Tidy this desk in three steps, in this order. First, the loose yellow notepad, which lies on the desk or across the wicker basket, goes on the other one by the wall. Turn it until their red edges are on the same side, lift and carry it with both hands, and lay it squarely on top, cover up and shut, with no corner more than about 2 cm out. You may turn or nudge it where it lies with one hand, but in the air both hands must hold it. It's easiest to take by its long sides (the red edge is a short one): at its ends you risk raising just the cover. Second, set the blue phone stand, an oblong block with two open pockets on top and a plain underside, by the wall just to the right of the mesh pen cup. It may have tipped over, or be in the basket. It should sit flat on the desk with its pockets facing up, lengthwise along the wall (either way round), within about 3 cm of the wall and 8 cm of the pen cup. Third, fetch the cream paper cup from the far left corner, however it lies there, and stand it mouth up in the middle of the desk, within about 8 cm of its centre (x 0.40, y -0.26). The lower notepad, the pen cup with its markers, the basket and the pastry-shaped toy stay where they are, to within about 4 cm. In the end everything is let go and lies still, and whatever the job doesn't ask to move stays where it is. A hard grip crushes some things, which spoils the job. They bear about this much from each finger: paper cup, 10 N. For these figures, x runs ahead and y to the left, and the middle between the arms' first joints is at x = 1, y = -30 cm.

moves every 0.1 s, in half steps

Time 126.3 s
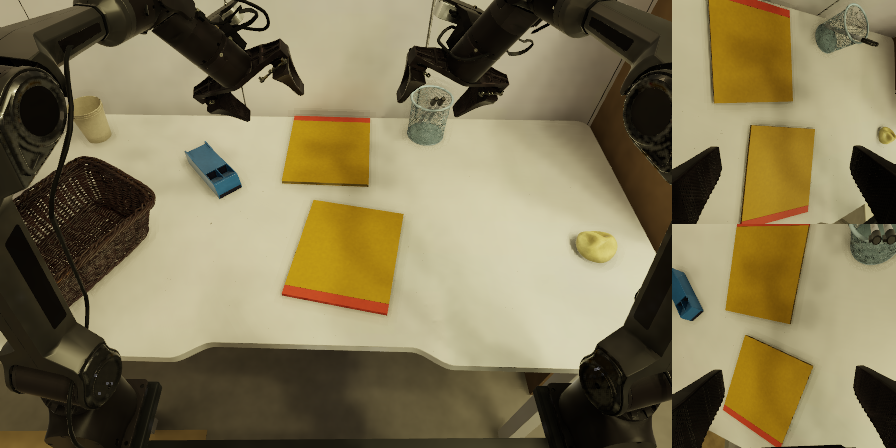C551 R536608399459588522591539513099 L475605397552581527585449489099

R491522503496498495487 L506520479495498504489
R482546504492498490487 L511542458491494510489
R468576506488496483473 L520568428484490516478
R461594509487494479479 L527578411483486518482
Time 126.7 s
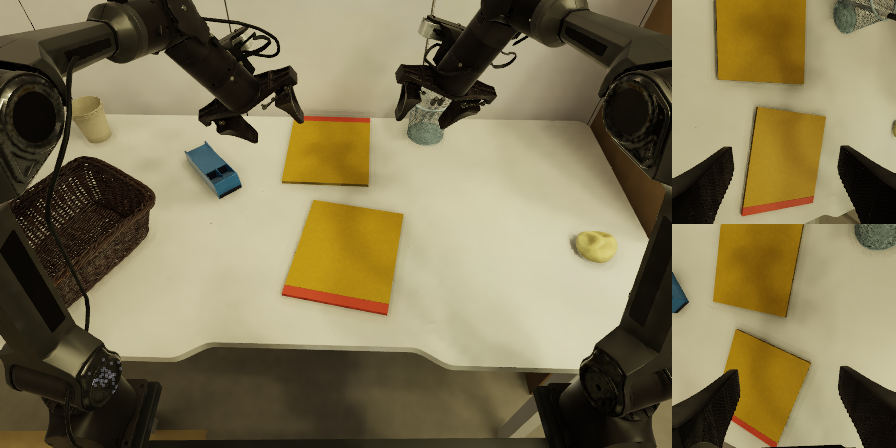C551 R533617398465592515593534513071 L477614388546586521589454495076

R456604508489492479470 L530584401482486521476
R455606509490492476479 L529584397481486524483
R455606505492492475470 L528582395481490525477
R456606500494492475478 L527578394480492528484
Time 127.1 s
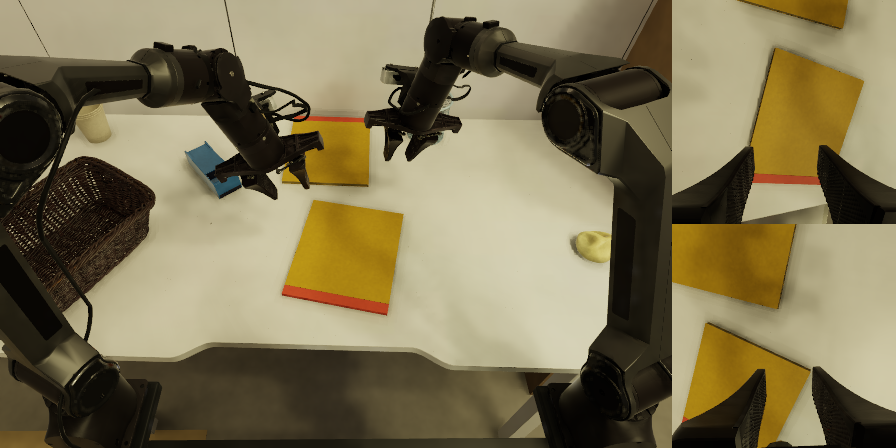C551 R525637397478597505596521516030 L482629370531594511595468506044

R458604495494492477474 L526576390482492529477
R460600495496490476483 L525578388482492529484
R470582498498492482485 L523584387484492529478
R479566501500496487493 L523588387488490527484
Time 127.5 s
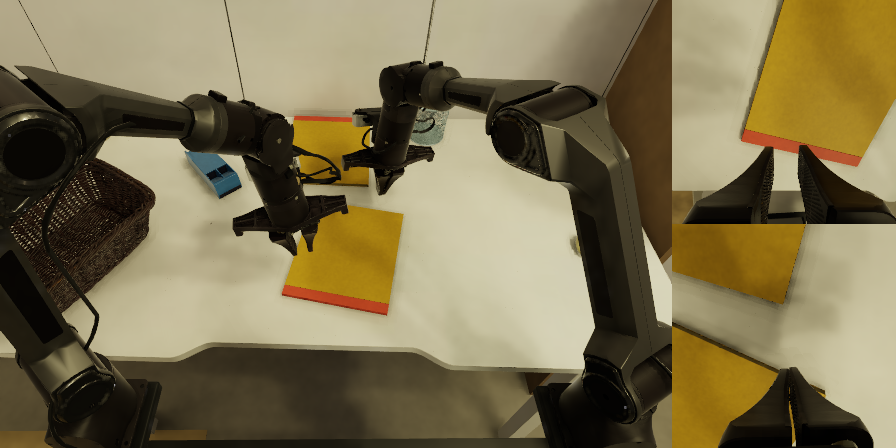C551 R520654394491600499597509522000 L486642350514599501598486511015

R489538506503498495500 L519584401495488523487
R492518509 L515580415498488518494
R495502510 L510562448501490510494
R497498510 L506546473501494504500
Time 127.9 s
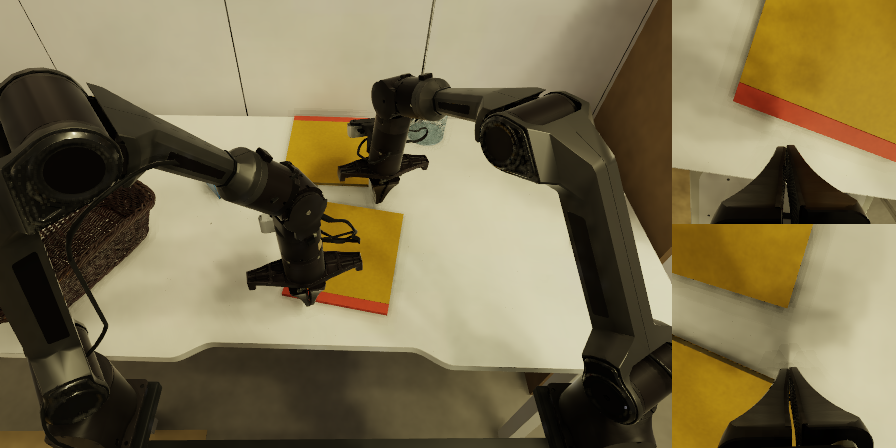C551 R519658394492600499597508522000 L488654337503600500599497517000

R499498509 L503526490
R498498507 L503512497
R498496507 L501506497
R498496507 L501504497
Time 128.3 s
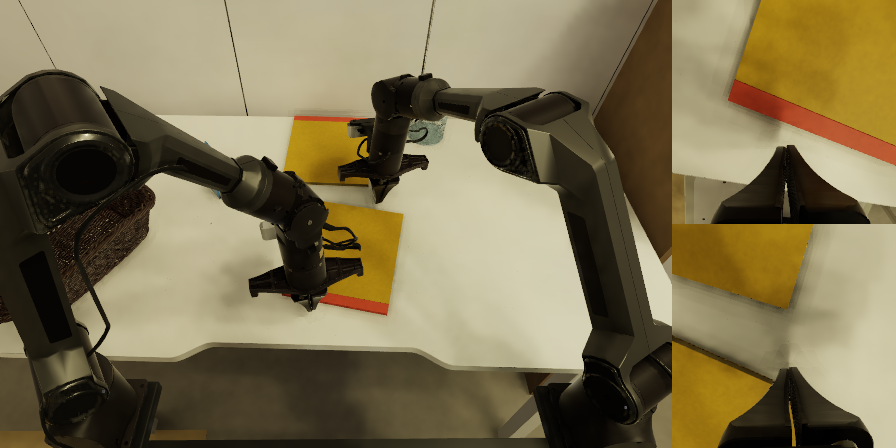C551 R519658394492600499597508522000 L489656336504600500598496518000

R500496506
R499496504
R499498504
hold
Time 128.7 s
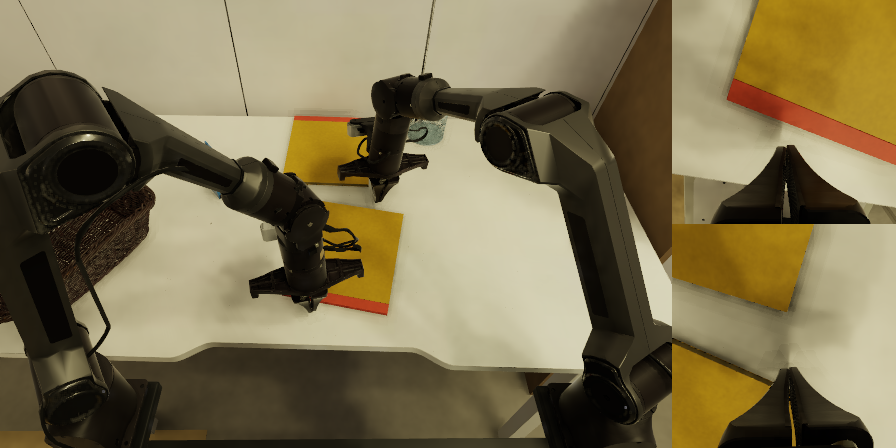C551 R519658395492600500597508522000 L489657336504600500598496518000

hold
hold
hold
R500508500 L500510500
R498518501502502499500 L499520498
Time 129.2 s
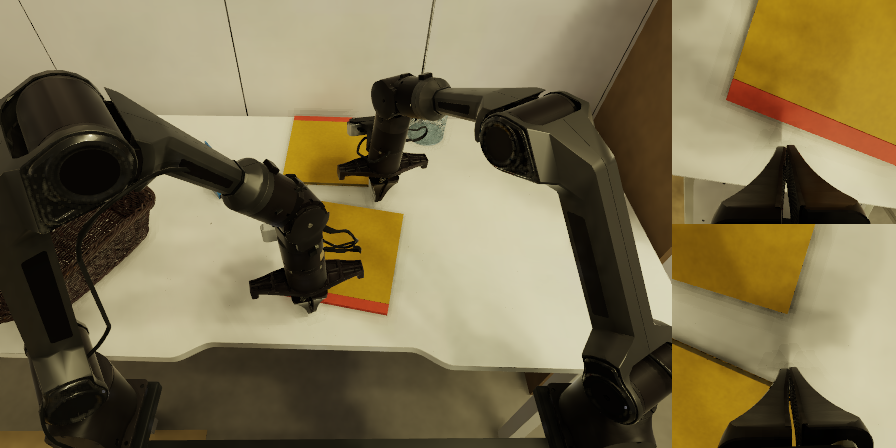C551 R518658396492600501597508522000 L489658336503600500598497517000

R501522497502500499500 L497522503500498500500
R506526492500496500500 L494520506500496500500
R513520477499488498500 L487512519500488500500
R521514468499482498500 L481504530500482500500
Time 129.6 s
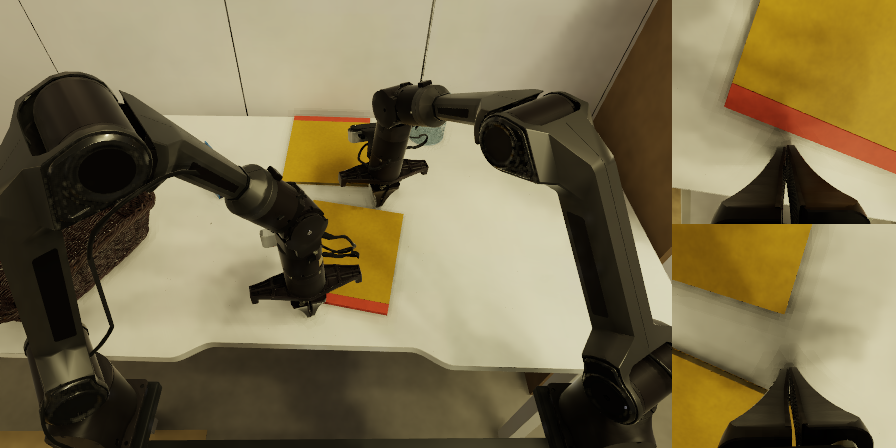C551 R519662394492600502597507524000 L488661337503600500598497520000

R528504459499472496500 L469500540498472501500
R535500454499464496500 L464498544497464499500
R544500443499452496500 L457498553497450499500
R548502431498442494500 L452496563497440499500
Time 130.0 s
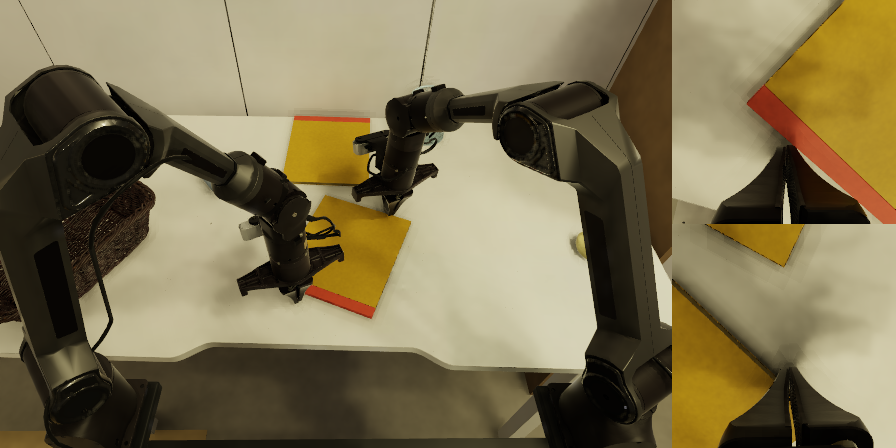C551 R524661389493600502592506540000 L482661343502600500593498536000

R546504417498434494500 L455496572497432497500
R538504413498430494500 L461494579495430497500
R527502411499430496500 L474494585496428495500
R518500409499430496500 L482492584495428497500
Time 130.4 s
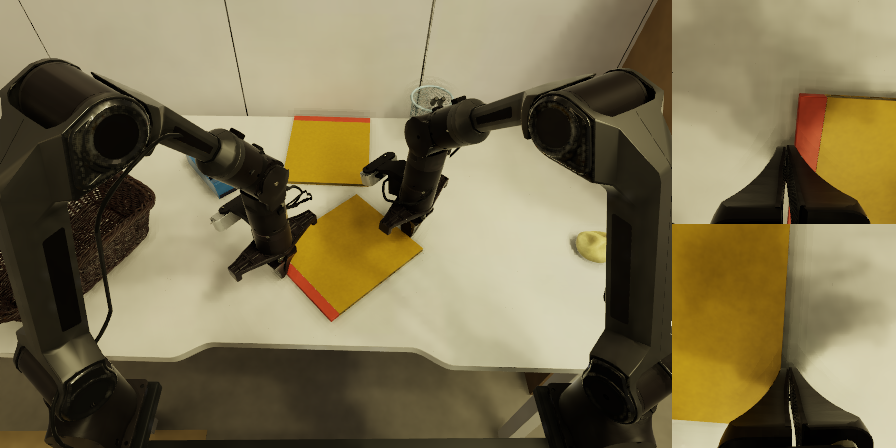C551 R532662375495600498568505573000 L474661357503600500570498572000

R506500405499430496500 L492492583495428497500
R495500405499428498500 L502492586497428497500
R484498410498432501500 L513492582496430495500
R476498415498434501500 L520490578496434495500
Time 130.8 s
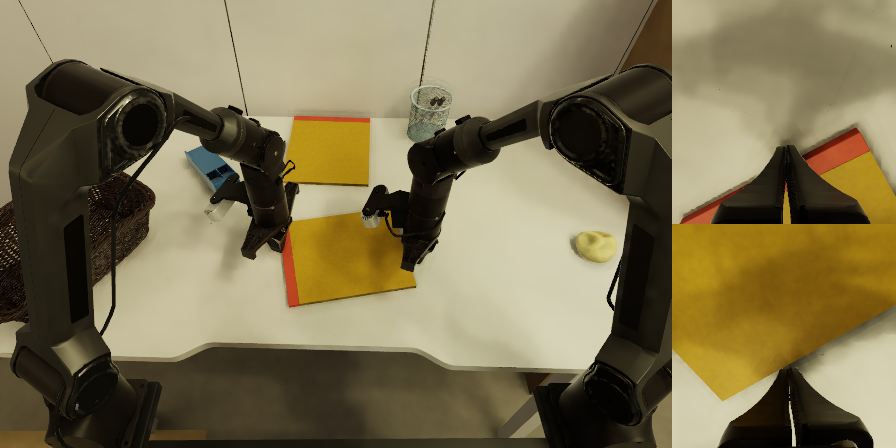C551 R533662360499600494536506593000 L473661370502600498537501593000

R480492435498450501500 L518486559496448495500
R488486451501462502500 L510482543497460497500
R504478480501486502500 L494476515497484499500
R516472497501502502500 L484470497497504499500
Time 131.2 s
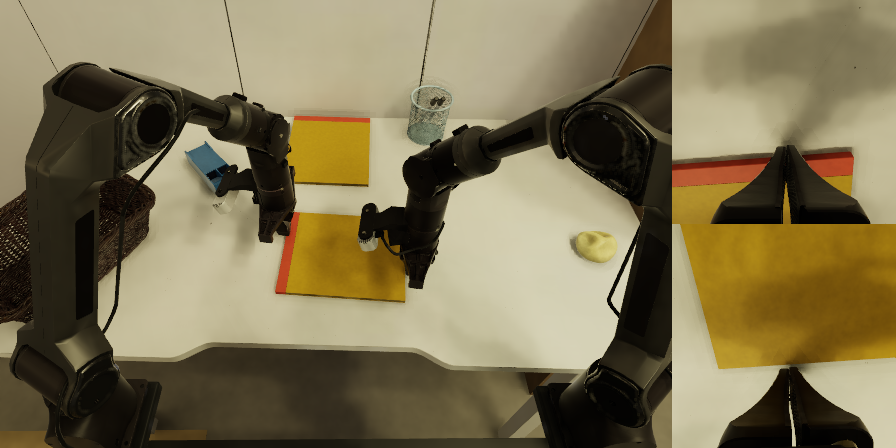C551 R530660354499600494518506598000 L475660376503600499520500598000

R522478520499524503500 L480474471500532500500
R524486538498538501500 L477480451500552500500
R518490553496550501500 L483488436500566500500
R512496559496556501500 L493492435504572499500
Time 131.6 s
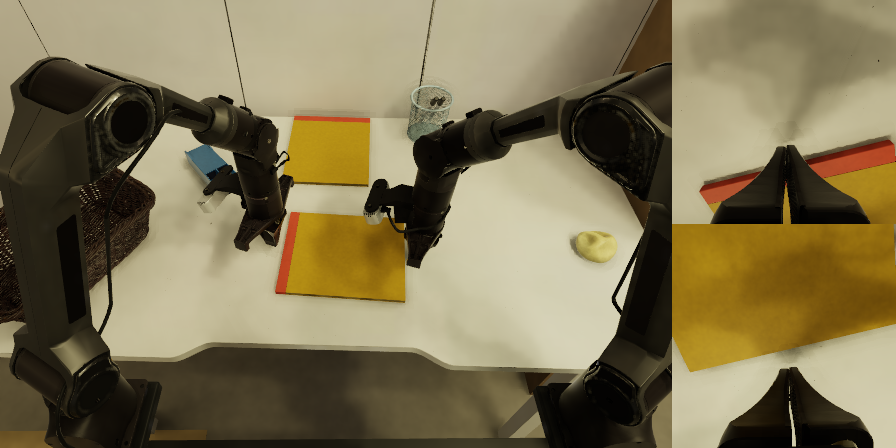C551 R533656363496600498537503593000 L470658367502600496546503589000

R505502558494558502500 L505492435506576498500
R500504555494558502500 L512492437506576498500
R491504554494558502500 L517492437506576498500
R484502552494558500500 L522494440506576500500
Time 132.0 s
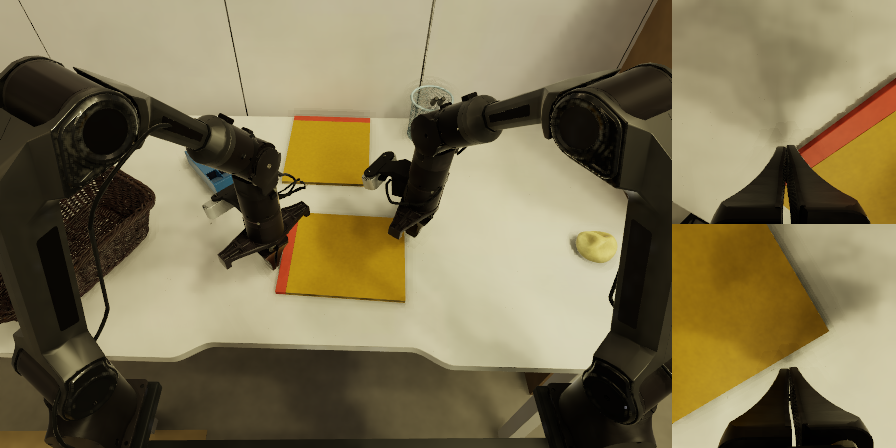C551 R532657374494600501564503576000 L472658355501600496578502562000

R477502550492558501500 L528494444506576500500
R474502547492558503500 L533494447506576498500
R468504543494558502500 L540492449506576498500
R465504539494558502500 L545492451506578498500
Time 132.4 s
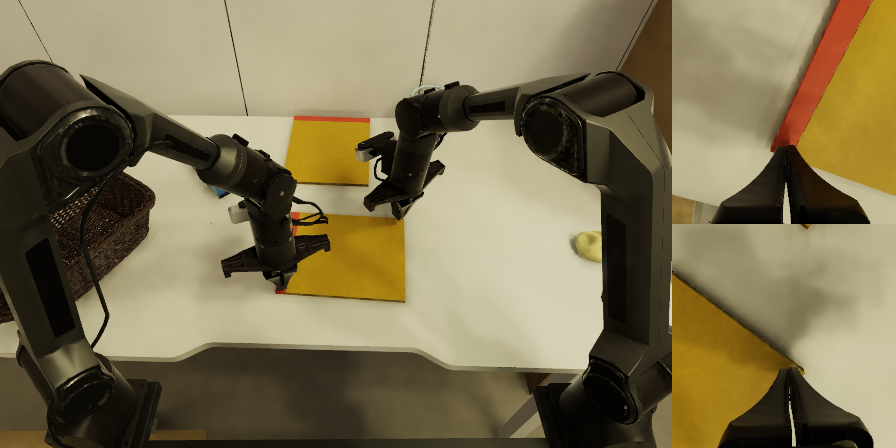C551 R527657384493600502586504551000 L477658345500600498597501524000

R457504534494558502500 L551492457506576498500
R453502529494556502500 L552494461506576498500
R453502518494548500500 L550494473506566498500
R461502511494540500500 L547494482506556498500
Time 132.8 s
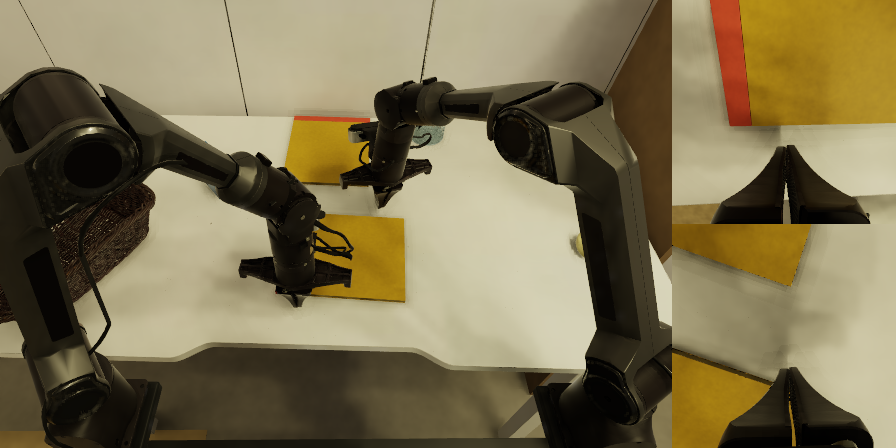C551 R519657391492600504597506523000 L484658338499600500599500483000

R479504501493524498500 L532494494503534497500
R494504494495512497500 L517494501501518497500
R501504491495504497500 L508494504502508499500
R503504490 L508494506
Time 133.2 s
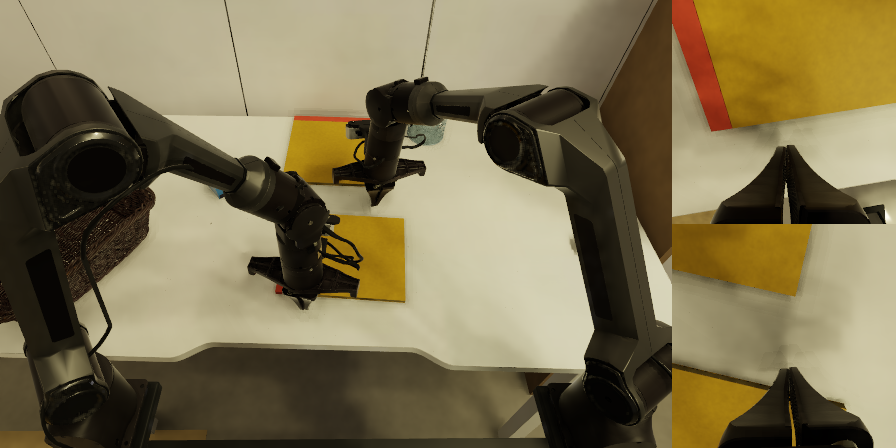C551 R517657392493600504599507515000 L486657337500600501596500473000

R503504490 L508494506
R503504490 L508496506
R501504491 L506496504
R500502494
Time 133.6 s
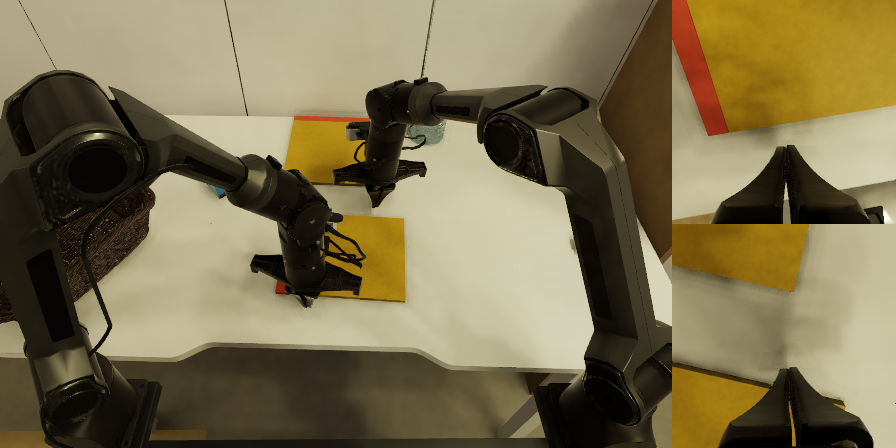C551 R517657391493600503599506515000 L488657338501600501596500472000

hold
hold
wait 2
R494506502 L501506497
R489514506 L505512496
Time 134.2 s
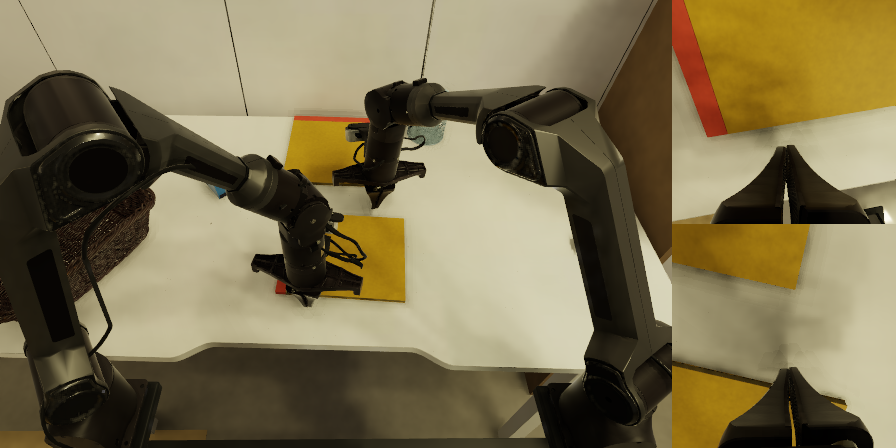C551 R517658391494600502599506515000 L488657338501600501596500472000

R489520506 L504520499
R493522504 L503524501
R503516495 L498518511499496498500
R508508487501502502500 L490510520
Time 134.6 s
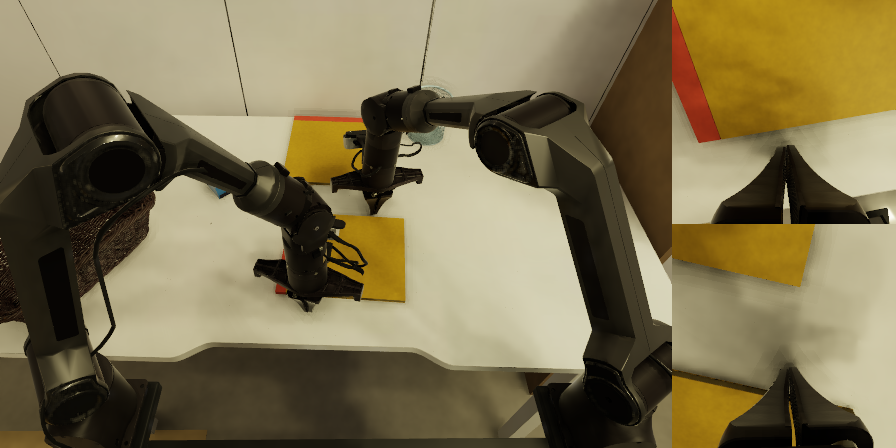C551 R516662390495600501599505515000 L488660338499600500596501471000

R518504477501504502500 L479504530501494497500
R525500468501506502500 L473502539501494497500
R536500458501508502500 L465502546503490497500
R544500449500510500500 L459500554504490499500
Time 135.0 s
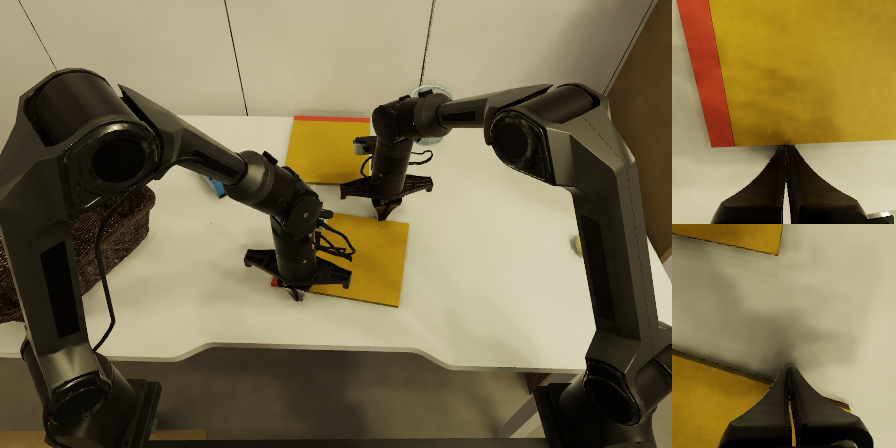C551 R521661385494600502599506512000 L483661344499600500597501474000

R546502436498512501500 L459500567506486498500
R543502426498514501500 L462498574505486496500
R534502421498514501500 L472496586507488496500
R524500420501514502500 L482496591507488496500
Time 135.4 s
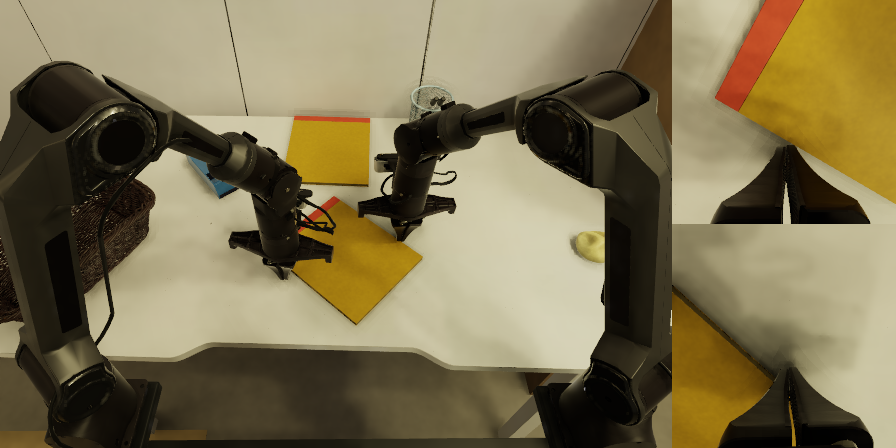C551 R528662374496600500600504506000 L477661354499600502598501480000

R508500417501514502500 L494496589505488496500
R495498417501514502500 L500498589506488498500
R486498420501512502500 L512498585506488498500
R478498423501512502500 L519498580506488498500
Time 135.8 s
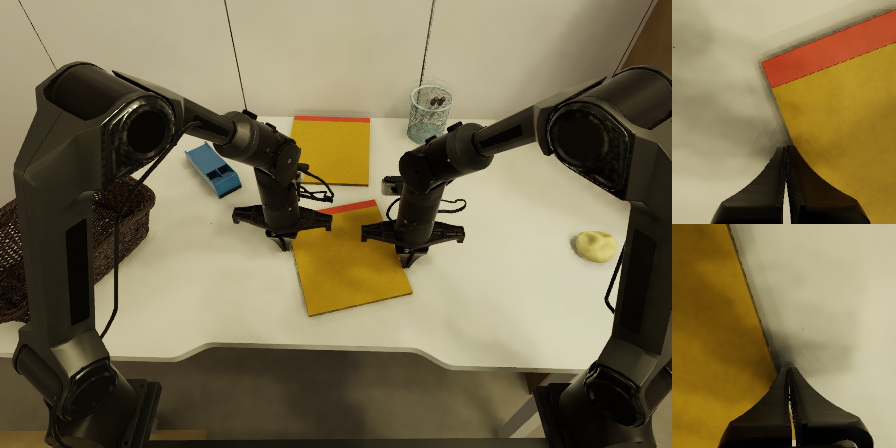C551 R528662358496600499600504497000 L477661370501600506599500487000

R481494439503510503500 L516494564504488499500
R485490455503510503500 L508490550502490499500
R499478484509506508514 L494482519502492493514
R509470508515502512507 L482474496504496488507
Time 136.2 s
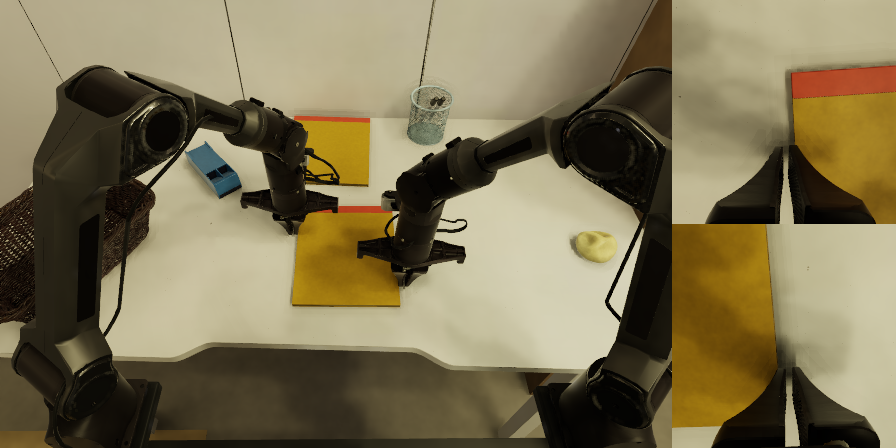C551 R527660350496600500600504492006 L479659377502600507600499490005

R504470537528498526512 L485476463514500472513
R495474561538494538509 L498478439521502457509
R483482567541494539515 L517486437526504451515
R474484566540494537510 L528488446524502454510
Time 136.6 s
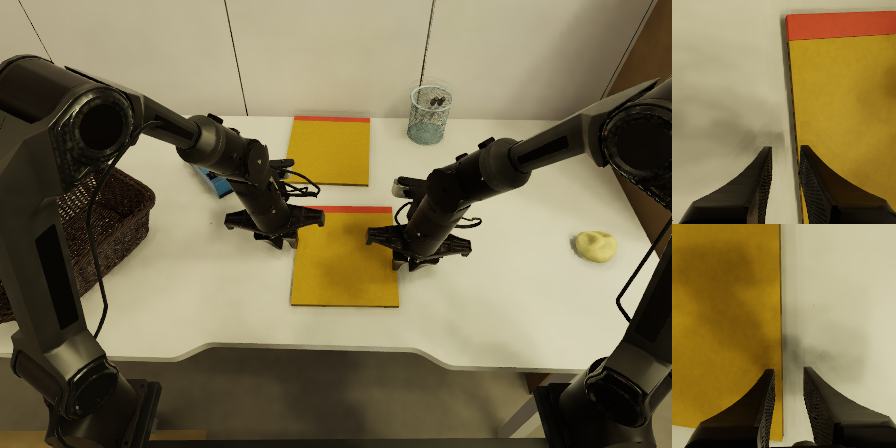C551 R526658357478596515597523498023 L478657366523596514597479486022

R479486545527498525505 L523488475519498470505
R491488529517500511500 L511490496512496485500
R499492515508502504500 L502490506506496494500
R503494509507500502500 L497494505
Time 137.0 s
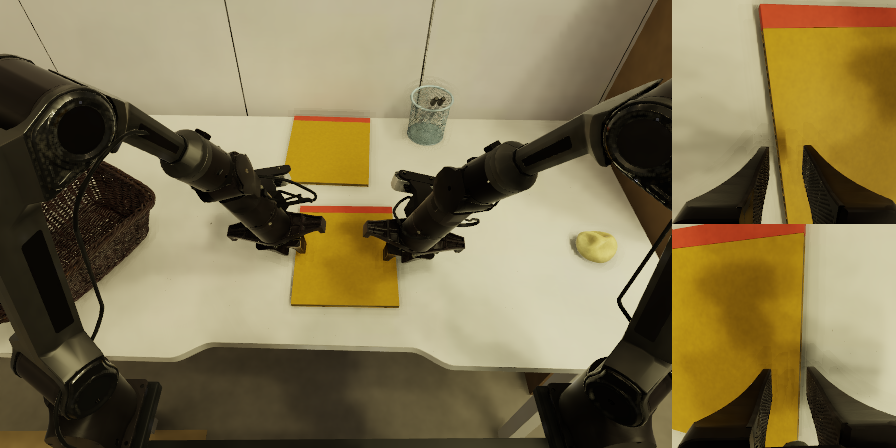C551 R523657360470593522595530500026 L481656364532593519594471484025

R503494509506500500500 L497494503
R503494509 L496496501
R503494508 L496496501
R502496506 L497498503
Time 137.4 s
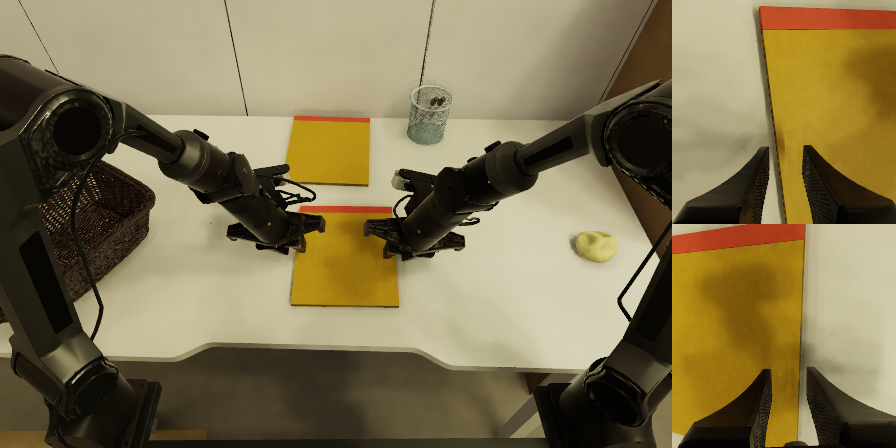C551 R524657361470593524595530501026 L481656364533592520594470484025

R501496504
hold
hold
hold
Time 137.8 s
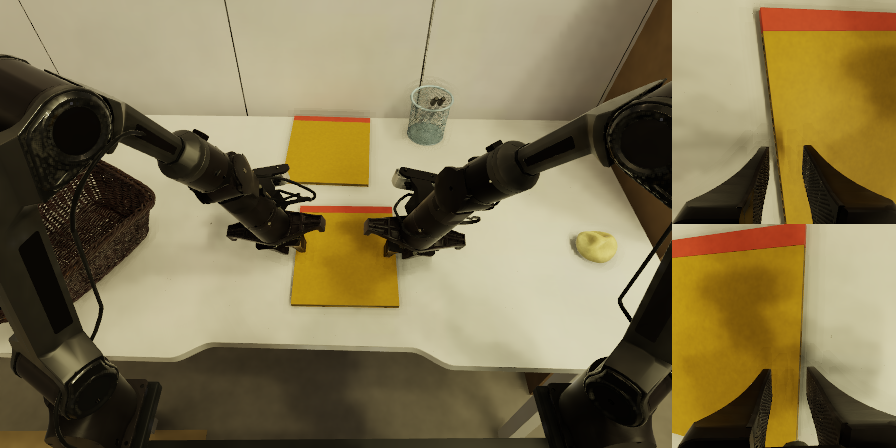C551 R524656361470592524595530501026 L481656364533592520594470485025

hold
R500502506500498500500 L501502502500496500500
R500502513500494500500 L504504505500494500500
R496512514500494500500 L506514504500494500500
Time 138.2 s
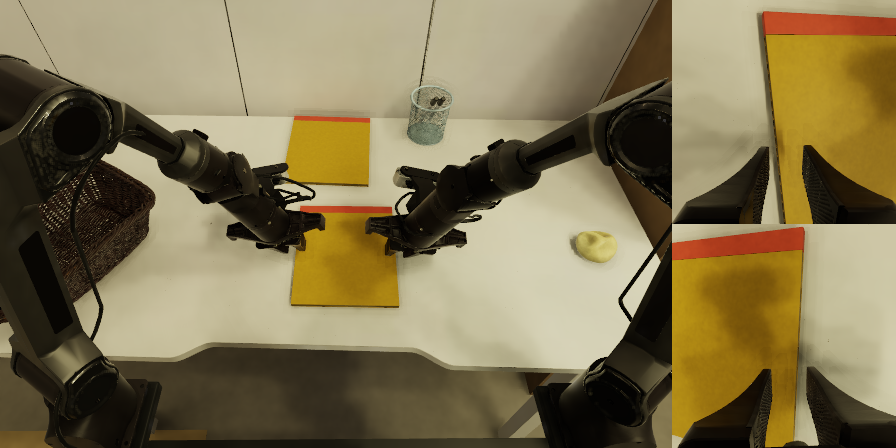C551 R524656362470592525595530503026 L481656365533592522594470487025

R493522511 L508524504501494502500
R493532504 L507532502
R493536504 L508536497
R487526506 L511526496
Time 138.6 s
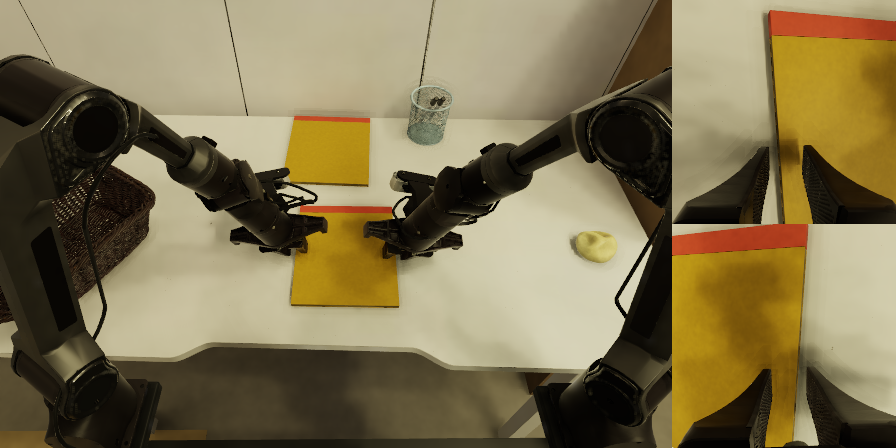C551 R524659363470592524595530504026 L482659366532592523595470489025

R485516505 L515518495
R478506503 L521508495
R473502503 L528502495
R475498500 L526498495
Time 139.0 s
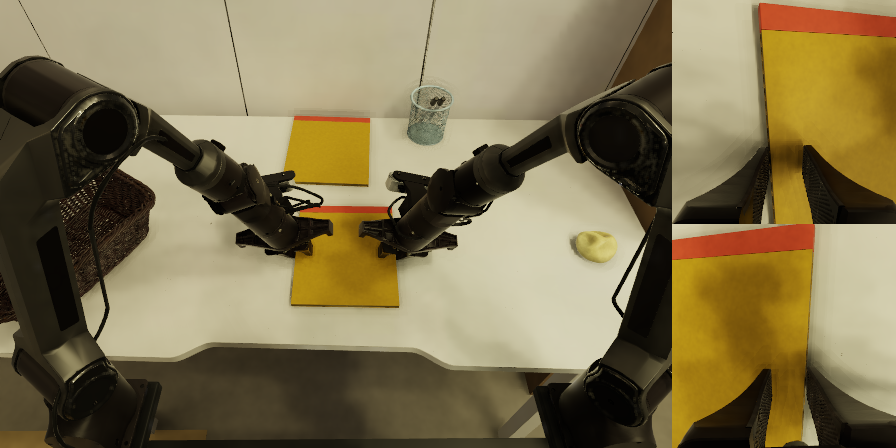C551 R522660364470592525595530502026 L484660365531592523595470490025

R479494501 L520494497
R480486498 L520486497
R481480500 L520478497
R481462500 L520460497
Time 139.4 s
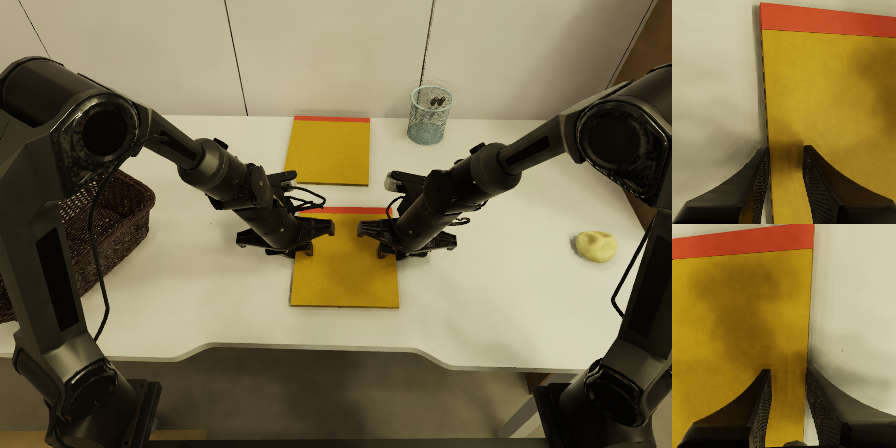C551 R522660363472593523596529501026 L484659365530593522595472491025

R482444504 L519444500501504496500
R485438505501496504500 L518440502501504496500
R485440505504496505500 L516442503
R485456507504496505500 L515458506
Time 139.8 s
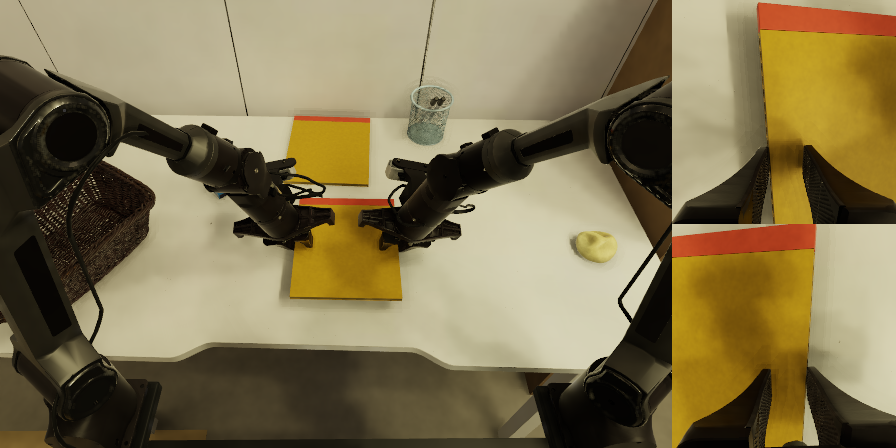C551 R522653363471593522596529502026 L484652364530593521595471490025

R484472508504498505500 L515472506
R482482510 L515482506
R482484510 L515486506
R484484510 L515486508
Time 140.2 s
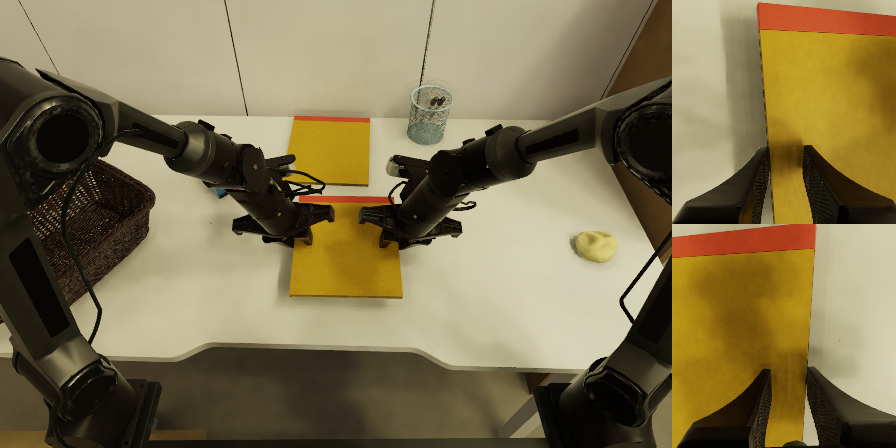C551 R522651363471593522596529502027 L484651364530593521595471490025

R484484510 L515486508
R484486510 L513488506
R485488507 L513490506
R485490507 L512492504
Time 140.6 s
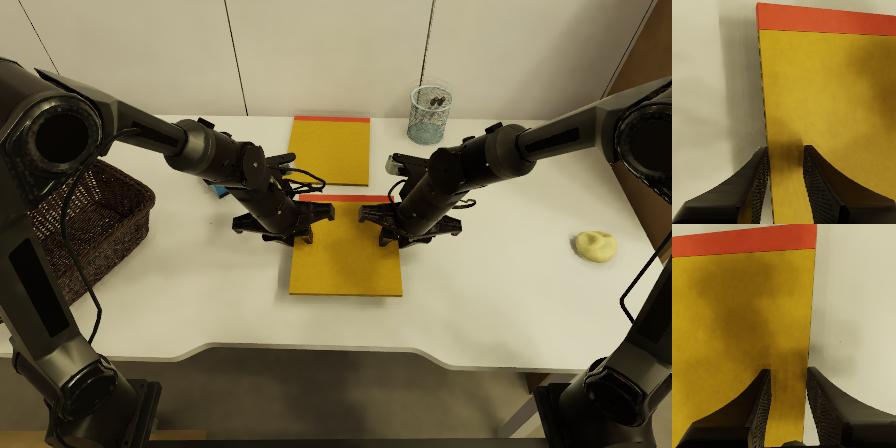C551 R522651363471593521596529503027 L484650364530593521595471490026

R487490506 L512492504
R487490506 L512492504
R487492506 L512492504
R489492504 L511494502
R489492504 L511494502
R489492506 L511494502
R489492504 L511494502
R489492504 L511494502
R489492506 L511494502
R489492504 L511494502
R486490526 L508492525504502499500
R482488546507500502500 L507488546506502498500
R480486570507500502500 L505488570508504497500
R479490581507500502500 L502492582508504497500
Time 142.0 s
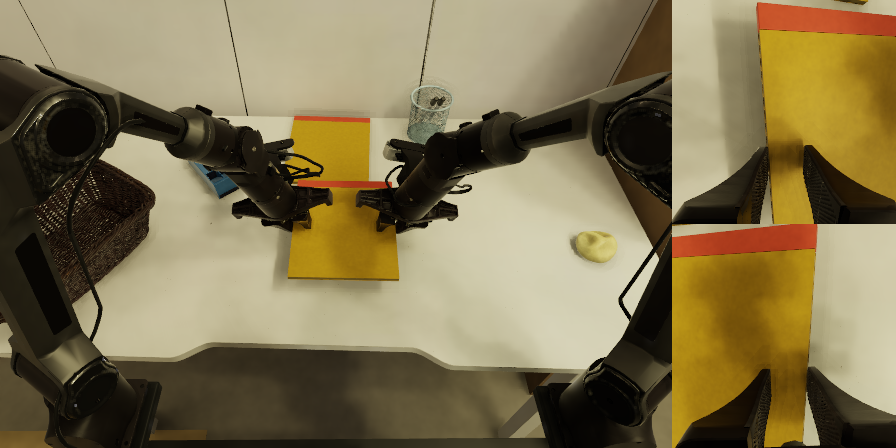C551 R521649371471593524596529503027 L483648373531592523595471489026

R477492594507500502500 L502494594506504498500
R475494601507500502500 L502494601506504498500
R475496606506500500500 L503496602
R474498604504500501500 L502500601504504499500
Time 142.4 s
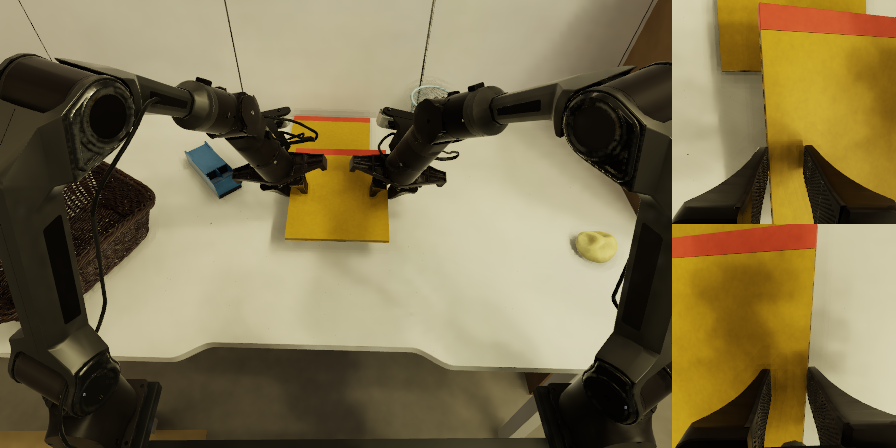C551 R519647388471591529596529503027 L481647390531591528595471488026

R473504602504500501500 L502504599
R475508599 L503506596502506499500
R474510598503498501500 L502510594500506500500
R473514596502498499500 L504514592500506500500
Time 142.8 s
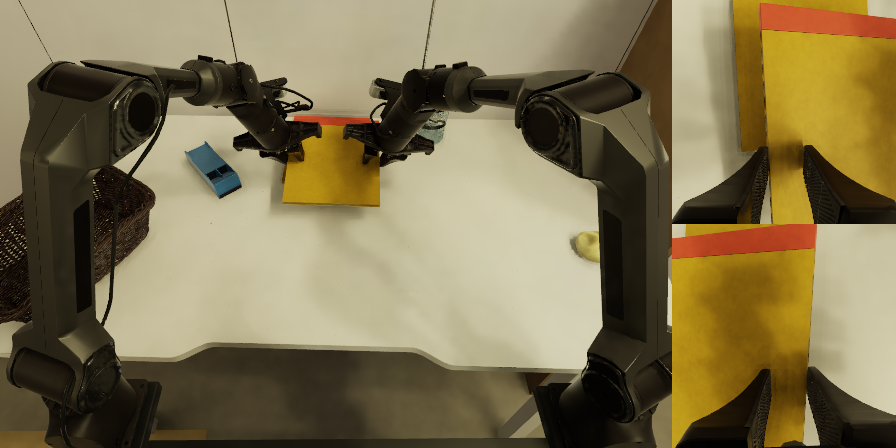C551 R517646411471590534595530504027 L479646413532589532595472486026

R474518591502498499500 L504518587500506500500
R475522587 L505524583497506499500
R476528572497500499500 L506530568496506499500
R478534558497500499500 L508536554496506499500
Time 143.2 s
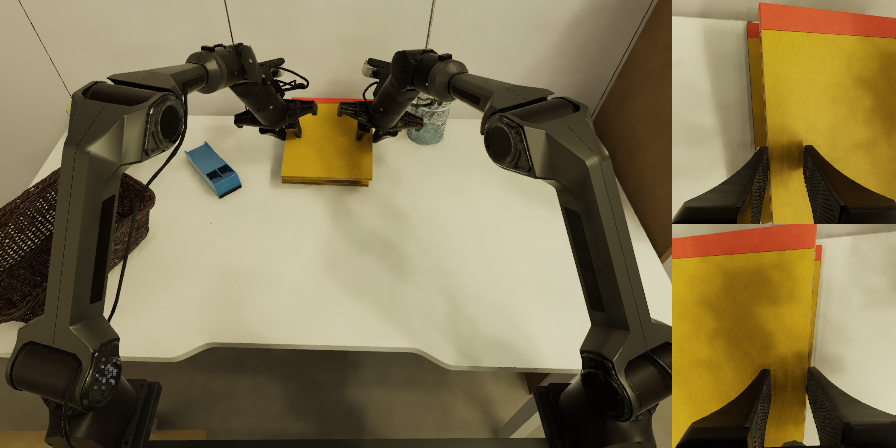C551 R514647428472588537596529505027 L477647430532588535595472485026

R481540536 L511542532494506500500
R482546523 L513546519494506500500
R485550505494500500500 L515548501494506500500
R485550494494500502500 L516548490494506500500
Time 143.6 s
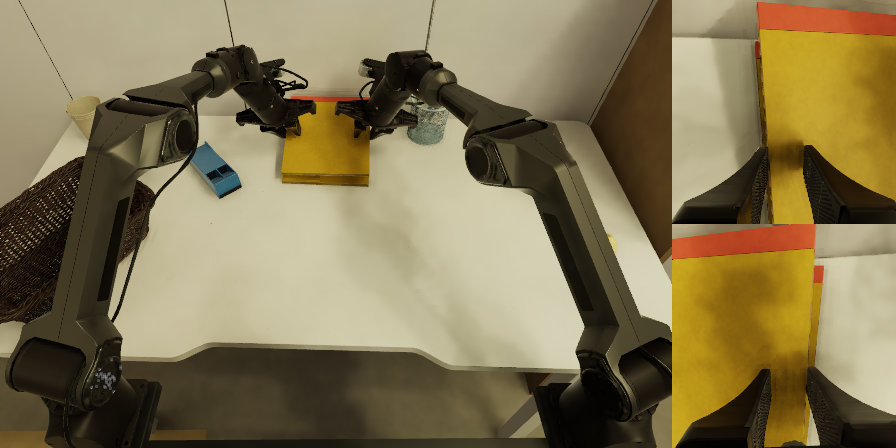C551 R514652434472588538596528505027 L476652436532588535595472484026

R485546488494498502500 L516544486494506500500
R488540489 L517538488495504497500
R487536487 L517530488495504497500
R487532487 L517526488
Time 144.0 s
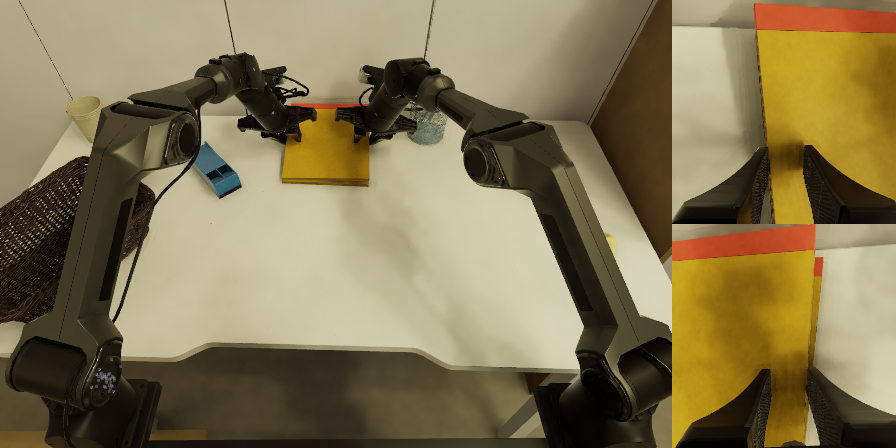C551 R514655434473589538596528505027 L476655436531589534595473483026

R496526487 L508522487
R502524487494500502500 L500518487
R514516485494500502500 L487514487
R525504485 L475510487
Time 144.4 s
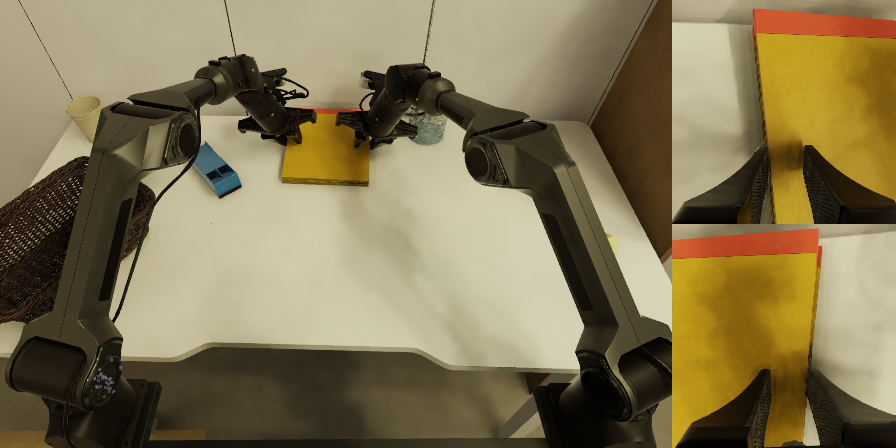C551 R514657433472589536596528505027 L476656435533588533594472481026

R531480479 L466484482496498499500
R537460477 L458462476496494501500
R537460477 L440456467492480503507
R532472476493502498500 L425466458487466506507
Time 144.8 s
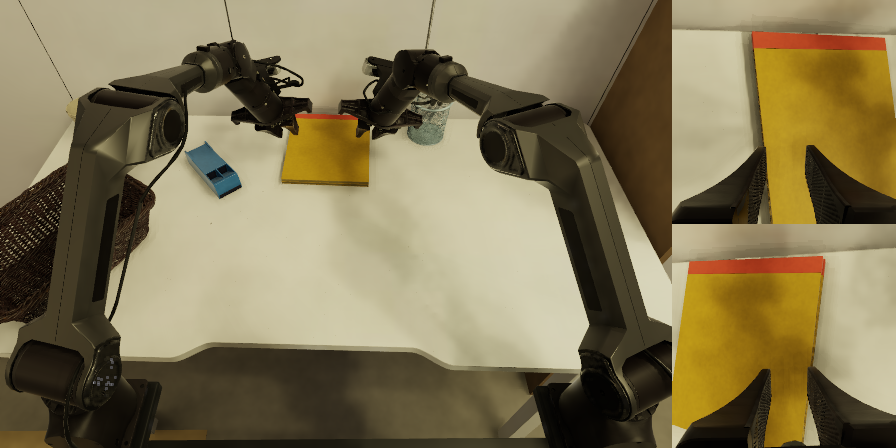C551 R515647430469587539595531507027 L474646432533588534594471484030

R530500481492502496500 L404490452481446513516
R528520484490504495500 L390510451479434518513
R528530484488504496500 L385518442476428523519
R527532487488504496500 L385518435473428526514
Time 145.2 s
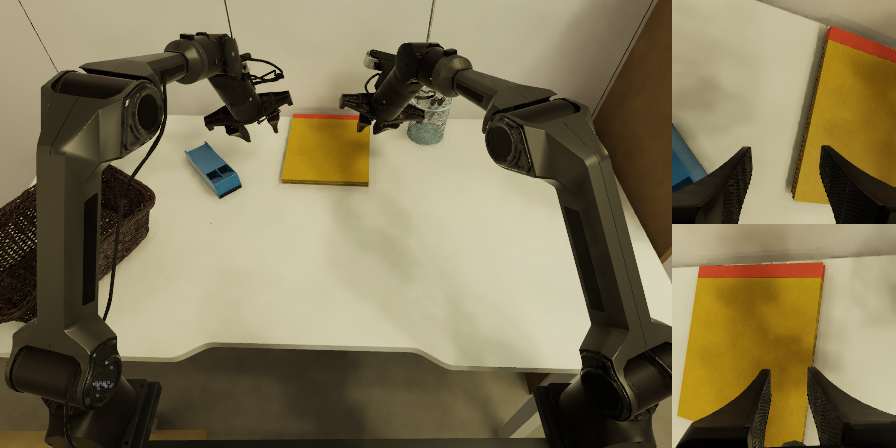C551 R515644430469587539595531508027 L461642425513593535596479520054

R527530487488504496500 L386518427473428526517
R525528487490504495500 L387518416471428527511
R523526488490502497500 L401524420476436523511
R515518493493502498500 L412526428482444521507
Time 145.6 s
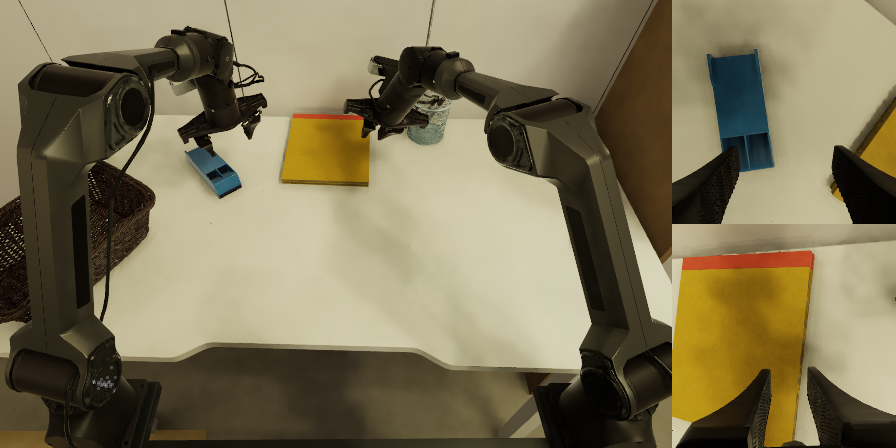C551 R518647429470588536595530505027 L447642415491596526583493555072

R507508496 L438524449488466515500
L459522465489482510500
L473520475490492508500
L476520479489496506500
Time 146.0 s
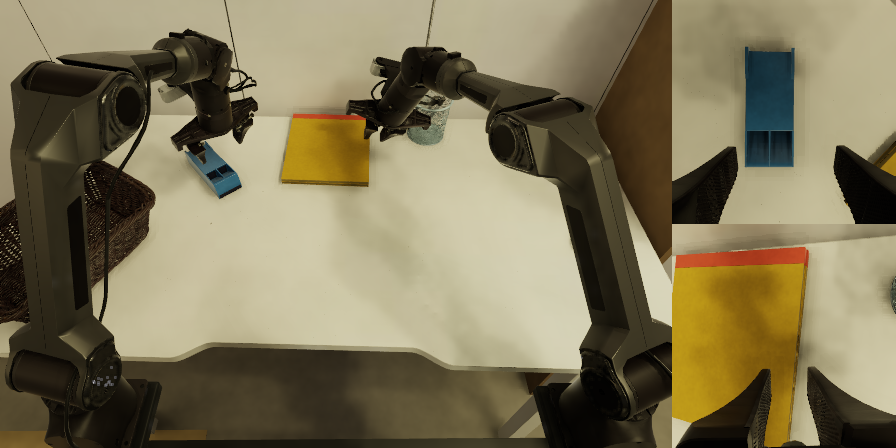C551 R519648428471589535595529505027 L444642413485596525578496563074

L476520481491496505500
L475520481491496505500
L477518482493498504500
L483512489495498504500
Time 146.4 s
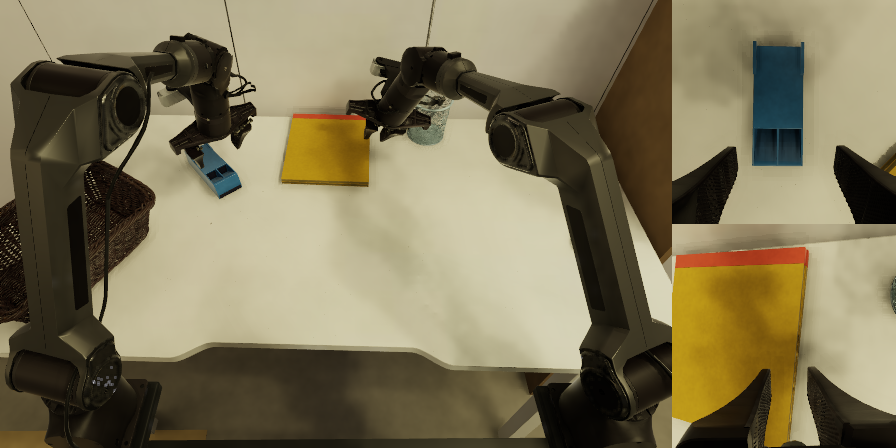C551 R519648428471589535595529505027 L442644411484596522578499563074

L489506493
L495502497
hold
hold
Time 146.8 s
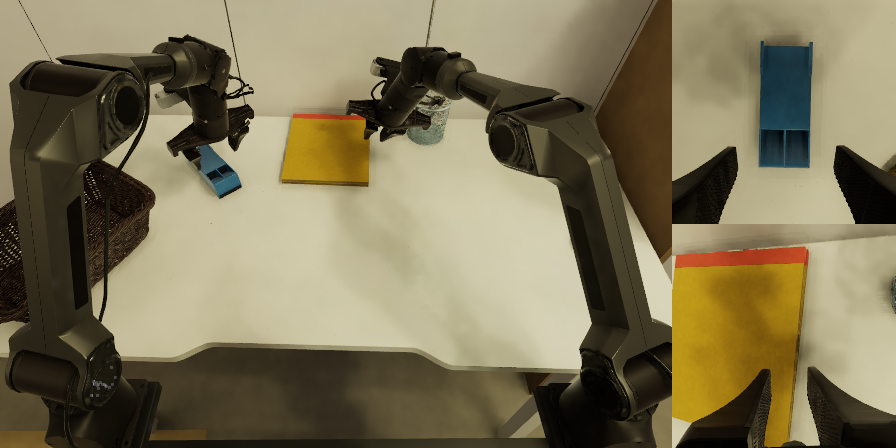C551 R519648428471589535595529505027 L441644410483596521577500564074

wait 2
L497514505
L494528508
L489550512497502499500
L487566517
L489568518499504496494
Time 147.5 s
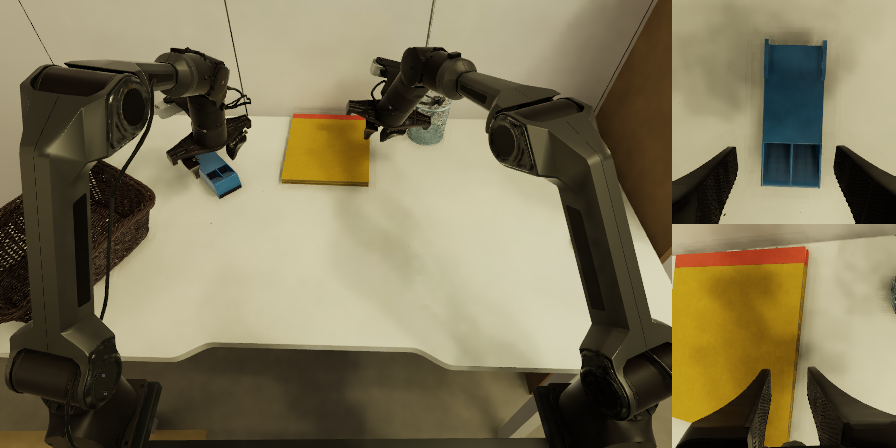C551 R519648428471589535595529505027 L439652411482597519577502564073

L494562519501504496494
L499546515501504497493
L502532512
L505518509
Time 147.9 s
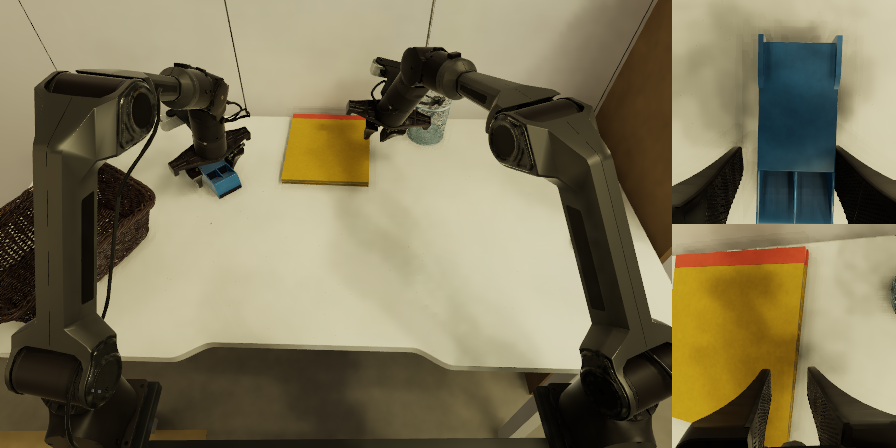C551 R519648428471589535595529505027 L437658412483597518577502564065

L504510507
L504504507501502497494
L504504507501500497494
L506504506501502497489
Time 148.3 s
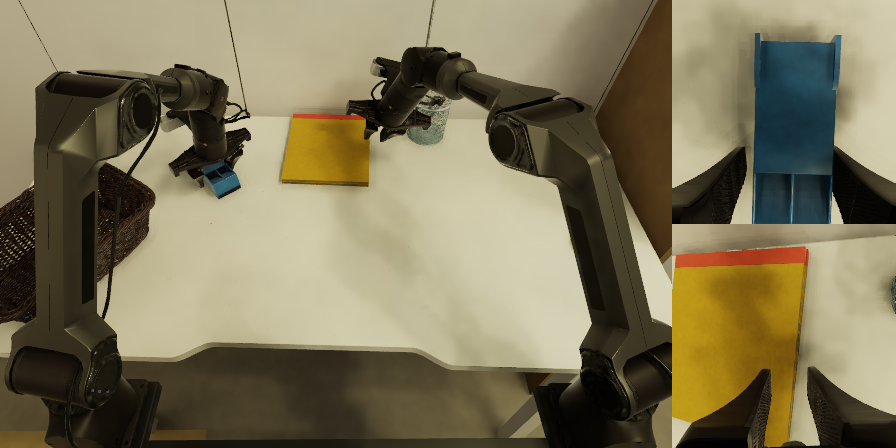C551 R519648428471589535595529505027 L437659413483597518577501563058

L506504506501500497489
L504502505501500497489
L504500505502500499489
L503500503502500499494
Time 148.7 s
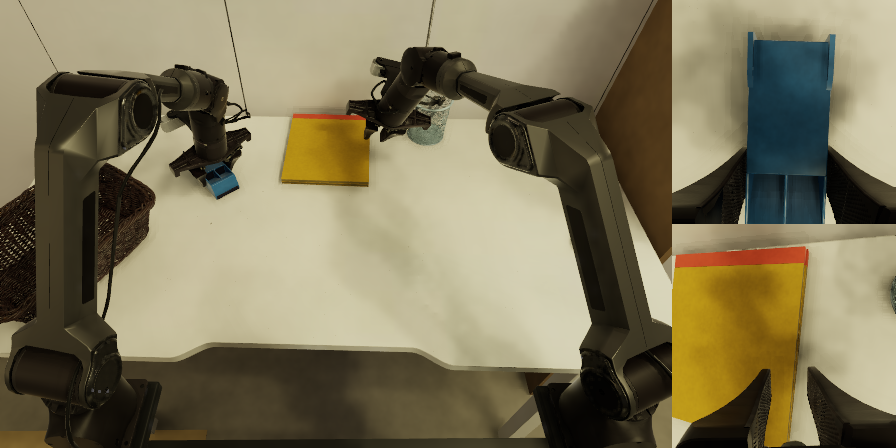C551 R519648428471589535595529505027 L438659413483597519577501563051

L503500503502500499494
R509484476496498508504 L504482501502500499494
R517468450492496515505 L504462501502500499505
R515444427488496534511 L513440500501508496500
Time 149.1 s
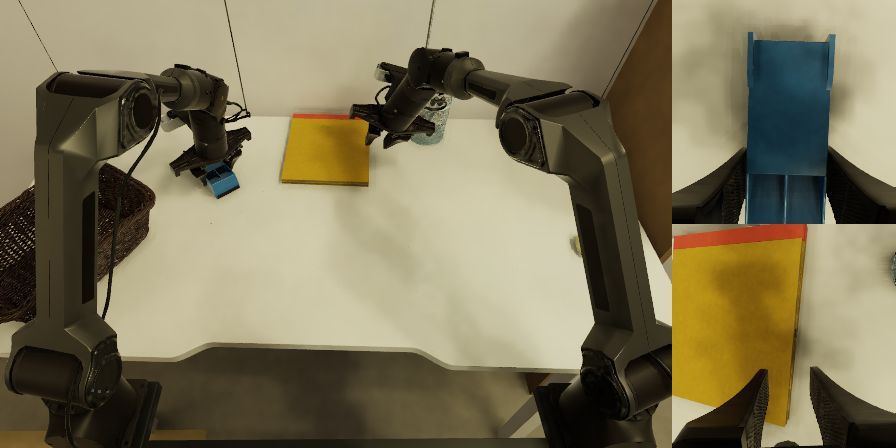C551 R520647421466589529594535504033 L438658413484597519578500563051

R513422422487496549509 L521420499502514493500
R490416432485496562511 L544424500506532485500
R468418443483494567508 L565440499507546478500
R449430454481490568509 L591454494511558471500
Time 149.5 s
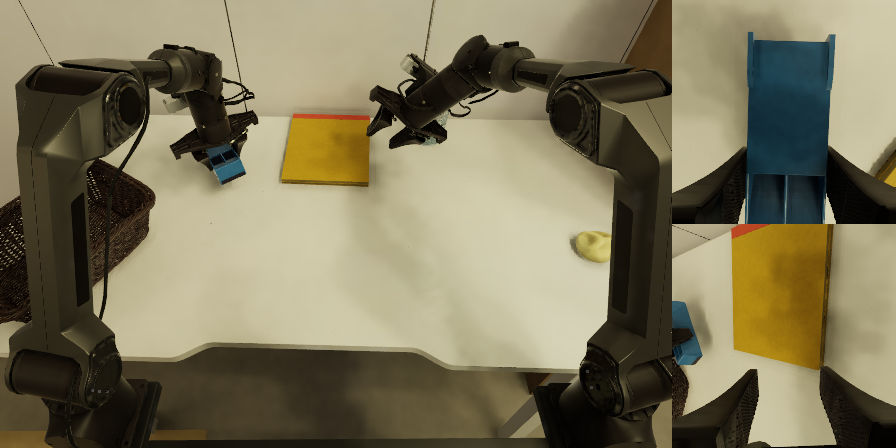C551 R518635411438575522577564498048 L445649413497597522587491548051

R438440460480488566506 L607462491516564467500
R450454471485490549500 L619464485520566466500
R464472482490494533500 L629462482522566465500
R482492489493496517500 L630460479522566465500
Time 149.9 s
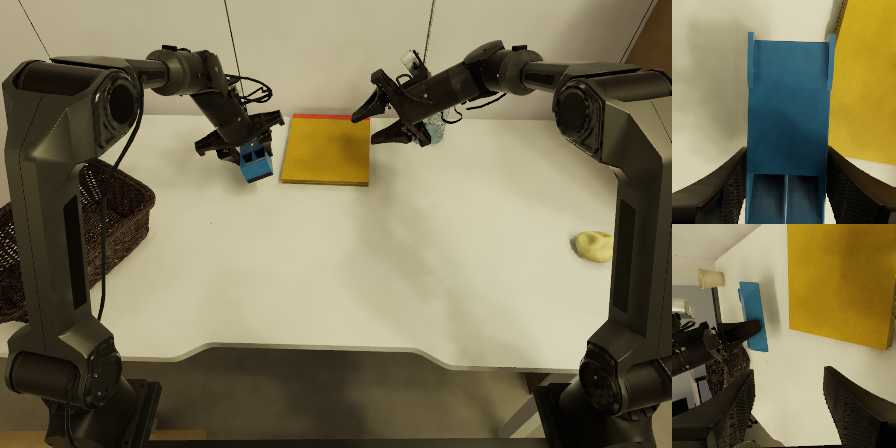C551 R511627408420558515558581494052 L464645411526593526594470513050

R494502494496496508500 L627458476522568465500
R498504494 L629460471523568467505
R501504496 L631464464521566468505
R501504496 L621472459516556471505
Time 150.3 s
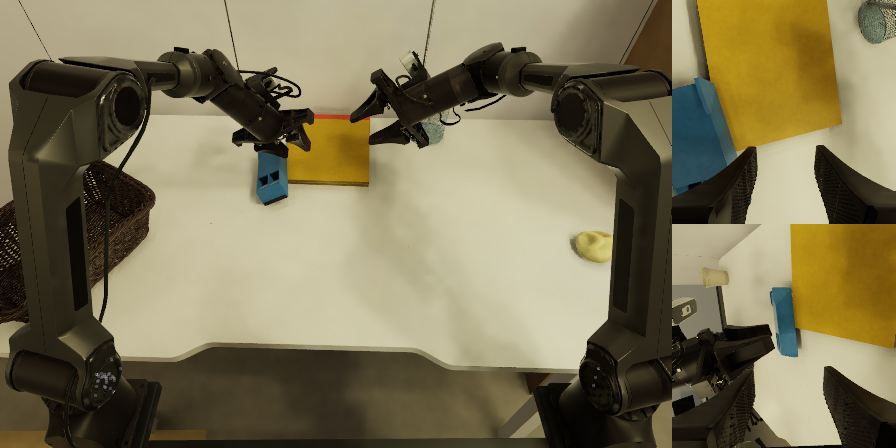C551 R510627407419557514556582493052 L484639409552582524585453476043

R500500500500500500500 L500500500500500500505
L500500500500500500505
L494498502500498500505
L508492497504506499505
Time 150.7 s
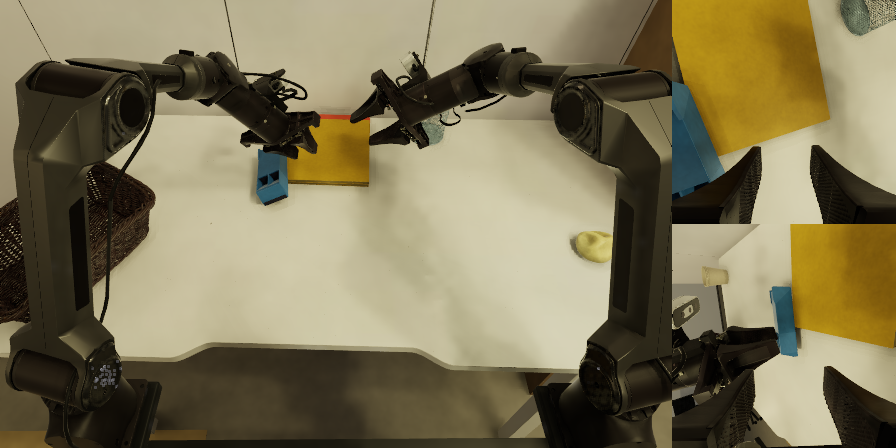C551 R510627407419557514556582493052 L485640408554581523583452473036

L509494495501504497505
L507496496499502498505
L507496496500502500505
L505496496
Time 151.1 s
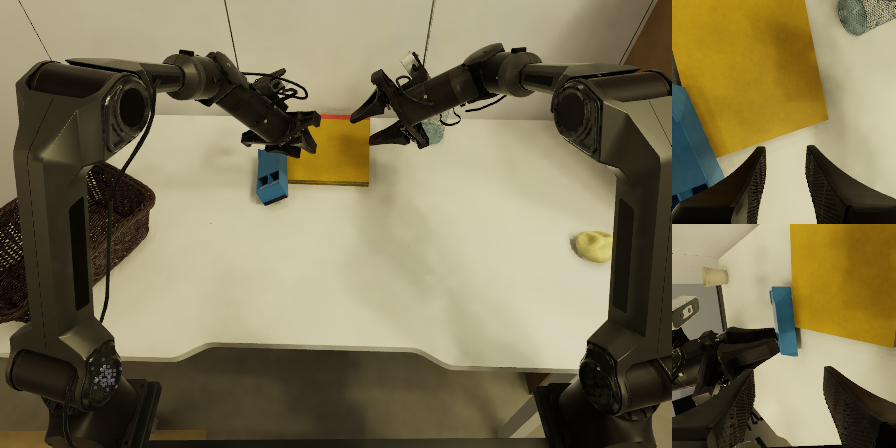C551 R510627407419557514556582493052 L486640408554581523583452472029

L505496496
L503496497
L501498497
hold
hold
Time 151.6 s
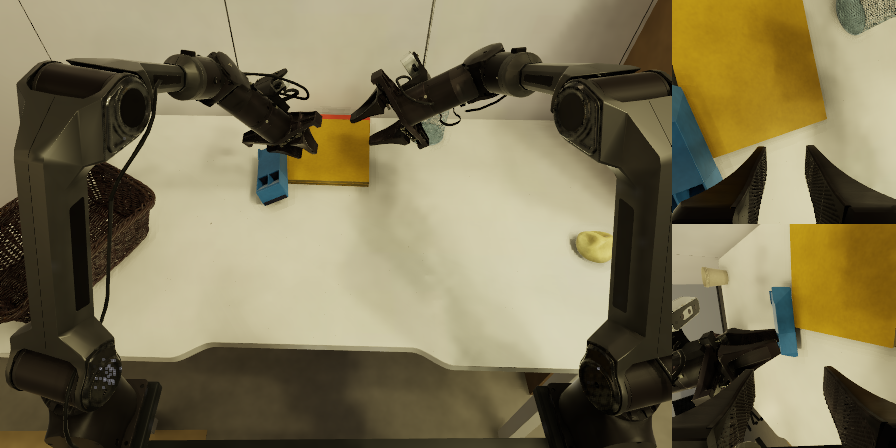C551 R510627407419557514556582493052 L486639408555581523583452472029

L479496494501490502514
L459494491503480503506
L432498485504466505515
L415502485505460509513
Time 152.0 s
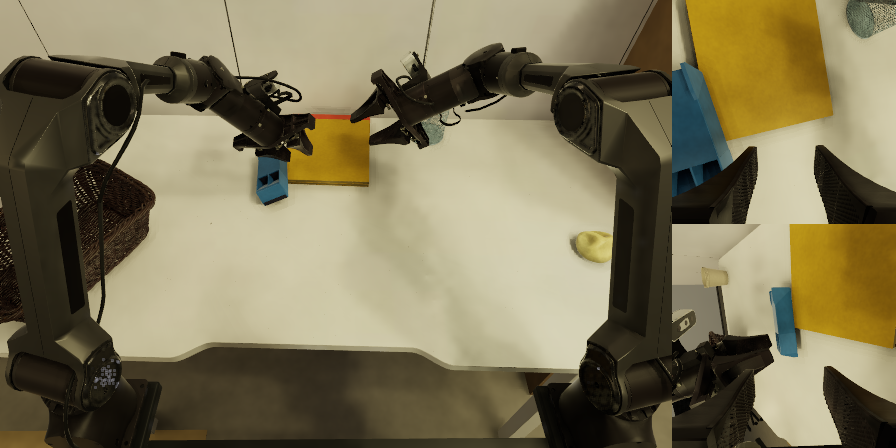C551 R510627407419557514556582493052 L481639405550581529586454480046

L409510487501458510524
L413518487501460510517
L428522488501466508518
L441522488500472506511
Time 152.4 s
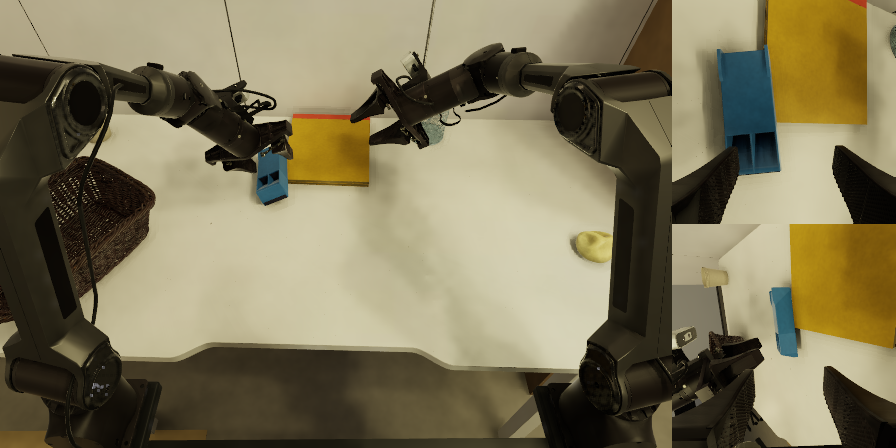C551 R510627407419557514556582493052 L469641402540584538591458498074

L462514494501482504505
L476506498501490504500
L485502501501494502500
L490502501
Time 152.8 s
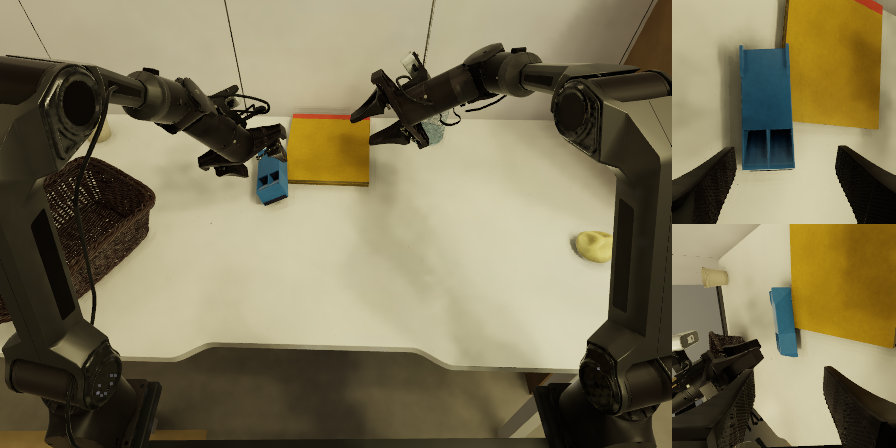C551 R510627407419557514556582493052 L467642402537584540591459502076

L490502501
L490502501
L492502501
L494502500
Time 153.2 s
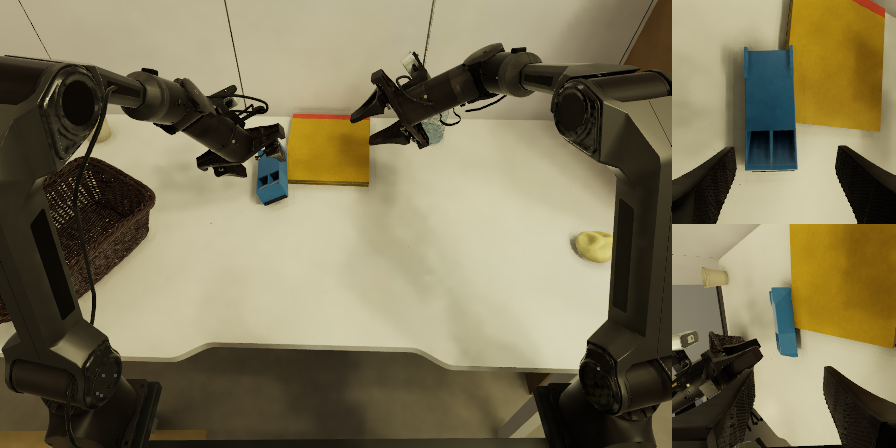C551 R510627407419557514556582493052 L466642402536584540591459503076

L497502499
hold
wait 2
L498510507499498503500
L497522516497496505500
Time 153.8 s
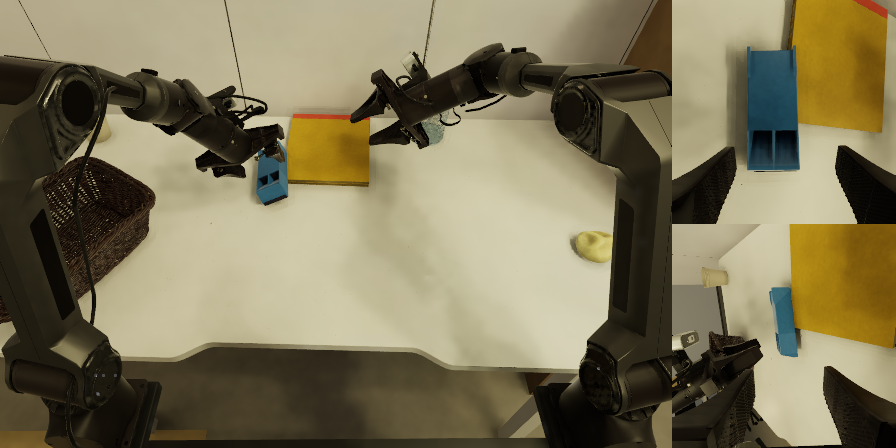C551 R510627407419557514556582493052 L465642402536584541591460504076

L504542524497496505500
L510558530
L517562530498498501494
L522560526500500500494
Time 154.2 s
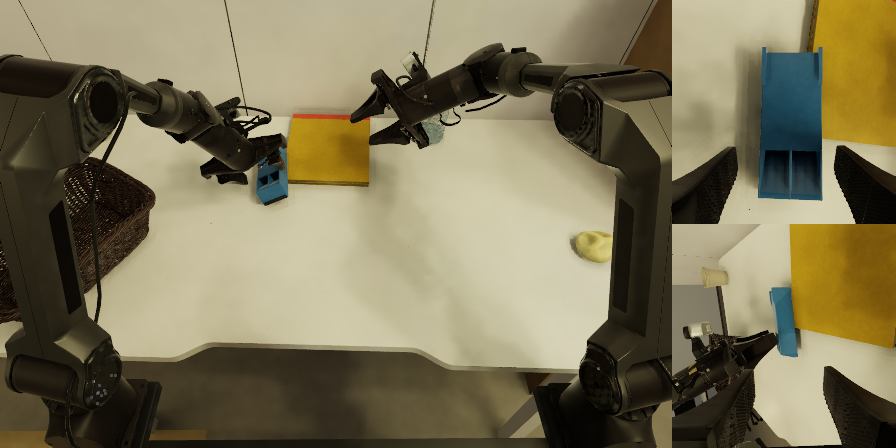C551 R510627407419557514556582493052 L465652406532586540592462508073

L522544520500502500491
L520532516502502499494
L515516512
L511508509
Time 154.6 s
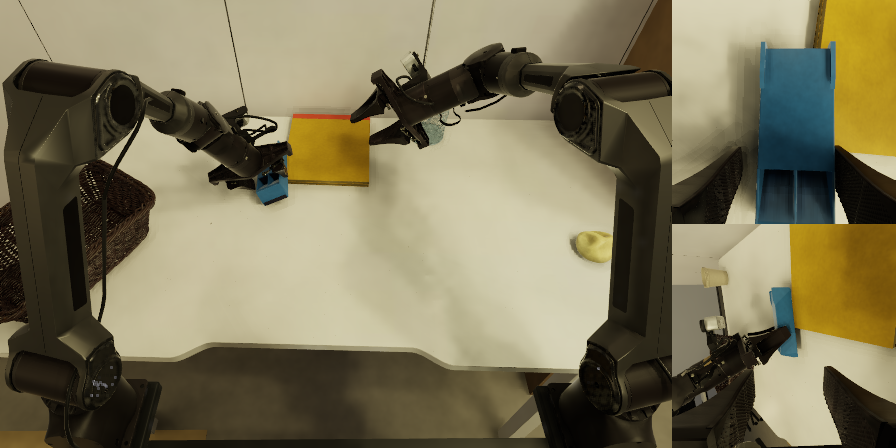C551 R510627407419557514556582493052 L466656408531586540592463508066

L510502505499502498494
L510502505499502498494
L510502503499502498489
L509504501500502500489
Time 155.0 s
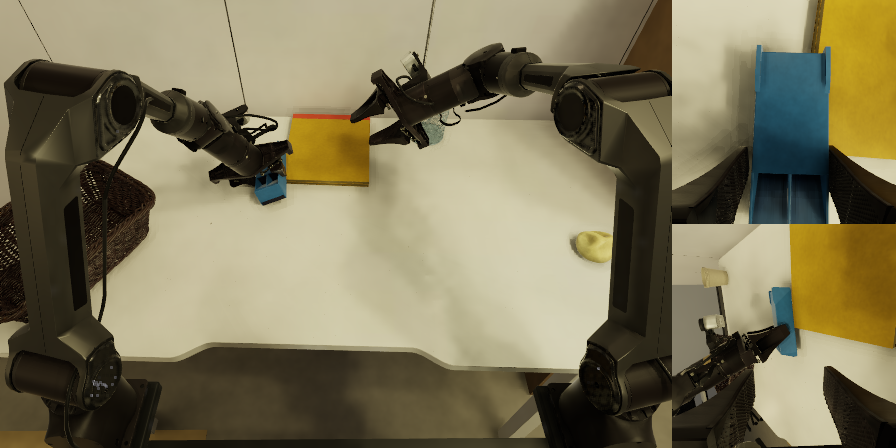C551 R510627407419557514556582493052 L466656408532586540592462507054

L508504499500502500489
L506502500499500498489
L506502500500500500494
L504502499500500500494
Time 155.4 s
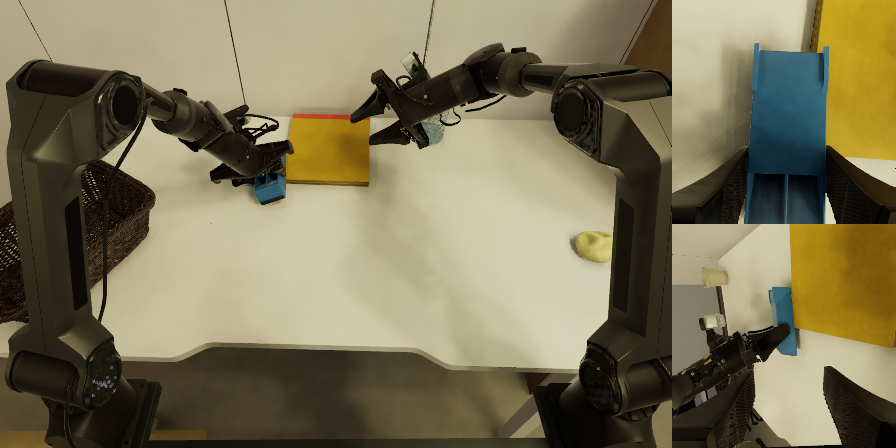C551 R510627407419557514556582493052 L467656409532586540592462507051

R483502480496496501500 L503484497500500500494
R464502462492494503500 L501466496500502500505
R454500450491492503500 L507442489501506497500
R448498448489492504500 L511420488505510496500
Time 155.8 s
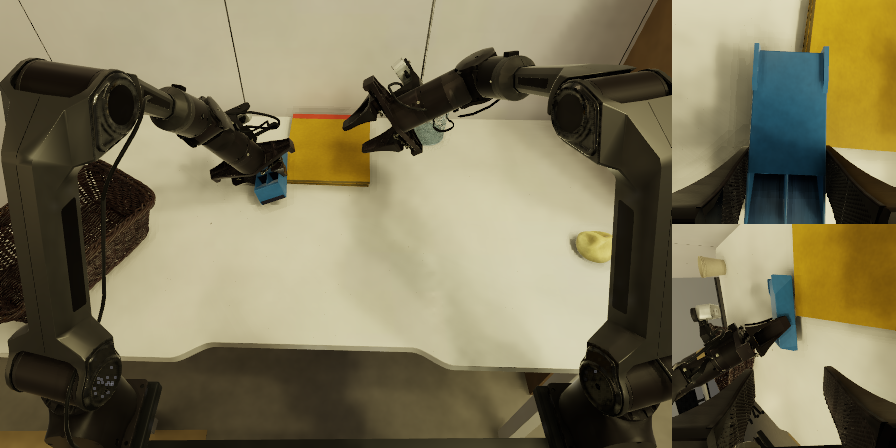C551 R506628402418557510556582492052 L468653407533586538592462506051

R465496465492496503500 L533416478511524490500
R482496483 L554424465514536485500
R494496494 L572438452514548480500
R497496499 L583448445514552478500
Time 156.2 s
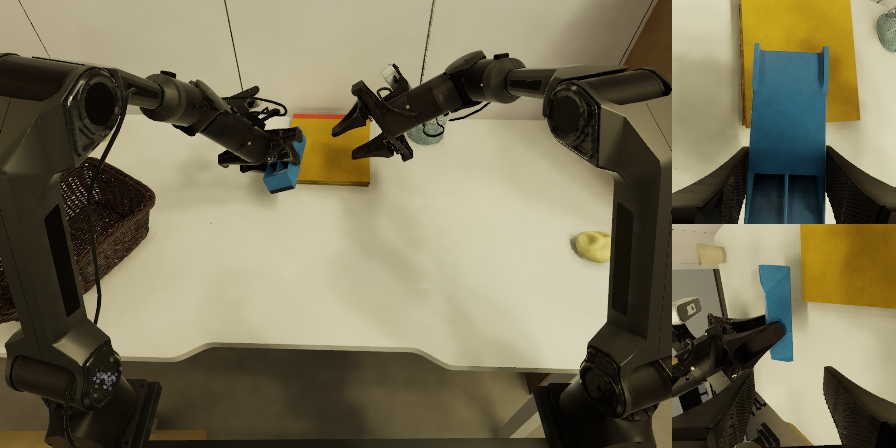C551 R502627398418557507556582491052 L477642402548580536588455485051

L576456449514548478500
L566462457513542481500
L539472472508526487500
L518478485504512492500
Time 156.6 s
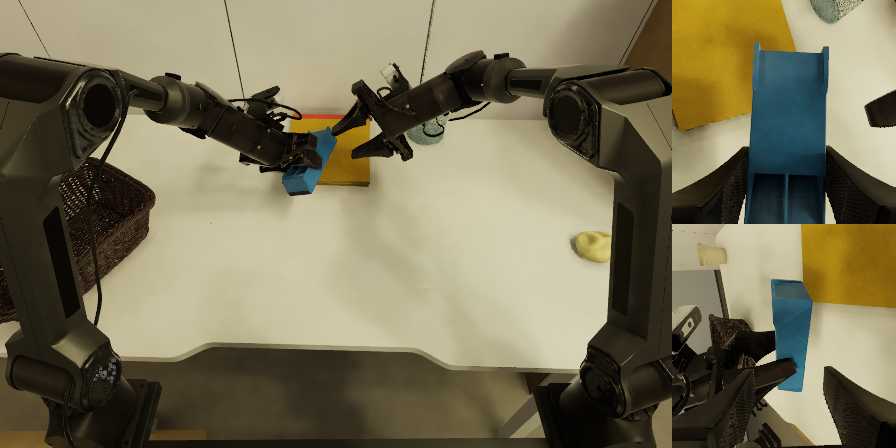C551 R502627398418556507556582490052 L487638397561573529578449465051

L504486492
L499488496
L499488496
L499488496
L499488496
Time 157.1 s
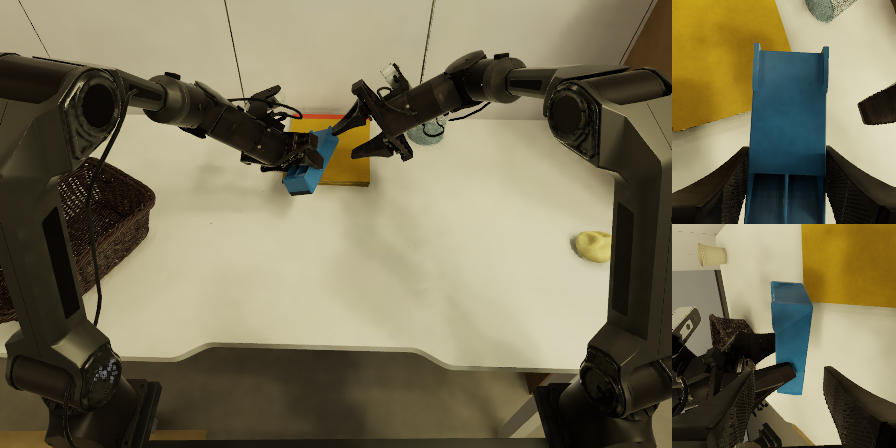C551 R502627398418556507556582490052 L487638396562573529577448464051

L497492499
L497496499
hold
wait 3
R489510498501500502500
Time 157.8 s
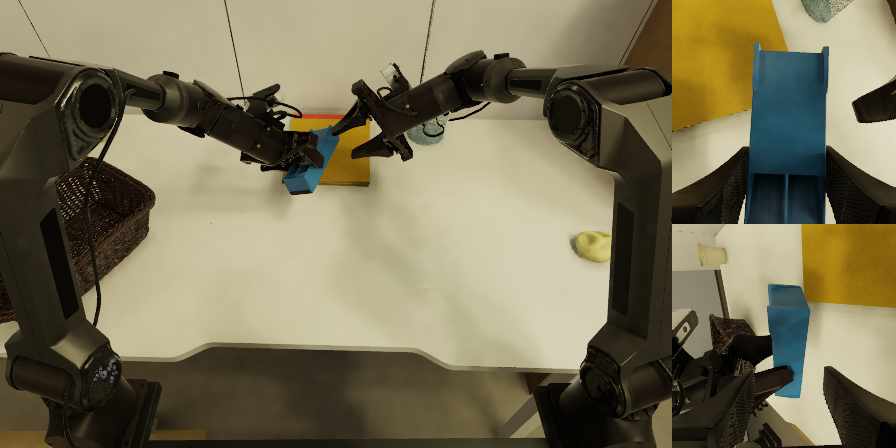C551 R502627398418556507556582490052 L487637396563573528577448463051

R478518497503502503500
R463530498503504503500
R448540496505504503500
R445544500503502501495
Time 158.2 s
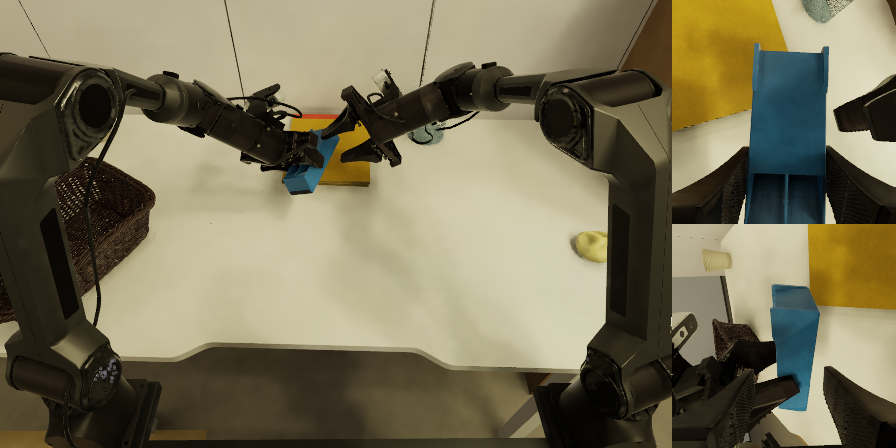C551 R496630398417554511553584490051 L487637396563573528577448463051

R448548503500500500495
R461540505499498498494
R468528506
R481516506
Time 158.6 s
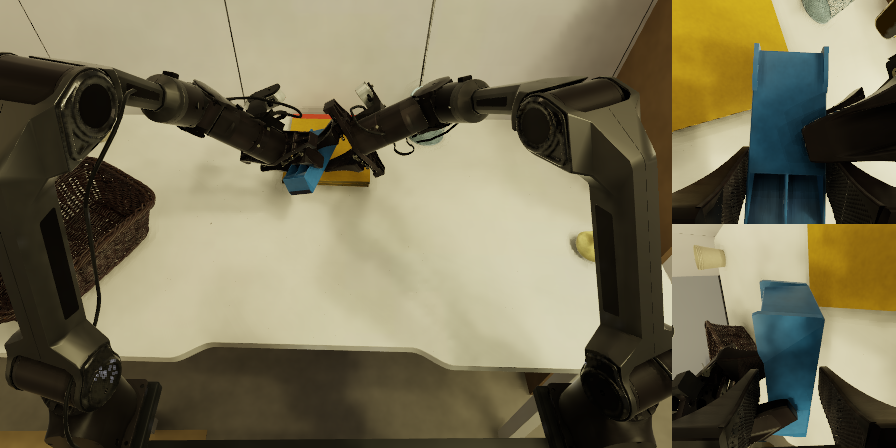C551 R490635398417555511554584490044 L487637396563573528577448464051

R489510504
R495508504500500500494
R496508501500500500494
R496508501500500500489
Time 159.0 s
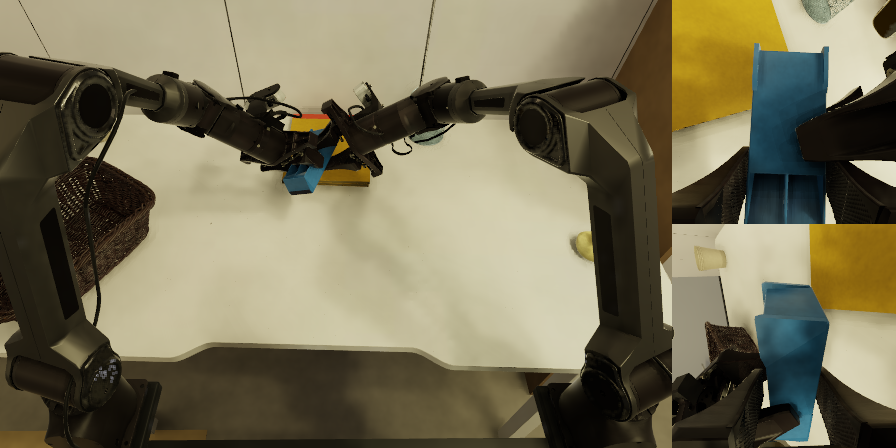C551 R490635399417555511554584490037 L487637396563573528577448464051

R496510501500498500489
R496508499500498500489
R497506499500498500489
R499506498500498500494
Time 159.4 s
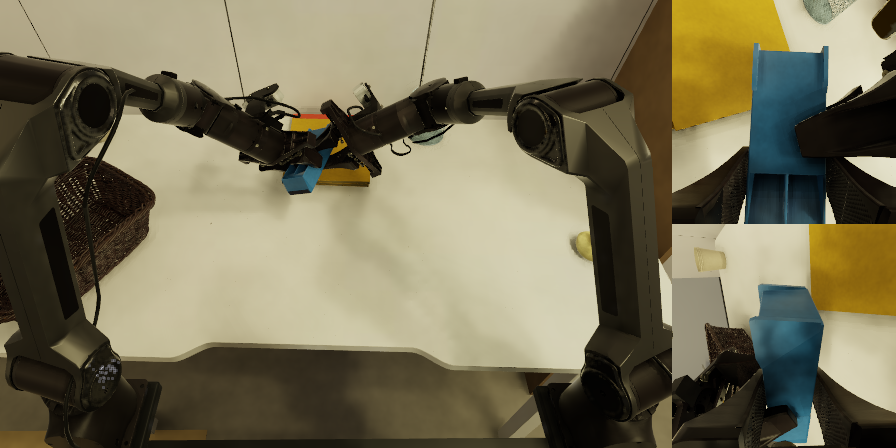C551 R490636399417555511554584490033 L487637396562573529577448464051

R499504498500498500494
R499504498500498500494 L503500501500500500524
R501504497500498500505 L503500501500500500524
L503500501500500500514
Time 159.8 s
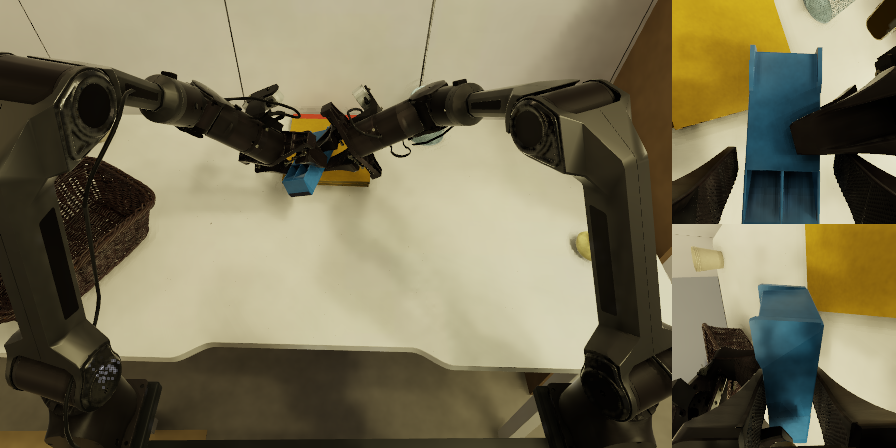C551 R490637399417555511554584490033 L487637396563573528577448464074

R499494496
R499494496
R499494496
R499494496
R499494496 L486482496
R499494498 L471466489
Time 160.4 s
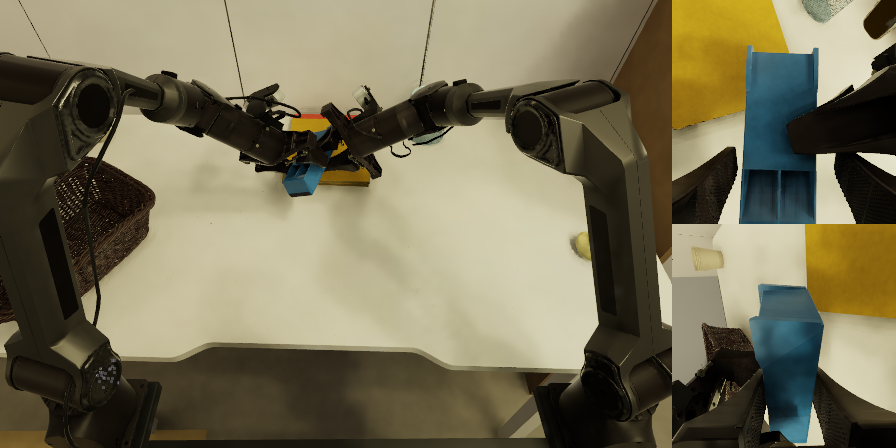C551 R490637399417555511554584490033 L487636395563572528577448463074

R507490502498500501500 L447448486503500501500
R516484505496502499500 L425442485501498504500
R549464519490506495500 L401464506503494509500
R579444532485510492500 L388486523504492513500
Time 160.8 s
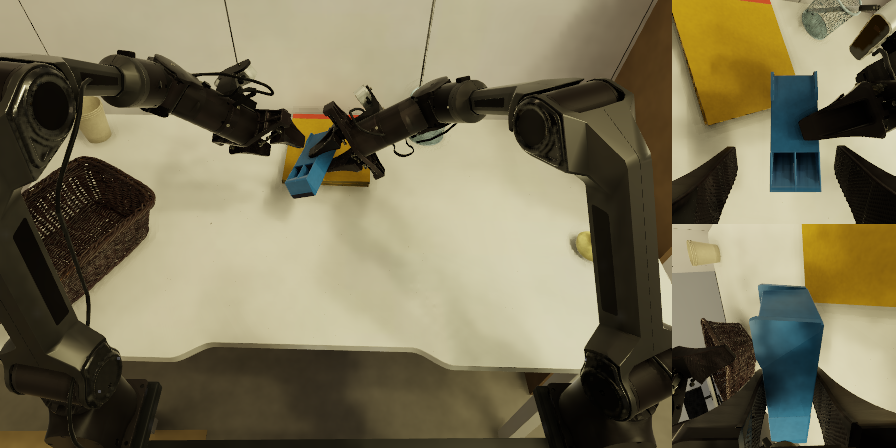C551 R492635398418556507555582487033 L475626396561572533578450464074

R608422550486520490500 L375508542508490516500
R622410556487528487500 L367514558511490520500
R628410554494536487500 L362520561513490521500
R629414551500540487500 L360528560511490521500
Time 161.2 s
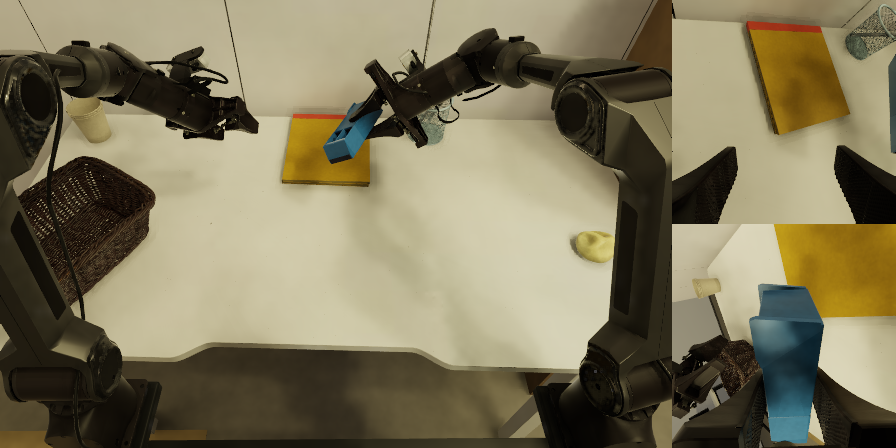C551 R511622406423562514557577473033 L454625407552574543585459467074

R637436549504544488500 L359530558510488522506
R644456546504546488500 L359528558510488522506
R651484542502548487500 L357524557510486524500
R658502542501550485500 L357522557510486524500
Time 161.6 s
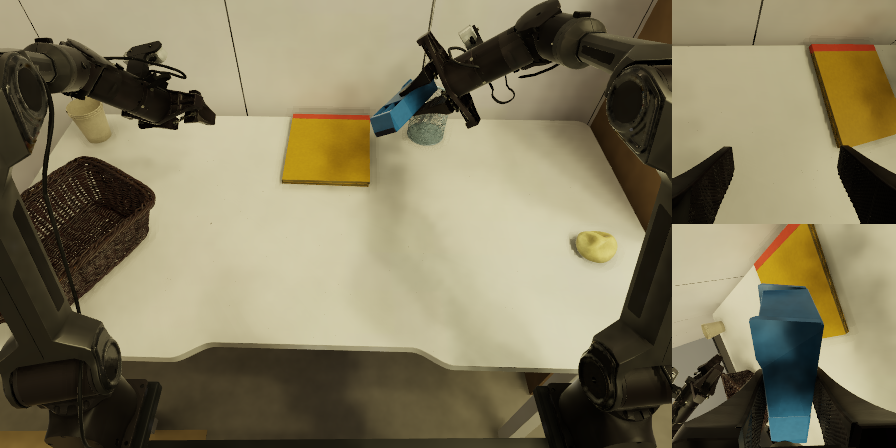C551 R533615411432567530555574460033 L432628417540576551591470472079

R661514538499552485500 L354520554510484524500
R661522538497552486500 L351518553510484524500
R659530539496552489500 L347516548511482521505
R658536542494552489500 L345514542511482521505
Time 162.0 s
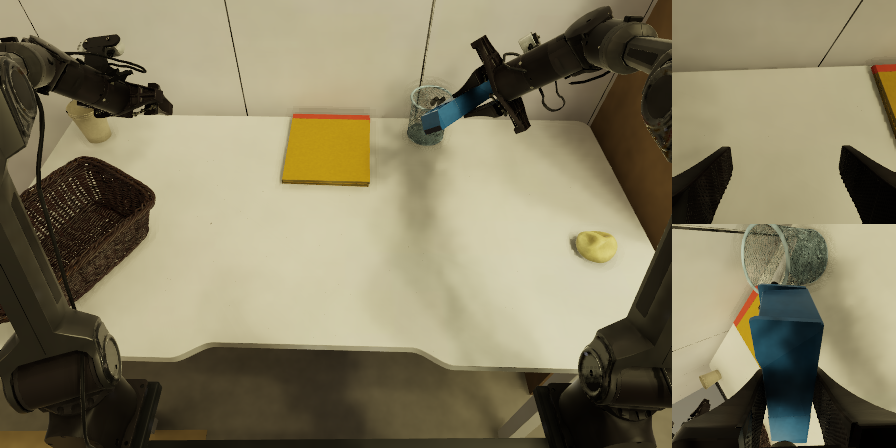C551 R557620415446573542548568444033 L409629427527575560596482480083

R651544552496554493500 L344514538511482520500
R646556562495556497500 L345516536511482520500
R624568585499558503500 L348526539513480519500
R607570603502558506500 L350536543515480518500
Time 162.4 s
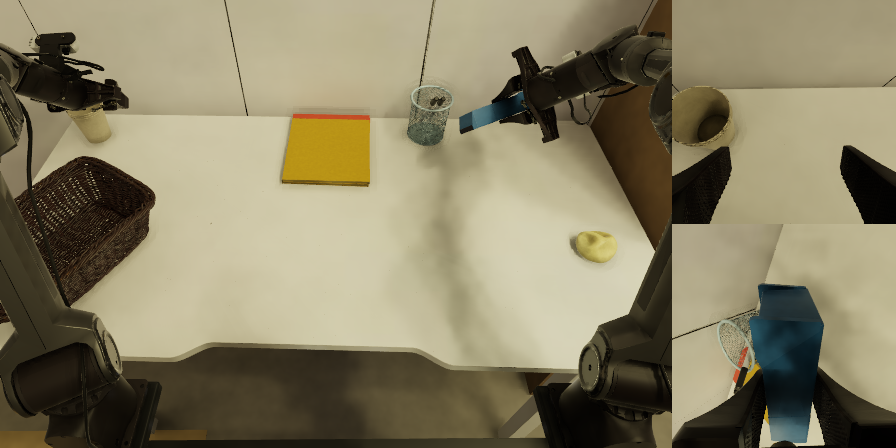C551 R577630423459575552530564430033 L384630435513572568599492489084

R573572621508554510500 L367544543516480516506
R547572632511552515500 L383548542517478511506
R525570624514546516500 L419538530511484509500
R511568613514542516500 L449528517506490506500
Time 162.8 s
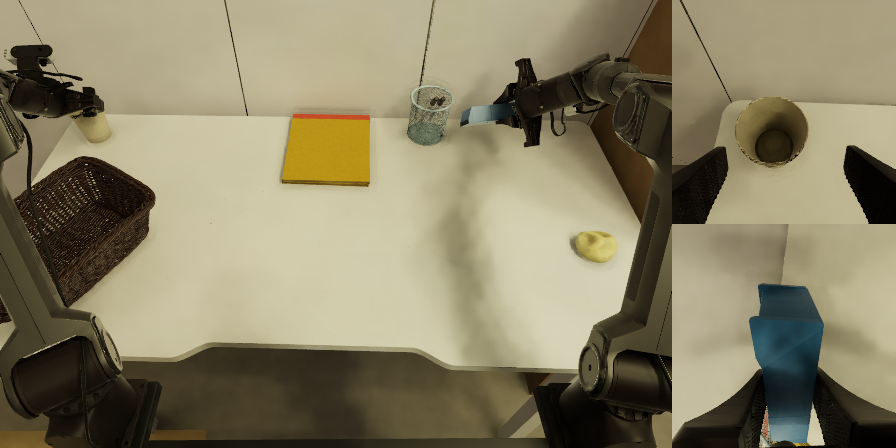C551 R583645441468571562507567427033 L368637441502567575600498498089

R504558579512528511500 L473516507504494505500
R507550552510520505500 L484508501
R513536532507514502500 L487508498
R518526521508510497500 L490510497
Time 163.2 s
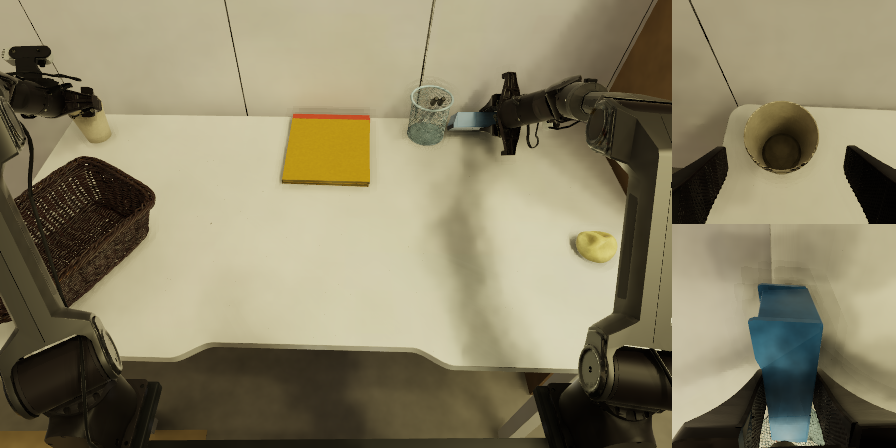C551 R580654448469568566498569428033 L367637442501565576600499500089

R521512518507508496500 L490510495
R519514513505506496500 L490512495
R520514510503506497518 L492512494
R520514508501506496518 L494510496
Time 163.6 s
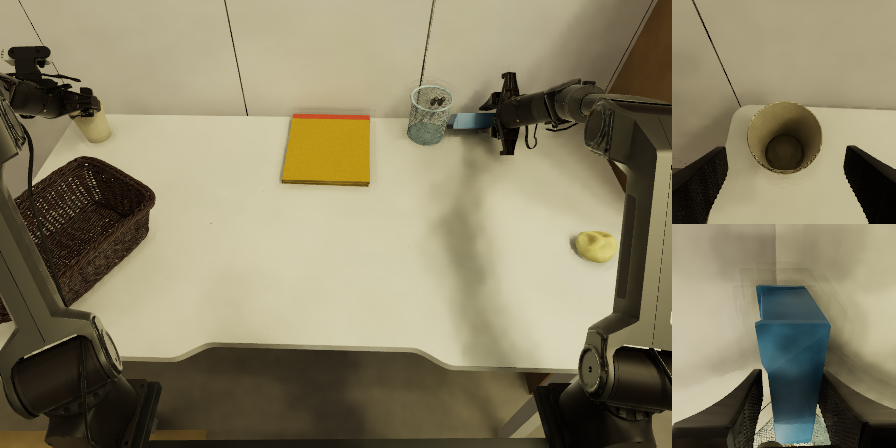C551 R580655449469567567498570429044 L366637442500565576600500500089

R520512508501508496510 L496508495
R520506508503508495500 L499506496
R520502510503508495500 L499504498
R522502509503506495500
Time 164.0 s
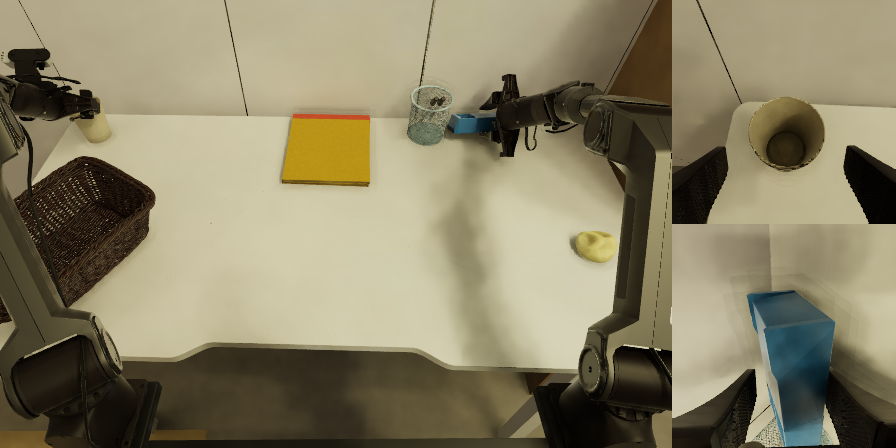C551 R581656449470567568498570429050 L366638442499565576600500501089

R515502499494512489506
R509500489488516483506
R505498477477526476512
R495494468471528470510
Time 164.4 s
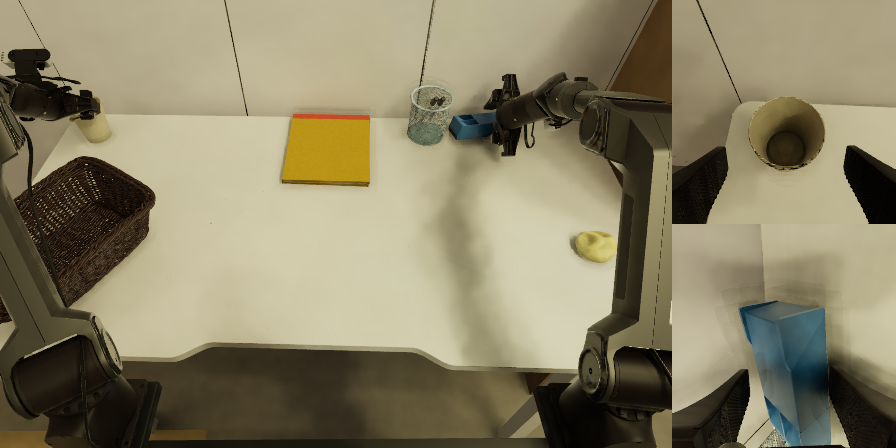C551 R583656447484575564498565424062 L366638442499565576600500501089

R495496468471526472509
R497496473477522476505
R501492491491514486500
R503490503500508494500
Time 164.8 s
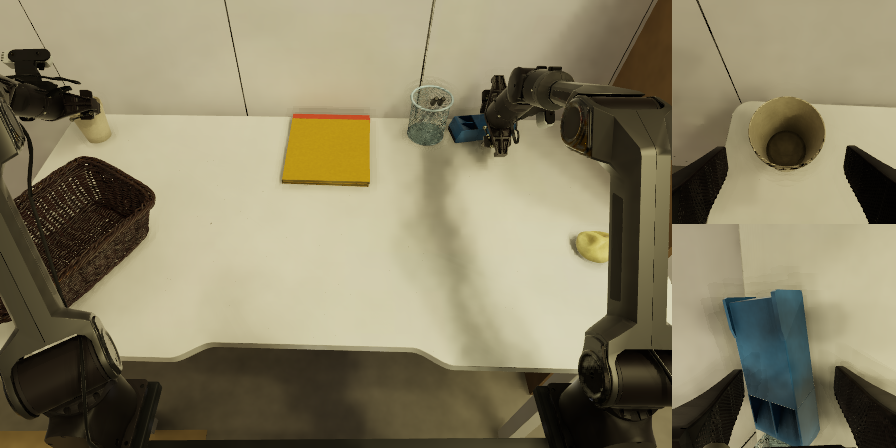C551 R581656444500583556497556417069 L366638442499565576600500501089

R506488519509504497500
R505488528514500497500
R504490537518500498500
R502494537518500498500
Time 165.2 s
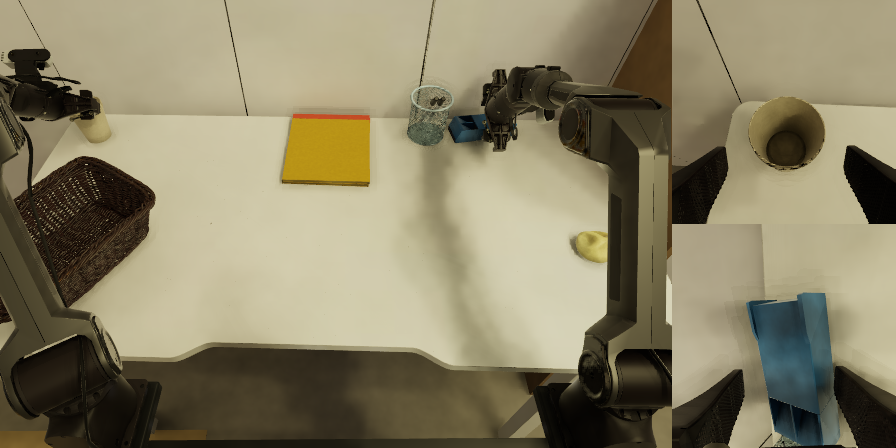C551 R582655448502579562497562422069 L366638442499565576600500501089

R502496531516500499500
R502496525513500500500
R501486510508500499500
R501476497
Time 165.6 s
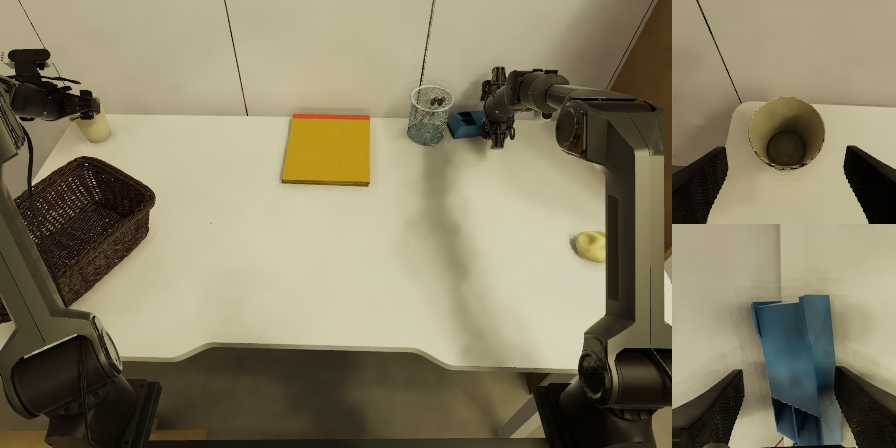C551 R582654451502575566497566425069 L366638442499565576600500501089

R502460480
R501442466
R502422449
R502412438
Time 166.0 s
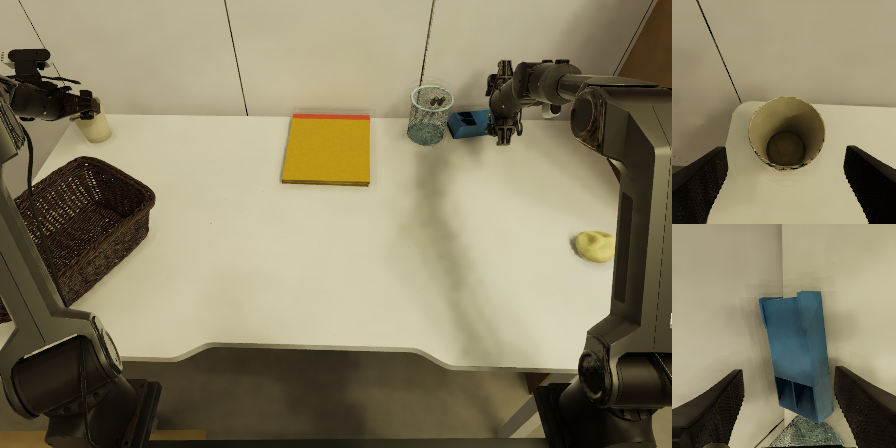C551 R582648446502575566497566425069 L366638442499565576600500501089

R503420440
R503432446
R504458467
R503480484
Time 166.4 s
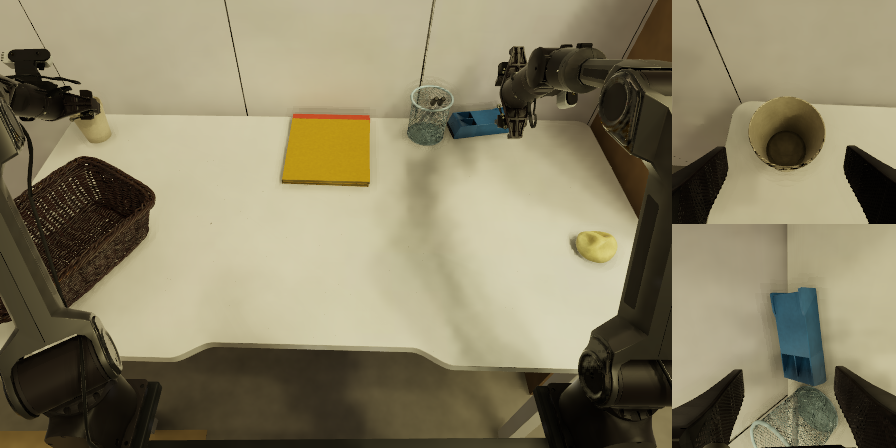C551 R582636437502574567497567426069 L366638442499565576600500501089

R503492495
R503496495
R503496497
R503496497
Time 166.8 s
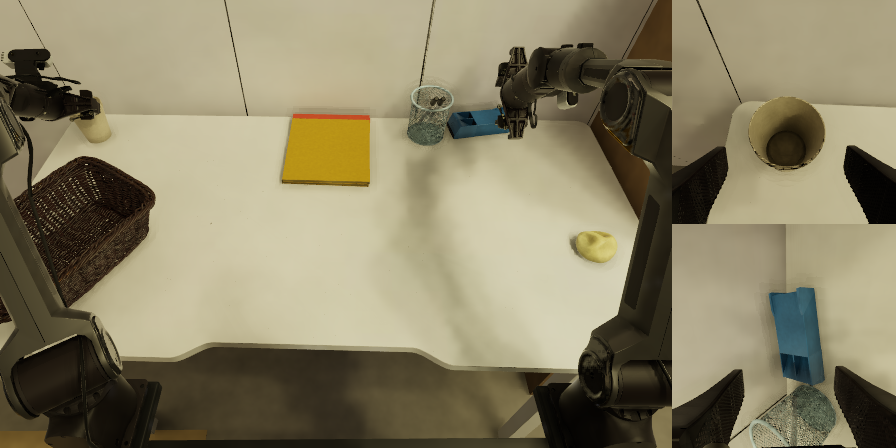C551 R582636437502575567497567426069 L366638442499565576600500501089

R504494499
R502494499
R502496499
hold
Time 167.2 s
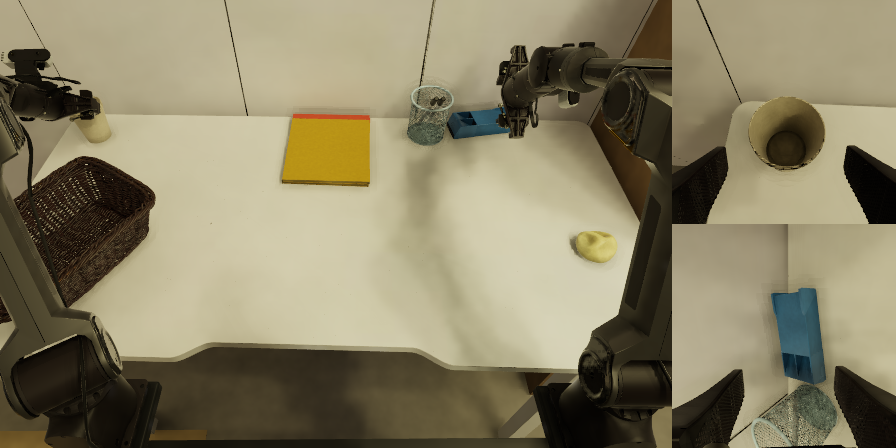C551 R582635437502574567497567426069 L366638442499565576600500501089

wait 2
R491518511497500503495
R480536522496500508495
R464564536492500513489
R451590542487498519490
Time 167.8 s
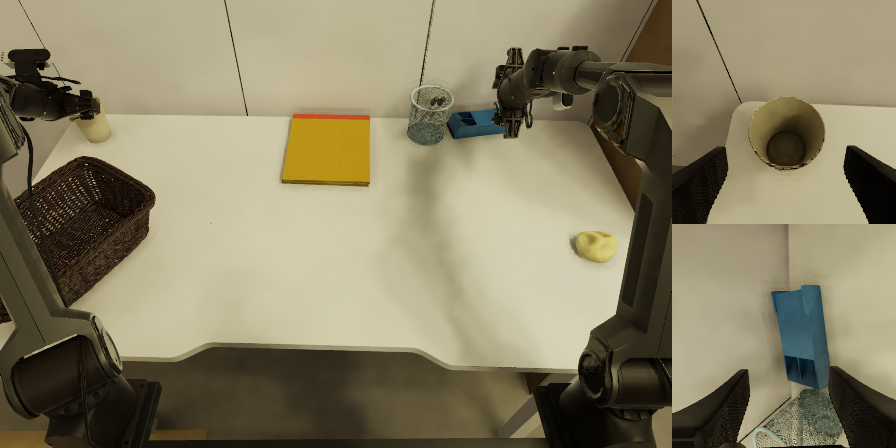C551 R581639441500574567494567426058 L366638442499565576600500501089

R452596539487498517490
R456592532488498515494
R469572525491498510500
R479556520493498504500
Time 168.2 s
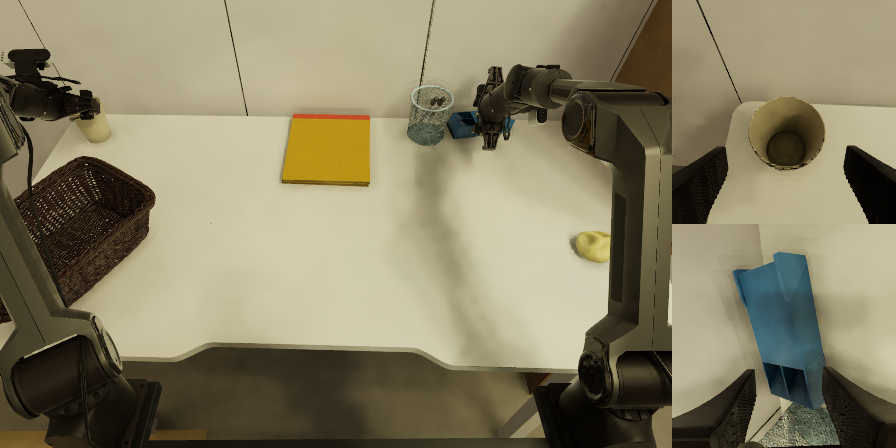C551 R576652447494577564489563423050 L366638442499565576600500501089

R487536519
R489522518
R491514518
R491512516
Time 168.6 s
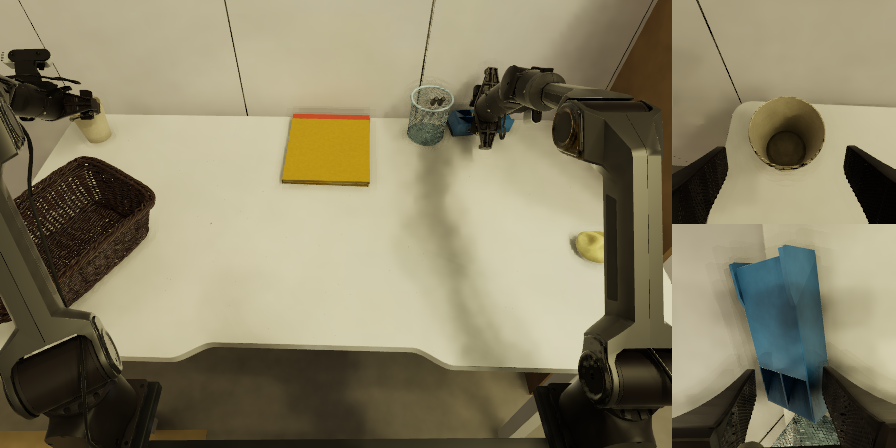C551 R575654451494577564489563423050 L366638442499565576600500501089

R493514511
R493514504
R493504492
R492494484
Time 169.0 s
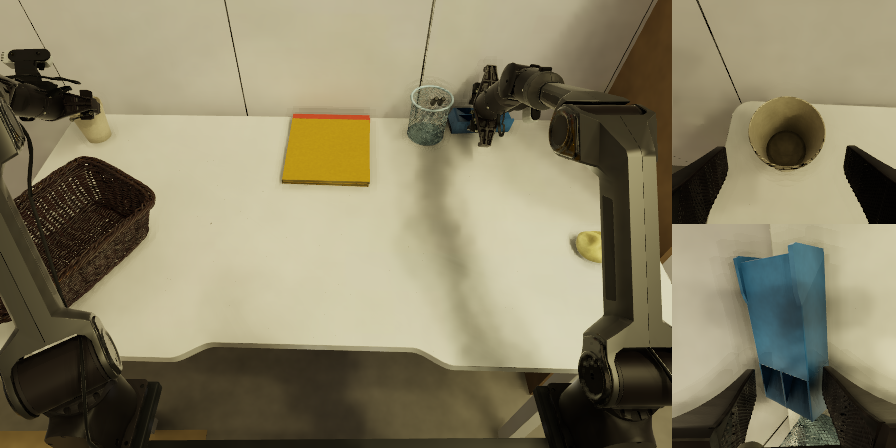C551 R575654452494577563490563423050 L365638442499565576600500501089

R495476466
R497454454
R502436442
R504424437
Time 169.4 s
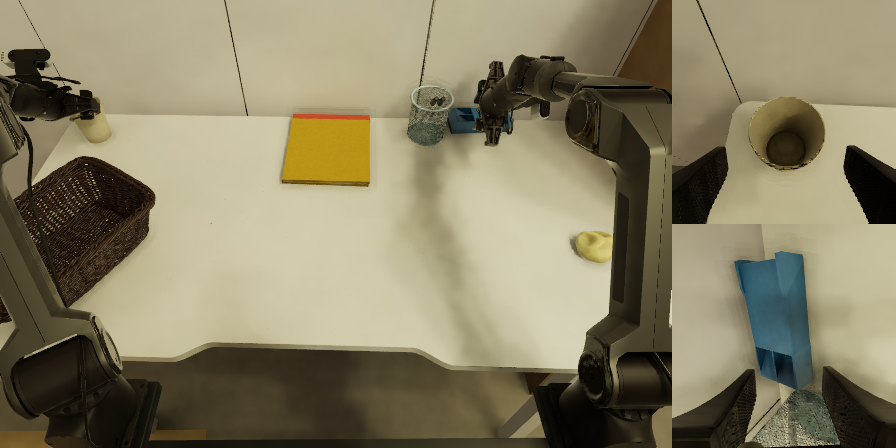C551 R575647443494579561490561421050 L365638442499565576600500501089

R505430441
R506442449
R504466469
R501488485
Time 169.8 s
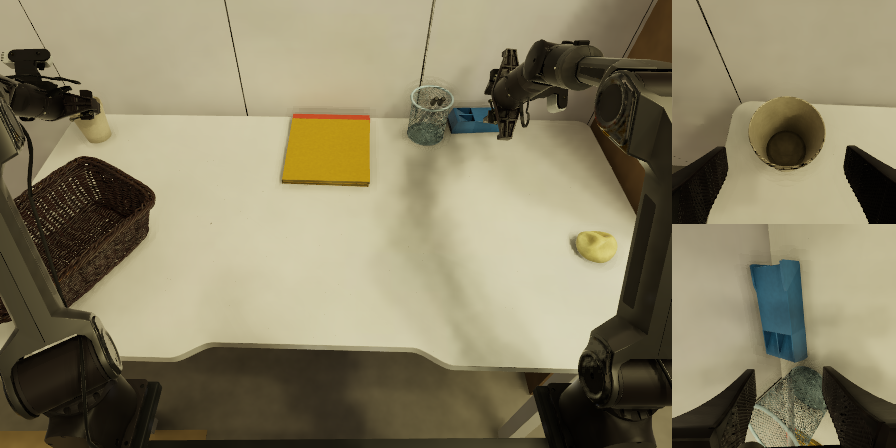C551 R576637436493578562491562422050 L365638442499565576600500501089

R499500496
hold
hold
hold
L501512508499498498500
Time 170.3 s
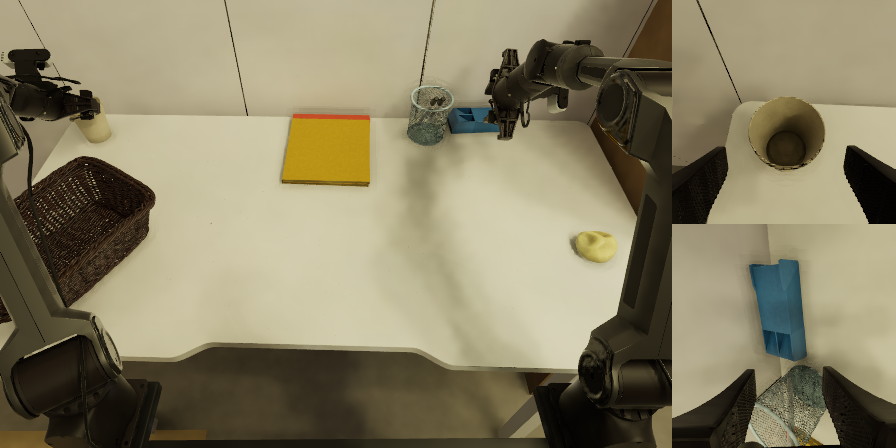C551 R576637436493578562490562422050 L365639442499565576600500501089

L502524518500494500500
L502540531500490500500
L503548539502486499500
L508546542501488497495
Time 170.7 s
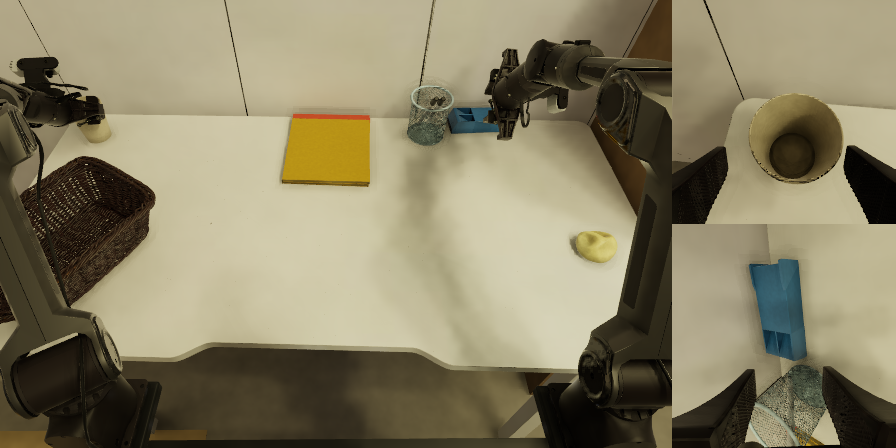C551 R576637436493578562490562422050 L364646446495566575600500506088

L507542540502490499495
L504528530502494499495
L501518523502496499495
L503506514
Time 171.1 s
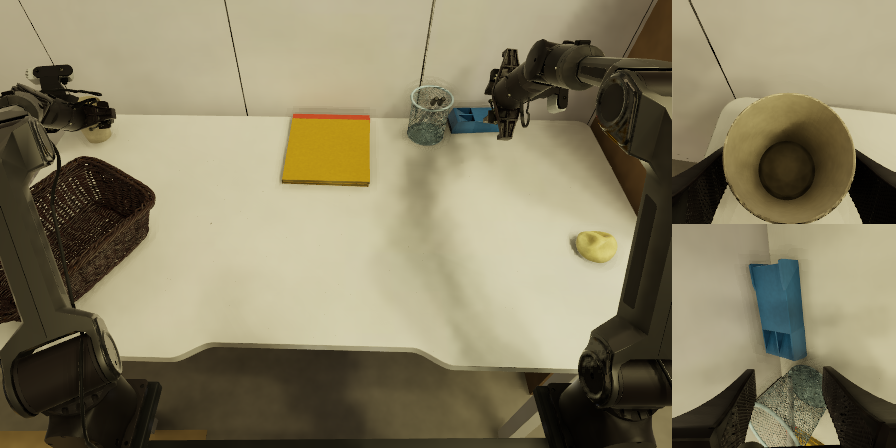C551 R576637436493578562490562422050 L365652450493566575600500509081

L501498508
L504496505502500499495
L504494505502500499495
L504496505502500499495
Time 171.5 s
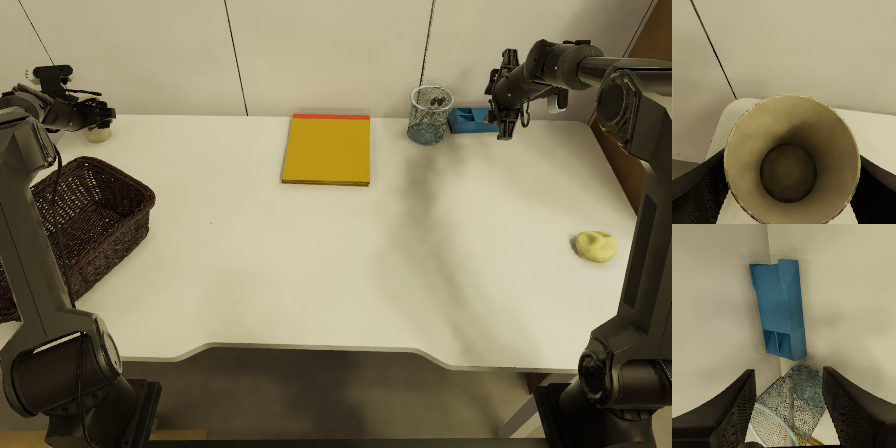C551 R576637436493578562490562422050 L365652451493566575600500509076

L504496505502500499495
L505496503502500499495
L503498503500500500495
L503498501500500500495
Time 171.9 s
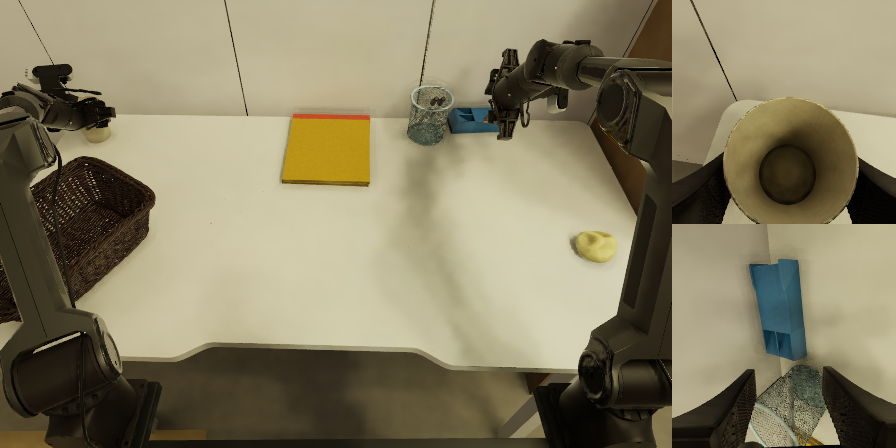C551 R576637436493578562490562422050 L365651451493565575600500510069

L500498500500500500495
L500500500500500500495
L500500500501500502495
L500500500501500502495
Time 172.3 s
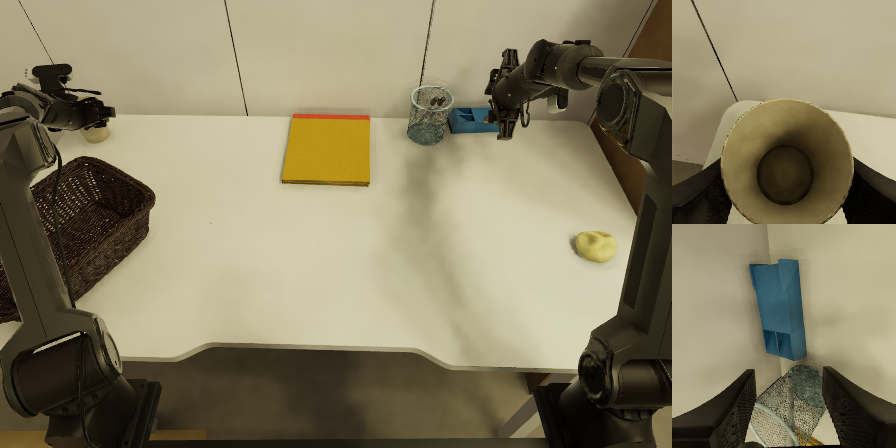C551 R576637436493578562490562422050 L365651451493565575600500510064

hold
hold
hold
hold
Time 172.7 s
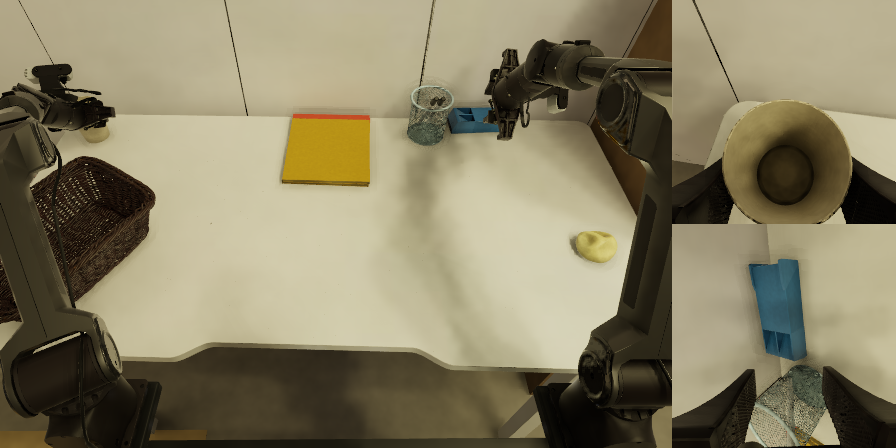C551 R576637436493578562490561422050 L365651451492565576599500510063

L503488497499500498495
L503476495499500498509
L502458493500502500495
L502444493500502500495
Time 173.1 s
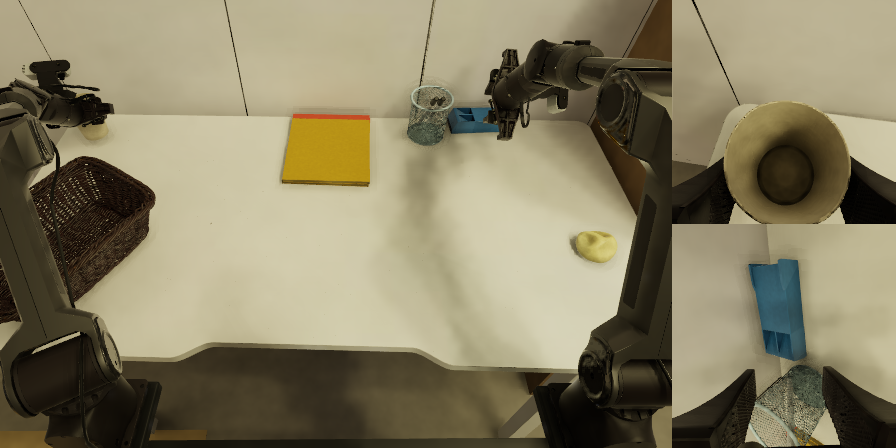C551 R576637436493578562490561422050 L365648451493565576600500510062

L504444492500502500495
L504452492497500499509
L502472493
L502488493
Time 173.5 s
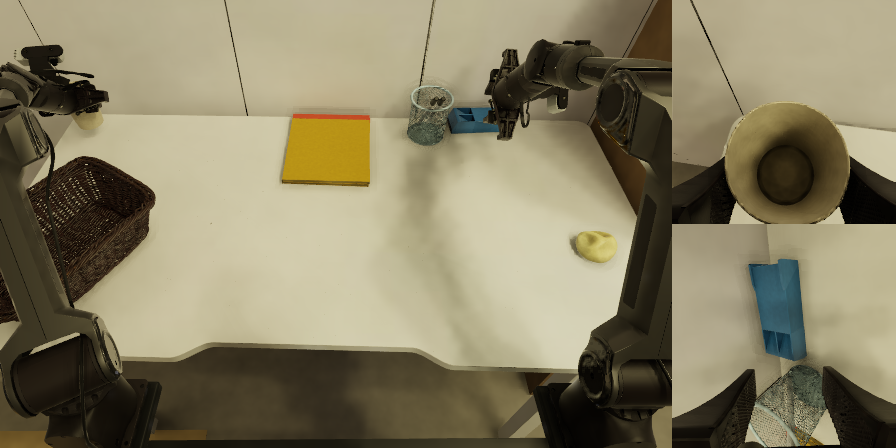C551 R576637436493578562490561422050 L366641450493565576600500510061

L501492497
L499492498
L499492498
L500492500
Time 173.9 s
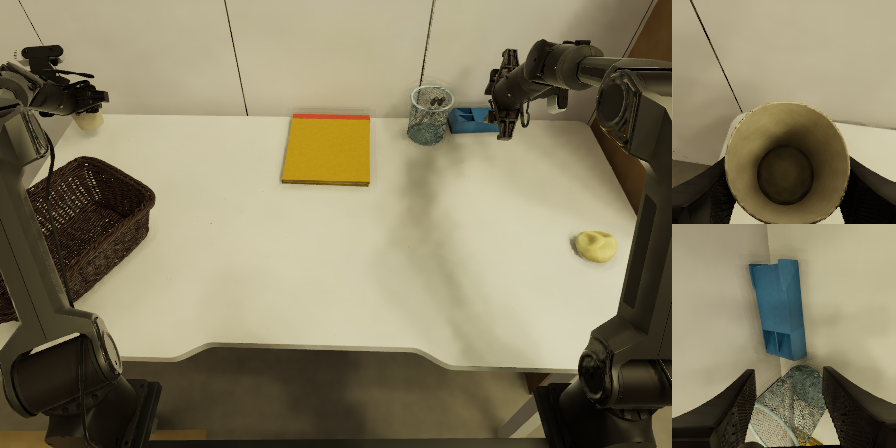C551 R576637436493578562490561422050 L366641450493566575600500510061

L500492500
L498492501
L498492501
L498496501
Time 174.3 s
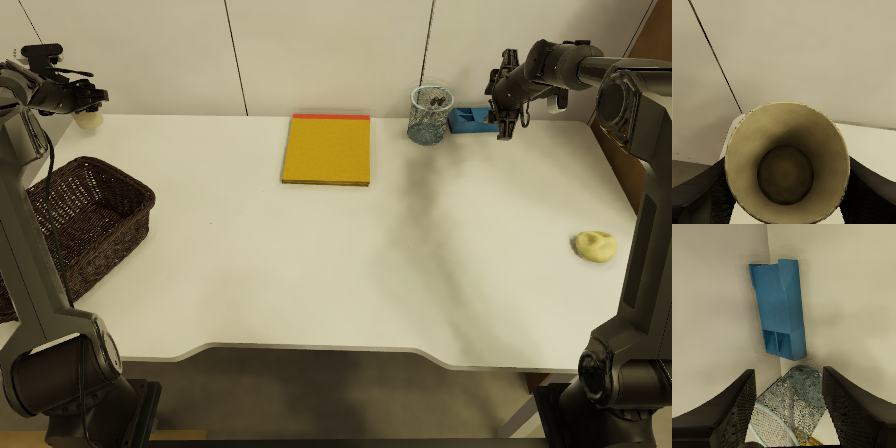C551 R576637436493578562490561422050 L366641450493566575600500509061

hold
hold
hold
L530500496499504498500
L561498494497506497500
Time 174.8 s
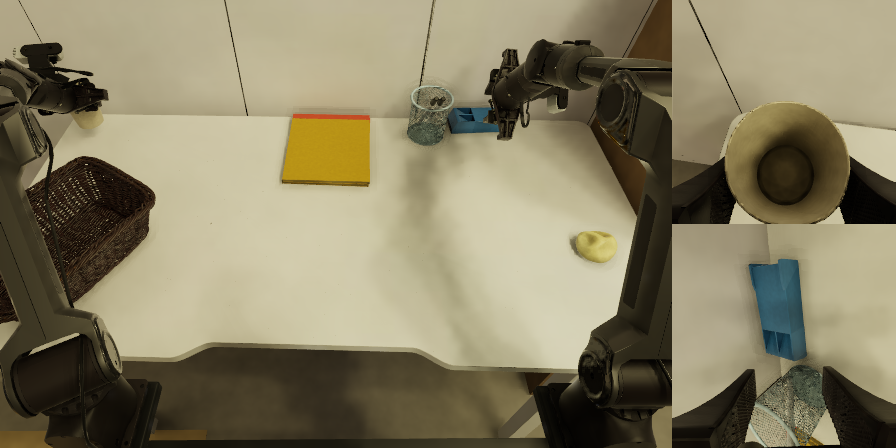C551 R576637436493578562490561422050 L366640449493566575600500509061

L605500486495510497500
L640502484492514496500
L657506476491514499500
L657506470492514501500
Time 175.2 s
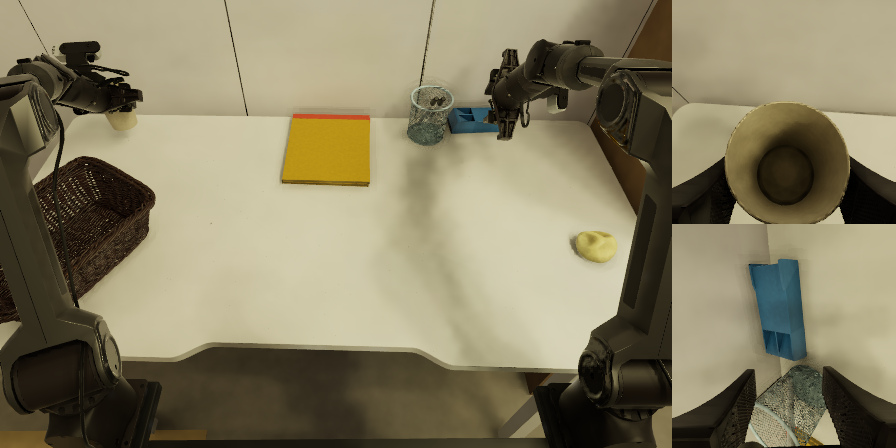C551 R576637436493578562490561422050 L390639445501570572600498501061

L650506464494512502500
L645506459497512503500
L643504456499512504500
L642502452499514504500
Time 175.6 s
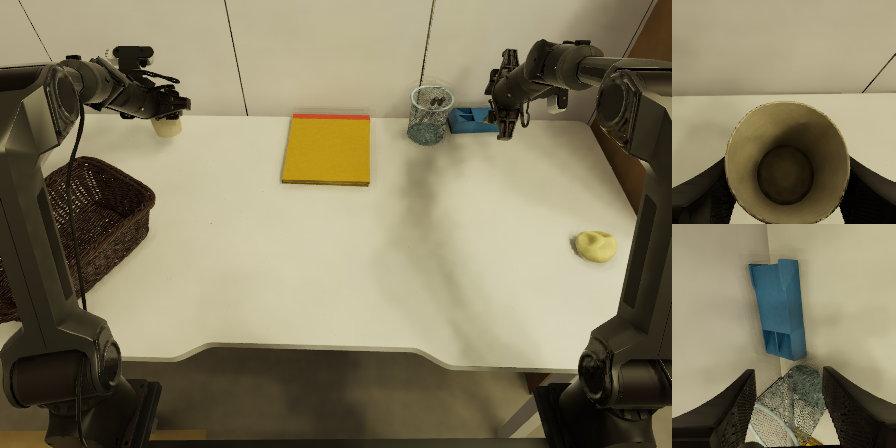C551 R576637436493578562490561422050 L415638439506571570600500492061

L641500448501514502500
L639500444502514499500
L636502439502514499500
L636504433503512497500
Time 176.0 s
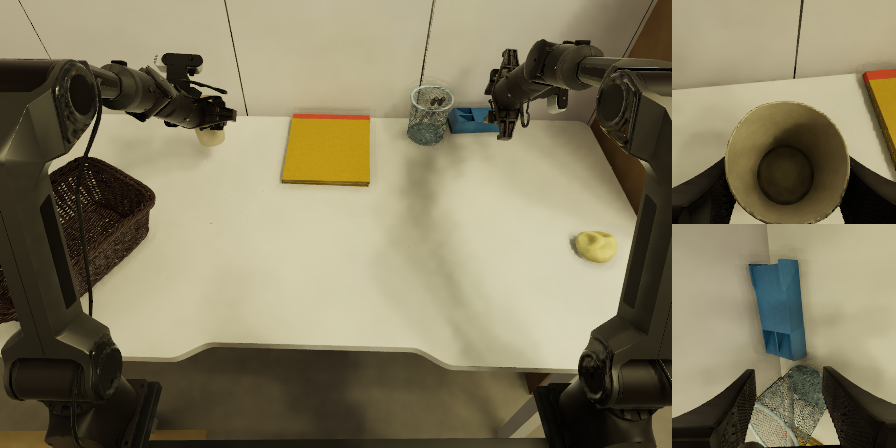C551 R576637436493578562490561422050 L439637429513571570598499482061

L632506428503512497500
L631510424503512495500
L624516418501510496500
L620520413501508497500
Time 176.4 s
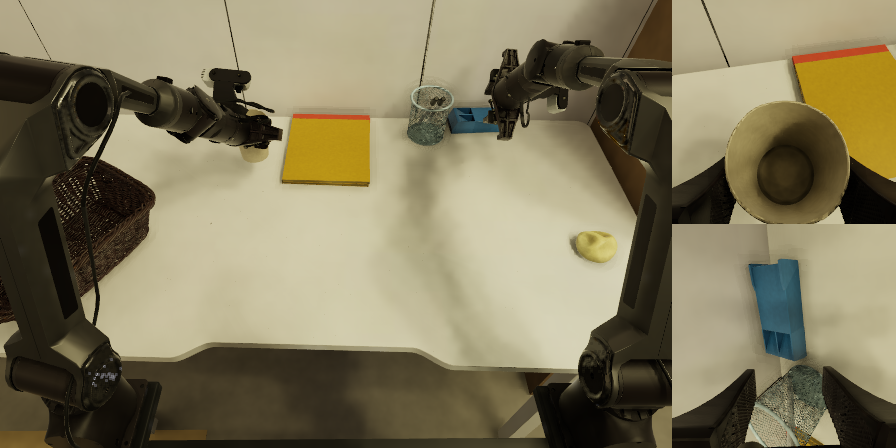C551 R576637436493578562490561422050 L462637416521570569596497474061

L617524408501506497500
L613528405504506499500
L606528401504506501500
L600528396507504502500
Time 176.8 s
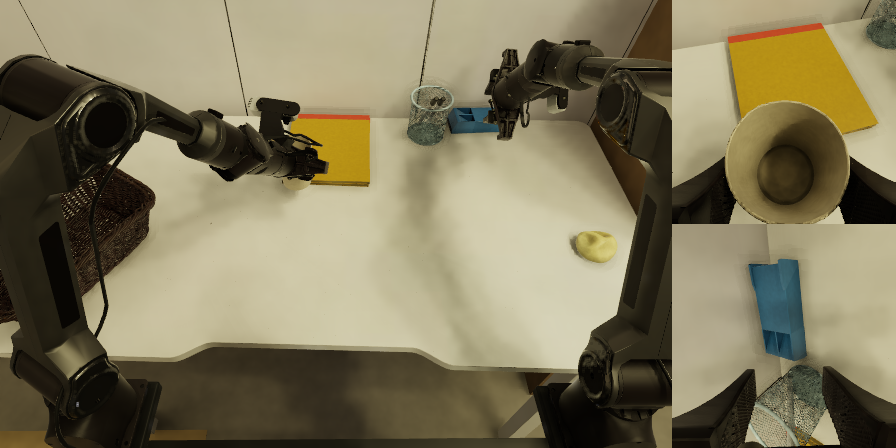C551 R576637436493578562490561422050 L483641400526568569594497467061

L577530410507502502500
L557534426507502502500
L526544457
L506554479
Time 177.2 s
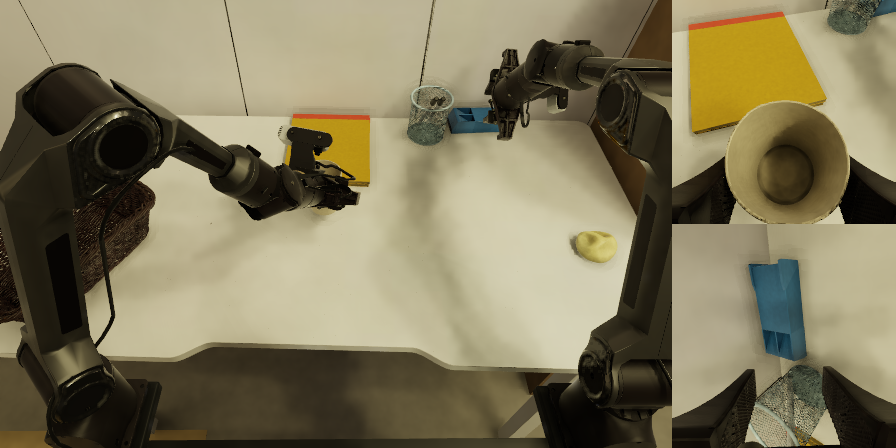C551 R576637436493578562490561422050 L494645389528565571594497465061

L495552491
L490544495
L492534494
L492526494
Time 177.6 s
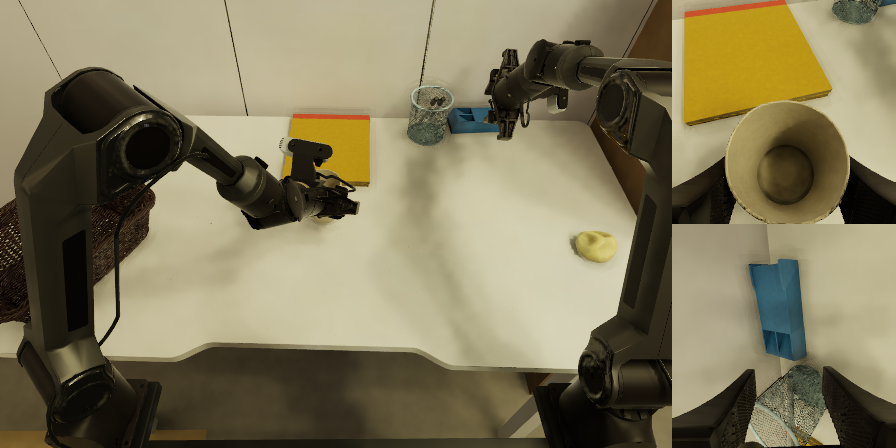C551 R576637436493578562490561422050 L494649389527565571594498466061

L492522494501500504529
L492518494501500504529
L491518492499500504516
L491518492
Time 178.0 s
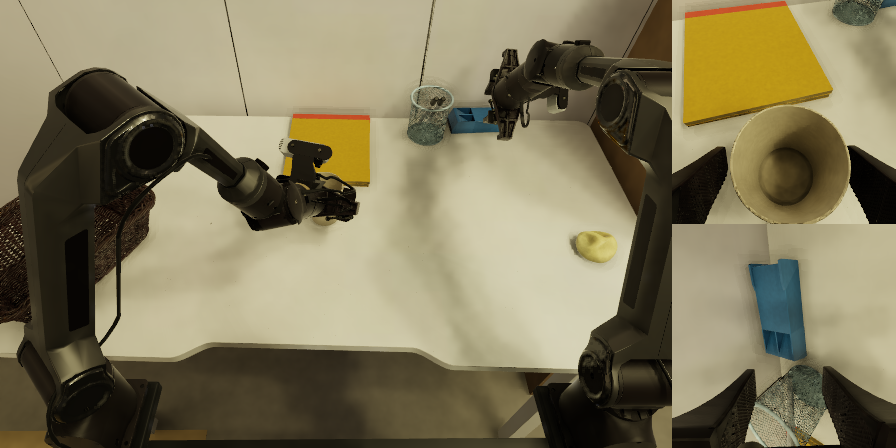C551 R576637436493578562490561422050 L494650389527564571594497466089

L491518492
L494514494
L496508495
L497494491
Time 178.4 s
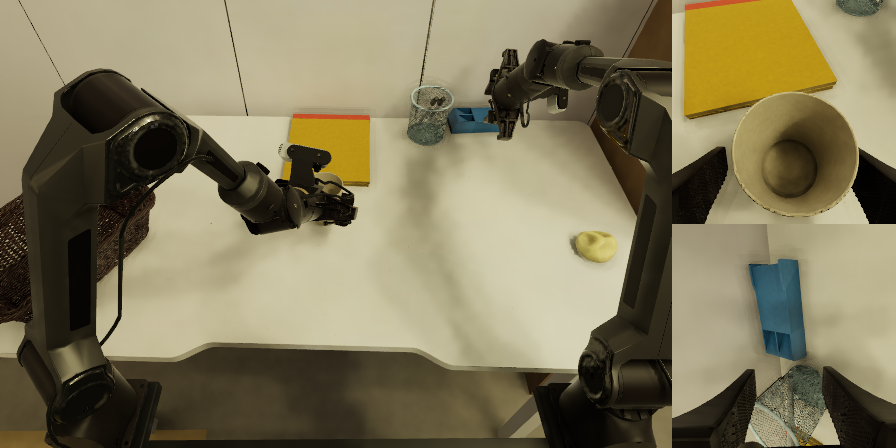C551 R576637436493578562490561422050 L493652388526566571594499466089

L493482485
L488460472
L486440465
L485420455
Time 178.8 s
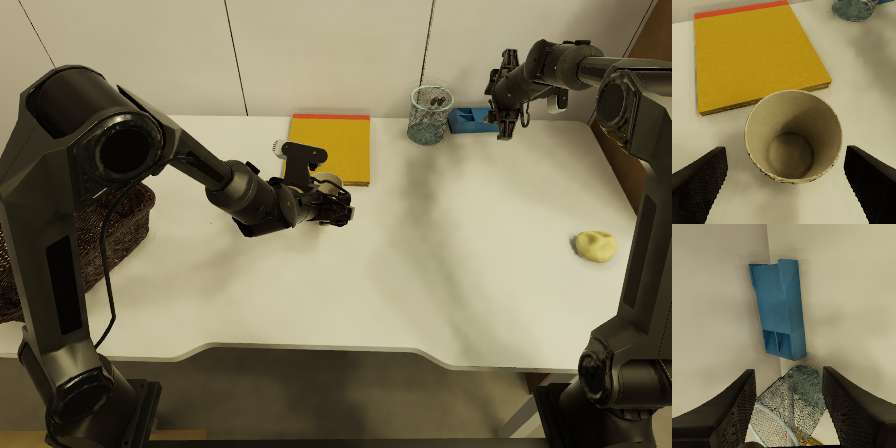C551 R576637436493578562490561422050 L491645384526565572594500466089

L484410446
L486412452
L488420460
L495450472
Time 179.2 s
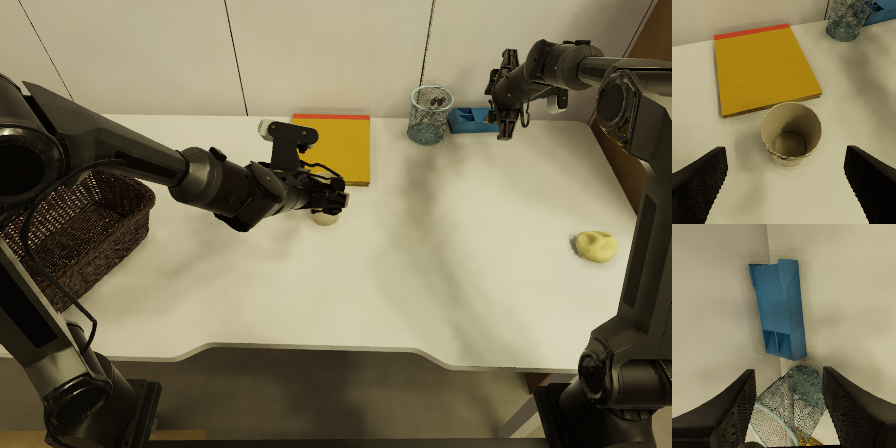C551 R576637436493578562490561422050 L488631378525564573594500467089

L501478483
L505494490
L506496494
L507494496
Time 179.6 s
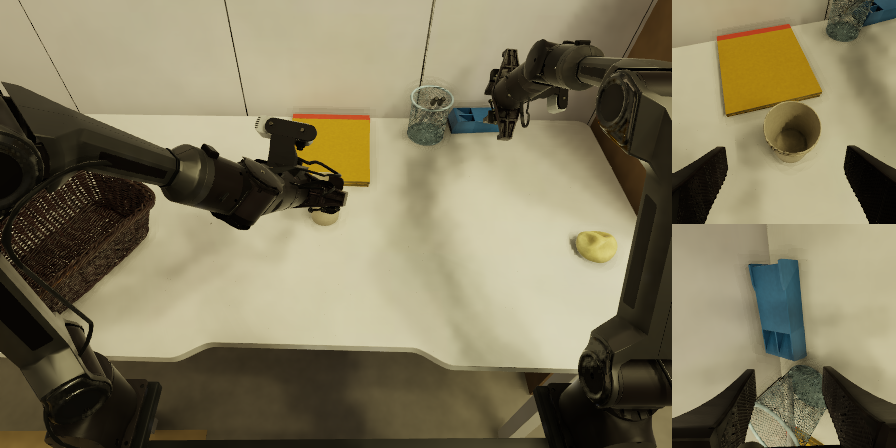C551 R576637436493578562490561422050 L488629377525565572594501467089

L507494496
L505496496
L504498499
hold
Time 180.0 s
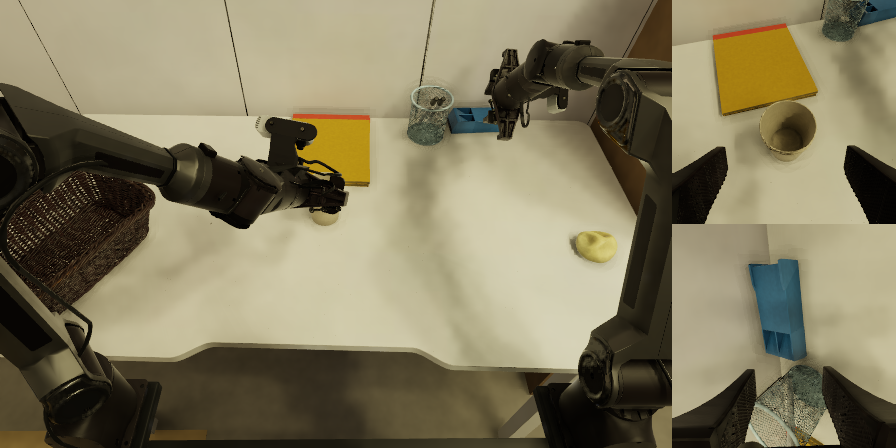C551 R576637436493578562490561422050 L488629376526565571594499466089

hold
hold
hold
hold
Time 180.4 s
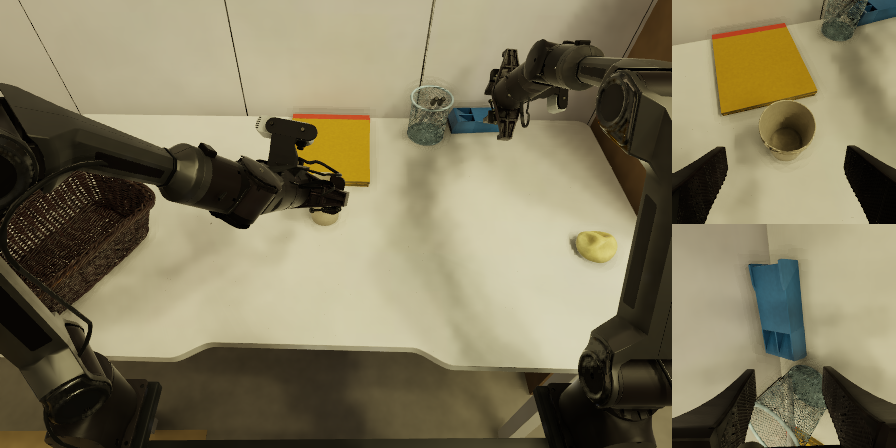C551 R576637436493578562490561422050 L488629376526565571594499466089

hold
hold
hold
hold
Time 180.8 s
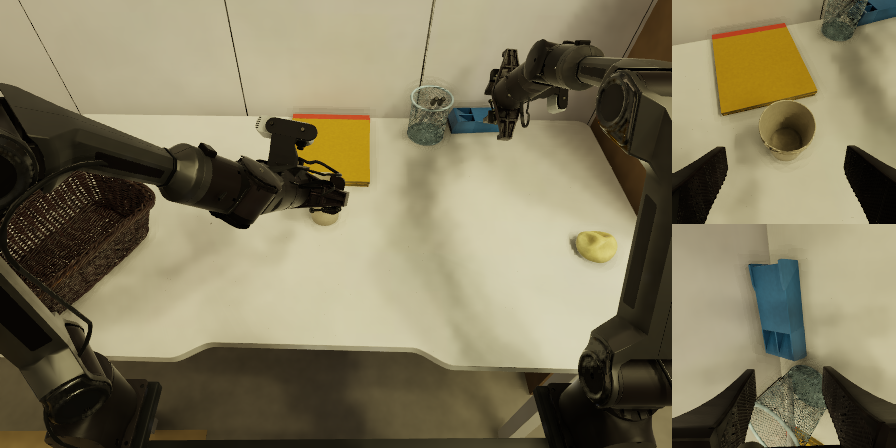C551 R576637436493578562490561422050 L488629376526565571594499466089

hold
hold
hold
hold
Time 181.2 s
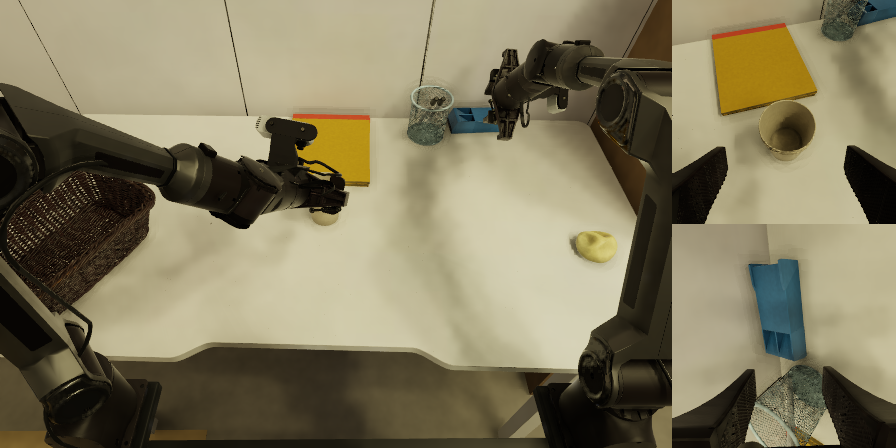C551 R576637436493578562490561422050 L488629376526565571594499466089

done
